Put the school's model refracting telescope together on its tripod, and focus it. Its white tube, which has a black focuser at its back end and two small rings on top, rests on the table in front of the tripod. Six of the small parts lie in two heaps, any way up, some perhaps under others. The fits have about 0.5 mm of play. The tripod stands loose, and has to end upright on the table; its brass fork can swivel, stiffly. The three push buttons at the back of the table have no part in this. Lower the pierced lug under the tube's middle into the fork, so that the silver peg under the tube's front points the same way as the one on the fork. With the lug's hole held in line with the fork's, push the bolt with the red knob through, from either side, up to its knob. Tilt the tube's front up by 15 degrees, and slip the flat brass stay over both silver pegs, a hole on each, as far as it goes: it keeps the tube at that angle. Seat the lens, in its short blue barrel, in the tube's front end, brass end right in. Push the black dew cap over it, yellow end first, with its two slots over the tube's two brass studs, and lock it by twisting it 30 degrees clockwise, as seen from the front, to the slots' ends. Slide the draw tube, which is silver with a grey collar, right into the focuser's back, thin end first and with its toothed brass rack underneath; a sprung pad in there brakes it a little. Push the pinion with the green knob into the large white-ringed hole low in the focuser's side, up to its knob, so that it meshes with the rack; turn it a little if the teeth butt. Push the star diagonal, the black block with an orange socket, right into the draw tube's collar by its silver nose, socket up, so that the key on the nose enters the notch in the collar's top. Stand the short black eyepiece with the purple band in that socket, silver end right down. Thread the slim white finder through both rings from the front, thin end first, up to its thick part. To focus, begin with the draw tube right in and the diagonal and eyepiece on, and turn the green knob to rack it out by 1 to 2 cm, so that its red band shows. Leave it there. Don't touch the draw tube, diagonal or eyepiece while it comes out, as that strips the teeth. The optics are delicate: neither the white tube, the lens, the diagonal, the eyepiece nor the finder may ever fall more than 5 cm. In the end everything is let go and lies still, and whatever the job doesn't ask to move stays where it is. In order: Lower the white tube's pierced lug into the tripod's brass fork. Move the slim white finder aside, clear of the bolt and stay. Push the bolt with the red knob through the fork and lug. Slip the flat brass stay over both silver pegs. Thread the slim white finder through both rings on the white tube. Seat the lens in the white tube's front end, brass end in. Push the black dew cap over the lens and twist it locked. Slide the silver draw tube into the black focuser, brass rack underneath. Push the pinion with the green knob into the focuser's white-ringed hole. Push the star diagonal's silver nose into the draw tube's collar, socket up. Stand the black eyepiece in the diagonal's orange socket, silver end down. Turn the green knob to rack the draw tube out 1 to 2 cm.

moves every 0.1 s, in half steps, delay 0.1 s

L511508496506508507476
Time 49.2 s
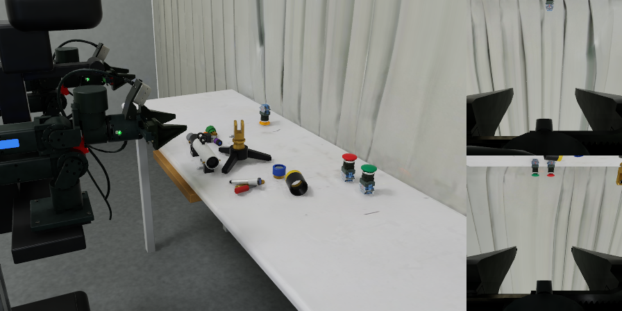C523 R469584485593502537463501593084 L420585602591504541459501591084

L520516490512514512476
L542530476526532525486
L559540468537546535500
L577546459547560542500
L586540454555568543500
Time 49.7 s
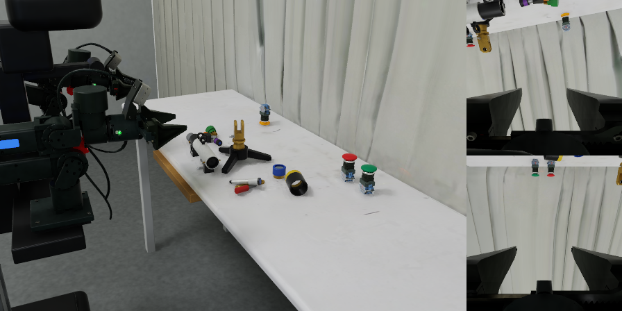C523 R469584485593502537463501593084 L430596597595525519487479597060

L590544454559572543500
L588554453557572547500
L584564453556572551500
L579570453556572555500
L573576457552568553500
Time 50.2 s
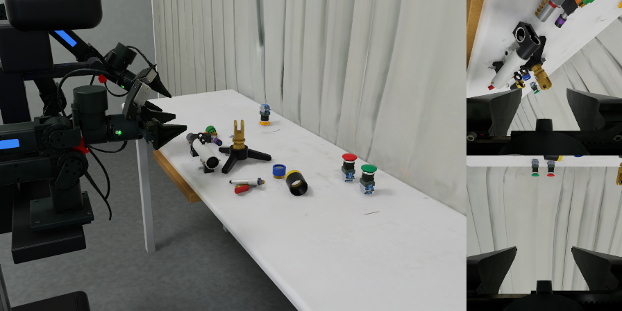C523 R469584485593502537463501593084 L450607588582556487545451574060

L567578461550564553500
L553572467539552543500
L539562474530540534500
L518546484516522523500
L509532491507510512500
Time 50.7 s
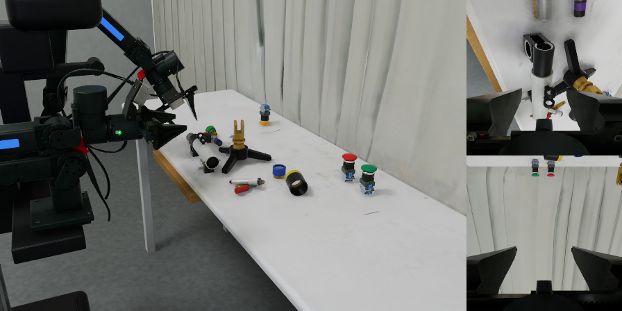C523 R469584485593502537463501593084 L465621580552583481584455531060

L502518496502504505500
L499510497
L499506497
L501506498
L498506499
L498506499
L499504497
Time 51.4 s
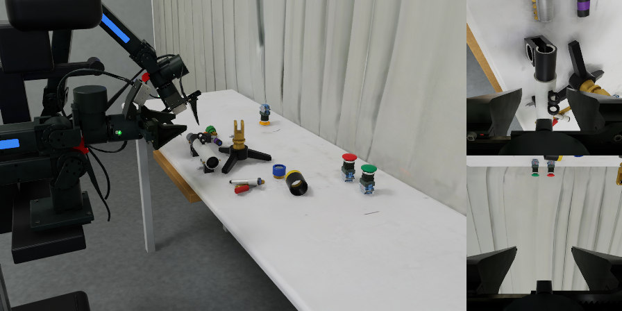C523 R469584485593502537463501593084 L466624579549585482586457528060

L499504497
hold
hold
hold
hold
L504502497
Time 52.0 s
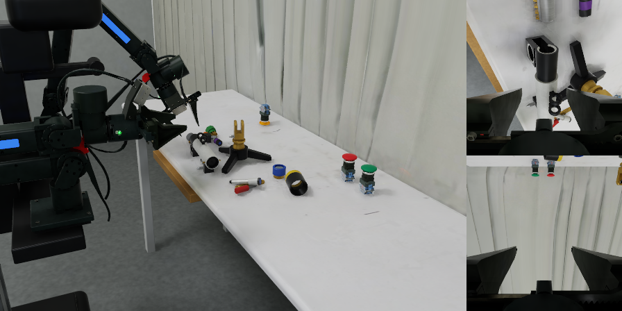C523 R469584485593502537463501593084 L466624579548586482586457528060

L506504496
L512510494
L517512492
L520518494
L521520497
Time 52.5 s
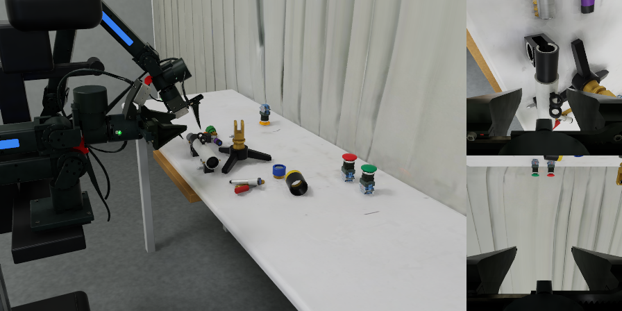C523 R469584485593502537463501593084 L467627578548586481587458527060

L519524498
L519524498
L519524498502498496500
L519524498
L518522500
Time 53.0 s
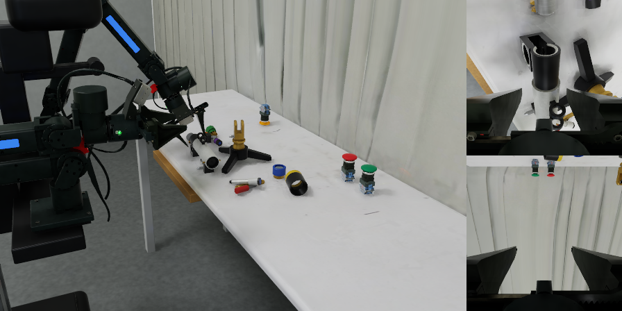C523 R469584485593502537463501593084 L471633576548585480587457526060

L518522500
L515514501
L511510501
L505504503
L505502504
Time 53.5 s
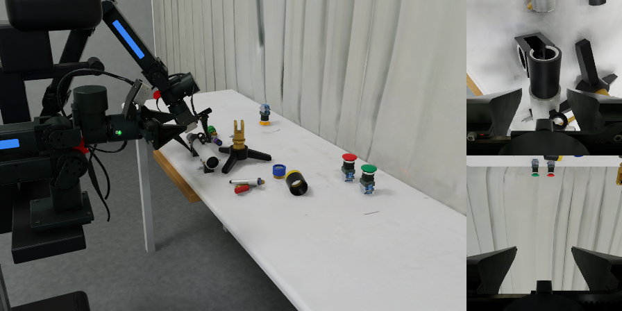C523 R469584485593502537463501593084 L474637575548585481586457526060

L502502505
L502502505
L500502504
L500502504
hold
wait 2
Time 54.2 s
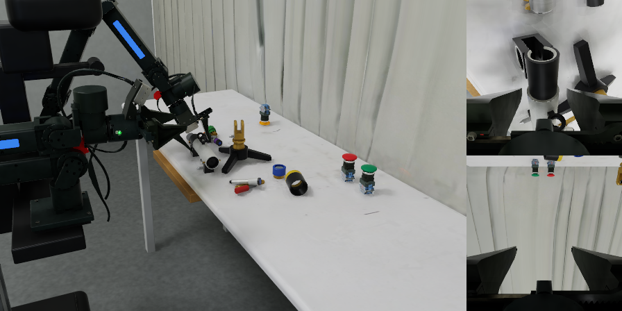C523 R469584485593502537463501593084 L474636576549585481586456527060

hold
L500502500499500502460
L500500500499500502460
L500498500498500499460
L501498498498500499461
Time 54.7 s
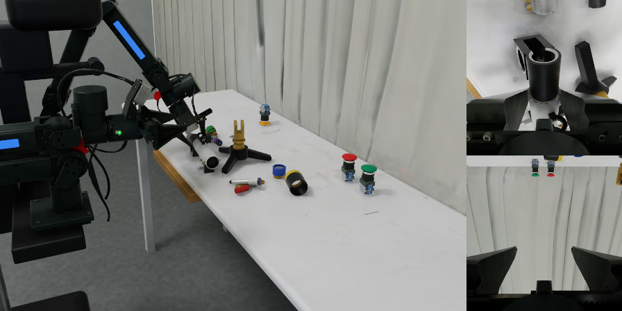C523 R469584485593502537463501593084 L474637576549585482586457527040

L501498498498500499461
L501498498498500499461
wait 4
L501492498
L499488497
L501464498
L507442499
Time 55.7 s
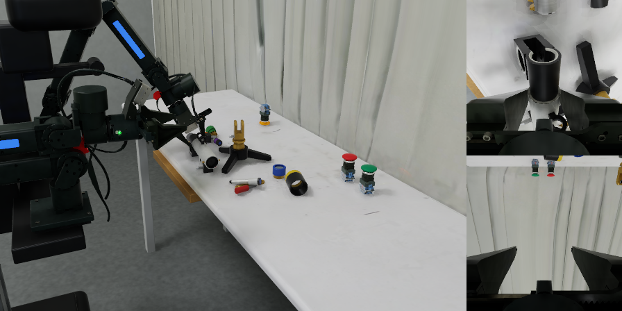C523 R469584485593502537463501593084 L473636575548586481587458527040

L526412501502506496490
L539394503502510496490
L552384502501514498490
L559384506500518500490
L570392506500522500490
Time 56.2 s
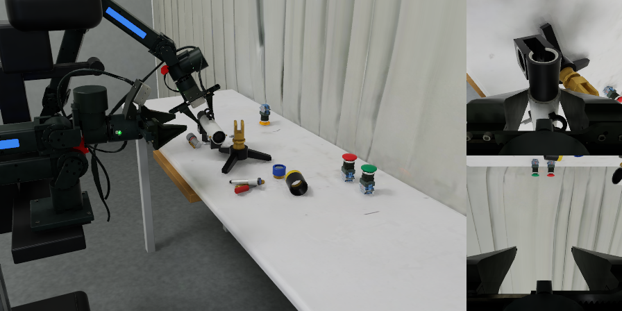C523 R469584485593502537463501593084 L484612576548585478587456522040

L573404506501524503490
L569430504501524503490
L564452501501522503490
L543488503500516504490
L526512501500512504490
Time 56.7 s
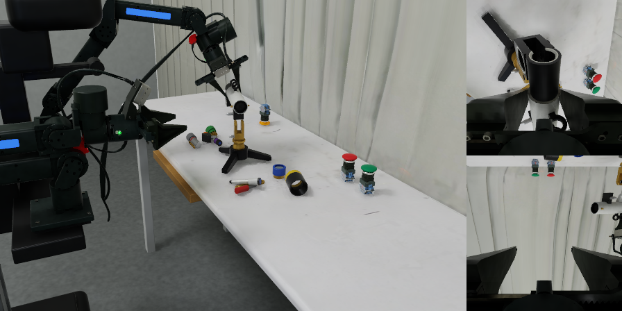C523 R469584485593502537463501593084 L501597578545585472589456510040

L509522500501508503490
L505522498
L504512497
L505504498
L505496498
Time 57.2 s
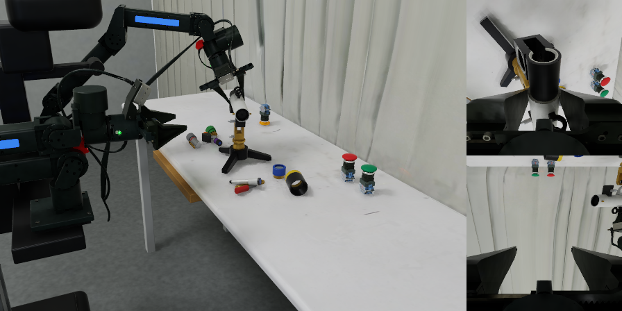C523 R469584485593502537463501593084 L503603578541586471591459506040

L505490498
L504488497
L504488497
L504488497
L504490497
L504490497
L503492499
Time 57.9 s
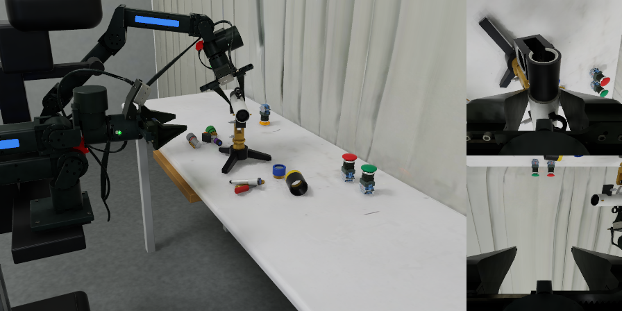C523 R469584485593502537463501593084 L503603578542586471591458506040

L503496499
hold
hold
hold
hold
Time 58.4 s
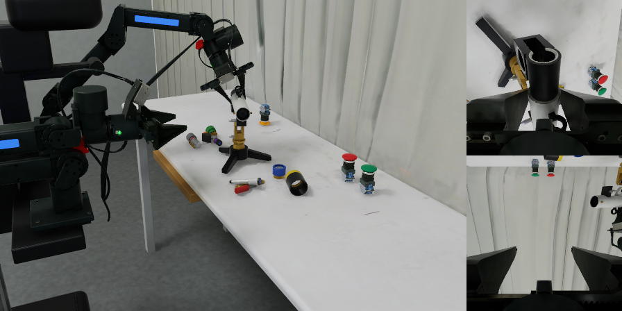C523 R469584485593502537463501593084 L503602578543585471590457505040

L500506500
L500508500
L500510500
L500512500
L500510500
L500506500
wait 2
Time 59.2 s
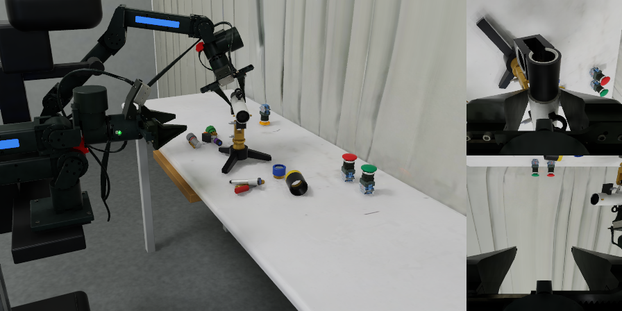C523 R469584485593502537463501593084 L503604578542586470590457505040

L500500500
L500502500
L500504500
L500506500
L500510500
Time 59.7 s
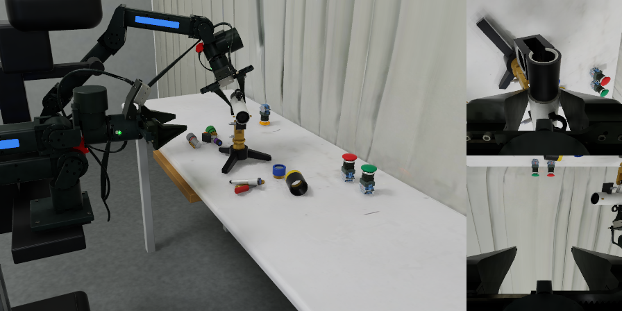C523 R469584485593502537463501593084 L503604578543586471590457505040

L500514500
L500512500
L500512500
L500514500
L500514500
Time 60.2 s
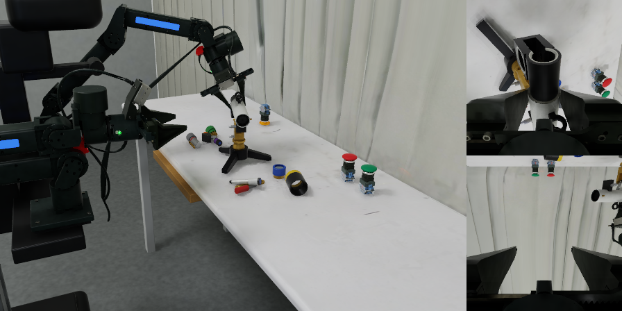C523 R469584485593502537463501593084 L503606578543585470590457505040

L500512500
L500512500
L500508500
hold
hold
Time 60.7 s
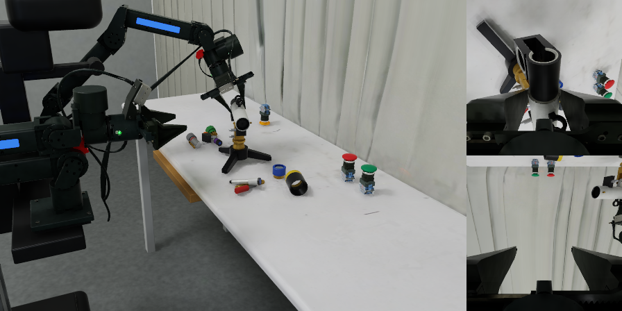C523 R469584485593502537463501593084 L503609578543585470590457505040

hold
R510510507502500510460
R519520516504502520460
R542536533511504538468
R559540543515508552487
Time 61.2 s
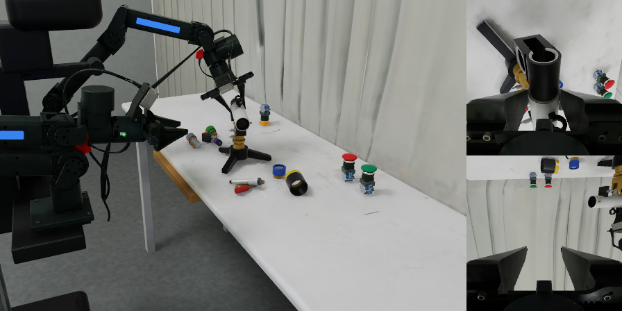C523 R471590488592514537463496593048 L503609578543585470590457505040

R576552556520512565500
R585560564524512571500
R586574567525512578500
R582580570525510583500
R578584568522510585500
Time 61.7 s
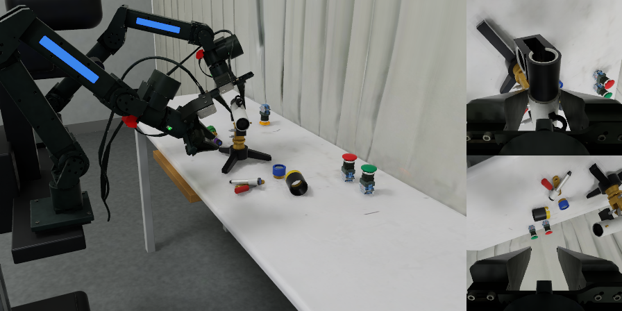C523 R490605502573558536481467592040 L503609578543585470590457505040

R572590567520510589500
R567590565519510586500
R560590561517508585500
R544580552511506570500
R527570541509504555500
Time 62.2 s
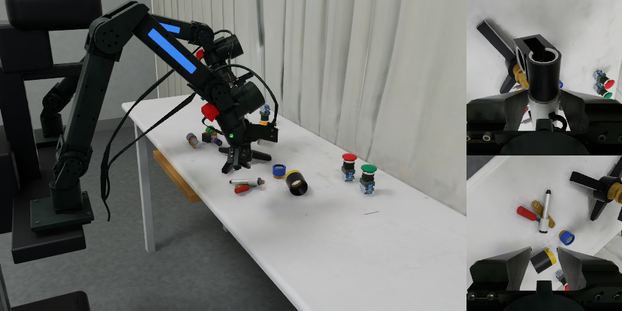C523 R510624518528586543514452586040 L503609578543585470590457505040

R510550527504504533500
R499534515502502519500
R498520504498502508500
R496512503
R496510500
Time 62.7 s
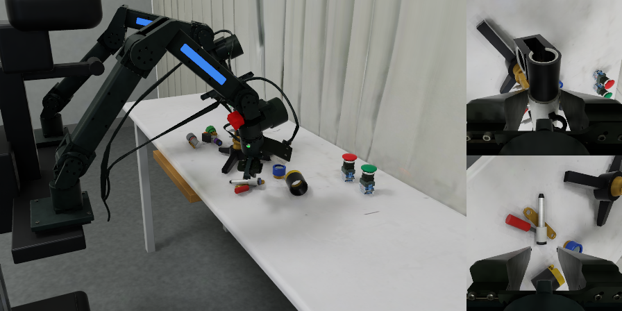C523 R513632523512588546526452584040 L503609578543585470590457505040

R496510498
R496510498
R496510498
R498508499
R498504499
hold
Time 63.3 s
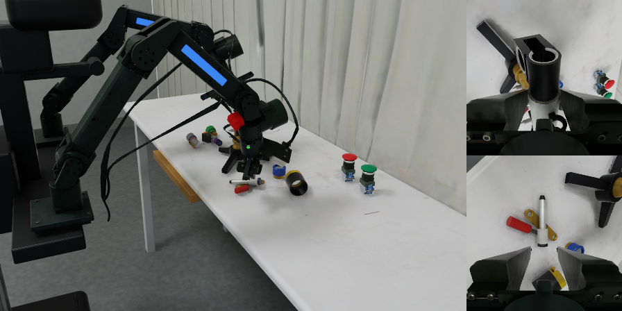C523 R512633523511588545526453584040 L503609578543585470590457505040

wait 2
R502506501
R501510503
R504518506
R506524512498500499500
R508528515
R508528517
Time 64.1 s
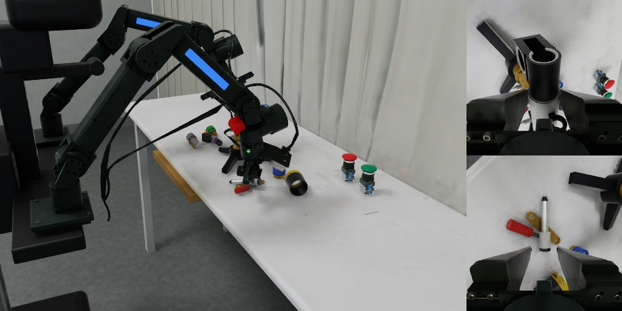C523 R512638524510589544527455585040 L503609578543585470590457505040

R508526515
R508526515
R508518511
R507512508
R506504505
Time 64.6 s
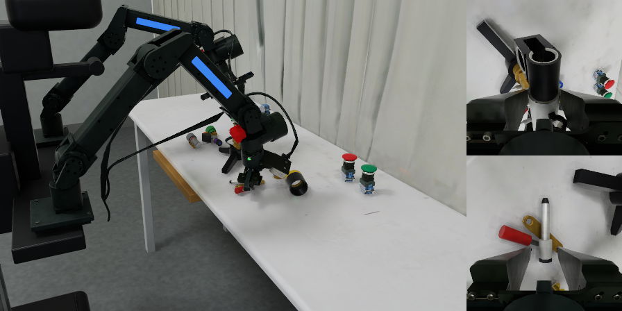C523 R513643527510589544527455585040 L503609578543585470590457505040

R505500503
R504500502
hold
hold
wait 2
R502500501500500500461
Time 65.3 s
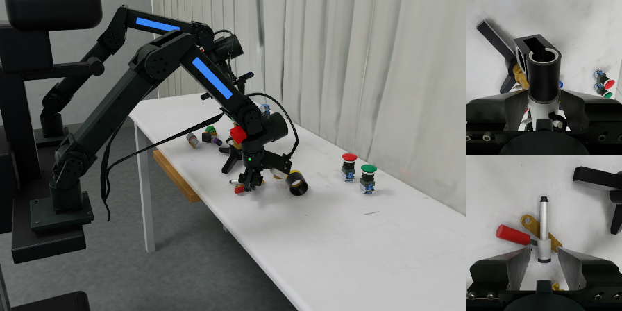C523 R514643527511589544526455585040 L503609578543585470590457505040

R500500500500500500461
R500500500500500500475
R498500499500500500483
R498500499500500500483
R498500499500500500483
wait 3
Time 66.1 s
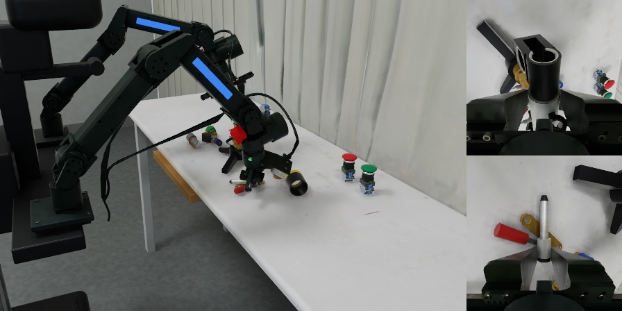C523 R514643527511589544526454585019 L503609578543585470590457505040

hold
R500494500
R500488500
R497470496499504502490
R499454493499508502490
R498452472498528510490
R494462453496544518490
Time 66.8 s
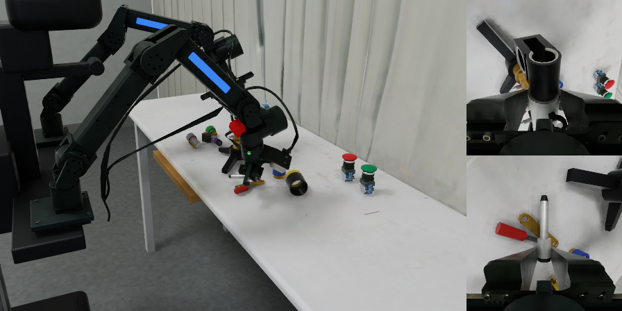C523 R513638527511589543530455584019 L503609578543585470590457505040

R488484426494568531490
R486498407492586536490
R483508399490596540490
R483508399490598540490
R483508401493598539490
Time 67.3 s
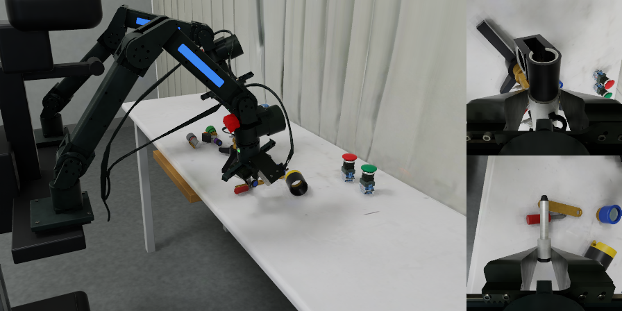C523 R510636508511595531580473554019 L503609578543585471590457505040

R480510402492598540490
R482518416493584534490
R484526431493570530490
R487536458495546520490
R490542475496528514490
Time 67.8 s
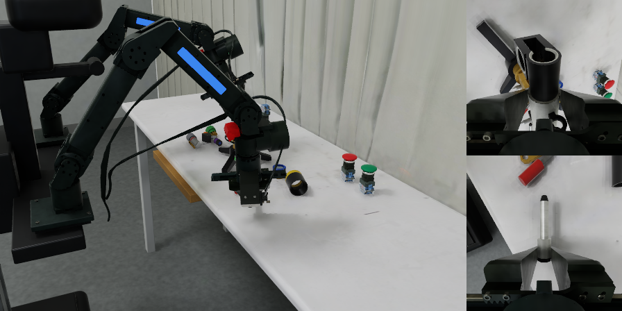C523 R508640488503598520600499491019 L503609578543585471590457505040

R494534490497512505490
R498526495
R500514496
R500510496
R498504495
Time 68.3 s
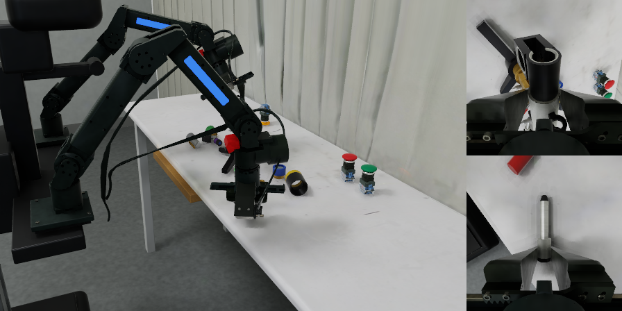C523 R507645488502598520599500486019 L503609578543585471590457505040

R497502496
R497502496
R497502496
R497502496
R497502496
R497502496
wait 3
R499502497499500502522
R499500497499500502522
R498500499499500502518
R503498504
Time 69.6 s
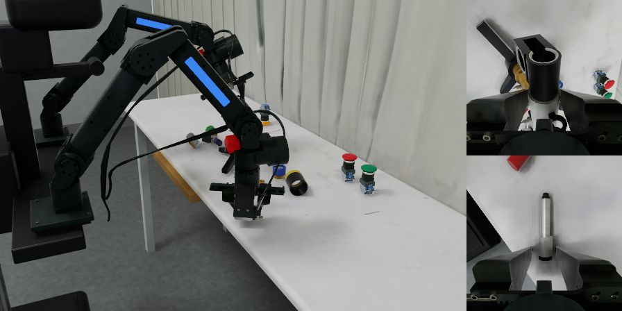C523 R506646487501598519599502486037 L503609578543585471590457505040

R505498503
R504498502
hold
hold
hold
hold
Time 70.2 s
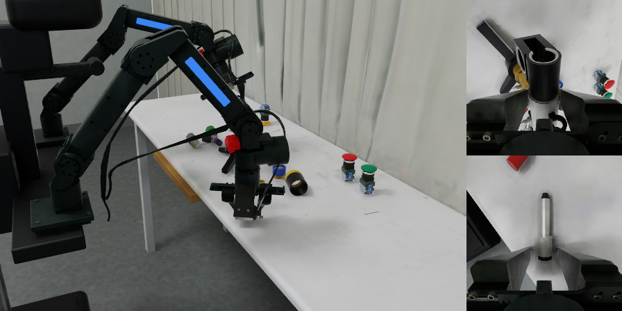C523 R507646487501598518599502486039 L503609578543585471590457505040

hold
R502494501
R502490501504500497500
R500474500502496496500
R498458499501492494500
R493456506493472486500
R489462510488454479500
R486478524479428466500
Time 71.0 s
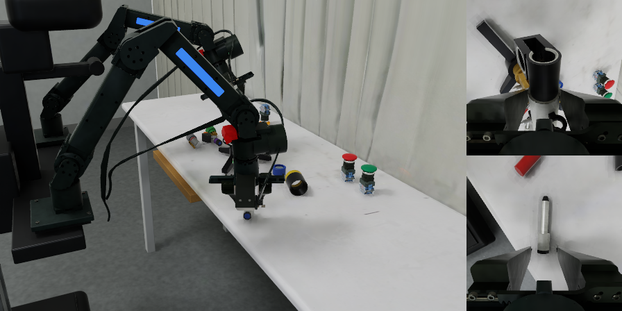C523 R507639487506598518600495495039 L503609578543585471590457505040

R489488532474412457500
R495494538473404450500
R498492537474402448500
R500490538473400445500
R503488541473400445500
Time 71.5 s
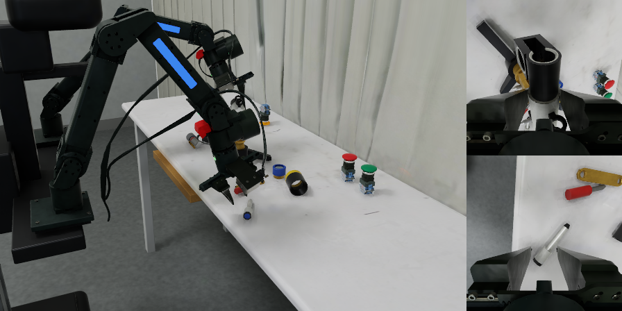C523 R501637495527595512575471560039 L503609578543585471590457505040

R504488544473400445500
R503486546473400445500
R500484547474400443500
R499484548474400443500
R500484551475400444500
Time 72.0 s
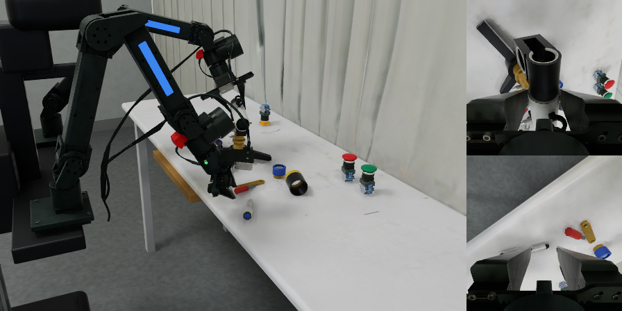C523 R498637504550583526491475596039 L503609578543585471590457505040

R499482553477402445500
R504490548482418454500
R507498545485434462500
R511502534491460476500
R510500525496478485500
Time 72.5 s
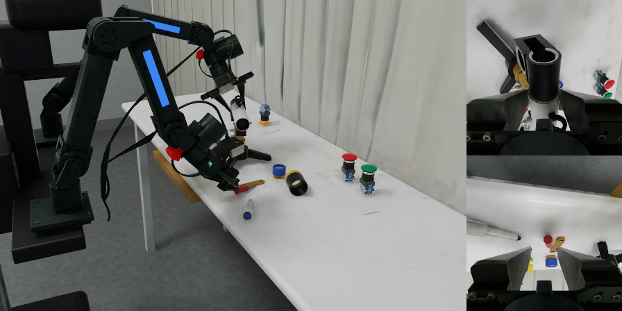C523 R498638512552574543439496579039 L503609578543585471590457505040

R510494516502490490500
R507492512503494493500
R504490511503494495500
R503492508502496496500
R503492508504496497500
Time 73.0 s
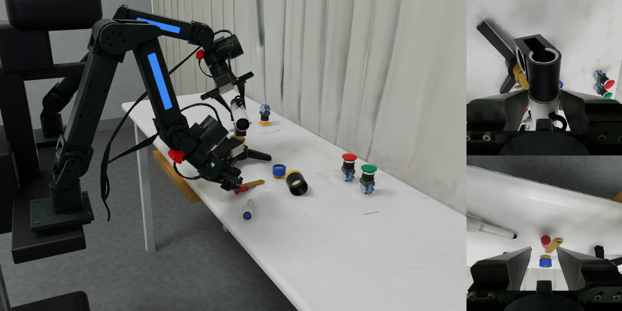C523 R499639514552572545435500576039 L503609578543585471590457505040

R503492508
R503492508
R505494504
R503496504
hold
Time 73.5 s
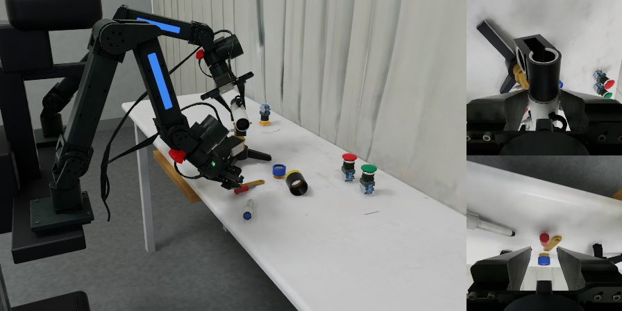C523 R499638515552571547434499575039 L503609578543585471590457505040

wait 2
R501502503
R503504504
R507512508
R508518511497502501500
R511522514
R514522513
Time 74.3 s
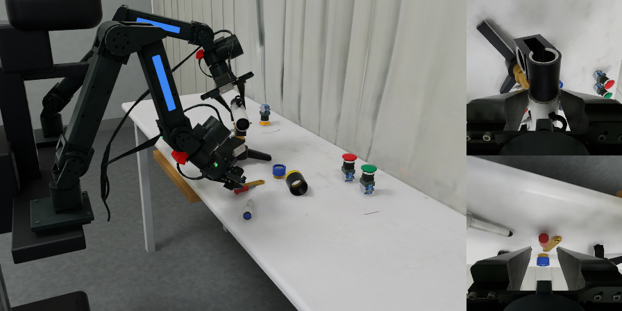C523 R501640517552571547433500574039 L503609578543585471590457505040

R515522509
R514520509
R509516504
R505512503
R503508499
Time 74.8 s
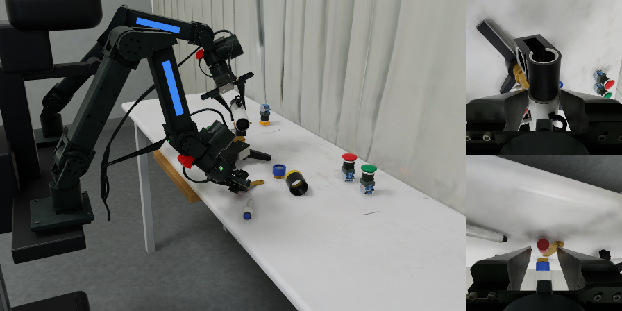C523 R504644519552571547433500575039 L503609578543585471590457505040

R501506498
R499506497
R499506497
R499506497
R499504497
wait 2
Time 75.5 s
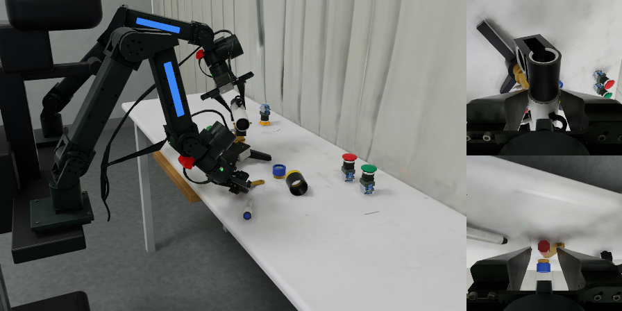C523 R504644519553571546434500575039 L503609578543585471590457505040

R500502500500500500461
R500502500500500500461
R500502500500500500475
R500500500500500500486
R500500500500500500486
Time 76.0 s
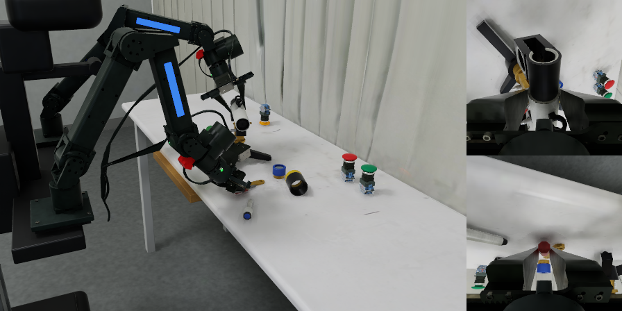C523 R504644519553571546434500575016 L503609578543585471590457505040

R500500500500500500486
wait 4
R500494500
R500486500
R492468503504502502490
R488450507508504502490
R463442522526512510490
R439440535543520516490
R416444562566530524490
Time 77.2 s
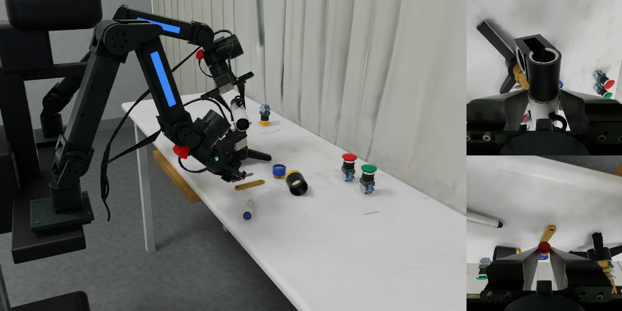C523 R500635522553568550438491578016 L503609578543585471590457505040

R411444582583540526490
R422442600591544527490
R439436606593548528490
R459436615591548527490
R470440621587546528490
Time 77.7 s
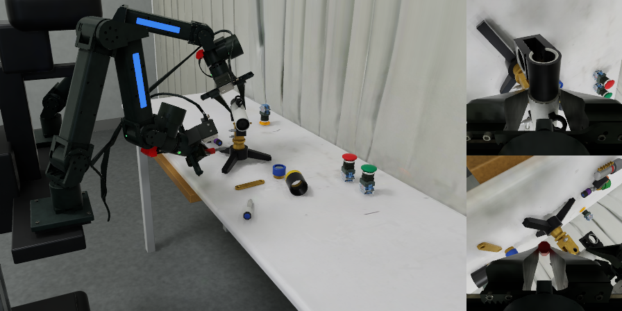C523 R480625543558544568468435569016 L503609578543585471590457505040

R489446612577542525490
R501452600568538521490
R519470567546528515490
R531482541530520512490
R534494516513510506490
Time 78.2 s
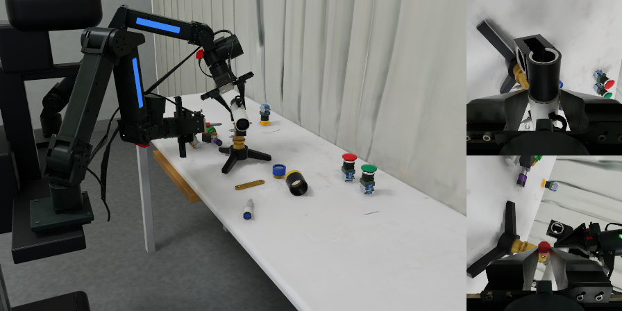C523 R478614569572518567496405530016 L503609578543585471590457505040

R532502502504506502490
R524506496
R514504498
R506502501
R502504501
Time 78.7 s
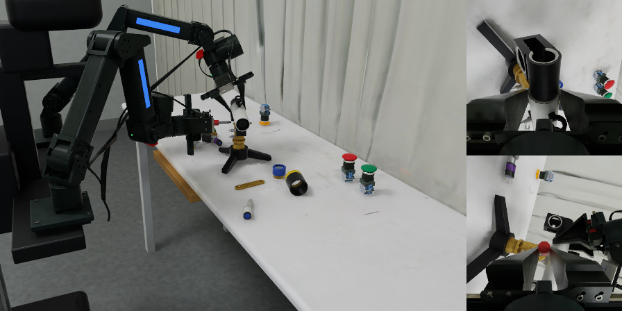C523 R484614569574517565498404527016 L503609578543585471590457505040

R501506498
R501506498
R501504498
hold
hold
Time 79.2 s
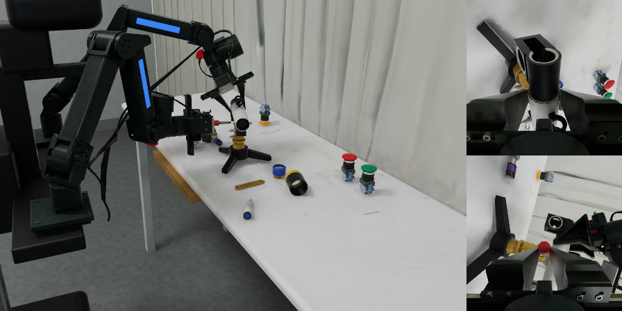C523 R484614569574517565498404528016 L503609578543585471590457505040

hold
hold
R504502502 L501498503
R506504501501502503490 L500498504497500501490
R508504502
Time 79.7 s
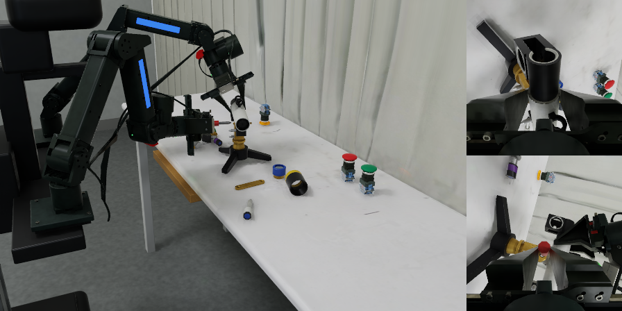C523 R484615569574518565498404529016 L503608578543585471590457505040

R508502502502504501490
R506502501
R505500498 L501502498
R504498500
R504498500
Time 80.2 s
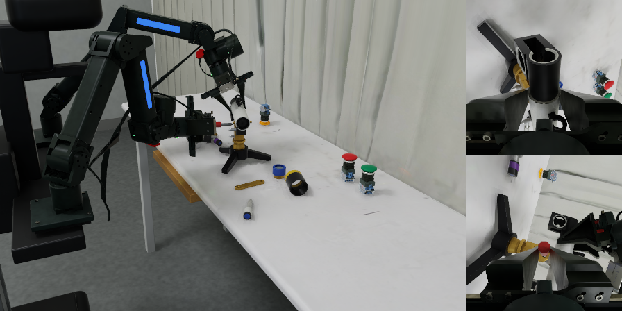C523 R485615569574518564498404529016 L503609578542585470590457506040

R504498500
R504498500
R504496500
R504498500
R509498500
R513498502
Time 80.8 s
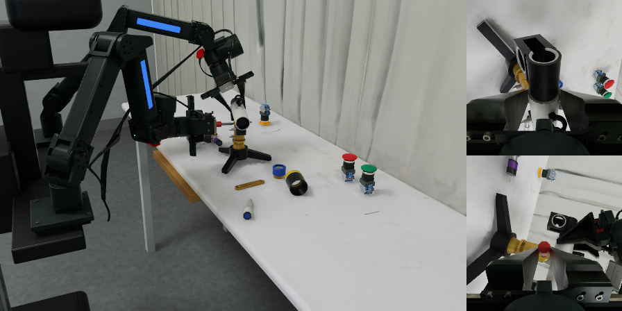C523 R486615570575517564499404528016 L503608578542585469590457506040

R514498502
R514500502
R512500503
R512498503
R514498502
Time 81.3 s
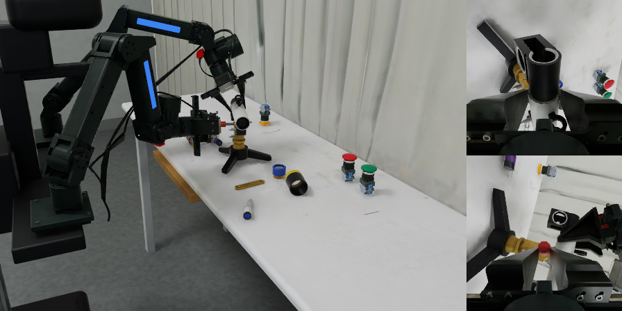C523 R489615570575518564499404528016 L503608578542585469590457506040

R512498503
R514498502
R514498502
R512498503
R512498503
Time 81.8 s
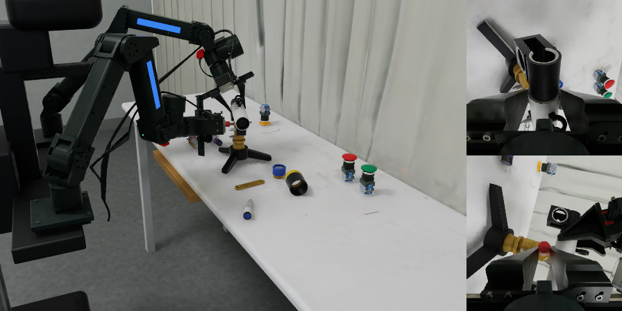C523 R492615570575518564499404527016 L503609578542585469590457506040

R514500504
R514500504
R512498503
R510498502
R507500503
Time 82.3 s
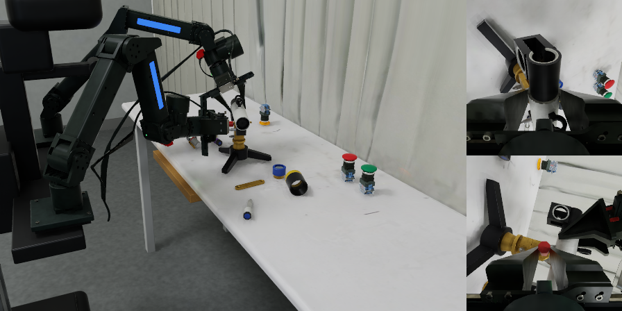C523 R494615570575518564499404527016 L503609578542585469590457506040

R503498504
R500500500500500500490
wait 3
R500500500500500500518
R500500500500500500518
R500500500500500500515
hold
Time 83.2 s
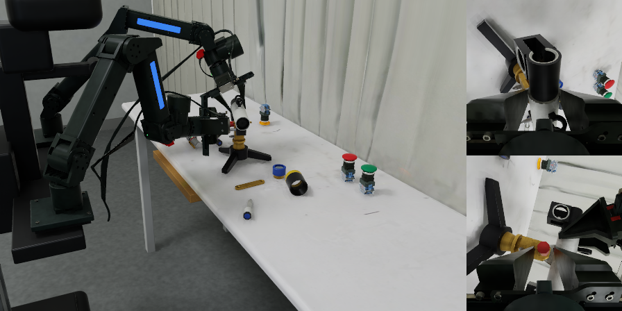C523 R495615570575518564499404527031 L503609578542585469590457506040

hold
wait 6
R495498497500500500506 L500502500497500501490
R490498493500500500506 L500502500494500499490
R479498475496498500500 L499504502487500498490
R467494462491496500500 L501506503478500499490
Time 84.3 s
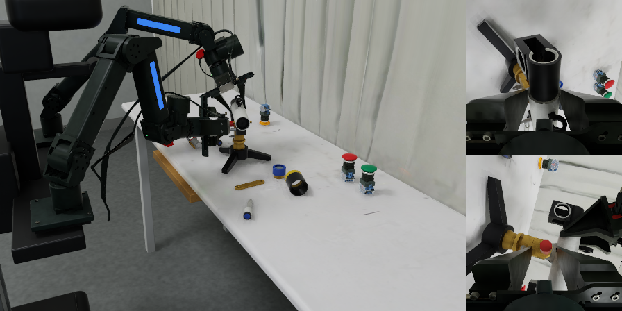C523 R494616568575519563500404528037 L503609579542585468590457506040

R464504436471484500500 L501508503477500498490
R467516416452474499500 L500508504474500499490
R487538397424462502500 L501508503474500499490
R497554388406452502500 L501508503474500499490
R515564394396446504500 L501508503481500498490
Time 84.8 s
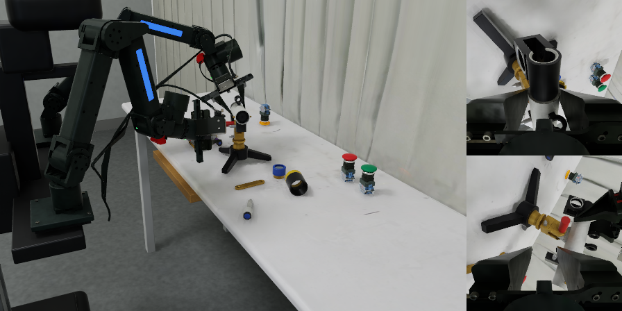C523 R490617550565540564494418557038 L503610579543578455590458513040

R521572404393444507500 L502506501485500499490
R539566423395444508500 L500504500489500499490
R551564434397444507500 L500502500494500499490
R549562448415454506500
R542558458430464507500
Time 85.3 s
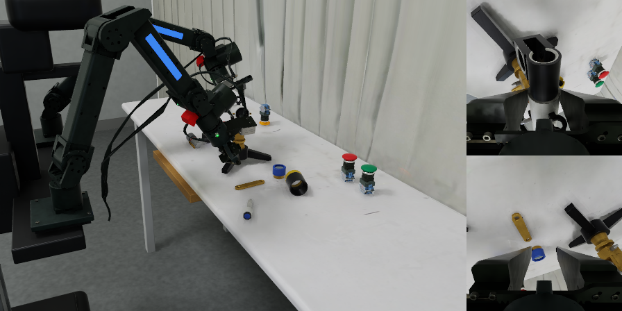C523 R502630532542583536466478591038 L503611580544575450590459516040

R524540478458478505500
R511526490479488503500
R502512496493494501500
R500504500
hold
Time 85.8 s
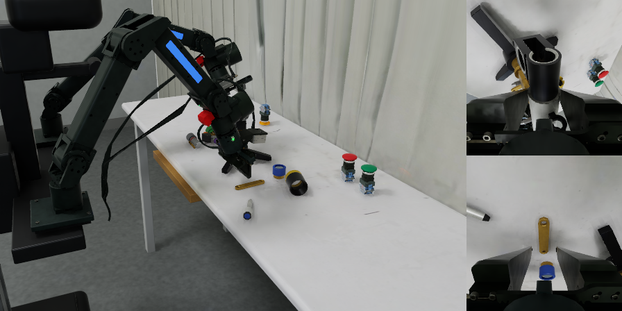C523 R507638528537591520453500588038 L503611580544574449589459517040

hold
R502504501
R504506502
R507514503500502500500
R511518505
R511520505
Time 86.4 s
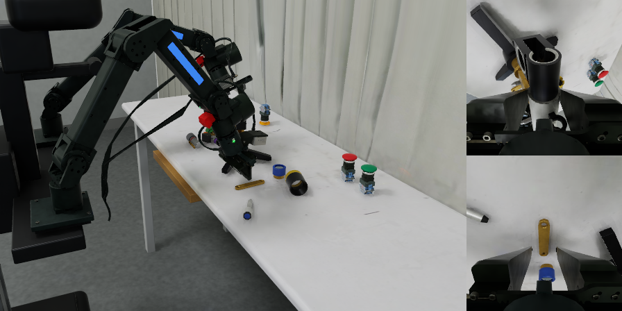C523 R507640529536591519453500588038 L503611580544574449589459517040

R511518505
R511514505
R510512507
R508512506
R509512504
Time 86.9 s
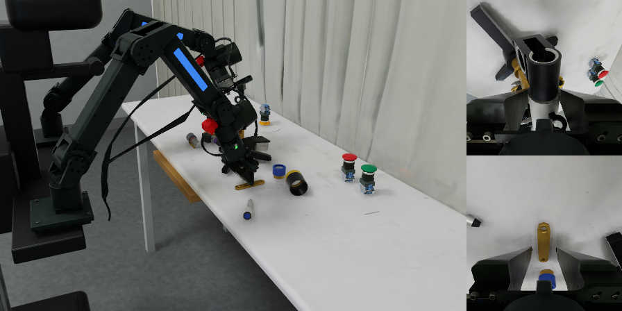C523 R509644530536591519453500588038 L503611580544574449589458517040

R505508503
R505506504
R505506504
R504504502
hold
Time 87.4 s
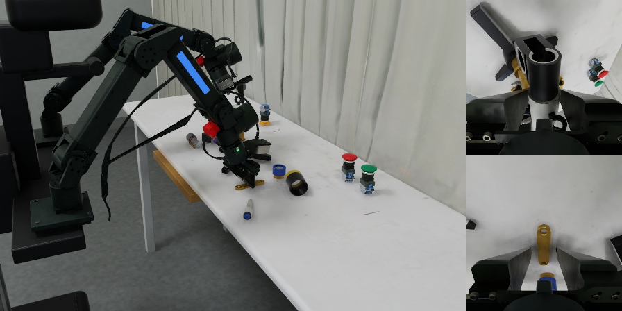C523 R510646530537591519453500589038 L503611580544574449589458517040

hold
hold
R502502501500502500463
R502500501500502500463
R500500500499502502476
R497502501499500502484
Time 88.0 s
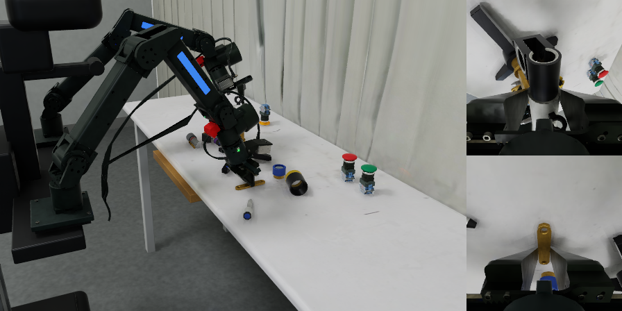C523 R511646530537591519454501589018 L503611580544574449589458517040

R497502501499500502484
R497500501500500500484
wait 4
R497494501
R497488501
R499472493498496499490
R504456486498492495490
R509456471490472480490
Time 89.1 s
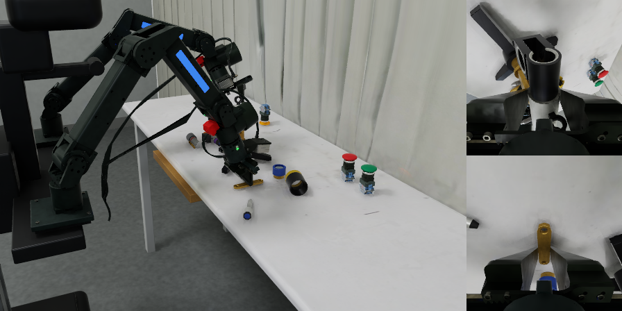C523 R509644529536591518453501588018 L503611580544574449589458517040

R512466457481454469490
R506480454468436456490
R505480462460422444490
R491466491455416437490
R481452517454416434490
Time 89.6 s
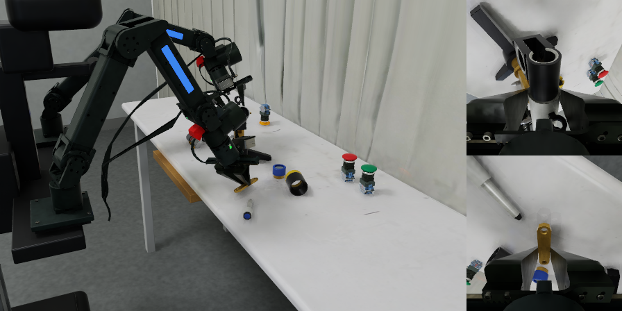C523 R506640519550585518425532558018 L503611580544574449589458517040

R467436546453418431490
R459428558449424430490
R454422578445430430490
R451420590443434429490
R451426603439440427490
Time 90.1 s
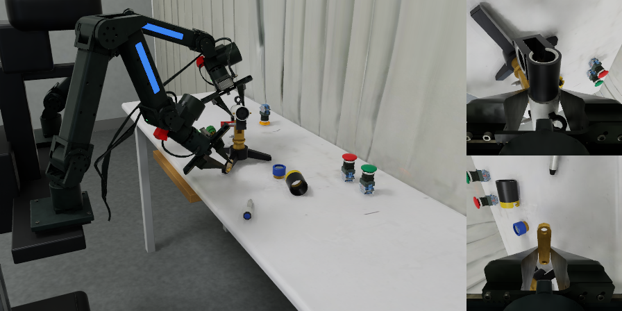C523 R494629531572563528438577487018 L503611580544574449589458517040

R453432608437446426490
R471446608438456429490
R487454602443464433490
R512466577458476449490
R528474553471486462490
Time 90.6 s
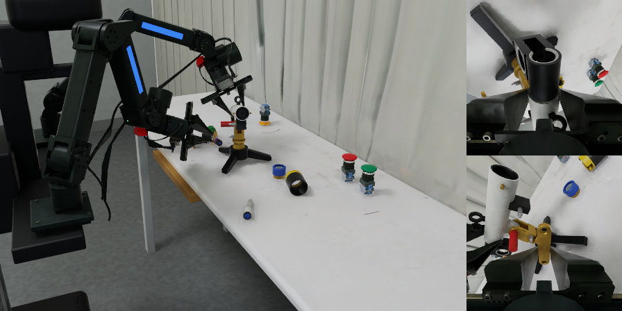C523 R485621556585539537495575434018 L503611580544574449589458517040

R536480526486494478490
R537484511496500489490
R530484503
R520488505
R509492504
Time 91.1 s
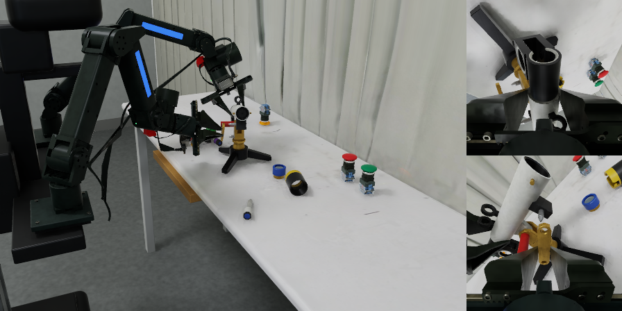C523 R491619560587532537506567426018 L503611580544574449589458517040

R507492503
R505490503
R505490503
R505490503
R505490503
R504492502
R504492502
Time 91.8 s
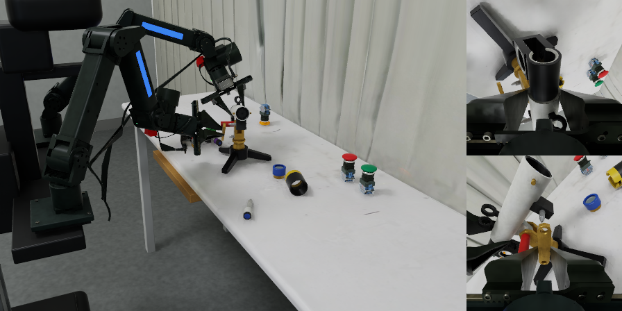C523 R492619561587532537507567426018 L503611580544574449589458517040

R501494503
R501496503
hold
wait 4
R502500501501500498505
R504500500
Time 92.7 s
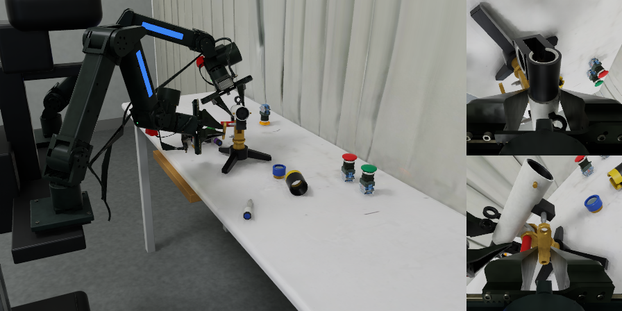C523 R492618561587531538507568427018 L503611580544574449589458517040

R509502500500502500500
R509506500
R504508500
R501510498
R501508498
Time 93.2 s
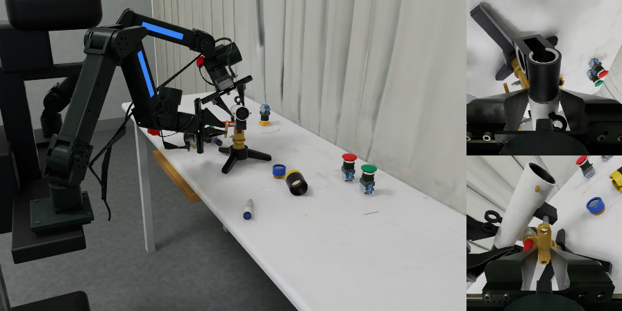C523 R494617561588530537507569428018 L503611580544574449589458517040

R501508498
R501508498
R501506498
R503502499
R504502500
R508500502
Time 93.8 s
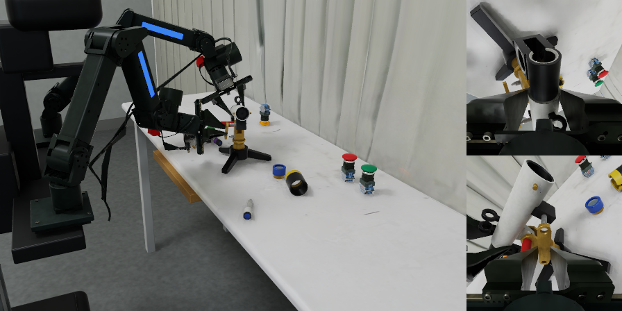C523 R494618561588531537507568427018 L503611580544574449589458517040

R511500501
R513498502
R515500501
R513500502
R513502502
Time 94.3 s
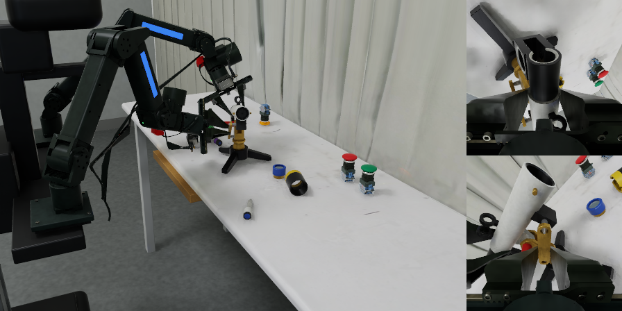C523 R497618561588531537506569428018 L503611580544574449589458517040

R513502500
R513500502
R513500502
R510500502
R506500501
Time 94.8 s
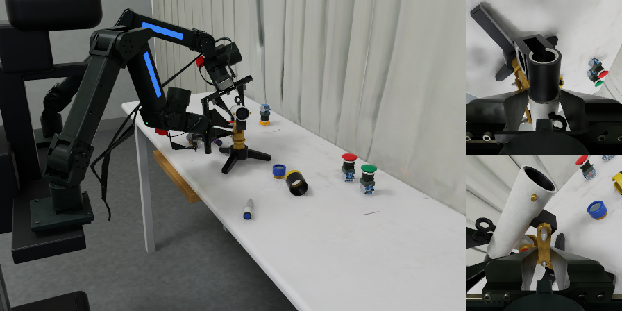C523 R499618561588531537506568427018 L503611580544574449589459517040

R504500502
hold
hold
R500500500
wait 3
R500500500500500500517
R500500500500500500517
R500500500500500500512
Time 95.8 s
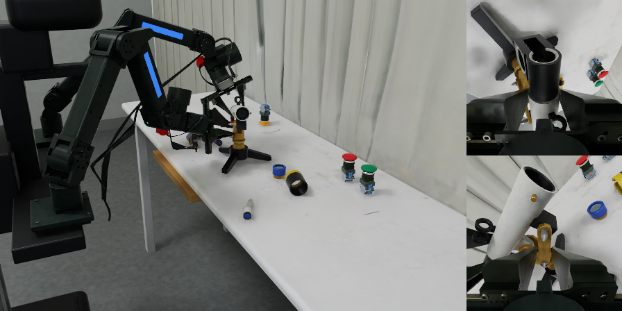C523 R500618561588531537506568427032 L503611580544574449589458516040

hold
hold
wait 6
R493498497
R487498494
R472494485501502503500
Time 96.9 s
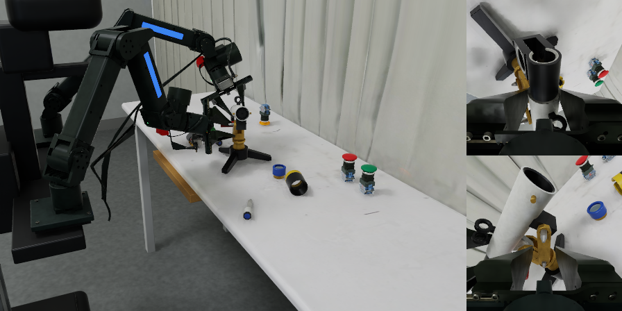C523 R499618561588531537506568427034 L503611580544574449589458517040

R461488475
R450492446511506514500
R444502423517510526500
R448514396528514540500
R451526379533514551500
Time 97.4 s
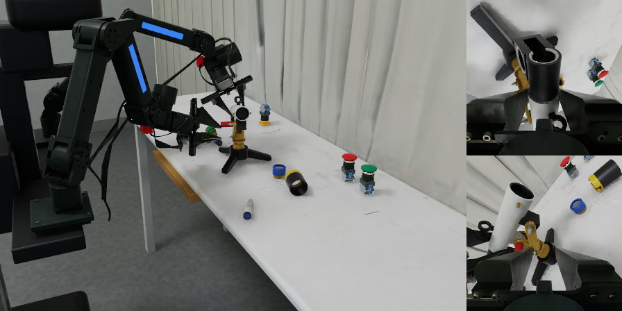C523 R489616549586537535497573431034 L503611580544574449589459517040

R459534370539516558500
R463534368540518561500
R469538368544518567500
R477540370546518571500
R494542376548520576500
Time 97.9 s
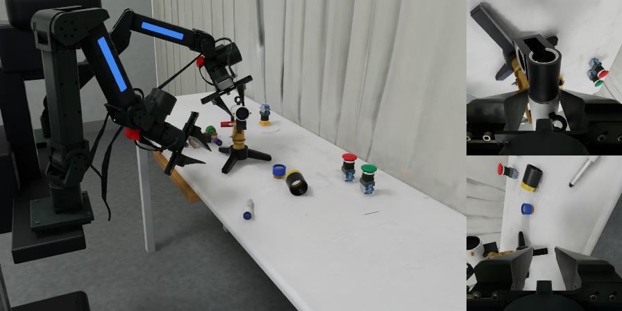C523 R482622517569561538454578458034 L503611580544574449589459517040

R505542381551518579500
R529540392554518583500
R547538405557516585500
R564534422556514582500
R567532432555516579500
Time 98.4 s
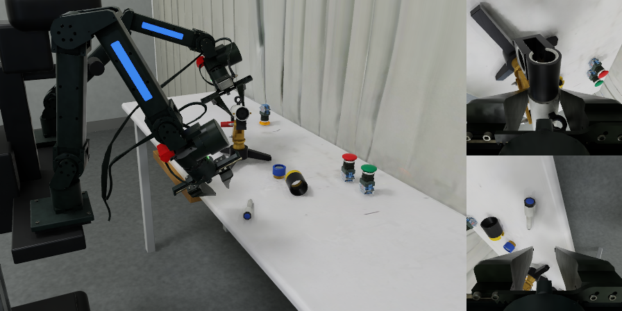C523 R495632486532575558407537503034 L503611580544574449589459517040

R553528463545512563500
R538526485537510553500
R514518507524504533500
R498510513516502518500
R492500512509502509500
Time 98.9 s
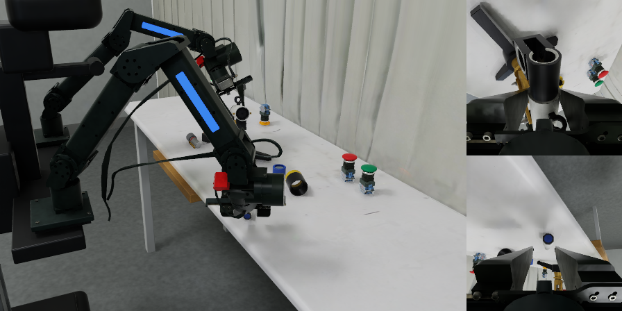C523 R507638480514568571401505515034 L503611580544574449589459517040

R494496508506500505500
R495496506506500505500
R493496506505500504500
R492496507505500504500
R490496506505500504500
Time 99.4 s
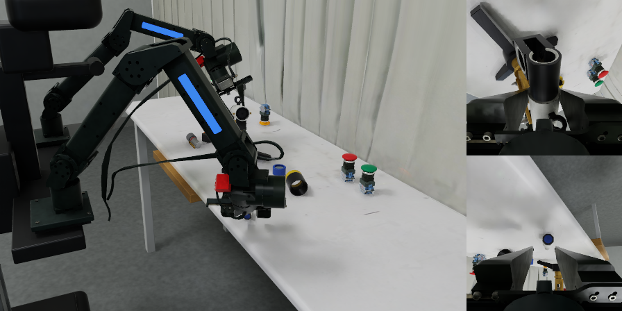C523 R507639481513568572401504515034 L503611580544574449589459517040

R493496506505500504500
R495498502
hold
hold
hold
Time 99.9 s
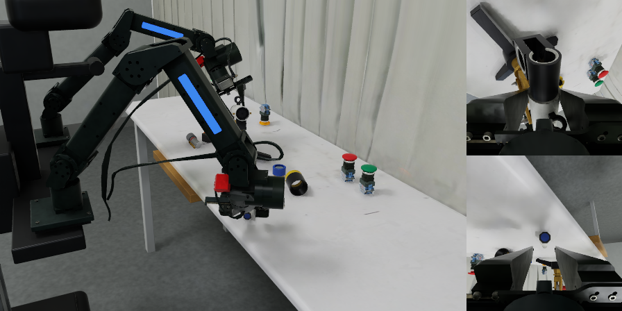C523 R506638481512567574401501515034 L503611580544574449589459517040

R501502503500502500505
R502504505500502500505
R503510512
R502516519
R502520523
R504522524497502501500
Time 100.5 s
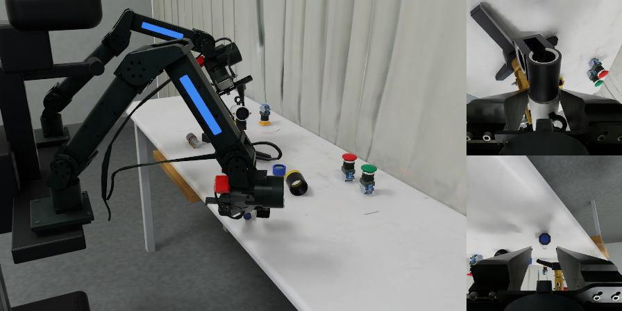C523 R506640484512566574401501515038 L503611580544574449589459517040

R507522523
R507522519
R504518511
R504514506
R504510502
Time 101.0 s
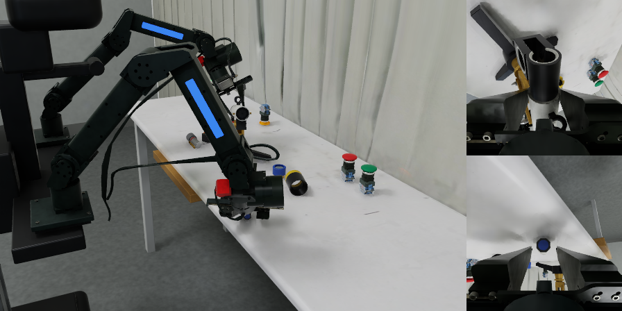C523 R506644489512566574401500516038 L503611580544574449589459517040

R503508499
R501506498
R501506498
R501504498
hold
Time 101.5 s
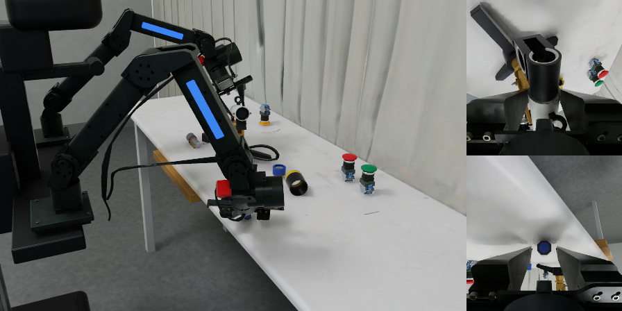C523 R507644489513567573401501516038 L503611580544574449589459517040

hold
hold
hold
R500500500500500500462 L500500500500500500517
R500500500502500501462 L500500500500500500517
R500500500502500501476 L500500500500500500515
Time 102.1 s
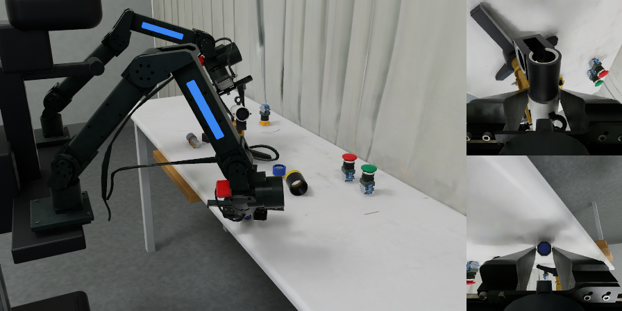C523 R507645489512567573401501516022 L503611580544574448589458517047

R500500500500500500483 L498504504
R500500500501500498483 L498504504
R500500500500500500483 L498504504
L498506504
L498504504
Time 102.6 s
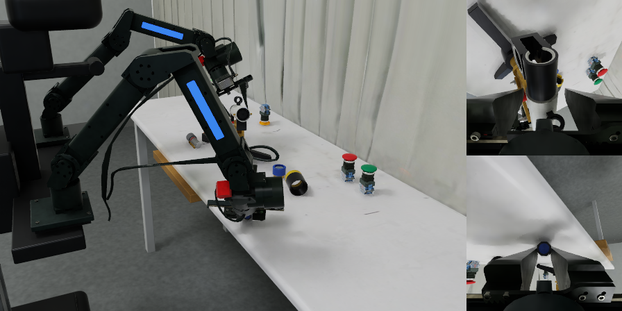C523 R507645489513567573401501516019 L504611580544573448589458517055

hold
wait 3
R500492500 L496498503
R500486500 L496494505
R501460503 L487480514
R504436506 L479466521
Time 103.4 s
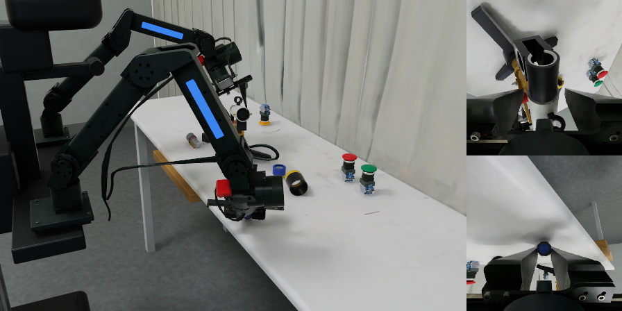C523 R507643488512568572401501516019 L502610581544574449590459518055

R508404519498496499490 L469462538500498504500
R511386529496494498490 L459466549500496509500
R511372543496492500490 L444492567501490521500
R511370547493492501490 L433516577502484528500
R508370554492492503490 L423544583503480537500
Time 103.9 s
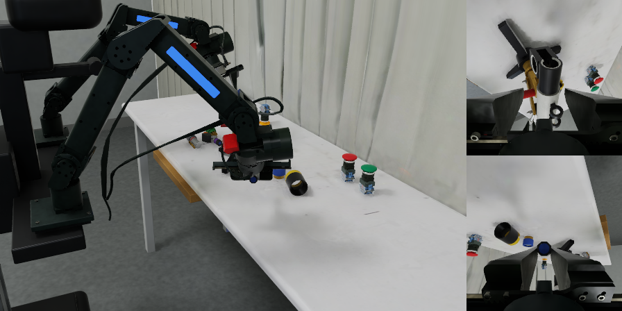C523 R511620494512570571401504512019 L494605592540578452591466523055

R508370559492492503490 L417560582501478540500
R504376566491492500490 L412576574500480542500
R502382572491492500490 L408590565499480544500
R494398588490490498490 L411592553499484539500
R489414599488490497490 L417590545497484534500
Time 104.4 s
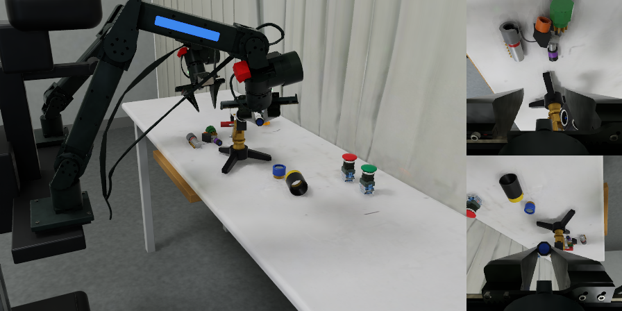C523 R514590510508575566400508503019 L475619611523588459592494538055

R478460611486488496490 L435580529496488527500
R471492617487488494490 L452570517497492521500
R468528611491490491490 L474546503498496513500
R470544605494494488490 L487530494499500506500
R480540585498496490490 L496516494
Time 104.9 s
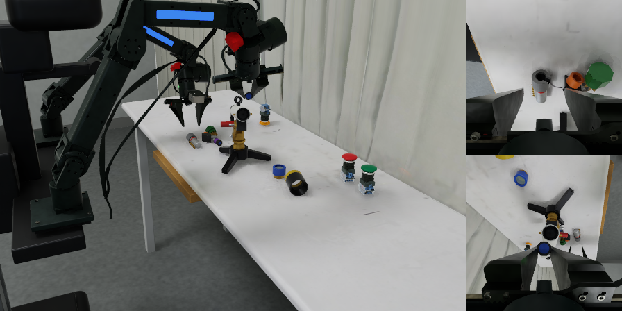C523 R507586537505581558401513491019 L463634617511591459589510545055

R488526572500498491490 L496510494
R498514552503500495490 L496506494
R503512537 L496504494
R504504524 L496504494
R505498518 L496504494
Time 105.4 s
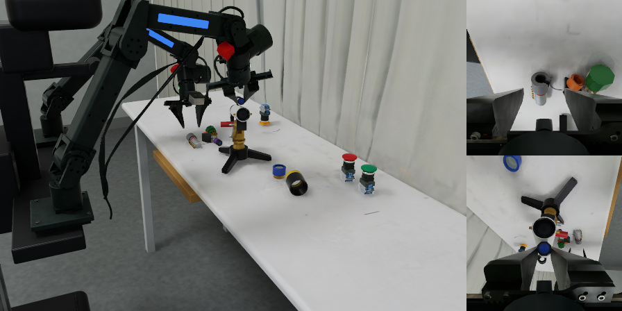C523 R504593550506582557402516488019 L463635617511591460589510545055

R506494512 L496504494
R506494507 L497504496
R504494506 L496502498
R504494506
R504494506
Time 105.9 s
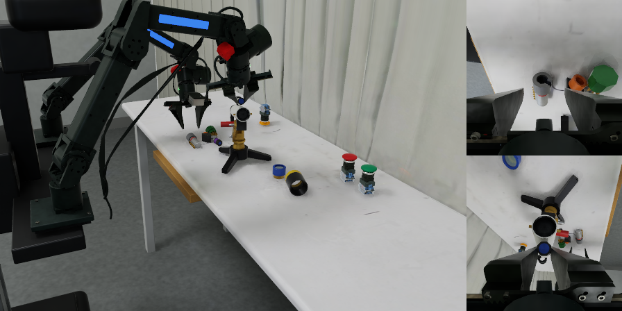C523 R504593551507582557402516489019 L463636617510591459589511545055

R505494504
R503496504
R501496503
hold
hold
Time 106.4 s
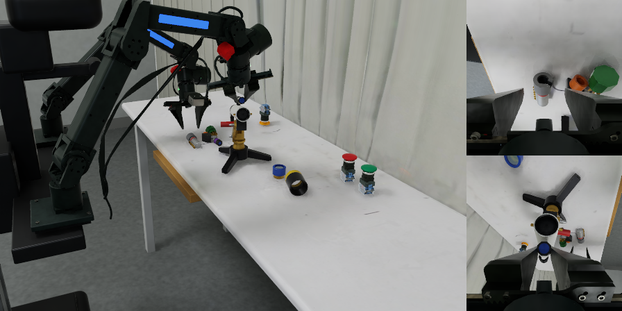C523 R504593551508581558402517489019 L463636616510591459589511545055

hold
R500500504
R499500506
R498502510
R498504510
R501502507
R503502504
R502504501
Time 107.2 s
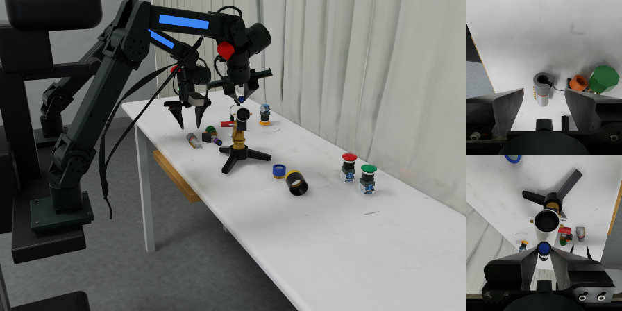C523 R504592553508581558402517489019 L463636616510591459589511545055

R499504502
R499504502
hold
R500504500
R502504501
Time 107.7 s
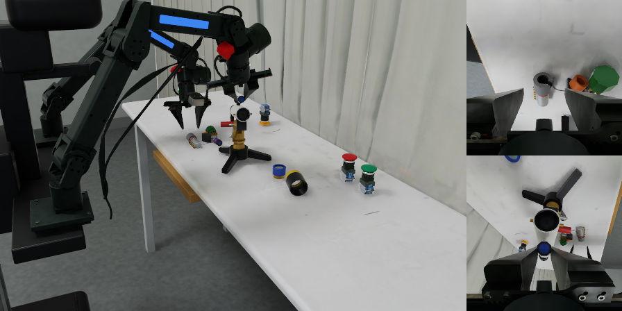C523 R504593554508581558402517489019 L463636616510591459589511545055

R500504504
R500504509
R500504513
R499504515
R499504511
R499502511
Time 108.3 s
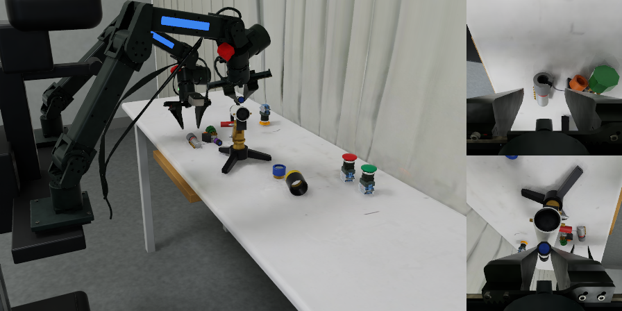C523 R504594556507581558402517489019 L463636616510591459589511545055

R500502513
R499504511
R498504513
R500504513
R498504513
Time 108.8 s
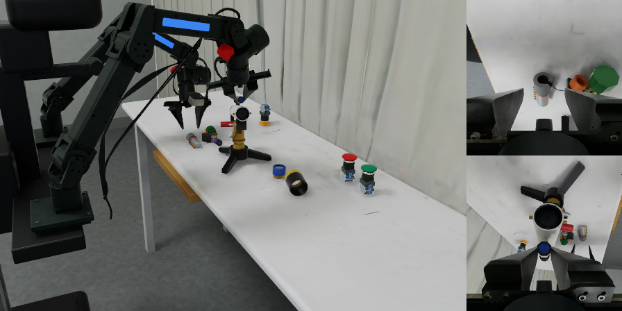C523 R504594559507581558402517489019 L463636616510591459589511545055

R498502513
R500504513
R499504511
R498504513
R500502513
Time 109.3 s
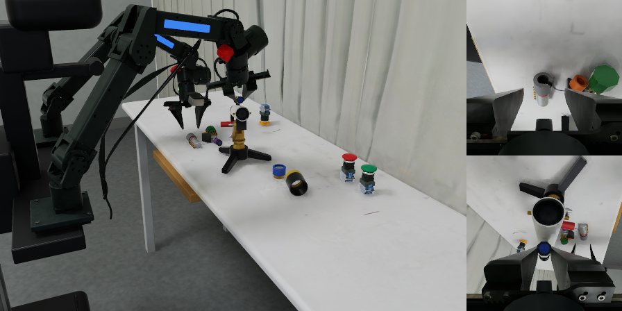C523 R504595562508581558402517489019 L463636616510591459589511545055

R498502513
R498504513
R498504513
R499504511
R498504513
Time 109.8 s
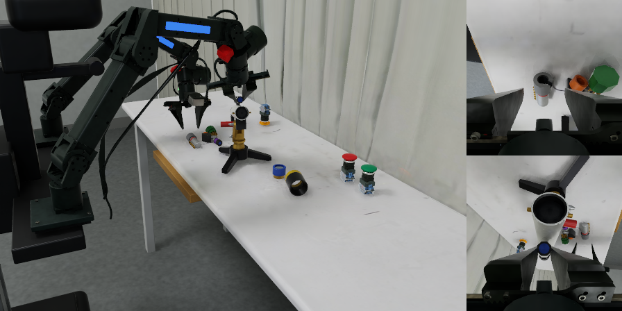C523 R503596565507581558402517489019 L463636616510591459589511545055

R500504513
R498504513
R498504513
R498504513
R499504511
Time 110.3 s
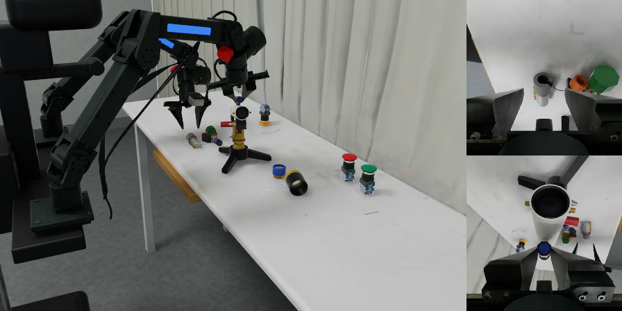C523 R503597568508581558402517489019 L463636616510591459589511545055

R498504508
R498504508
R499502506
hold
hold
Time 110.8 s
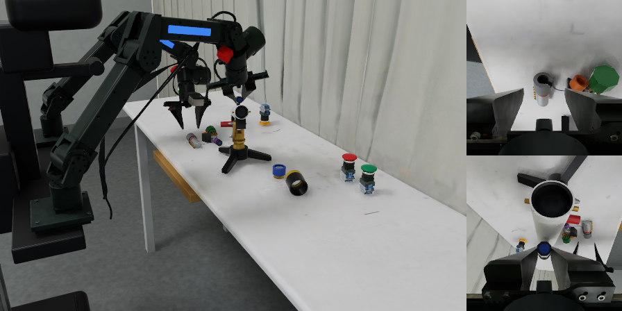C523 R503597569508581558402517489019 L463636616510591459589511545055

hold
R499502502500500500518
R499502502500500500518
R499502502500500500515
hold
hold
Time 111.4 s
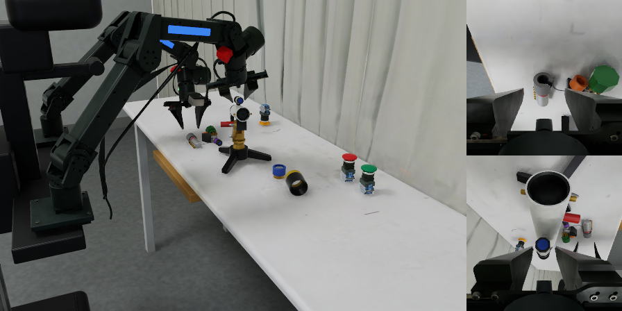C523 R503597570508581558402517489035 L463636616510591459589511545055

hold
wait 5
R500498496498500499523
R501494494498500499523
R500482482500500500514
R498468471
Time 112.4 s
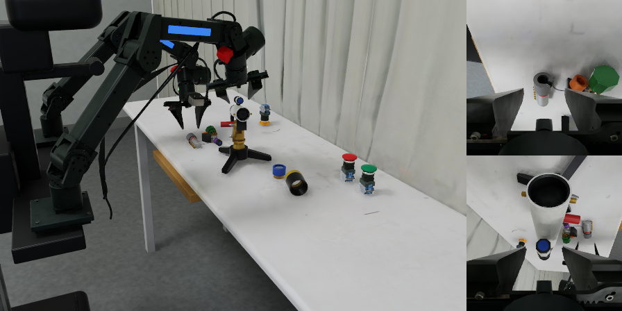C523 R503598569508582557402517489057 L463636616510591459589511545055

R499460446503508499500
R501460428504514500500
R511474406511524501500
R523488391514532502500
R532510389519542502500
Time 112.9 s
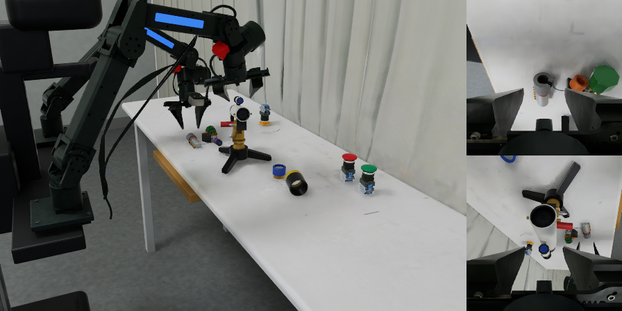C523 R504592552513580558401515501058 L463636616510591459589511545055

R540526397521548503500
R547552425523550502500
R554570446523552502500
R558586481522550501500
R562596500521548499500
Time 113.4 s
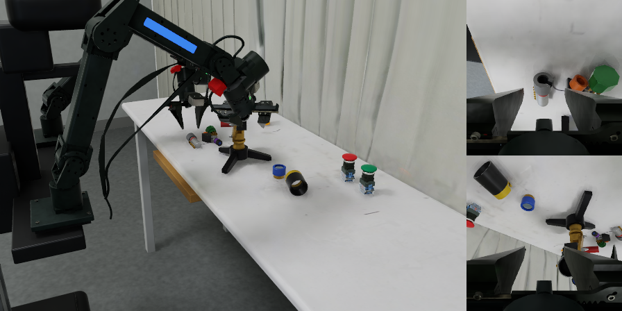C523 R514608531535573559411507545058 L463636616510591459589511545055

R559602521518542500500
R556598531516538499500
R550576535512530497500
R544560534511522496500
R536528526507514494500
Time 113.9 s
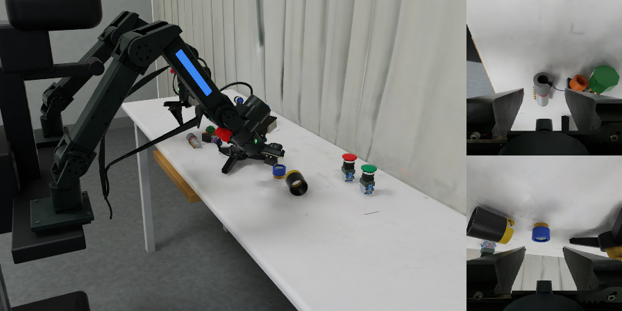C523 R524633536548569554425499567058 L463636616510591459589511545055

R525510516503508495500
R515496509
R509494504
R505494503
R505494503
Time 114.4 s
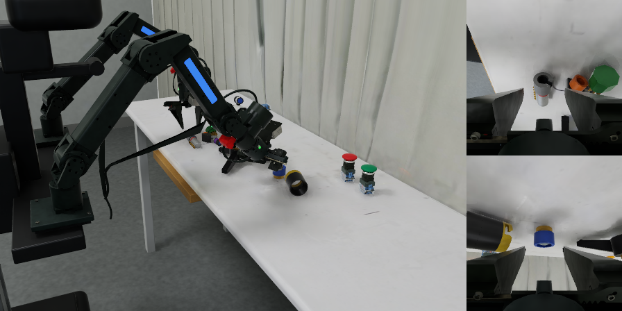C523 R527635538551568554428499569058 L463636616510591459589511545055

R505494503
R505494503
R504496502
hold
hold
hold
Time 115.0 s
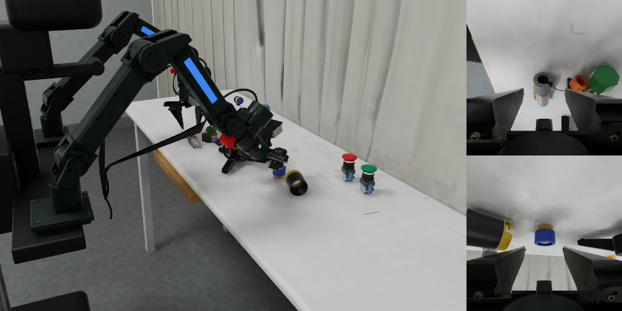C523 R527635538552567553428500569058 L463636616510591459589511545055

R503502504
R504504506500498500500
R508512511
R512518512500496500500
R512522517
R511522519
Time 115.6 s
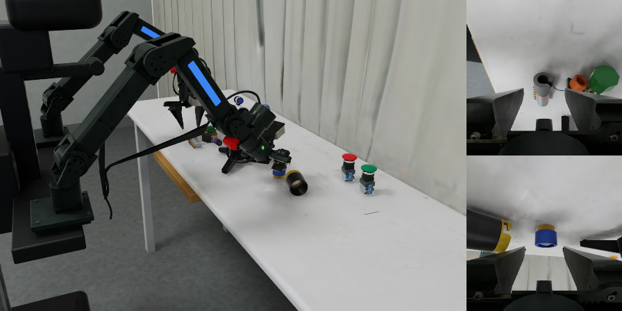C523 R530637541552567554427501569058 L463636616510591459589511545055

R511520519
R510522516
R506518510
R504514506
R501508503
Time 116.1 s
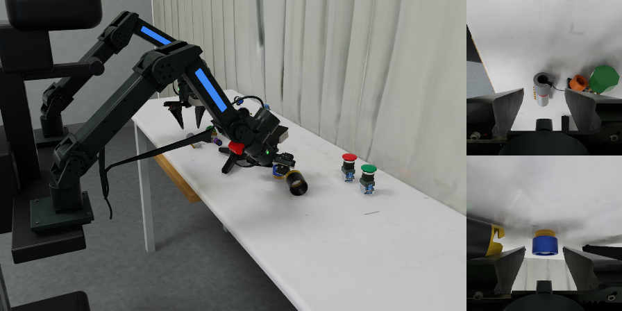C523 R532641544551566555427501568058 L463636616510591459589511545055

R500506500
R498506499
R496504498
R496506498
R496504498
R496504498
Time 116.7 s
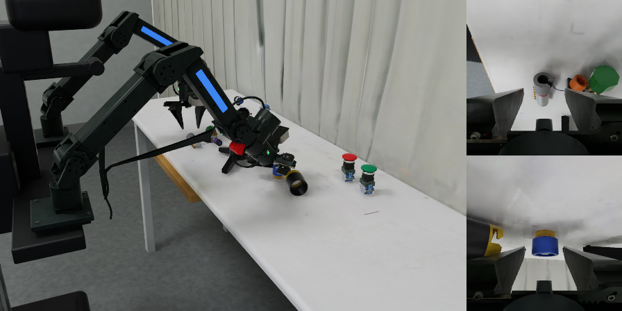C523 R533641545551566555427501568058 L463636616510591459589511545055

R498504499
hold
hold
R498500499500500500460
R500500500500500500460
R500500500500500500460
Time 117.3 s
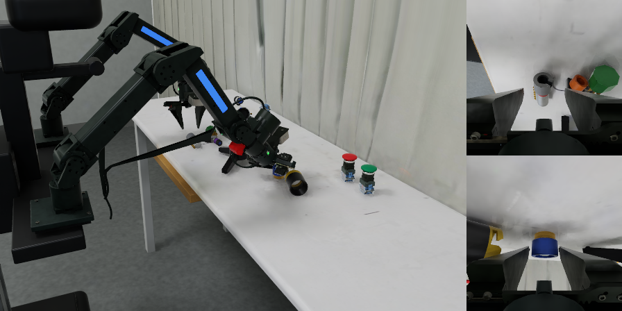C523 R533642544551567554427501568042 L463636616510591459589511545055

R500500500500500500464
R500500500500500500464
R500500500500500500464
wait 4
R500494500
R500488500
R497474496504502502490
R494460493505504503490
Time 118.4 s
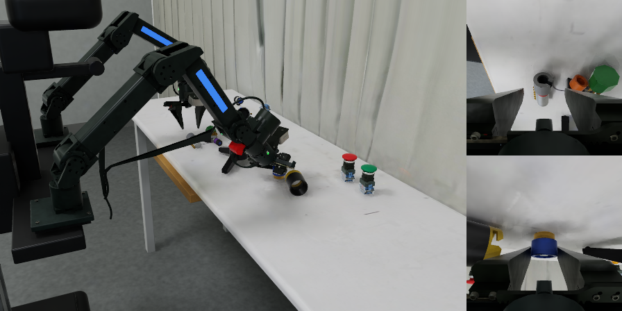C523 R532641544550567554427500568038 L463636616510591459589511545055

R486452482522516506490
R476454471535526510490
R462452460558540518490
R455444455573548523490
R454412465587550526490
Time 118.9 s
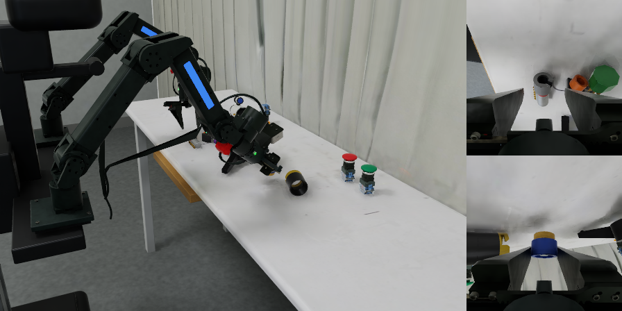C523 R524635537554561558442476578038 L463636616510591459589511545055

R455388474593550528490
R455364488596544532490
R456358495597538533490
R463370509588528533490
R466384520581522529490
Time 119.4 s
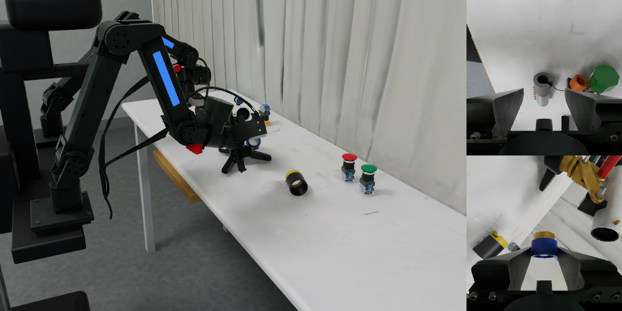C523 R512611531565533568484418556038 L463636616510591459589511545055

R478418527559514521490
R487446532540510514490
R495474529519506507490
R499484526509504500490
R505486518504502495490
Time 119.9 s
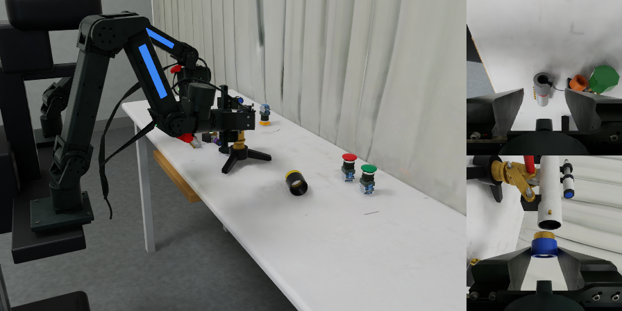C523 R507600538567520571501404526038 L463636616510591459589511545055

R504490511
R505486504504502495490
R504486502
R504484500
R504486500
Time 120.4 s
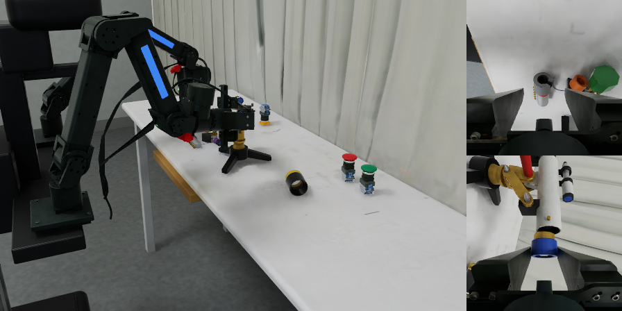C523 R507600540568520571502403525038 L463636616510591459589511545055

R504486500
R504486500
R504488500
R503492499
R500494500
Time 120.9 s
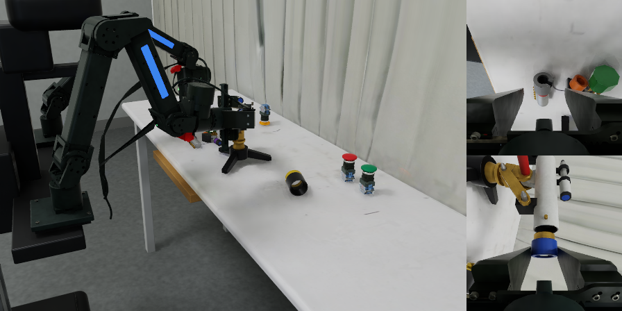C523 R508599540568518571500403524038 L463636616510591459589511545055

R500496500
hold
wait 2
R498500504500498500490
R499502506501496503490
R498502508501492503490
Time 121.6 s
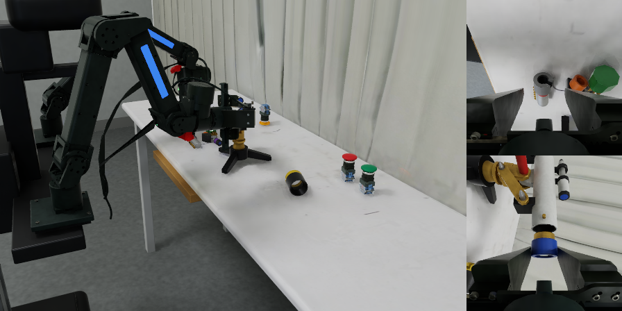C523 R508598540568517571500403524038 L463636616510591459589511545055

R498506510501492503490
R497510507500494504490
R498510504
R499508502
R499508502
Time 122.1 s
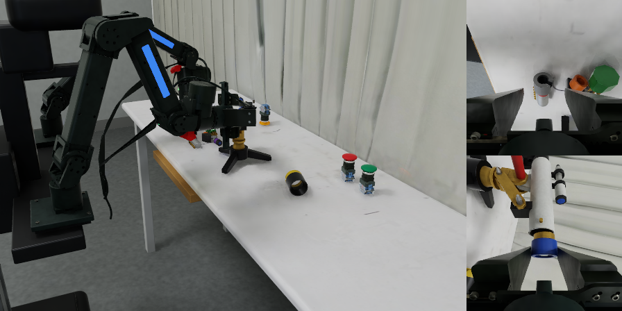C523 R507598542566517573499403523038 L463636616510591459589511545055

R499508502
R499508502
R499506502
R500504500
R499502502
hold
R500500504
R499502506
R499502511
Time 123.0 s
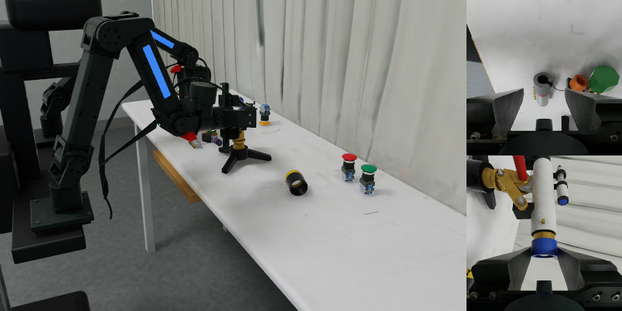C523 R508599542565518574500403523038 L463636616510591459589511545055

R498504514
R498502514
R497502512
R499500506
hold
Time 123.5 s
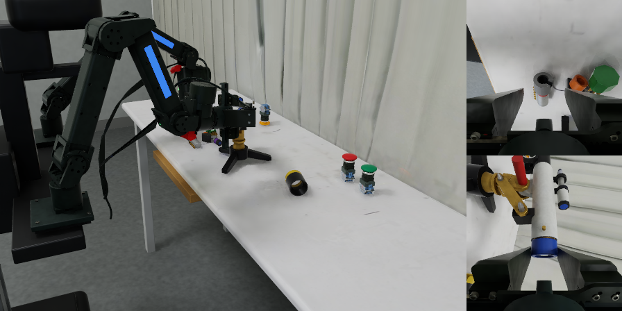C523 R507599545565518574501403523038 L463636616510591459589511545055

hold
hold
hold
hold
hold
hold
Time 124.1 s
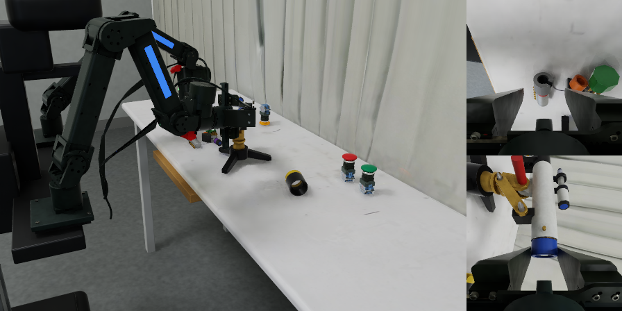C523 R507599545566518573500403523038 L463636616510591459589511545055

R499500502500500500518
R499500502500500500518
R499500502500500500515
R502502496
R503502495
R502500496
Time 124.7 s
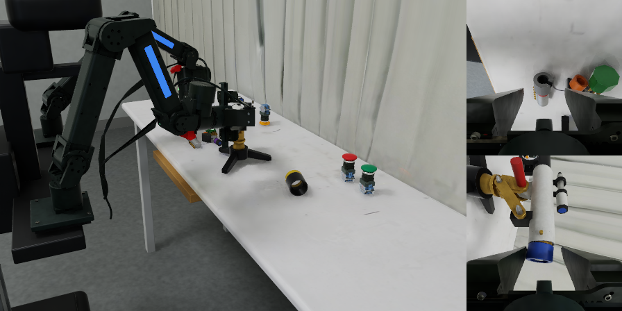C523 R507599546565518574500403523054 L463636616510591459589511545055

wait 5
R498500495500502500510
R495498491500500500510
R488494479498500499506
R480492468
R485500451489490486500
R497508437479482475500
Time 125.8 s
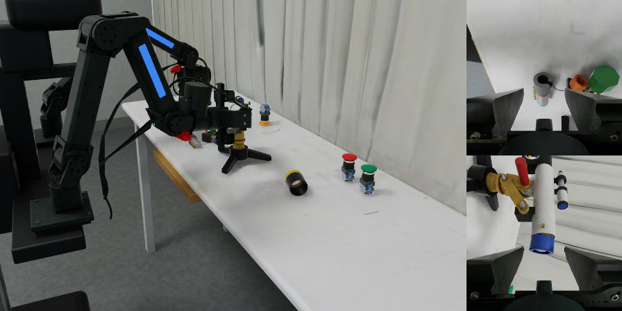C523 R504599539565519574499403525063 L463636616510591459589511545055

R525520423461468455500
R541530422449458440500
R554544424439450432500
R554552428434446429500
R551554440432444428500
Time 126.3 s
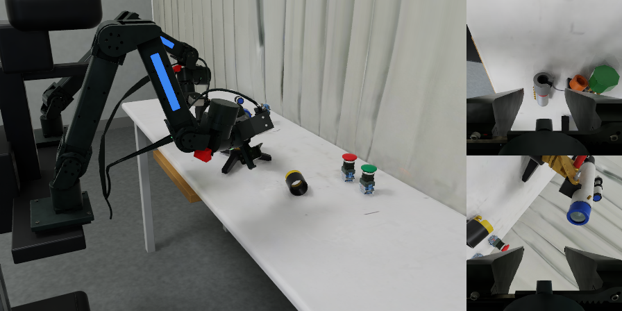C523 R515605521553522582458423548063 L463636616510591459589511545055

R547556447432444428500
R541560460432444428500
R538560467432444428500
R532560480433444431500
R530560488433444431500
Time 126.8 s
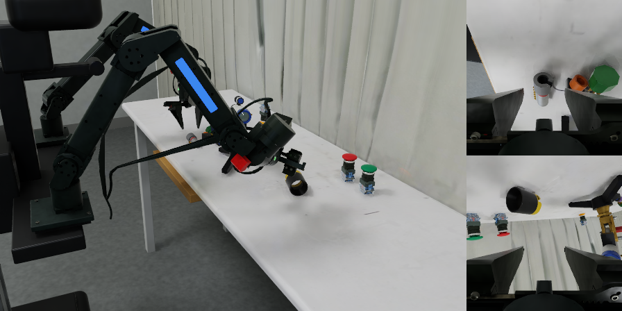C523 R528617510537541583411488545063 L463636616510591459589511545055

R528562498437448433500
R524560505438450435500
R520552514450458447500
R518544517462466460500
R512532517479480479500
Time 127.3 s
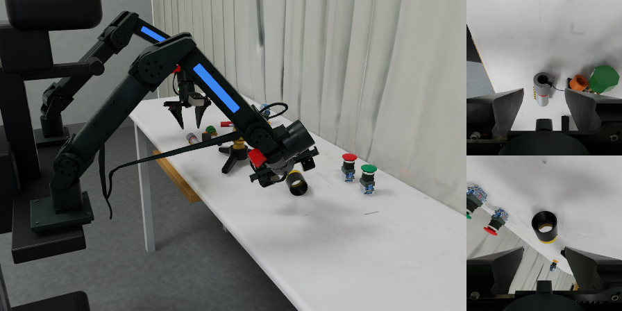C523 R535629510533561572411546503063 L463636616510591459589511545055

R507524514490490493500
R500514509
R497508505
R496504505
R494506504
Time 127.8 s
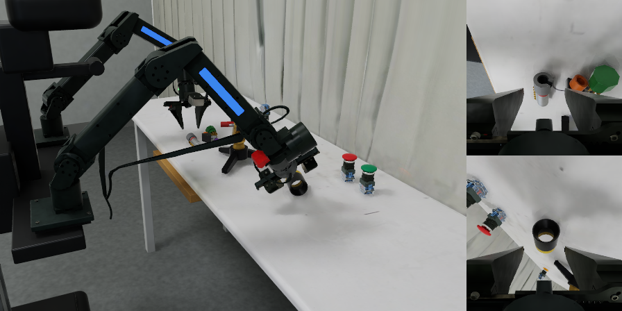C523 R537632511533563570415552494063 L463636616510591459589511545055

R494506504
R494506504
R496504505
R496502503
hold
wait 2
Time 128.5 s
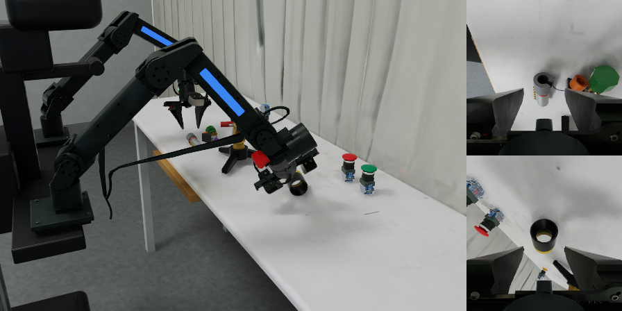C523 R537633512532564570414551493063 L463636616510591459589511545055

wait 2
R501502503
R504504506
R507510514
R508514519499500497500
R511518523
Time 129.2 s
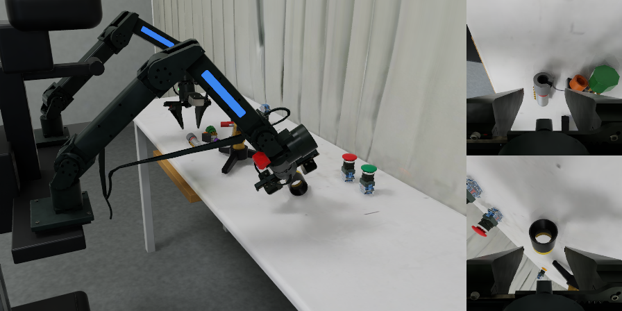C523 R537634513531564571414551493063 L463636616510591459589511545055

R516518523
R517518521
R515520520
R516518518
R516518518
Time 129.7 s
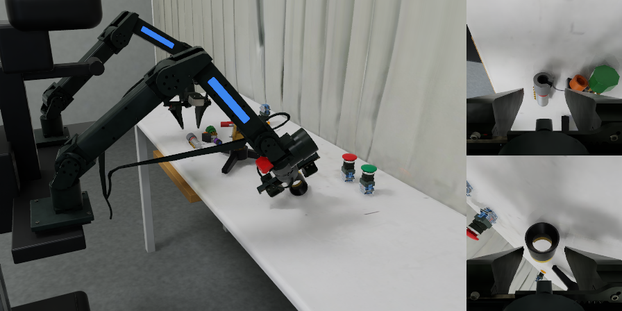C523 R539639519531564571414551492063 L463636616510591459589511545055

R514512513
R509508509
R507504503
R507500499
R505500498
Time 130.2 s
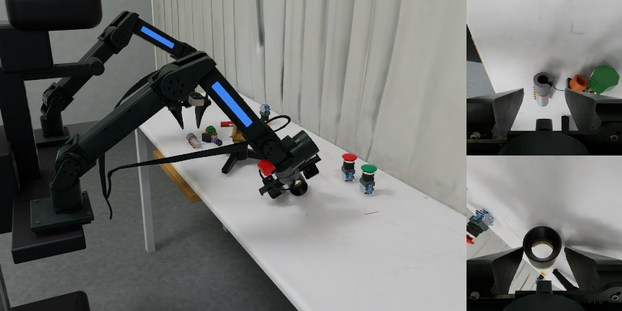C523 R540641521531564571414551492063 L463636616510591459589511545055

R505500498
R505500498
R504500500
hold
hold
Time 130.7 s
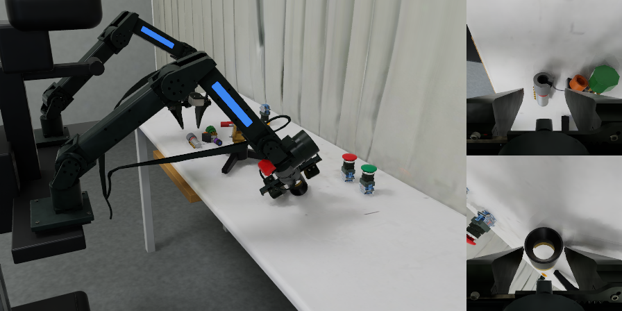C523 R541641521532564570415551493063 L463636616510591459589511545055

hold
R500500500502498501460
R500500500502498501460
R498500499502498501460
R496500500500500500460
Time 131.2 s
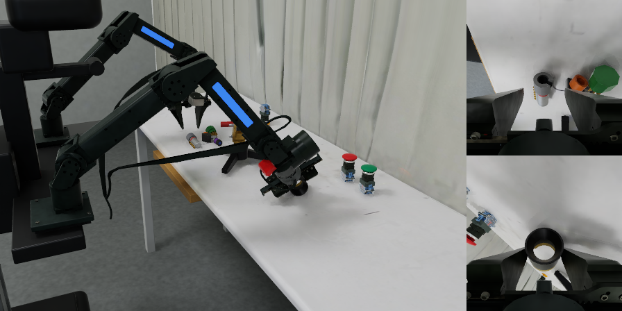C523 R541641521532564570415552493049 L463636616510591459589511545055

R497500501500500500460
R498500499500500500460
hold
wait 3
R498494499
R498488499
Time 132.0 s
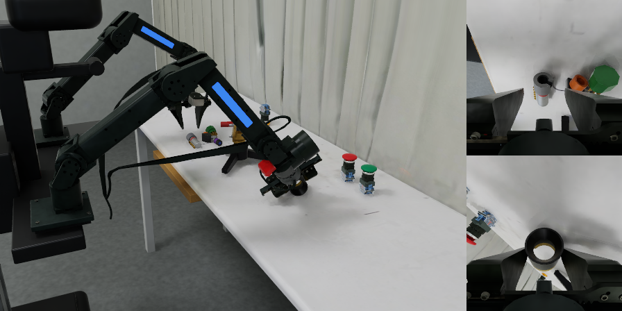C523 R541641521532563570415552493049 L463636616510591459589511545055

R496466500
R495444502
R479418503495500497490
R460406505492500498490
R435402507485500499490
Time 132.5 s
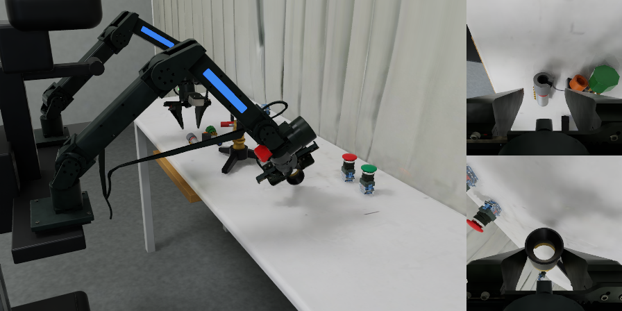C523 R537631521532565569414550492049 L463636616510591459589511545055

R420402506483500499490
R412404505480500500490
R411404507480500500490
R419416508483502499490
R425426513485502499490
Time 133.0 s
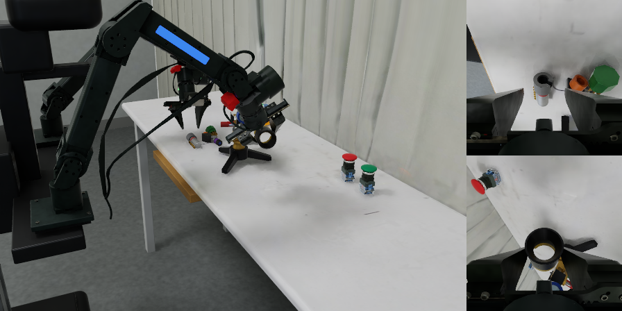C523 R517607523531573561415549484049 L463636616510591459589511545055

R449454520488504501490
R468472527491504500490
R488490525
R501492525
R508490519
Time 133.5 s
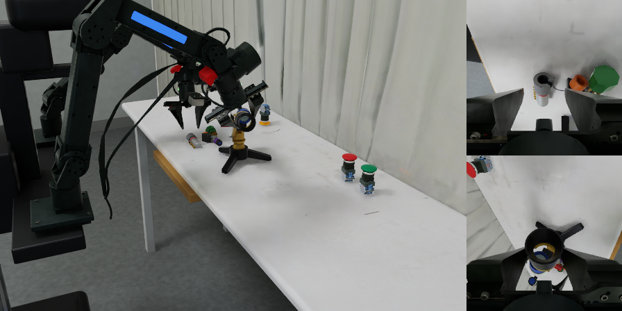C523 R506600529530579554414546480049 L463636616510591459589511545055

R508492515
R509490509
R513490506
R512490503
R512490503
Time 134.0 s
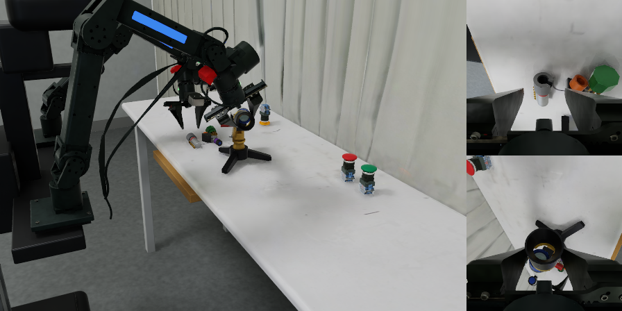C523 R506600530530579554413546480049 L463636616510591459589511545055

R512488503
R512488503
R509492504
R504496502
hold
hold
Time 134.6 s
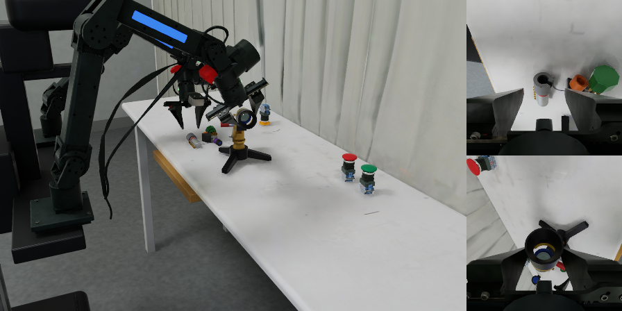C523 R507599531532578554414548481049 L463636616510591459589511545055

hold
R500500504
R499500506
R498500508
R498502508501500498490
R499502506
R501504503
R498506499
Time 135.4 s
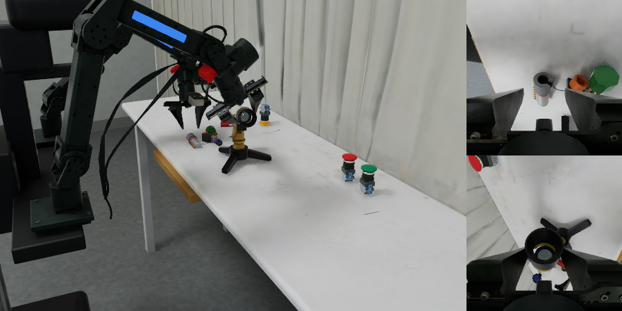C523 R507599533533577555415549482049 L463636616510591459589511545055

R498506499
R497506501
R497506501
R497504501
R499504502
R499502506
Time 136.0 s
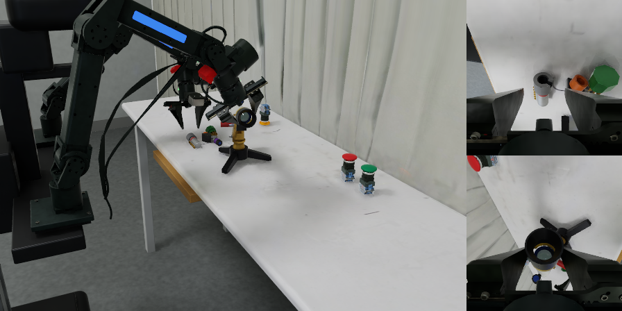C523 R507599533533577555415549482049 L463636616510591459589511545055

R498502510
R498500514
R501498516
R500498513
R500498513
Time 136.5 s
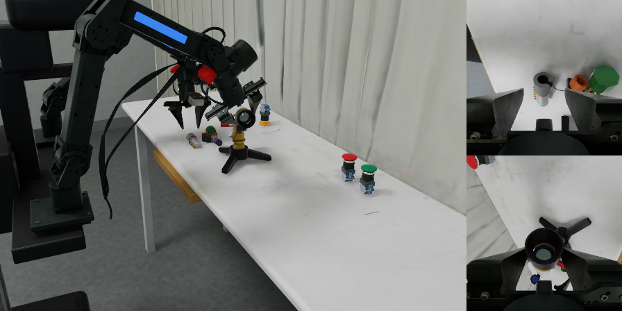C523 R507600536532577554415549481049 L463636616510591459589511545055

R499498515
R499496515
R499496515
R499498515
R500498513
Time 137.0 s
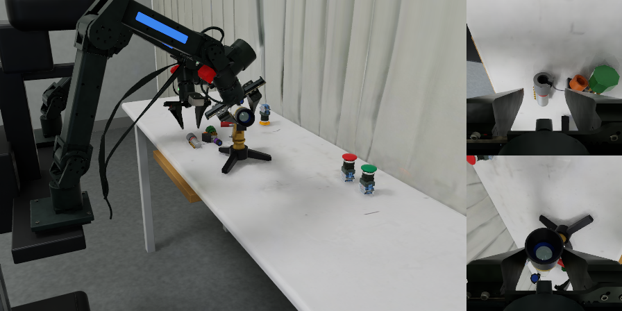C523 R506600538533577554415549482049 L463636616510591459589511545055

R499498515498500499490
R499496517
R497498516498500499490
R500500500
R500500500
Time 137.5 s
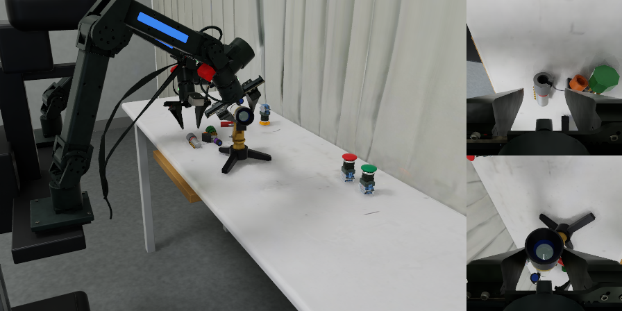C523 R506601541533578553415549481049 L463636616510591459589511545055

hold
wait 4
R499496502
R497496505
R498496508
R498496513499500502490
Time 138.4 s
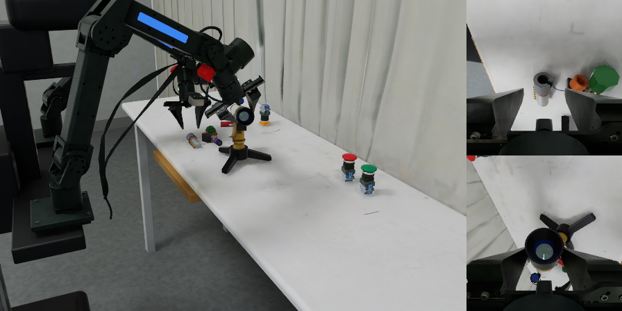C523 R506601541534578553415549481049 L463636616510591459589511545055

R499498517
R498500513
R499498511
R500498509
R501498507
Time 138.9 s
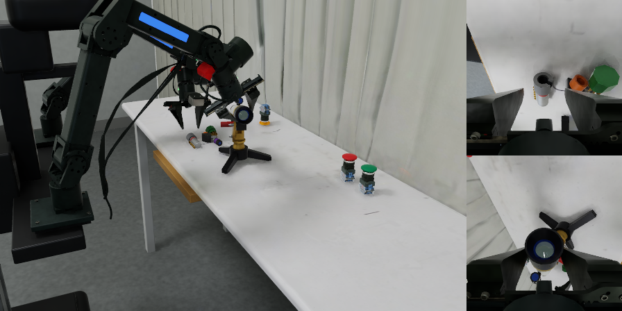C523 R506601543533578552415549481049 L463636616510591459589511545055

R500498504
R500498504
R500498504
R501498503
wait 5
R499498502499502511490
R499500502497504521490
R497502501497508539490
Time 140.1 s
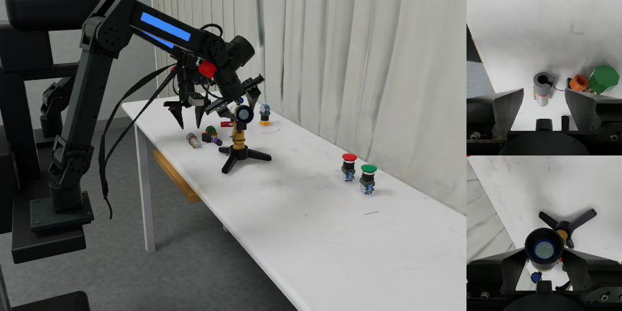C523 R506600544531580551413546481049 L463636616510591459589511545055

R496504500498512552490
R494504499496516560490
R492504498496516560490
R494504499497514549490
R494504499497512539490
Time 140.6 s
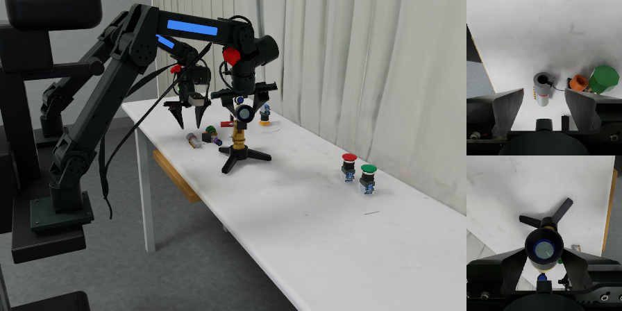C523 R506600544501589546401507489049 L463636616510591459589511545055

R496504500499506522490
R496504500500502509490
R496504500
R497504501502502505490
R497504501502502505490
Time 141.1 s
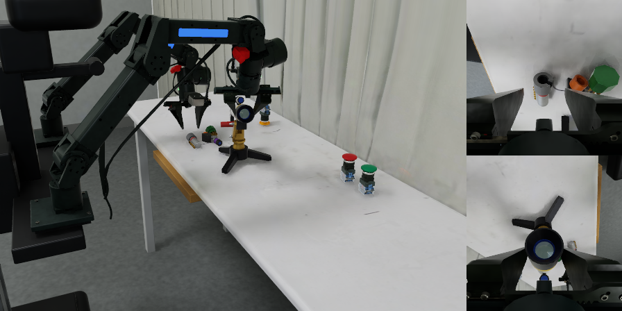C523 R506600544493589545400497492049 L463636616510591459589511545055

R496504500502502505490
R496504500
R496504500
R497502501
R497502501
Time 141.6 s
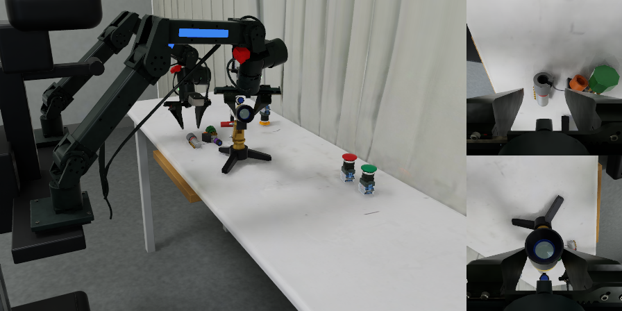C523 R506600544493589546400496492049 L463636616510591459589511545055

R496502500
R496502500 L501504498500500500494
R497502501 L502506496501500498494
L502516492
L503520488
L508522488500500496500
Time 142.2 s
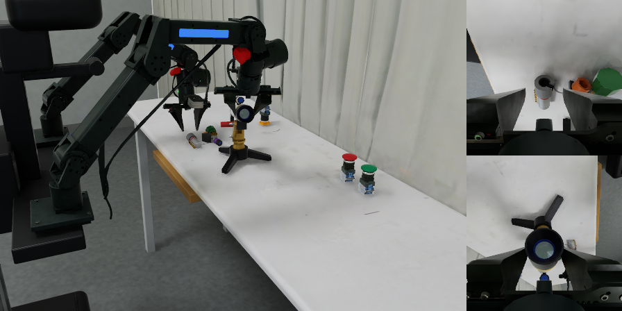C523 R506600544492588546400495492049 L462638615510591459589511545050

L508524488
L508524488
L507524490
L507520490
L503516493
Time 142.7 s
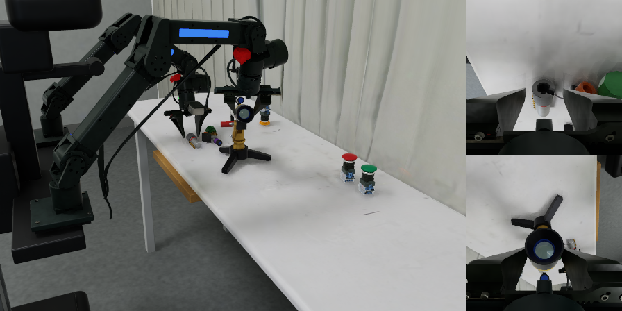C523 R506600544492588546400495493049 L463643613511591459589509545050

L503508495
L502506496
L501504498
L501504498
L501504498
L502502496
hold
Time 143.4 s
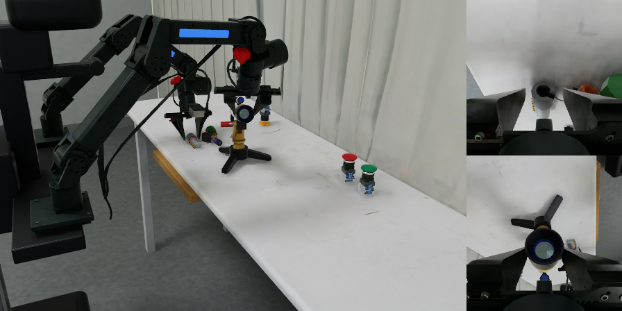C523 R506600544492588546400495493049 L464644612511591459589509545050

hold
R500500500498500499518 L500502500500500500460
R500500500498500499518 L500502500500500500460
R500500500499498497515 L500500500500500500463
R508496493497496492500 L500500500500500500471
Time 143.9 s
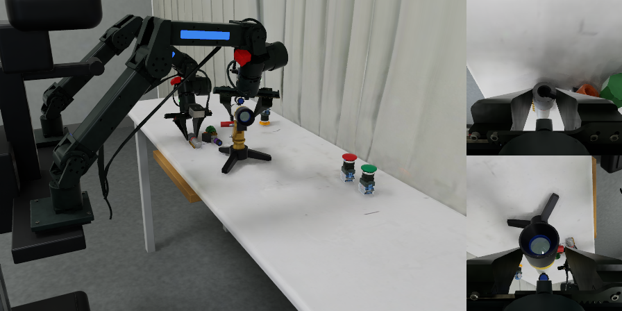C523 R504601545489588547401490495065 L464644612512590459589509545030

R511494492498496490500 L500500500500500500471
R510494494497498492500 L500500500500500500471
R507496494498498495500
R504498497
hold
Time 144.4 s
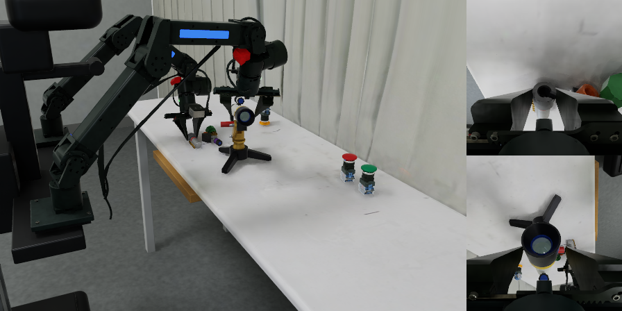C523 R505601545491588546400493493065 L464644612512590459589509545030

hold
hold
hold
R499498497 L500494500
R500494496 L500488500
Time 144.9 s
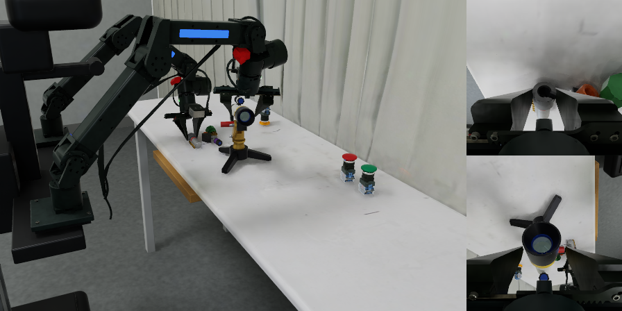C523 R505600545491588546400494493065 L464644612512590459589509545030

R501478489 L504468502502502496490
R504464482 L508448502502502492490
R496452467505506498500 L532430508503506470490
R486450454508512497500 L554424512502510450490
R474446439521530488500 L581430516503516424490
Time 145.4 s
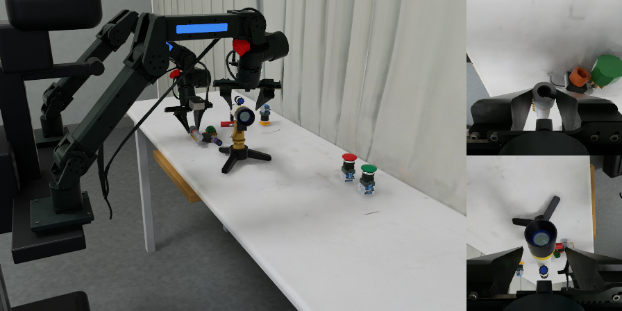C523 R505594539493588546400495495065 L467636612519589459590500543030

R463448429532544480500 L597436524506520408490
R454454419542560471500 L612436526507522397490
R452458413548570465500 L616430526509524392490
R450458410550576464500 L604432518508522400490
R451454406550576464500 L591440510506518412490
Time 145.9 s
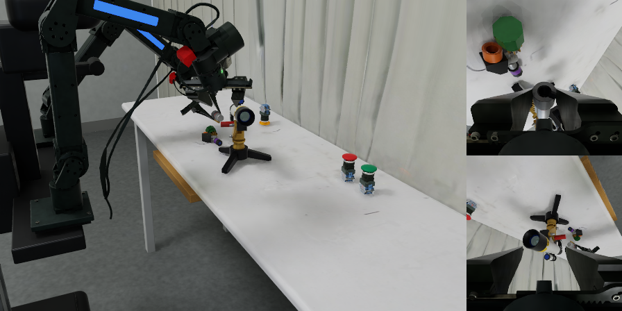C523 R491585518530573561407508536065 L488624617567558455573439531030

R452454400550578464500 L564452490504512440490
R448454396550578464500 L545458479502508459490
R450458404546572469500 L524470472501504478490
R454460410544566472500 L513482473501502489490
R468474432534548480500 L505488485
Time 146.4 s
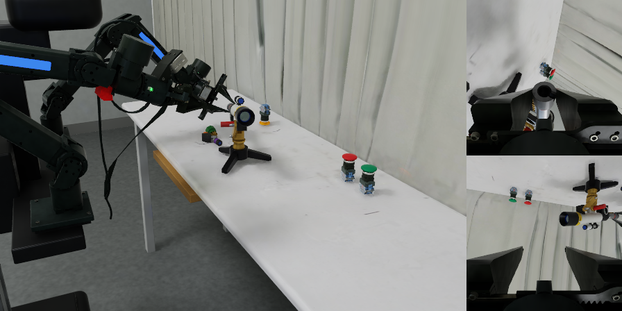C523 R476577495579537549445508583065 L500618613580532449549416525030

R479480450525534485500 L505482494
R490488475512518493500 L505484503
R496494489506508496500 L505488504
R500496496 L504490506
R501494498 L504490506
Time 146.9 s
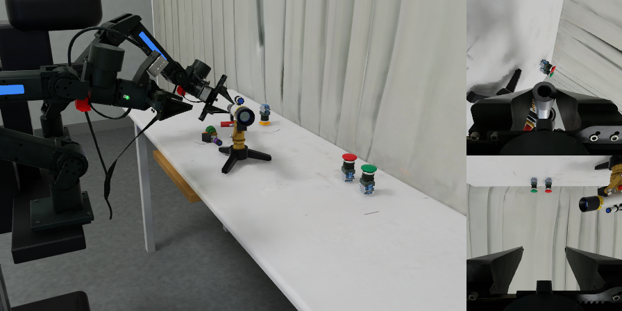C523 R473575487589526537462500592065 L500617611580531449548416525030

R500494500 L505488504
R500494500 L505490504
R500494500 L505492504
R501494498 L503494504
R501496498 L502496501
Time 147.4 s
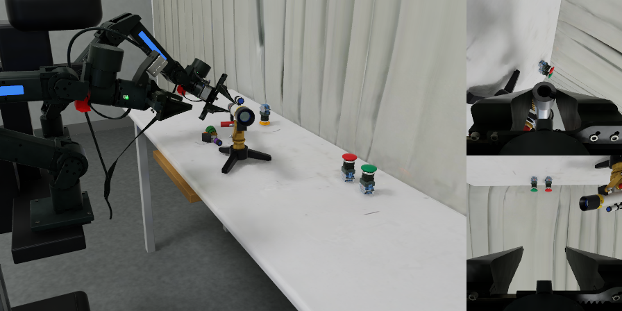C523 R473574487590525537462500593065 L500617612581531450547415525030

hold
hold
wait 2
L501500498498500499506
L501500494
L502500492
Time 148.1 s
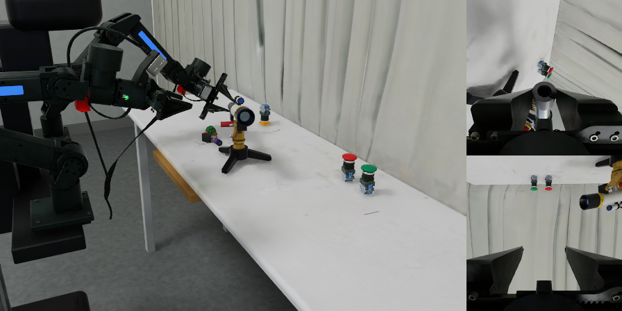C523 R473574487590524537462500593065 L501616612581530450547415525030

L501502489496500498500
L499500493
L500500496
L499502497
L499502497
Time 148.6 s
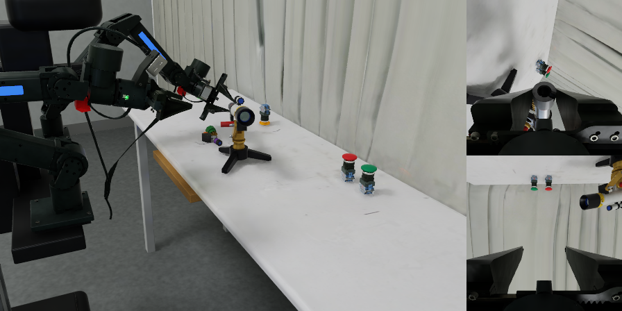C523 R473574487590524537462500593065 L501616611582529450546415526030

L498502495
L498502495
L500500496
L499500497
L499498493
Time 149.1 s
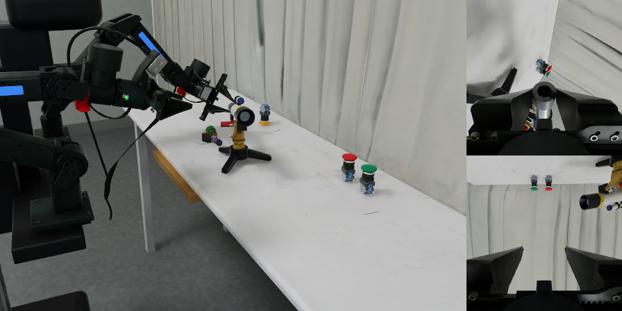C523 R473574487590524537462500593065 L501616610582529450546415526030

L501498489
L502496486
L501496483
L501494483
L502494486
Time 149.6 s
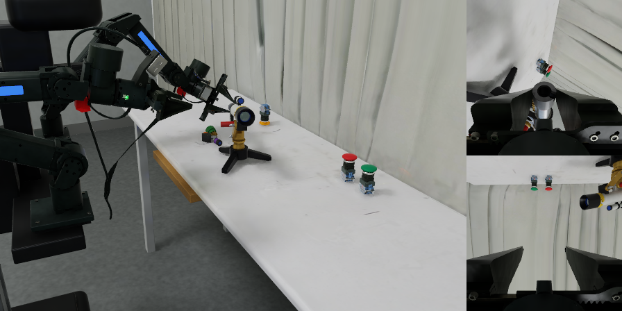C523 R473574487590524537462500593065 L501616608582529450546415526030

L502494486
L502494487
L501494483
L501494483
L502494487
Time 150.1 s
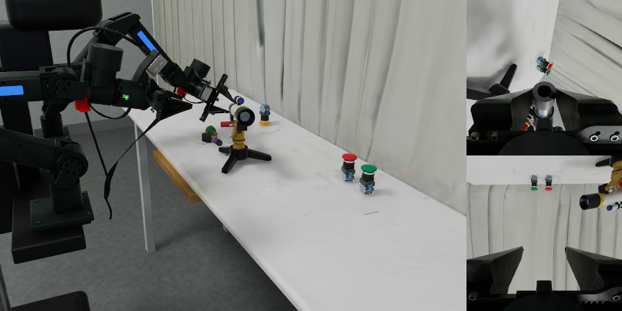C523 R473574487590524537462500593065 L501615605582529450546415526030

L502494486
L501492483
L501494485
L502494486
L502494486
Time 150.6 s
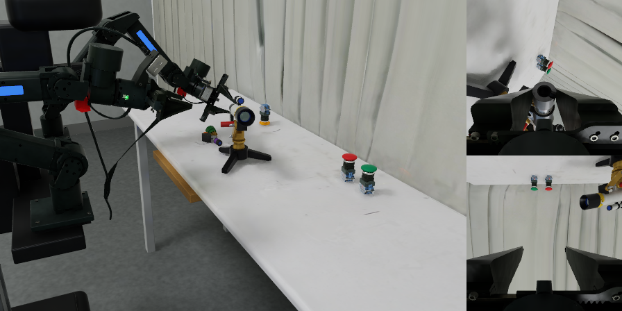C523 R473574487590524537462500593065 L502614602582529450546415526030

L501494485
L501492483
L501492483
L502494486
L502494487
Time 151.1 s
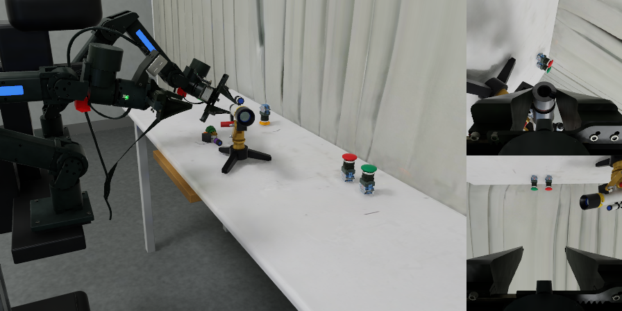C523 R473574487590524537462500593065 L502614599582529450546415526030

L501494489
L500494491
L501496494
L500496496
L500496496
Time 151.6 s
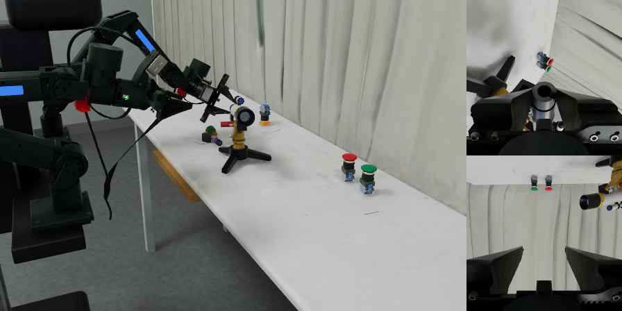C523 R473574487590524537462500593065 L502613598582529451546415526030

L500496496
L502496496
L502496496
L499496497
L500496496
L502496496
L501496498
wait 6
L499500497500502500516
L499498497500502500516
L499502502500500500511
L498512508
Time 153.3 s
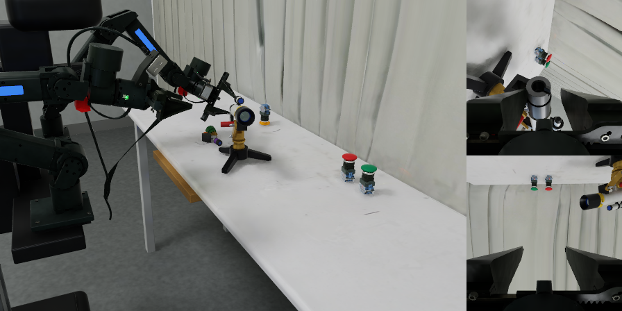C523 R473574487590524537462500593065 L502611597581527448545415526045

L498512508
L499512506
L500510504
L500510504
L500508504
L499506502
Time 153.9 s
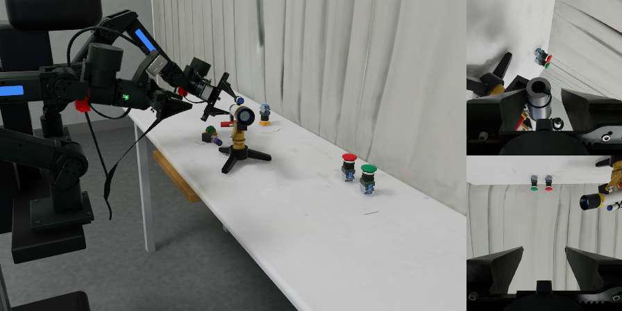C523 R473574487590524537462500593065 L502612597581528449545415526045

L499504502
hold
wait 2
L496500503501498503508
L492500507501498503508
L478496518501498503505
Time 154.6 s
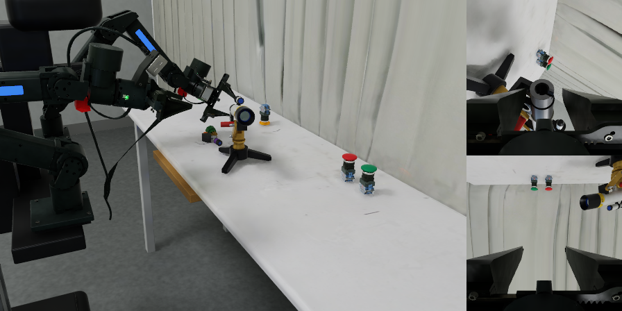C523 R473574487590524537462500593065 L502613597581529449547416526051

L468486527501498503500
L454496547500496518500
L443510559501494536500
L434540579499490564500
L431560591500486584500
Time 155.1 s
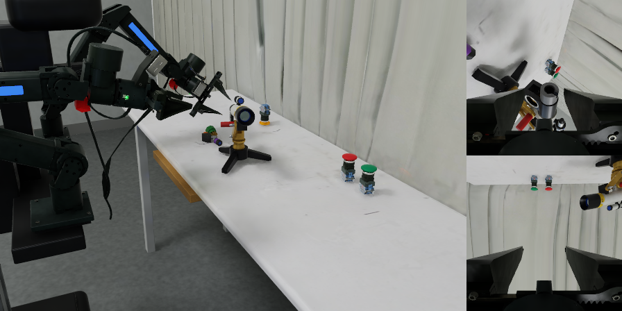C523 R473574487590524537462500593065 L492615611576547455562427529053

L428578592499484597500
L421590584497484600500
L432580561496488584500
L445566541495490566500
L469542514495496538500
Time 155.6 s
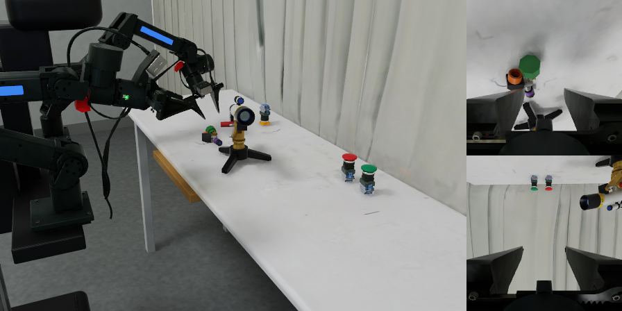C523 R473574487590524537462500593065 L480630630540584463589474538053

L484526497495498520500
L496508494497500507500
L501500494
L501496494
L501496494
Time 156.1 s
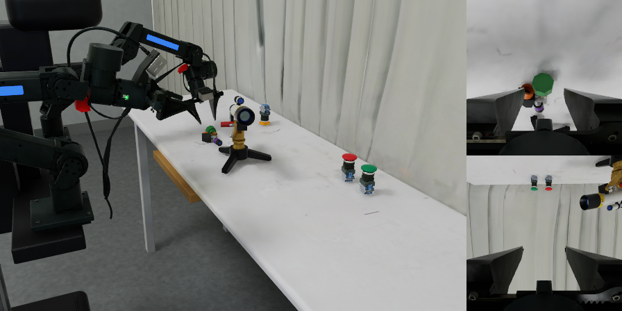C523 R473574487590524537462500593065 L477635632529588462591486539053

L500496496
L500498496
L500498496
L500500496
hold
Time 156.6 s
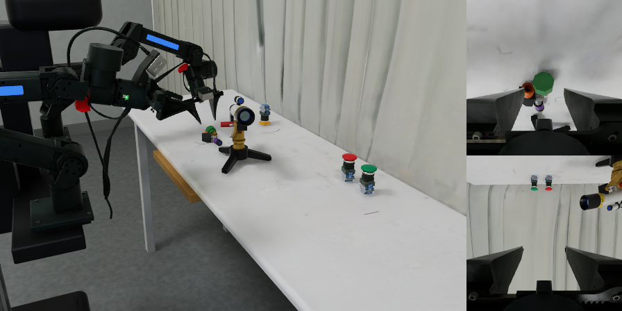C523 R473574487590524537462500593065 L477635631529588462591487539053

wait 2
L502502496
L503506495501500498500
L505512494
L510514494504498497500
L514514493
L515518492
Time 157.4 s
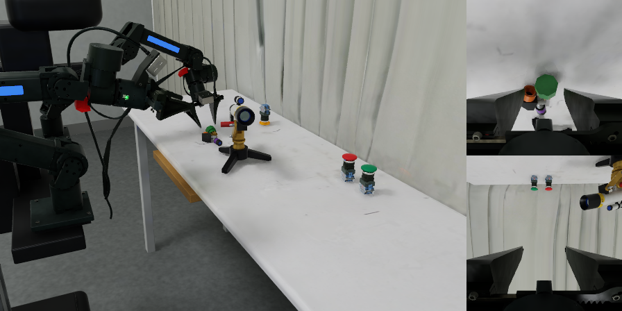C523 R473574487590524537462500593065 L477639629529588462591487539053

L514518493
L511520496
L505518498
L503514499
L502508501
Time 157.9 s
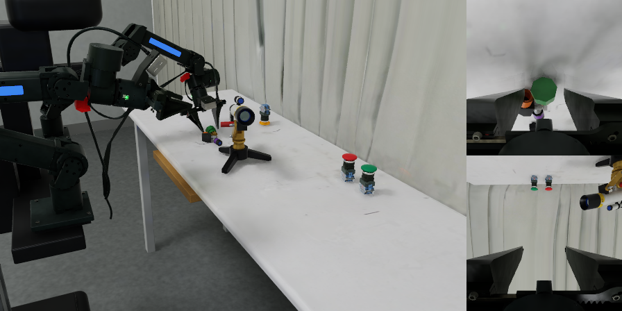C523 R473574487590524537462500593065 L480642627530588462591486540053

L502506501
L501504503
L501504503
hold
hold
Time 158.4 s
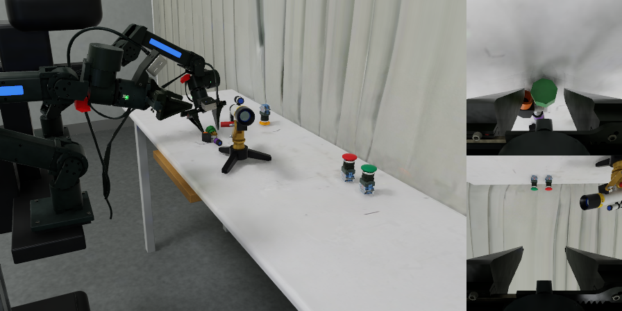C523 R473574487590524537462500593065 L480643627530588462591486540053

hold
L499500502501500498460
L500500500501500498460
L500498500500500500460
L500496500500500500467
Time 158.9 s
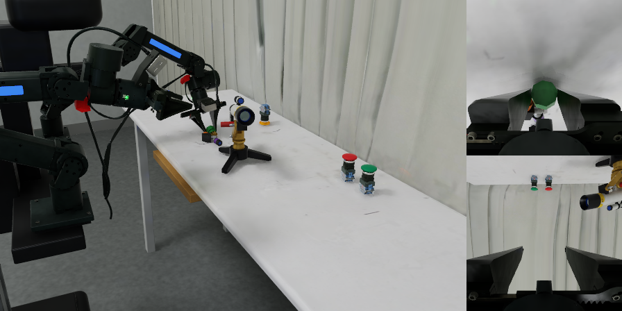C523 R473574487590524537462500593065 L480644627530588463591485540034

L500496500500500500467
L500498500500500500467
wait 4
L500492500
L501486498
L501466498496498500490
L498450499493494501490
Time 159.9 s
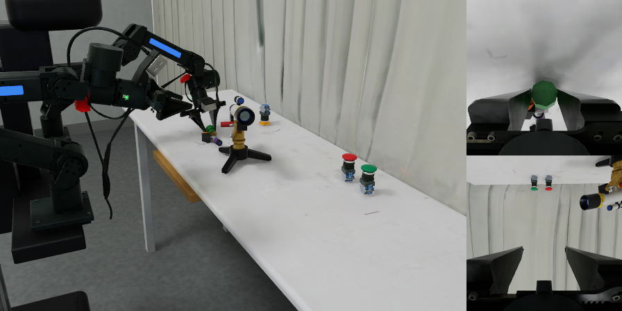C523 R473574487590524537462500593065 L479642627529588463591486540034

L492440494477482507490
L486440487461470513490
L477452478439454522490
L471470468424442530490
L475476450416438533490
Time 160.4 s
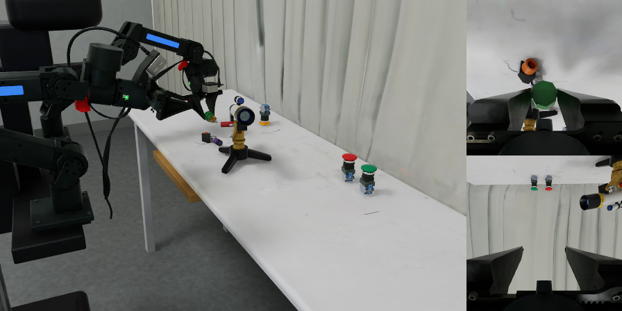C523 R473574487590524537462500593065 L478630625532579448580507559034

L485470442416436533490
L497464428417436531490
L509456416418434528490
L520458401419434526490
L529458392420436524490
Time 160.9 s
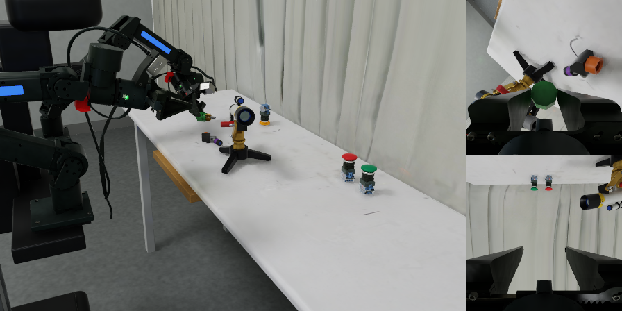C523 R473574487590524537462500593065 L473624609547549426533568566034

L540460397429442520490
L548456408437448517490
L554460442455462510490
L557466469471472504490
L547478498487484500490
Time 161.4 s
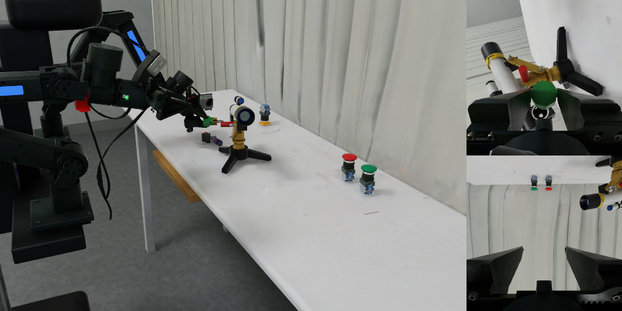C523 R473574487590524537462500593065 L480618585568525431498595532034

L537492506496492498490
L524496509
L519496507504496495490
L511500505
L507500503
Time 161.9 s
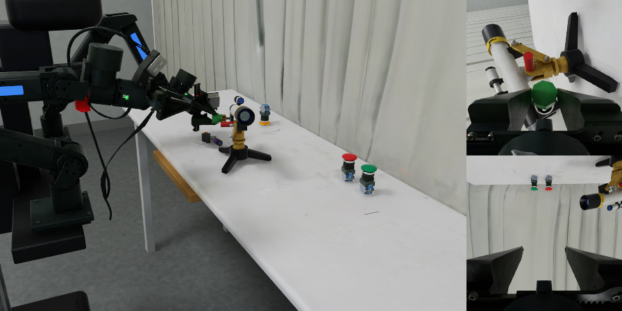C523 R473574487590524537462500593065 L486617586571523433494596527034

L505498504504498495490
L506496505504498495490
L506496505504498495490
L505496504504498495490
L505496504503500495490
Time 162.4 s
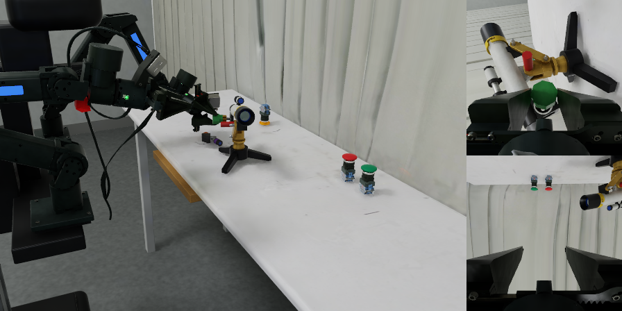C523 R473574487590524537462500593065 L486617586571523434494596527034

L504498502
hold
hold
hold
L503500499501500498507
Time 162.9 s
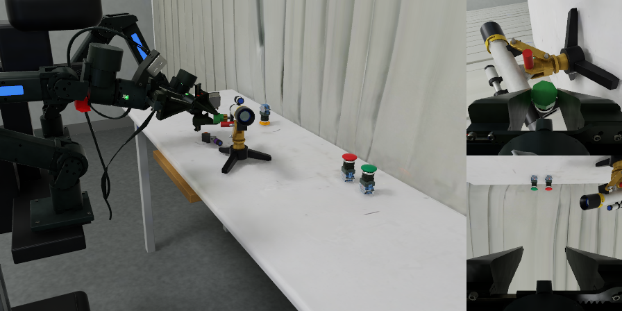C523 R473574487590524537462500593065 L487617586572523434496596528034

L505500498
L507502499
L507502499
L504502500
hold
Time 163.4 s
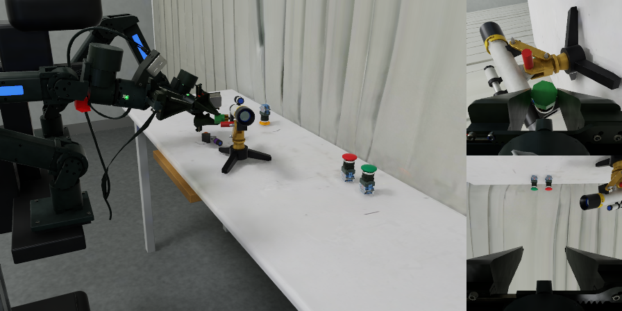C523 R473574487590524537462500593065 L488617586572522434497596529034

L504500502
L504500502
L504500502
hold
L504502502
L504502502
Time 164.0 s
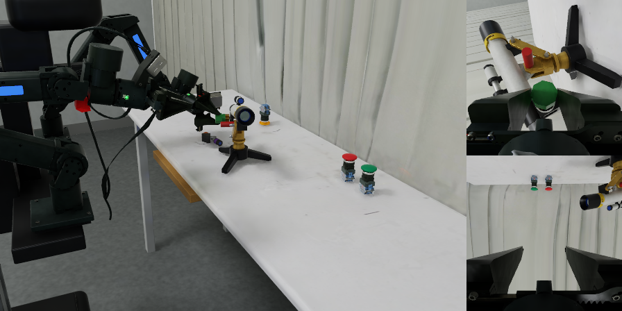C523 R473574487590524537462500593065 L488617586572522434497596529034

L506500501
L509498500
L513500500
L515502501
L513500502
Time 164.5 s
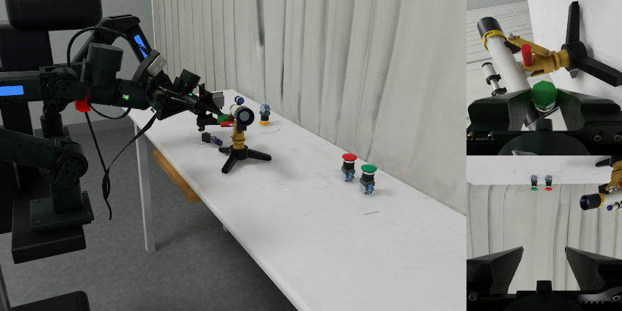C523 R473574487590524537462500593065 L490617586572522434497596529034

L511500501
L513500502498502499500
L511500501
L511500501
L513498502498504499500
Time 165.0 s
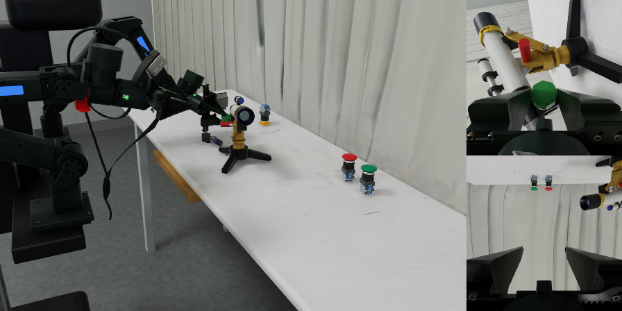C523 R473574487590524537462500593065 L493617587572522434497596528034

L511500501
L509500500
L507500499
L504498500
hold
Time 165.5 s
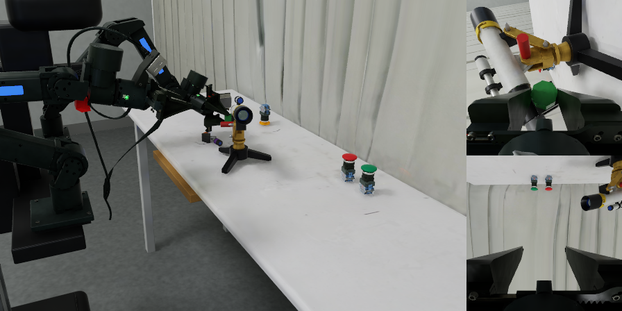C523 R473574487590524537462500593065 L496618587571521433497596527034

hold
hold
L502498501501502498516
L502498501501500498516
L498500499500500500510
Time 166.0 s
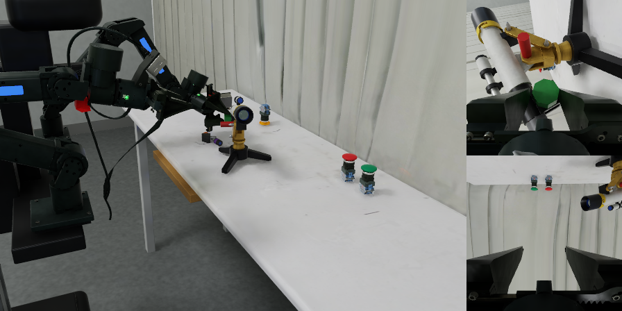C523 R473574487590524537462500593065 L496617587571521433498596527044

L498504499
L498506499
L499504502
hold
hold
hold
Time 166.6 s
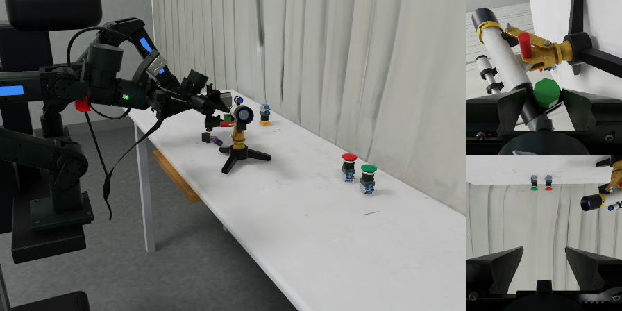C523 R473574487590524537462500593065 L496617587571521433498596527049

hold
L495500502
L490500506
L478498518501498503500
L469490534502496505500
L459496549506486520500
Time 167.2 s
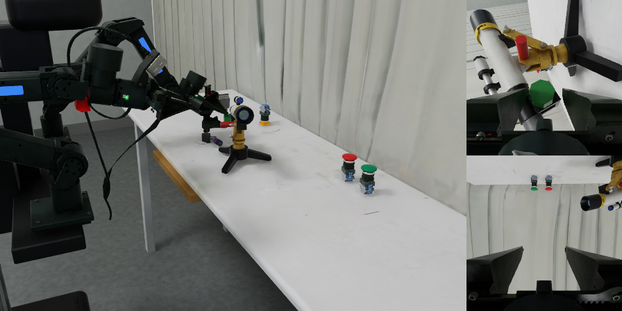C523 R473574487590524537462500593065 L493618589571523433495596527049

L456506556508476535500
L455524563513458557500
L457538568517446572500
L458546571518440584500
L455548572516436587500
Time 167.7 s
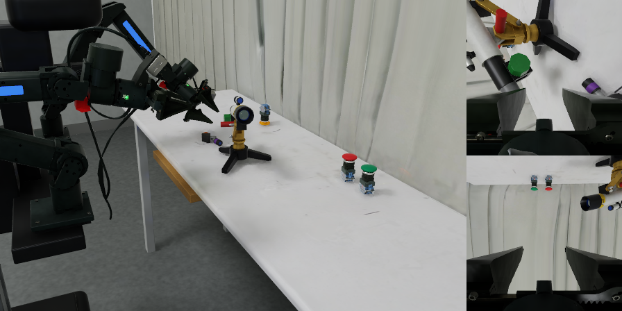C523 R473574487590524537462500593065 L483623605570561463445579527049

L454546569517436585500
L452546568516436583500
L458548556511446570500
L462550539508458557500
L476538522505474536500
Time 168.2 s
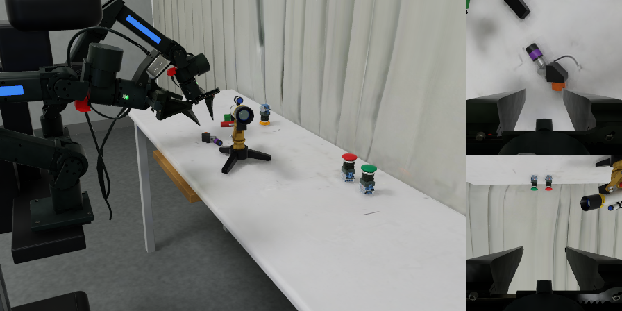C523 R473574487590524537462500593065 L476632618536593493407536505049

L488524512503486517500
L495510506501494507500
L498502504
hold
L498500504
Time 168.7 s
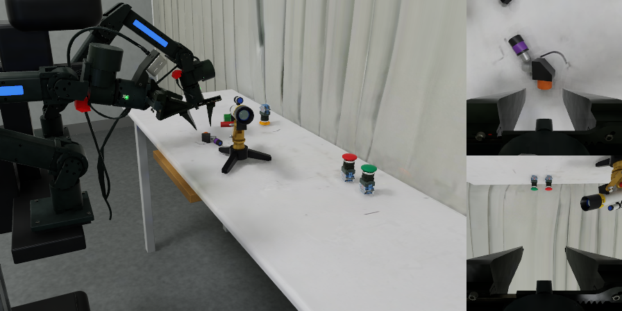C523 R473574487590524537462500593065 L475636619526597497403526498049

L498500504
L498500504
hold
hold
hold
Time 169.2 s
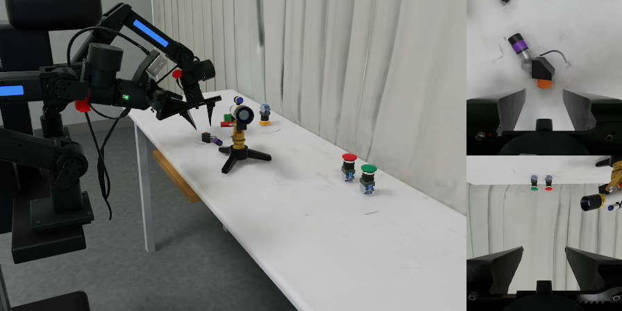C523 R473574487590524537462500593065 L474636620525597498403525497049

hold
L502506501501500498484
L502510501501500498484
L504520500501502498490
L506526501
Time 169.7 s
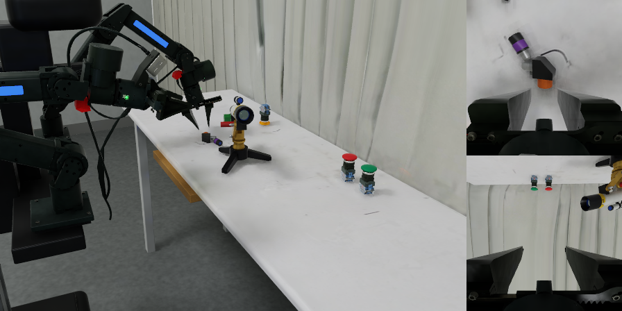C523 R473574487590524537462500593065 L475637620526597498403526497034

L504524500
L505518498
L507514499
L507516499
L506516501
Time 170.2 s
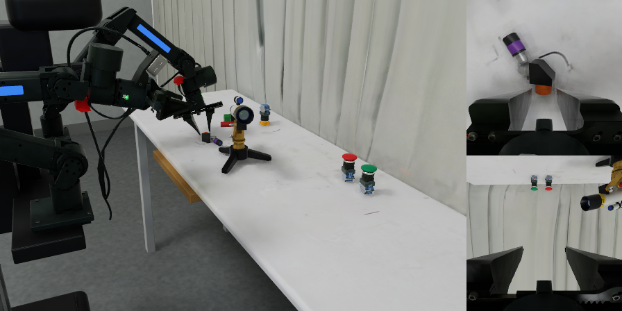C523 R473574487590524537462500593065 L476642620525597498403525498033

L506512501
L506512501
L506508501
L504504500
hold
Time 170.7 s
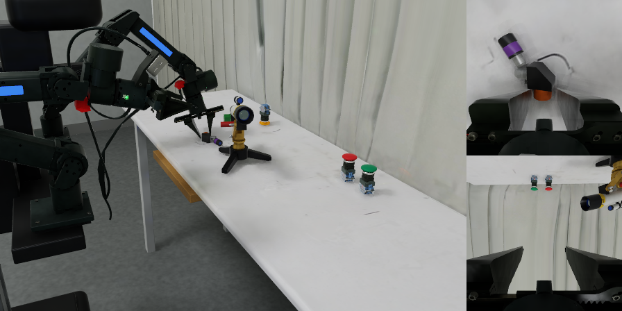C523 R473574487590524537462500593065 L476645620525597498403525498033

hold
hold
L502498501501502498467
L502498501501502498467
L500498500500502500477
L500500500498502499477
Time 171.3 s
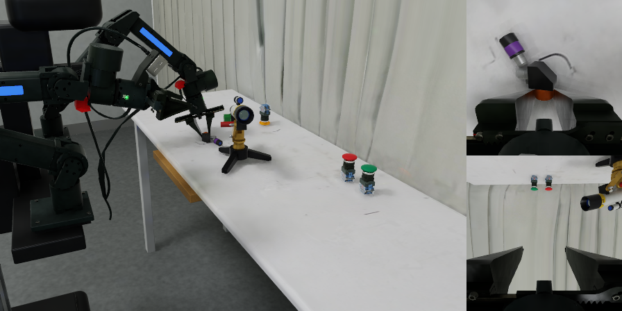C523 R473574487590524537462500593065 L477645620526597498403526498024

L498500499498500499477
hold
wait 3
L501492498
L501486498
L500468500504502497490
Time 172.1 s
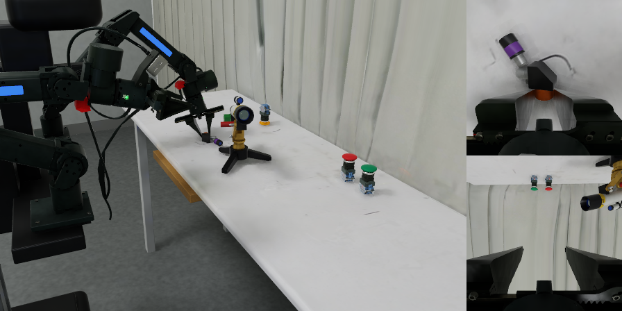C523 R473574487590524537462500593065 L477645619526597497403526499024

L504450502507504494490
L515438505518516480490
L520440505530524470490
L536444508547538452490
L549446512559546437490
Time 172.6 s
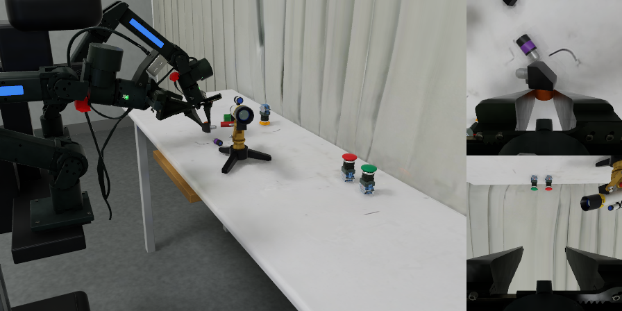C523 R473574487590524537462500593065 L478634619539592504408538513024

L559444515565552429490
L565438513566552425490
L565432513567554423490
L561430511567554423490
L555434506569554424490
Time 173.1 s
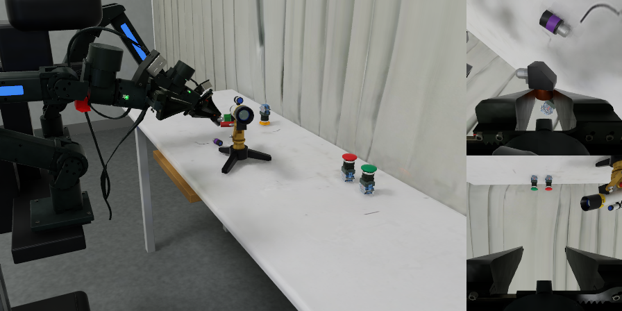C523 R473574487590524537462500593065 L490624620586549512457558569024

L550434502569554424490
L544436492564550431490
L537438487557544436490
L525448474542532453490
L514462465528522469490
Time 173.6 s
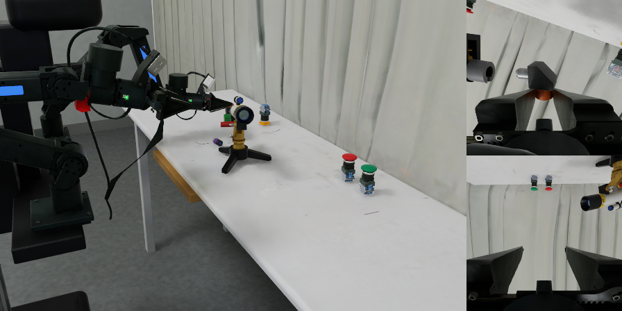C523 R473574487590524537462500593065 L499615619599505491507534594024

L509474467514510484490
L506484468508504493490
L502492477
L501490489
L501490498
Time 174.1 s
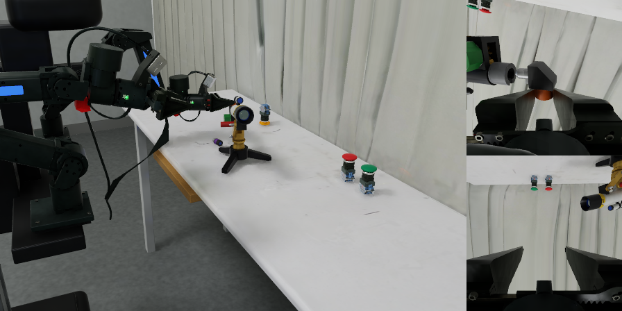C523 R473574487590524537462500593065 L501611612598498483517525595024

L499492502
L499492502
L499492502
L500492500
L500492500
L499494502
hold
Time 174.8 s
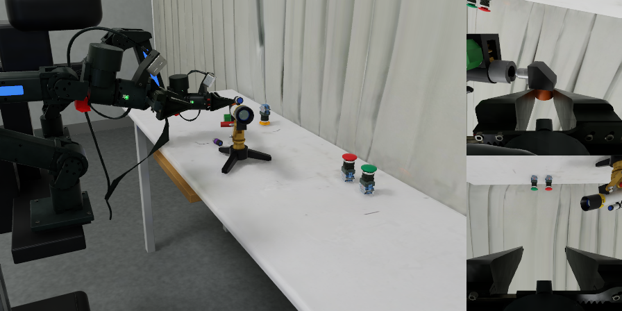C523 R473574487590524537462500593065 L501610612599497484517524596024

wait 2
L500500496
L501500494501502503490
L501500494
L500500491
L500504491
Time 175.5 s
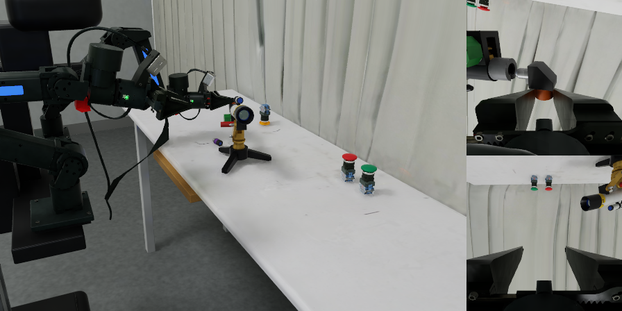C523 R473574487590524537462500593065 L501610612599497484517523596024

L501504494
L501504498
hold
L501502498
hold
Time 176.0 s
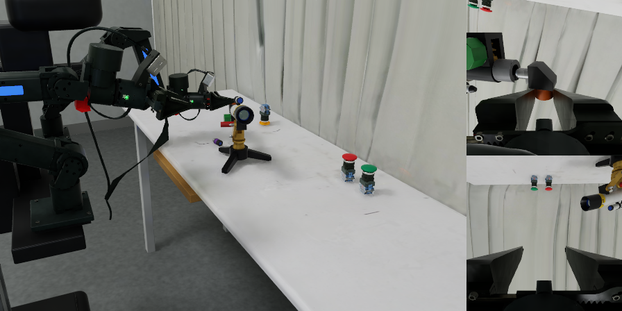C523 R473574487590524537462500593065 L501610611599497483517523596024

L501502498
L500500496
L502498492
L501496489
L502494487
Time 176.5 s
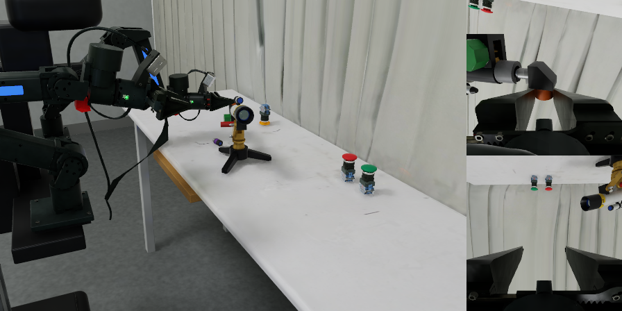C523 R473574487590524537462500593065 L501610610599498483517523596024

L501494485
L501496489
L502496487
L502496487
L501494489
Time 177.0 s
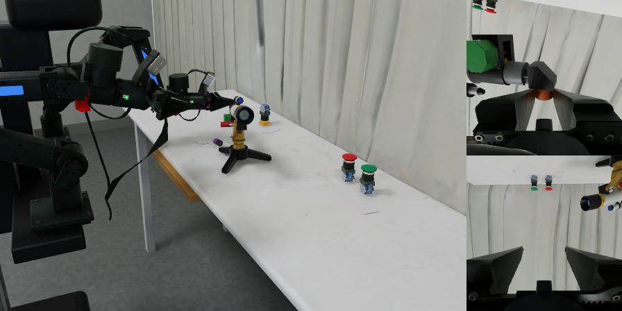C523 R473574487590524537462500593065 L501609607599498483517523596024

L502496492
L502496492
L500496496
L499496497
hold
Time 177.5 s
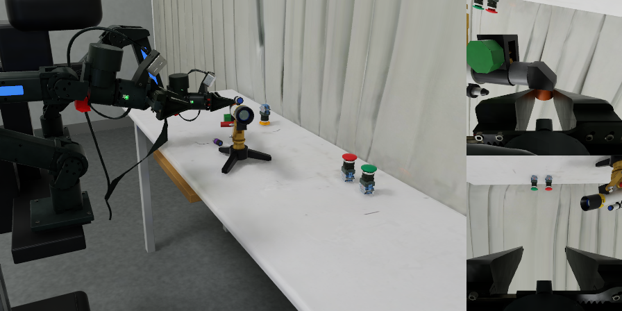C523 R473574487590524537462500593065 L501609606599498483517523596024

hold
hold
L501498498501500498517
L501498498501500498517
L500498500500500500514
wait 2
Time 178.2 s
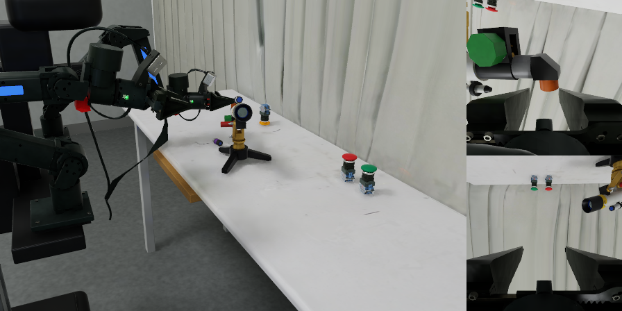C523 R473574487590524537462500593065 L501608605599497483517523596039

hold
hold
hold
hold
hold
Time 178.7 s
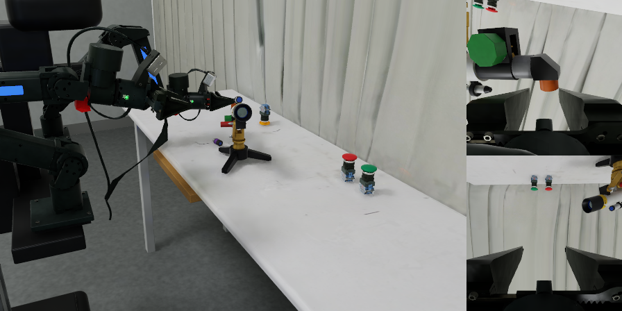C523 R473574487590524537462500593065 L501609605599498483517523596039

hold
L496502500
L493502501
L480502504502502501500
L468500507504504502500
L456512513512514508500
L453522511521524517500
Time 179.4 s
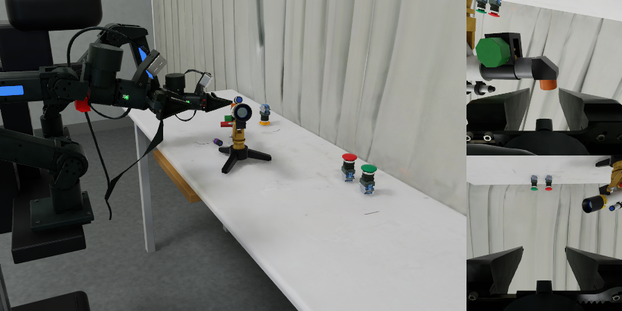C523 R473574487590524537462500593065 L497610606598501482518523596039

L455544510535542530500
L461560508544556538500
L463574509549566545500
L460582505551570551500
L455584497549568550500
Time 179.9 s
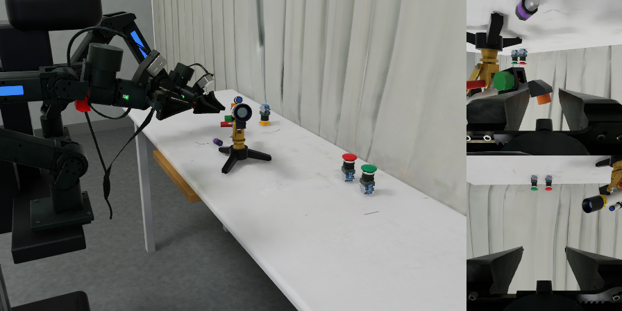C523 R473574487590524537462500593065 L490621613579539452552500585039

L449588491547566551500
L457580488536554541500
L467564485527542532500
L484540483514524518500
L493524486505512509500
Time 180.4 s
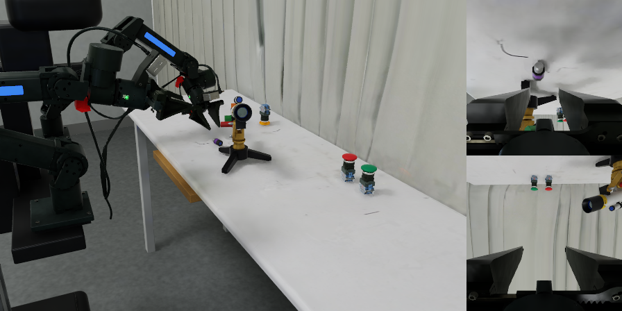C523 R473574487590524537462500593065 L483635612545570445579498561039

L500510491
L500506496
L497504496
L497502496
L497502496
L497502496
hold
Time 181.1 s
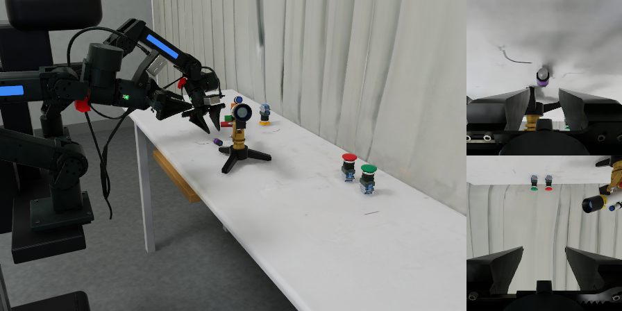C523 R473574487590524537462500593065 L483637611541572444582498557039

hold
hold
hold
hold
hold
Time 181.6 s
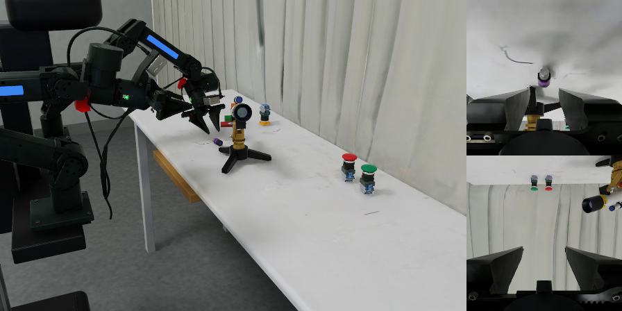C523 R473574487590524537462500593065 L483637610541572444582499557039

hold
L504504497
L505506494
L510514489
L512518484
L515524478
L515526478
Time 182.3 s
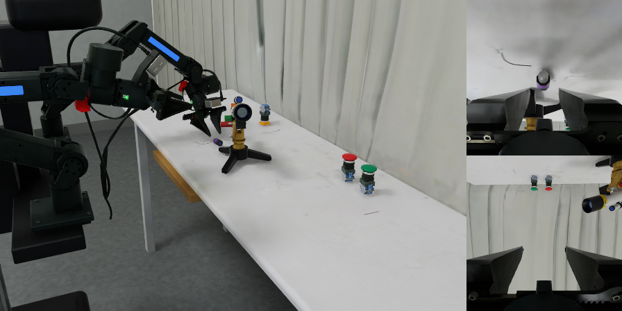C523 R473574487590524537462500593065 L484639609541572443582499557039

L514526480
L513524482
L510518487
L507514490
L503510495
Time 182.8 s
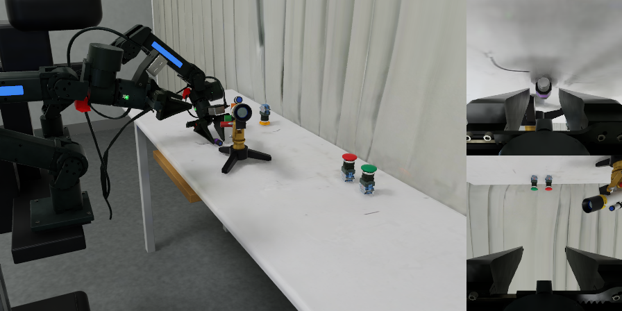C523 R473574487590524537462500593065 L487644605541571443582499557039

L501506498
L500506500
L500504500
hold
hold
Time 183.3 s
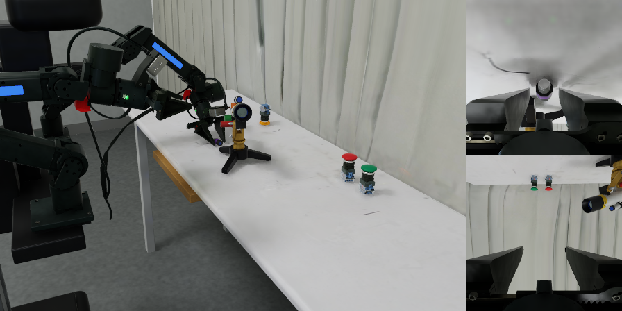C523 R473574487590524537462500593065 L488645604541571443582499557039

L500502500500500500461
L499502502500500500461
L500502500500500500475
L500502500500500500482
L500502500500500500481
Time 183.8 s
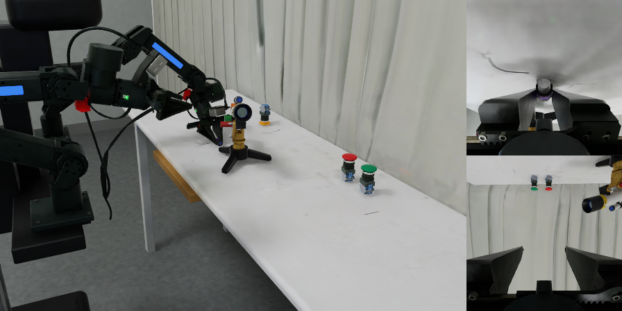C523 R473574487590524537462500593065 L488645604541571443582499557019

L500502500500500500481
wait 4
L498496499
L498490499
L494474499
L489458499
L466450497500502500490
L446450497498504499490
L417470498496506498490
L399484494496508498490
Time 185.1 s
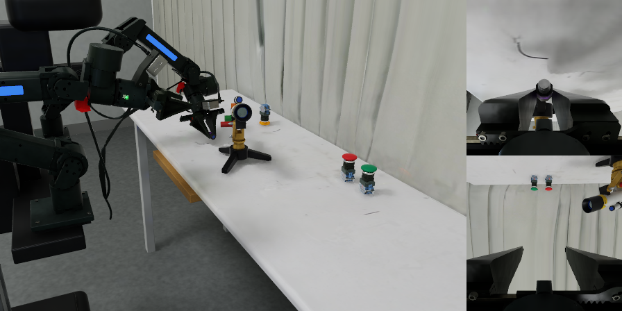C523 R473574487590524537462500593065 L480638603539572442582501557019

L408502494495508496490
L429512495496508494490
L462520495499506493490
L484522497498504495490
L500516500501502494490
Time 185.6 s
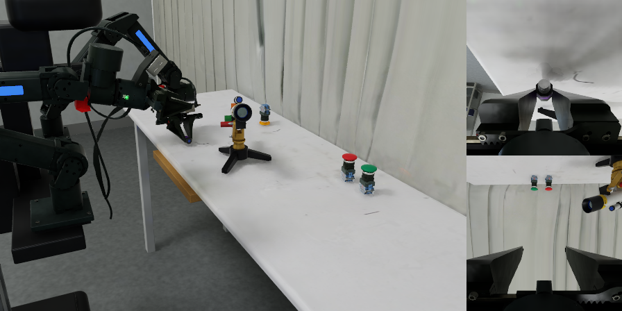C523 R473574487590524537462500593065 L462643603537571439585502553020

L499512497
L502504496
hold
hold
hold
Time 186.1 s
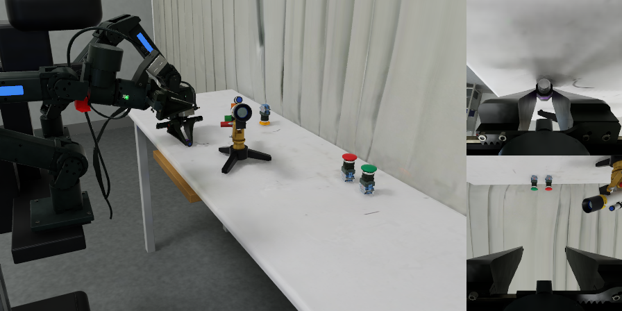C523 R473574487590524537462500593065 L462645602538570439585501553020

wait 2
L497502501500500500521
L497502501500500500521
L498500499499500502517
L503496499
L502496501
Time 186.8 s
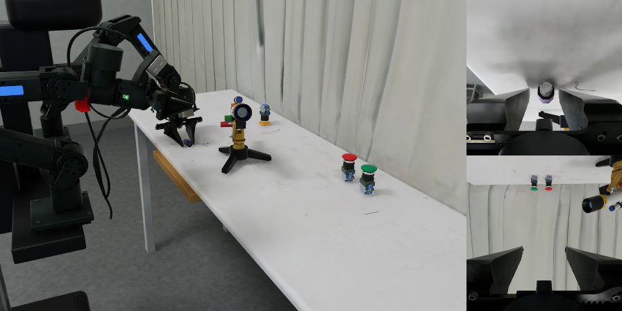C523 R473574487590524537462500593065 L462645602537570439585501553039

hold
hold
hold
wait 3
L499494502
L497490505
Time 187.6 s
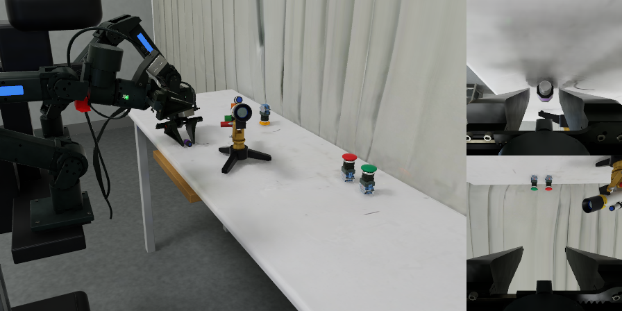C523 R473574487590524537462500593065 L462645602537570439585501553039

L491478515503500499500
L485464528
L486458529520500509500
L487460523536500522500
L499470502562500538500
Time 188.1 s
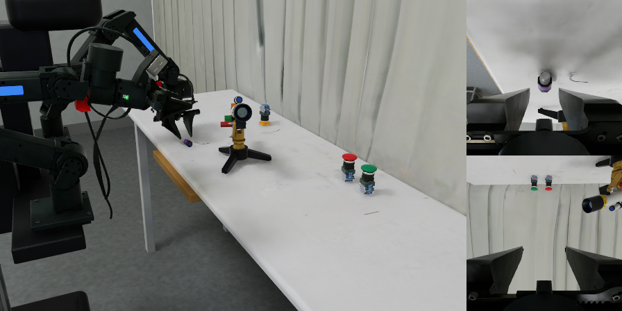C523 R473574487590524537462500593065 L459638607533578446585500553039

L509480486579498548500
L512488479589496555500
L510490483593492557500
L503500495580490546500
L492510503564490539500
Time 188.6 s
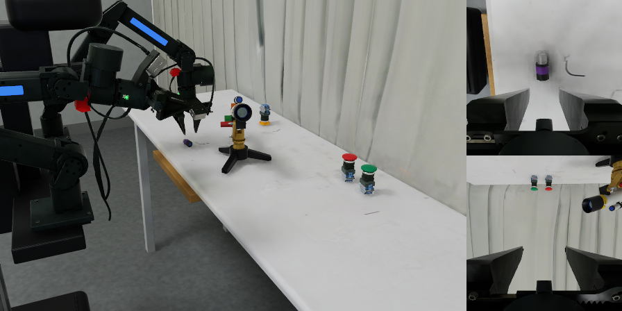C523 R473574487590524537462500593065 L464635601501600500587499550039

L489514515538492522500
L492512516522494510500
L498506513510496502500
L501502507
L502498505
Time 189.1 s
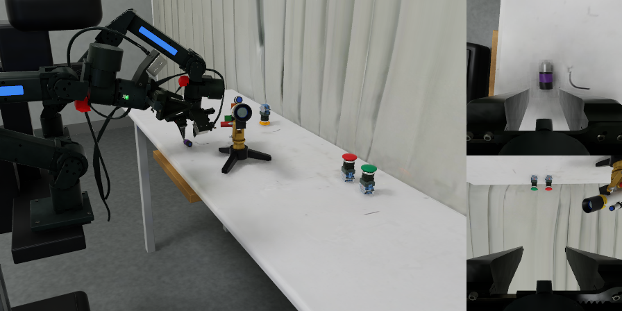C523 R473574487590524537462500593065 L462638602486597522585500552039

L502498505
L502498505
L502498505
L501498503
hold
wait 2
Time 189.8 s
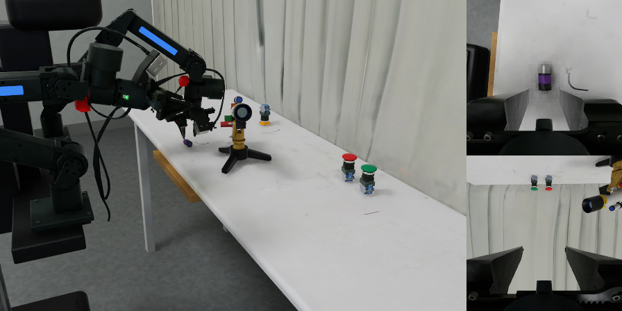C523 R473574487590524537462500593065 L462638602486596523585499553039

L499504502
L499508502
L497518505
L495528506
L494534508
L494534508
L497526507
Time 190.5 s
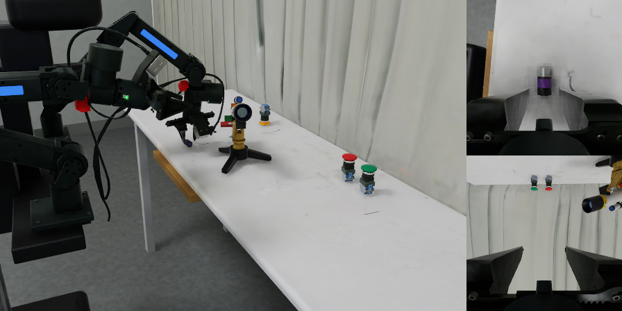C523 R473574487590524537462500593065 L462643603486596523584499554039

L497520505
L498510504
L497506501
L496504500
L496504500
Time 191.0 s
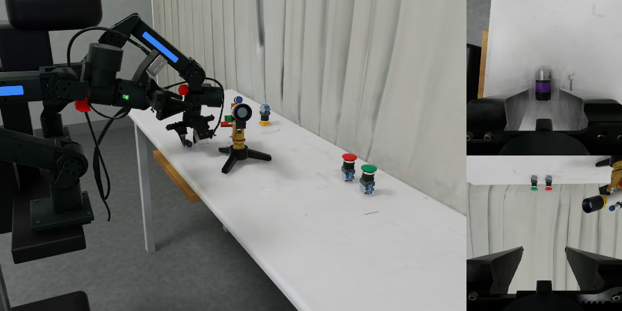C523 R473574487590524537462500593065 L462645604487596524584498554039

L496504500
hold
hold
L499500502500498500461
L499500502500498500461
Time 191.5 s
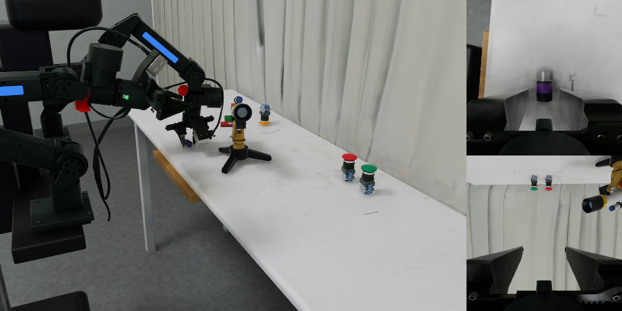C523 R473574487590524537462500593065 L461645604486596523585499553032

L500500500500498500475
L500500500500500500482
L500500500500500500482
L500500500500500500481
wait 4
L500494500
L500488500
L503464499496498498490
L506442501494496493490
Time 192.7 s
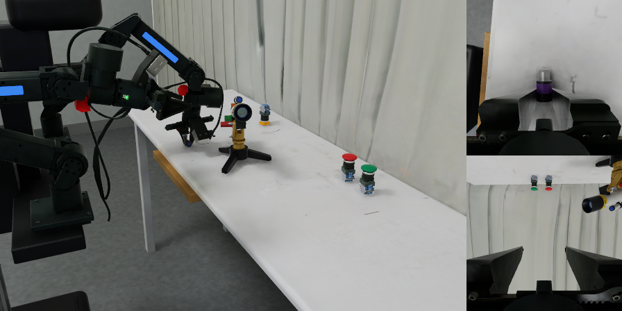C523 R473574487590524537462500593065 L461644604485596523585500553019

L525412503480486477490
L539398507468478465490
L556392509451466448490
L567392507440460439490
L577398505435458432490
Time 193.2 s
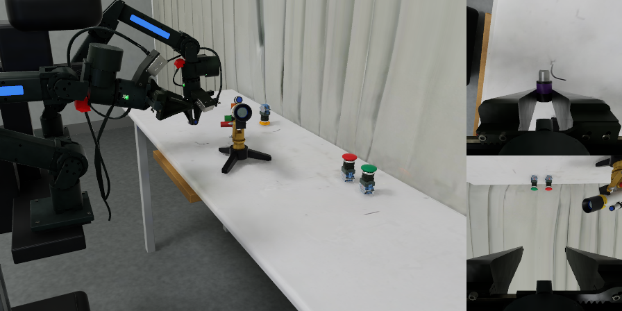C523 R473574487590524537462500593065 L468625606507600500573495568019

L583398506435458427490
L586406505434458425490
L587410508432458424490
L588414511432456424490
L588414515434456425490
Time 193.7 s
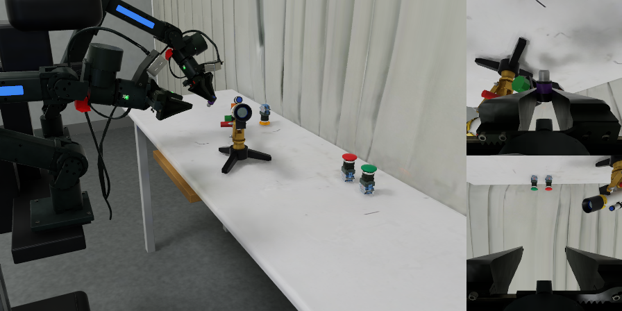C523 R473574487590524537462500593065 L485607609562571468542505591019

L582426514441460428490
L573434514447464433490
L552462507461474451490
L536482499475482464490
L520494496488490479490
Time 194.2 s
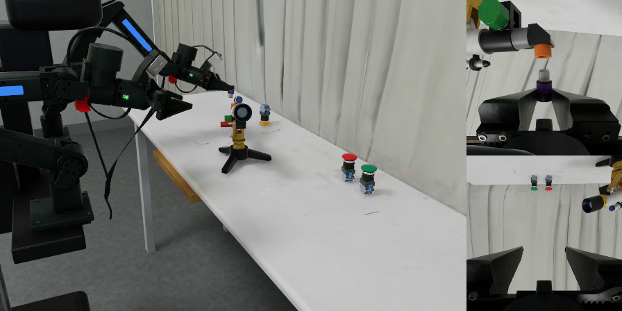C523 R473574487590524537462500593065 L500600611594522472521531593020

L511504496497496488490
L505500498502498492490
L503500499503498495490
L502494501503498495490
L502492501
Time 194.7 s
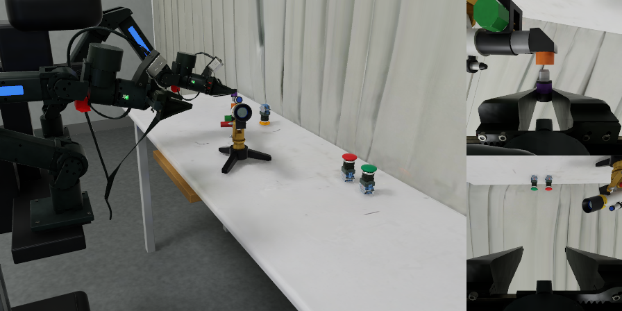C523 R473574487590524537462500593065 L501602610595518473520533592020

L502492501
L502492501
L503490504
L503490504
L502492501
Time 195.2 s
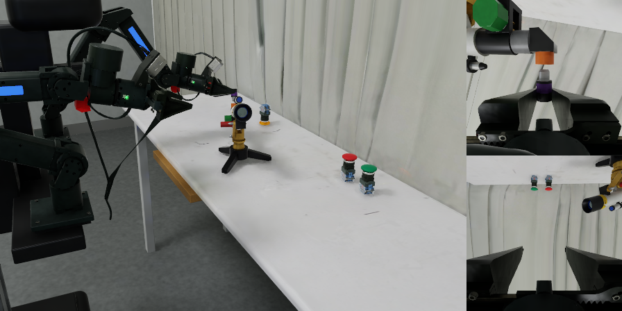C523 R473574487590524537462500593065 L501602610595517473520533592020

L502496501
hold
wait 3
L500502500
L501506498
L501508498499500502490
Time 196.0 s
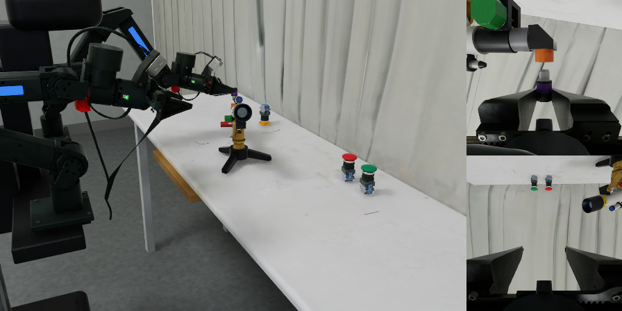C523 R473574487590524537462500593065 L502601610595516473521532593020

L499510497
L499508497
L499508497
L501506498
L500504500
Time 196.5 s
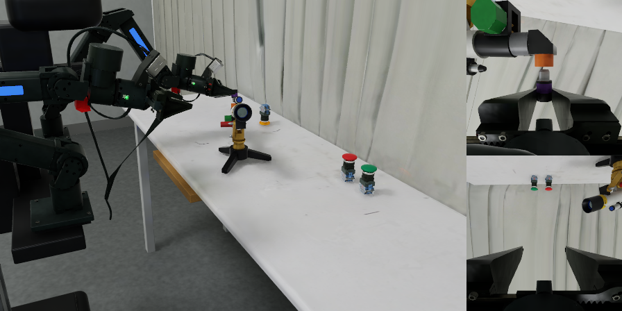C523 R473574487590524537462500593065 L502603609595516473520532593020

hold
L498502499
hold
L500504500
L501506498
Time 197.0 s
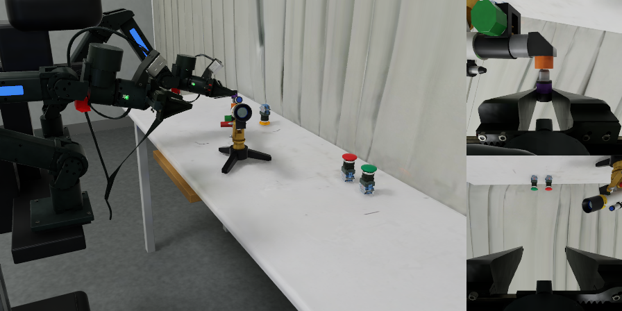C523 R473574487590524537462500593065 L502603609595516473520532593020

L500510496
L501512494502502501490
L501514494
L500510496
L500508496
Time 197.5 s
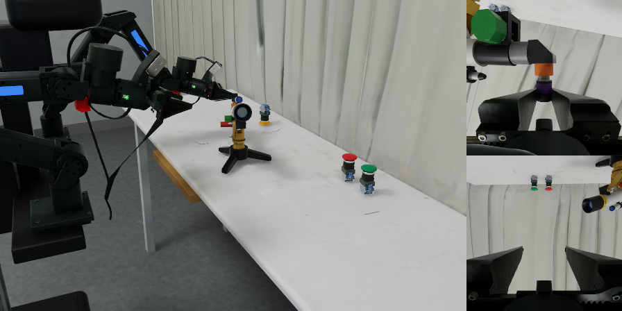C523 R473574487590524537462500593065 L502606609595517473520532592020

L500508496
L500508496
L500504496
hold
hold
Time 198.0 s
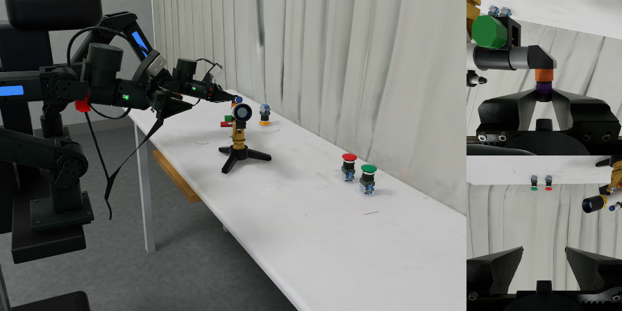C523 R473574487590524537462500593065 L502607608595517473520532592020

hold
hold
L500500500500500500517
L500500500499500502517
L500500500499500502514
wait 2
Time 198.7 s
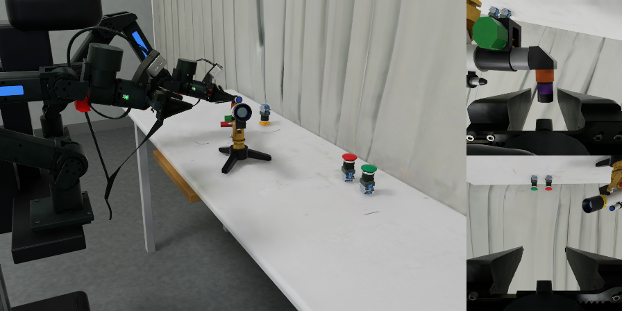C523 R473574487590524537462500593065 L502607608595518473520532592035

hold
hold
hold
hold
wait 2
L496498500500500500511
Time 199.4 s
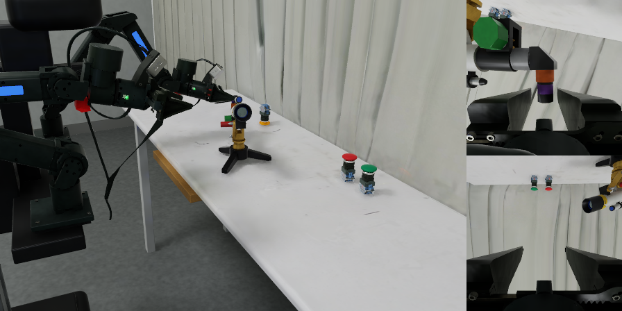C523 R473574487590524537462500593065 L502607608595518473520532592035

L492496503500500500511
L475498501503500499506
L457500502506498501500
L433506486520492505500
L421510470534488507500
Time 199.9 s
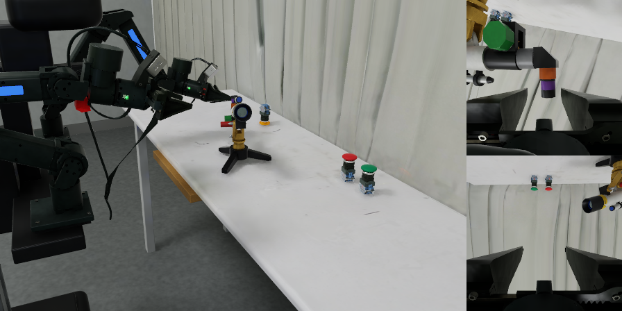C523 R473574487590524537462500593065 L496607607595520475518530594045

L427522444557480511500
L440532425574474513500
L474536424584470515500
L501536436585466516500
L525528465567470512500
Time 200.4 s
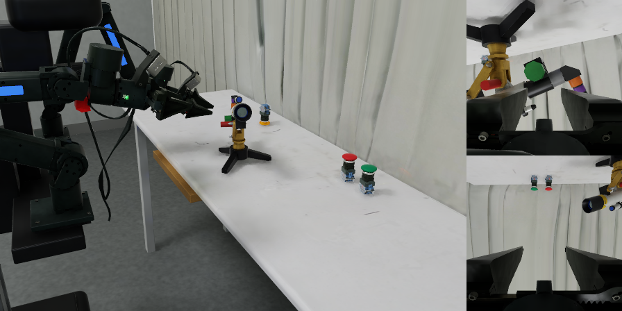C523 R473574487590524537462500593065 L484613591594535503503483598045

L535526483550476510500
L531516506526484506500
L518514509512492503500
L507510508
L502506505
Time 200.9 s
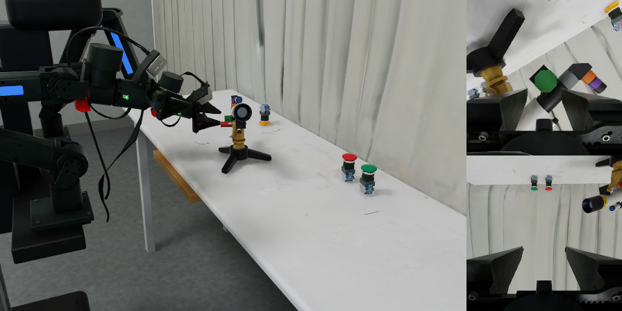C523 R473574487590524537462500593065 L490617586590536525494455589045

hold
L499504502
L499504502
L499504502
hold
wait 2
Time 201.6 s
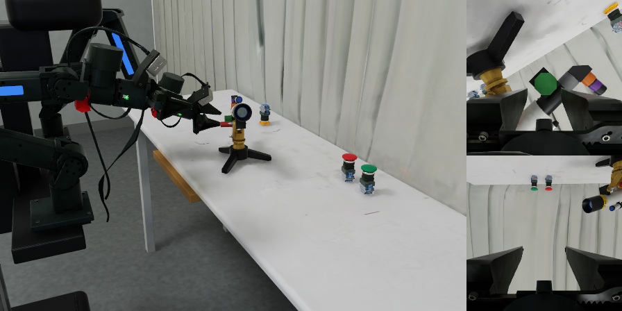C523 R473574487590524537462500593065 L490617587590536525494454589045

hold
L502500501
L505502503
L511504505
L517506506
L520508505
L522510504
L517508501
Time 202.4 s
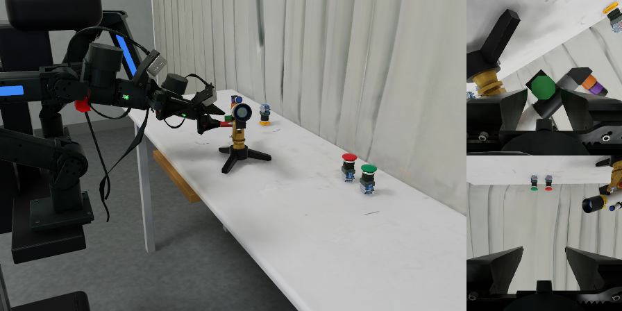C523 R473574487590524537462500593065 L493618588590535526492454589045

L511508501
L505504498
L503504499
hold
hold
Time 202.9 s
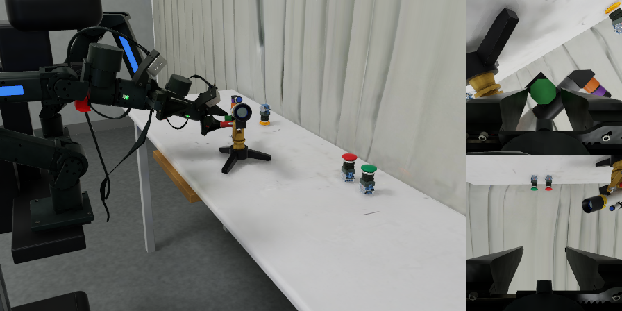C523 R473574487590524537462500593065 L495619589590536526492454589045

L502504496
L502502496
L499502497
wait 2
L500500500500498500460
L500500500500498500460
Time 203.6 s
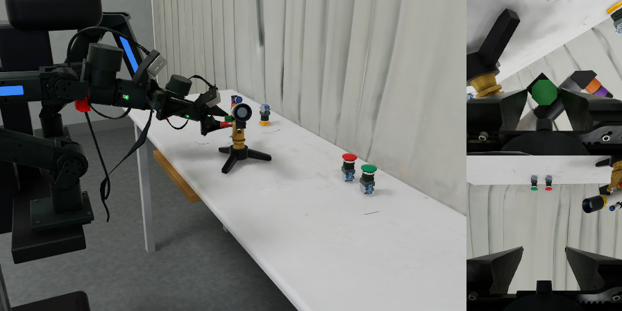C523 R473574487590524537462500593065 L495620589590536526493455589032

L500500500500500500468
L500500500500500500469
L500500500500500500469
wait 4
L500500500496500500490
L500500500489500499490
L501500498477500498490
L501500498466502497490
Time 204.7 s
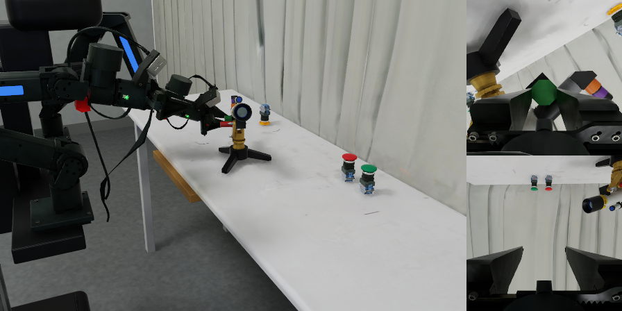C523 R473574487590524537462500593065 L495620589590537525493457590032

L499500497451504497490
L499500497440504496490
L499500497434504495490
L500500496431502496490
L500500496429502495490
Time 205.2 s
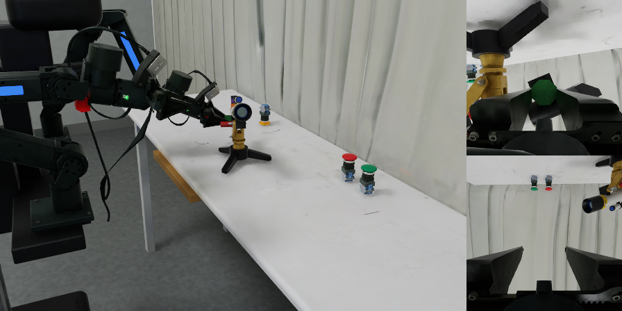C523 R473574487590524537462500593065 L495620588591540507494496600032

L500500496429504495490
L502500496429504495490
L502498496429504495490
L500498496429504495490
L500498496429504495490
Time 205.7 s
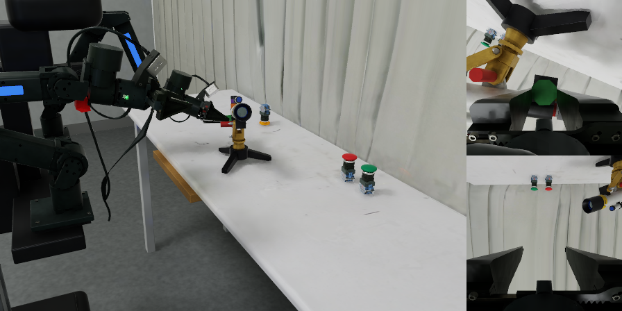C523 R473574487590524537462500593065 L495619588593534483496554584032

L500498496432504494490
L500498496434504495490
L500498496444502496490
L499498497453502498490
L500498500466502497490
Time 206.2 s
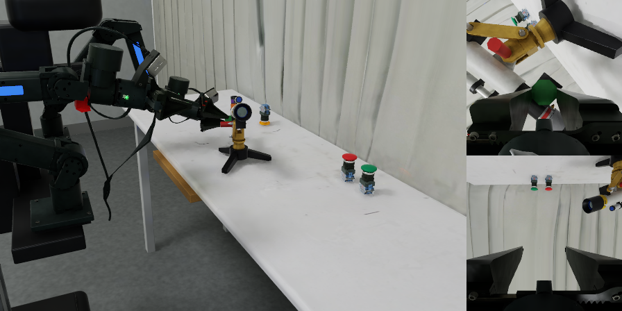C523 R473574487590524537462500593065 L495619588593519470499586551032

L501498498476502500490
L501498498487502498490
hold
hold
hold
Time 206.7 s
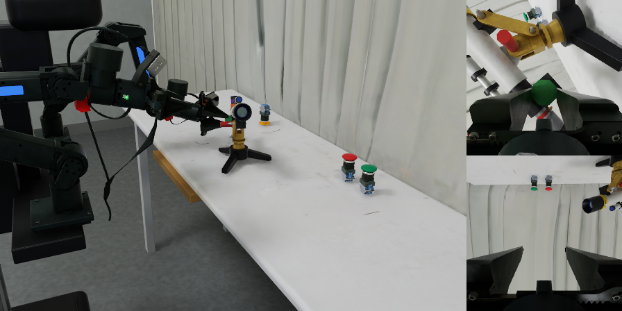C523 R473574487590524537462500593065 L495619588593515467500591541032

hold
L501498498500500500515
L500500500500500500515
L500500500500500500513
hold
hold
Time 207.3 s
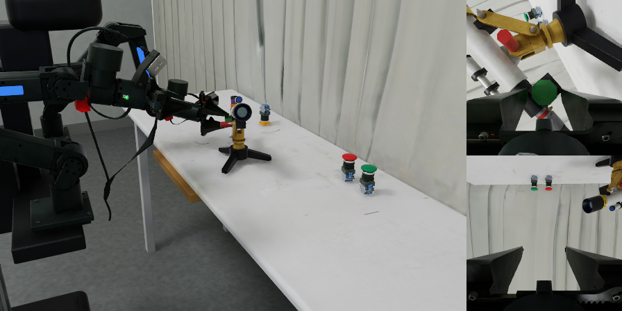C523 R473574487590524537462500593065 L496619588593515467500591541045

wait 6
L495500502
L491498505
L472494509502500501500
L457486515506498501500
L432468521520492500500
L416454522530490501500
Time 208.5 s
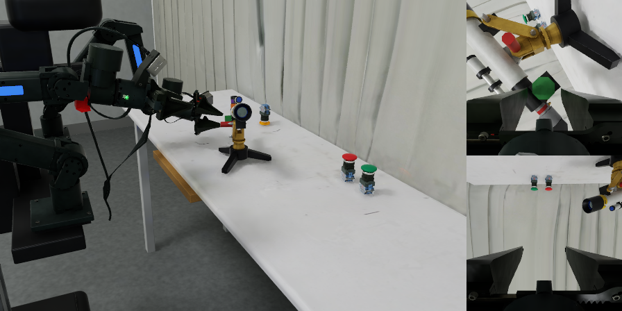C523 R473574487590524537462500593065 L489618589593517468498591542045

L402440525546484502500
L395434526556480504500
L390432523563478508500
L387434524565476508500
L384438525566474511500
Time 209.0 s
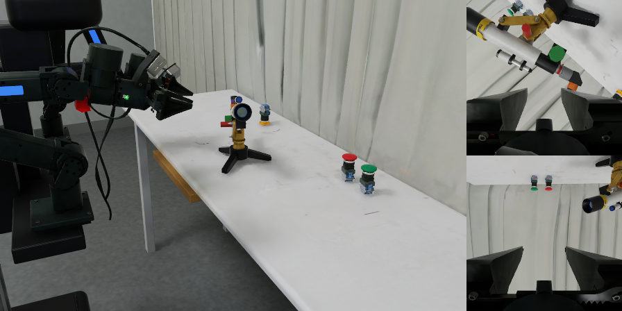C523 R473574487590524537462500593065 L465600593596526488490569572045

L384440525565474513500
L384442525562474514500
L382444524561476516500
L389450520557478516500
L397454518552478516500
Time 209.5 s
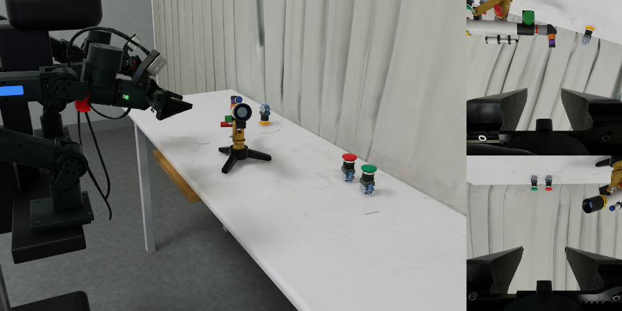C523 R473574487590524537462500593065 L439582598594527520473526593045

L424466515539482512500
L448476513529488509500
L472490507514494507500
L487492505505496503500
L495494502
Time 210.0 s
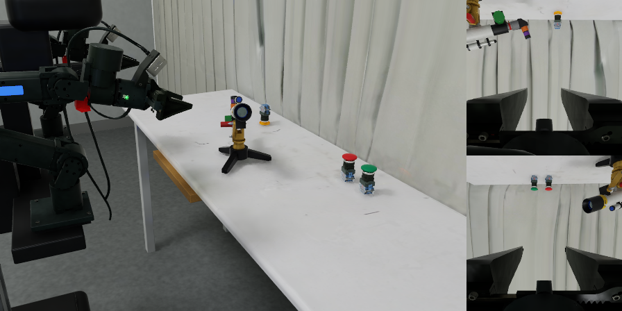C523 R473574487590524537462500593065 L426576601590527535463502593045

L496492503
L496490503
L496490503
L497492501
hold
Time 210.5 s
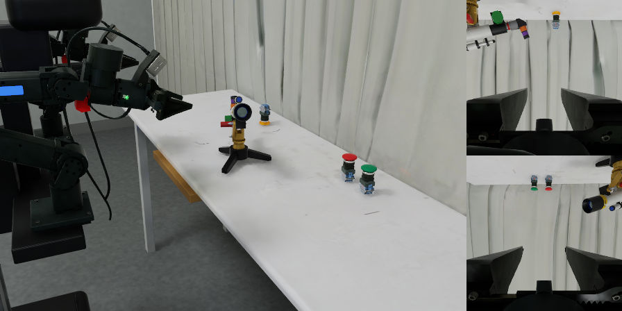C523 R473574487590524537462500593065 L425575601590526536462501593045

hold
hold
hold
hold
hold
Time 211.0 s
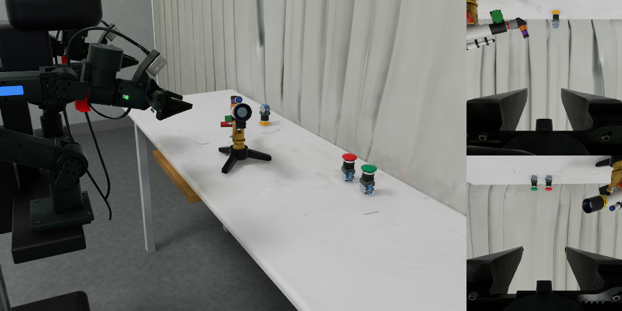C523 R473574487590524537462500593065 L425575601590526536462501593045

hold
hold
hold
hold
hold
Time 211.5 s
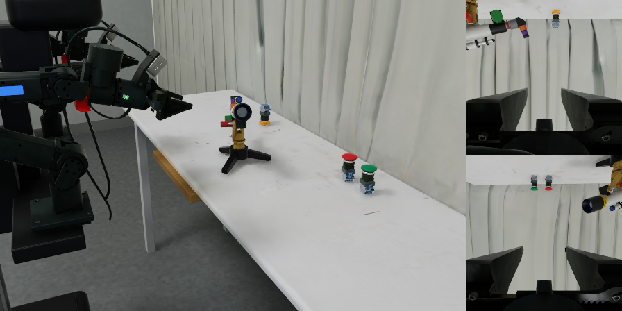C523 R473574487590524537462500593065 L425575601590526536462501593045

hold
hold
hold
hold
hold
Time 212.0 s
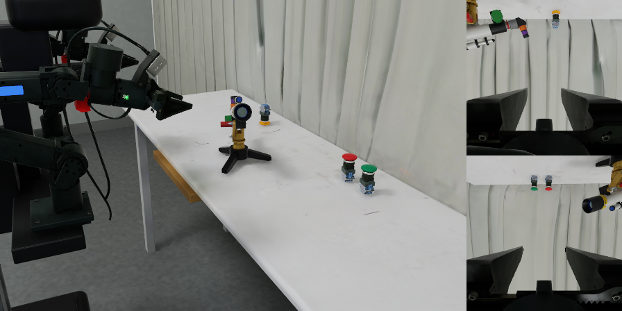C523 R473574487590524537462500593065 L425575601590526536462501593045

done
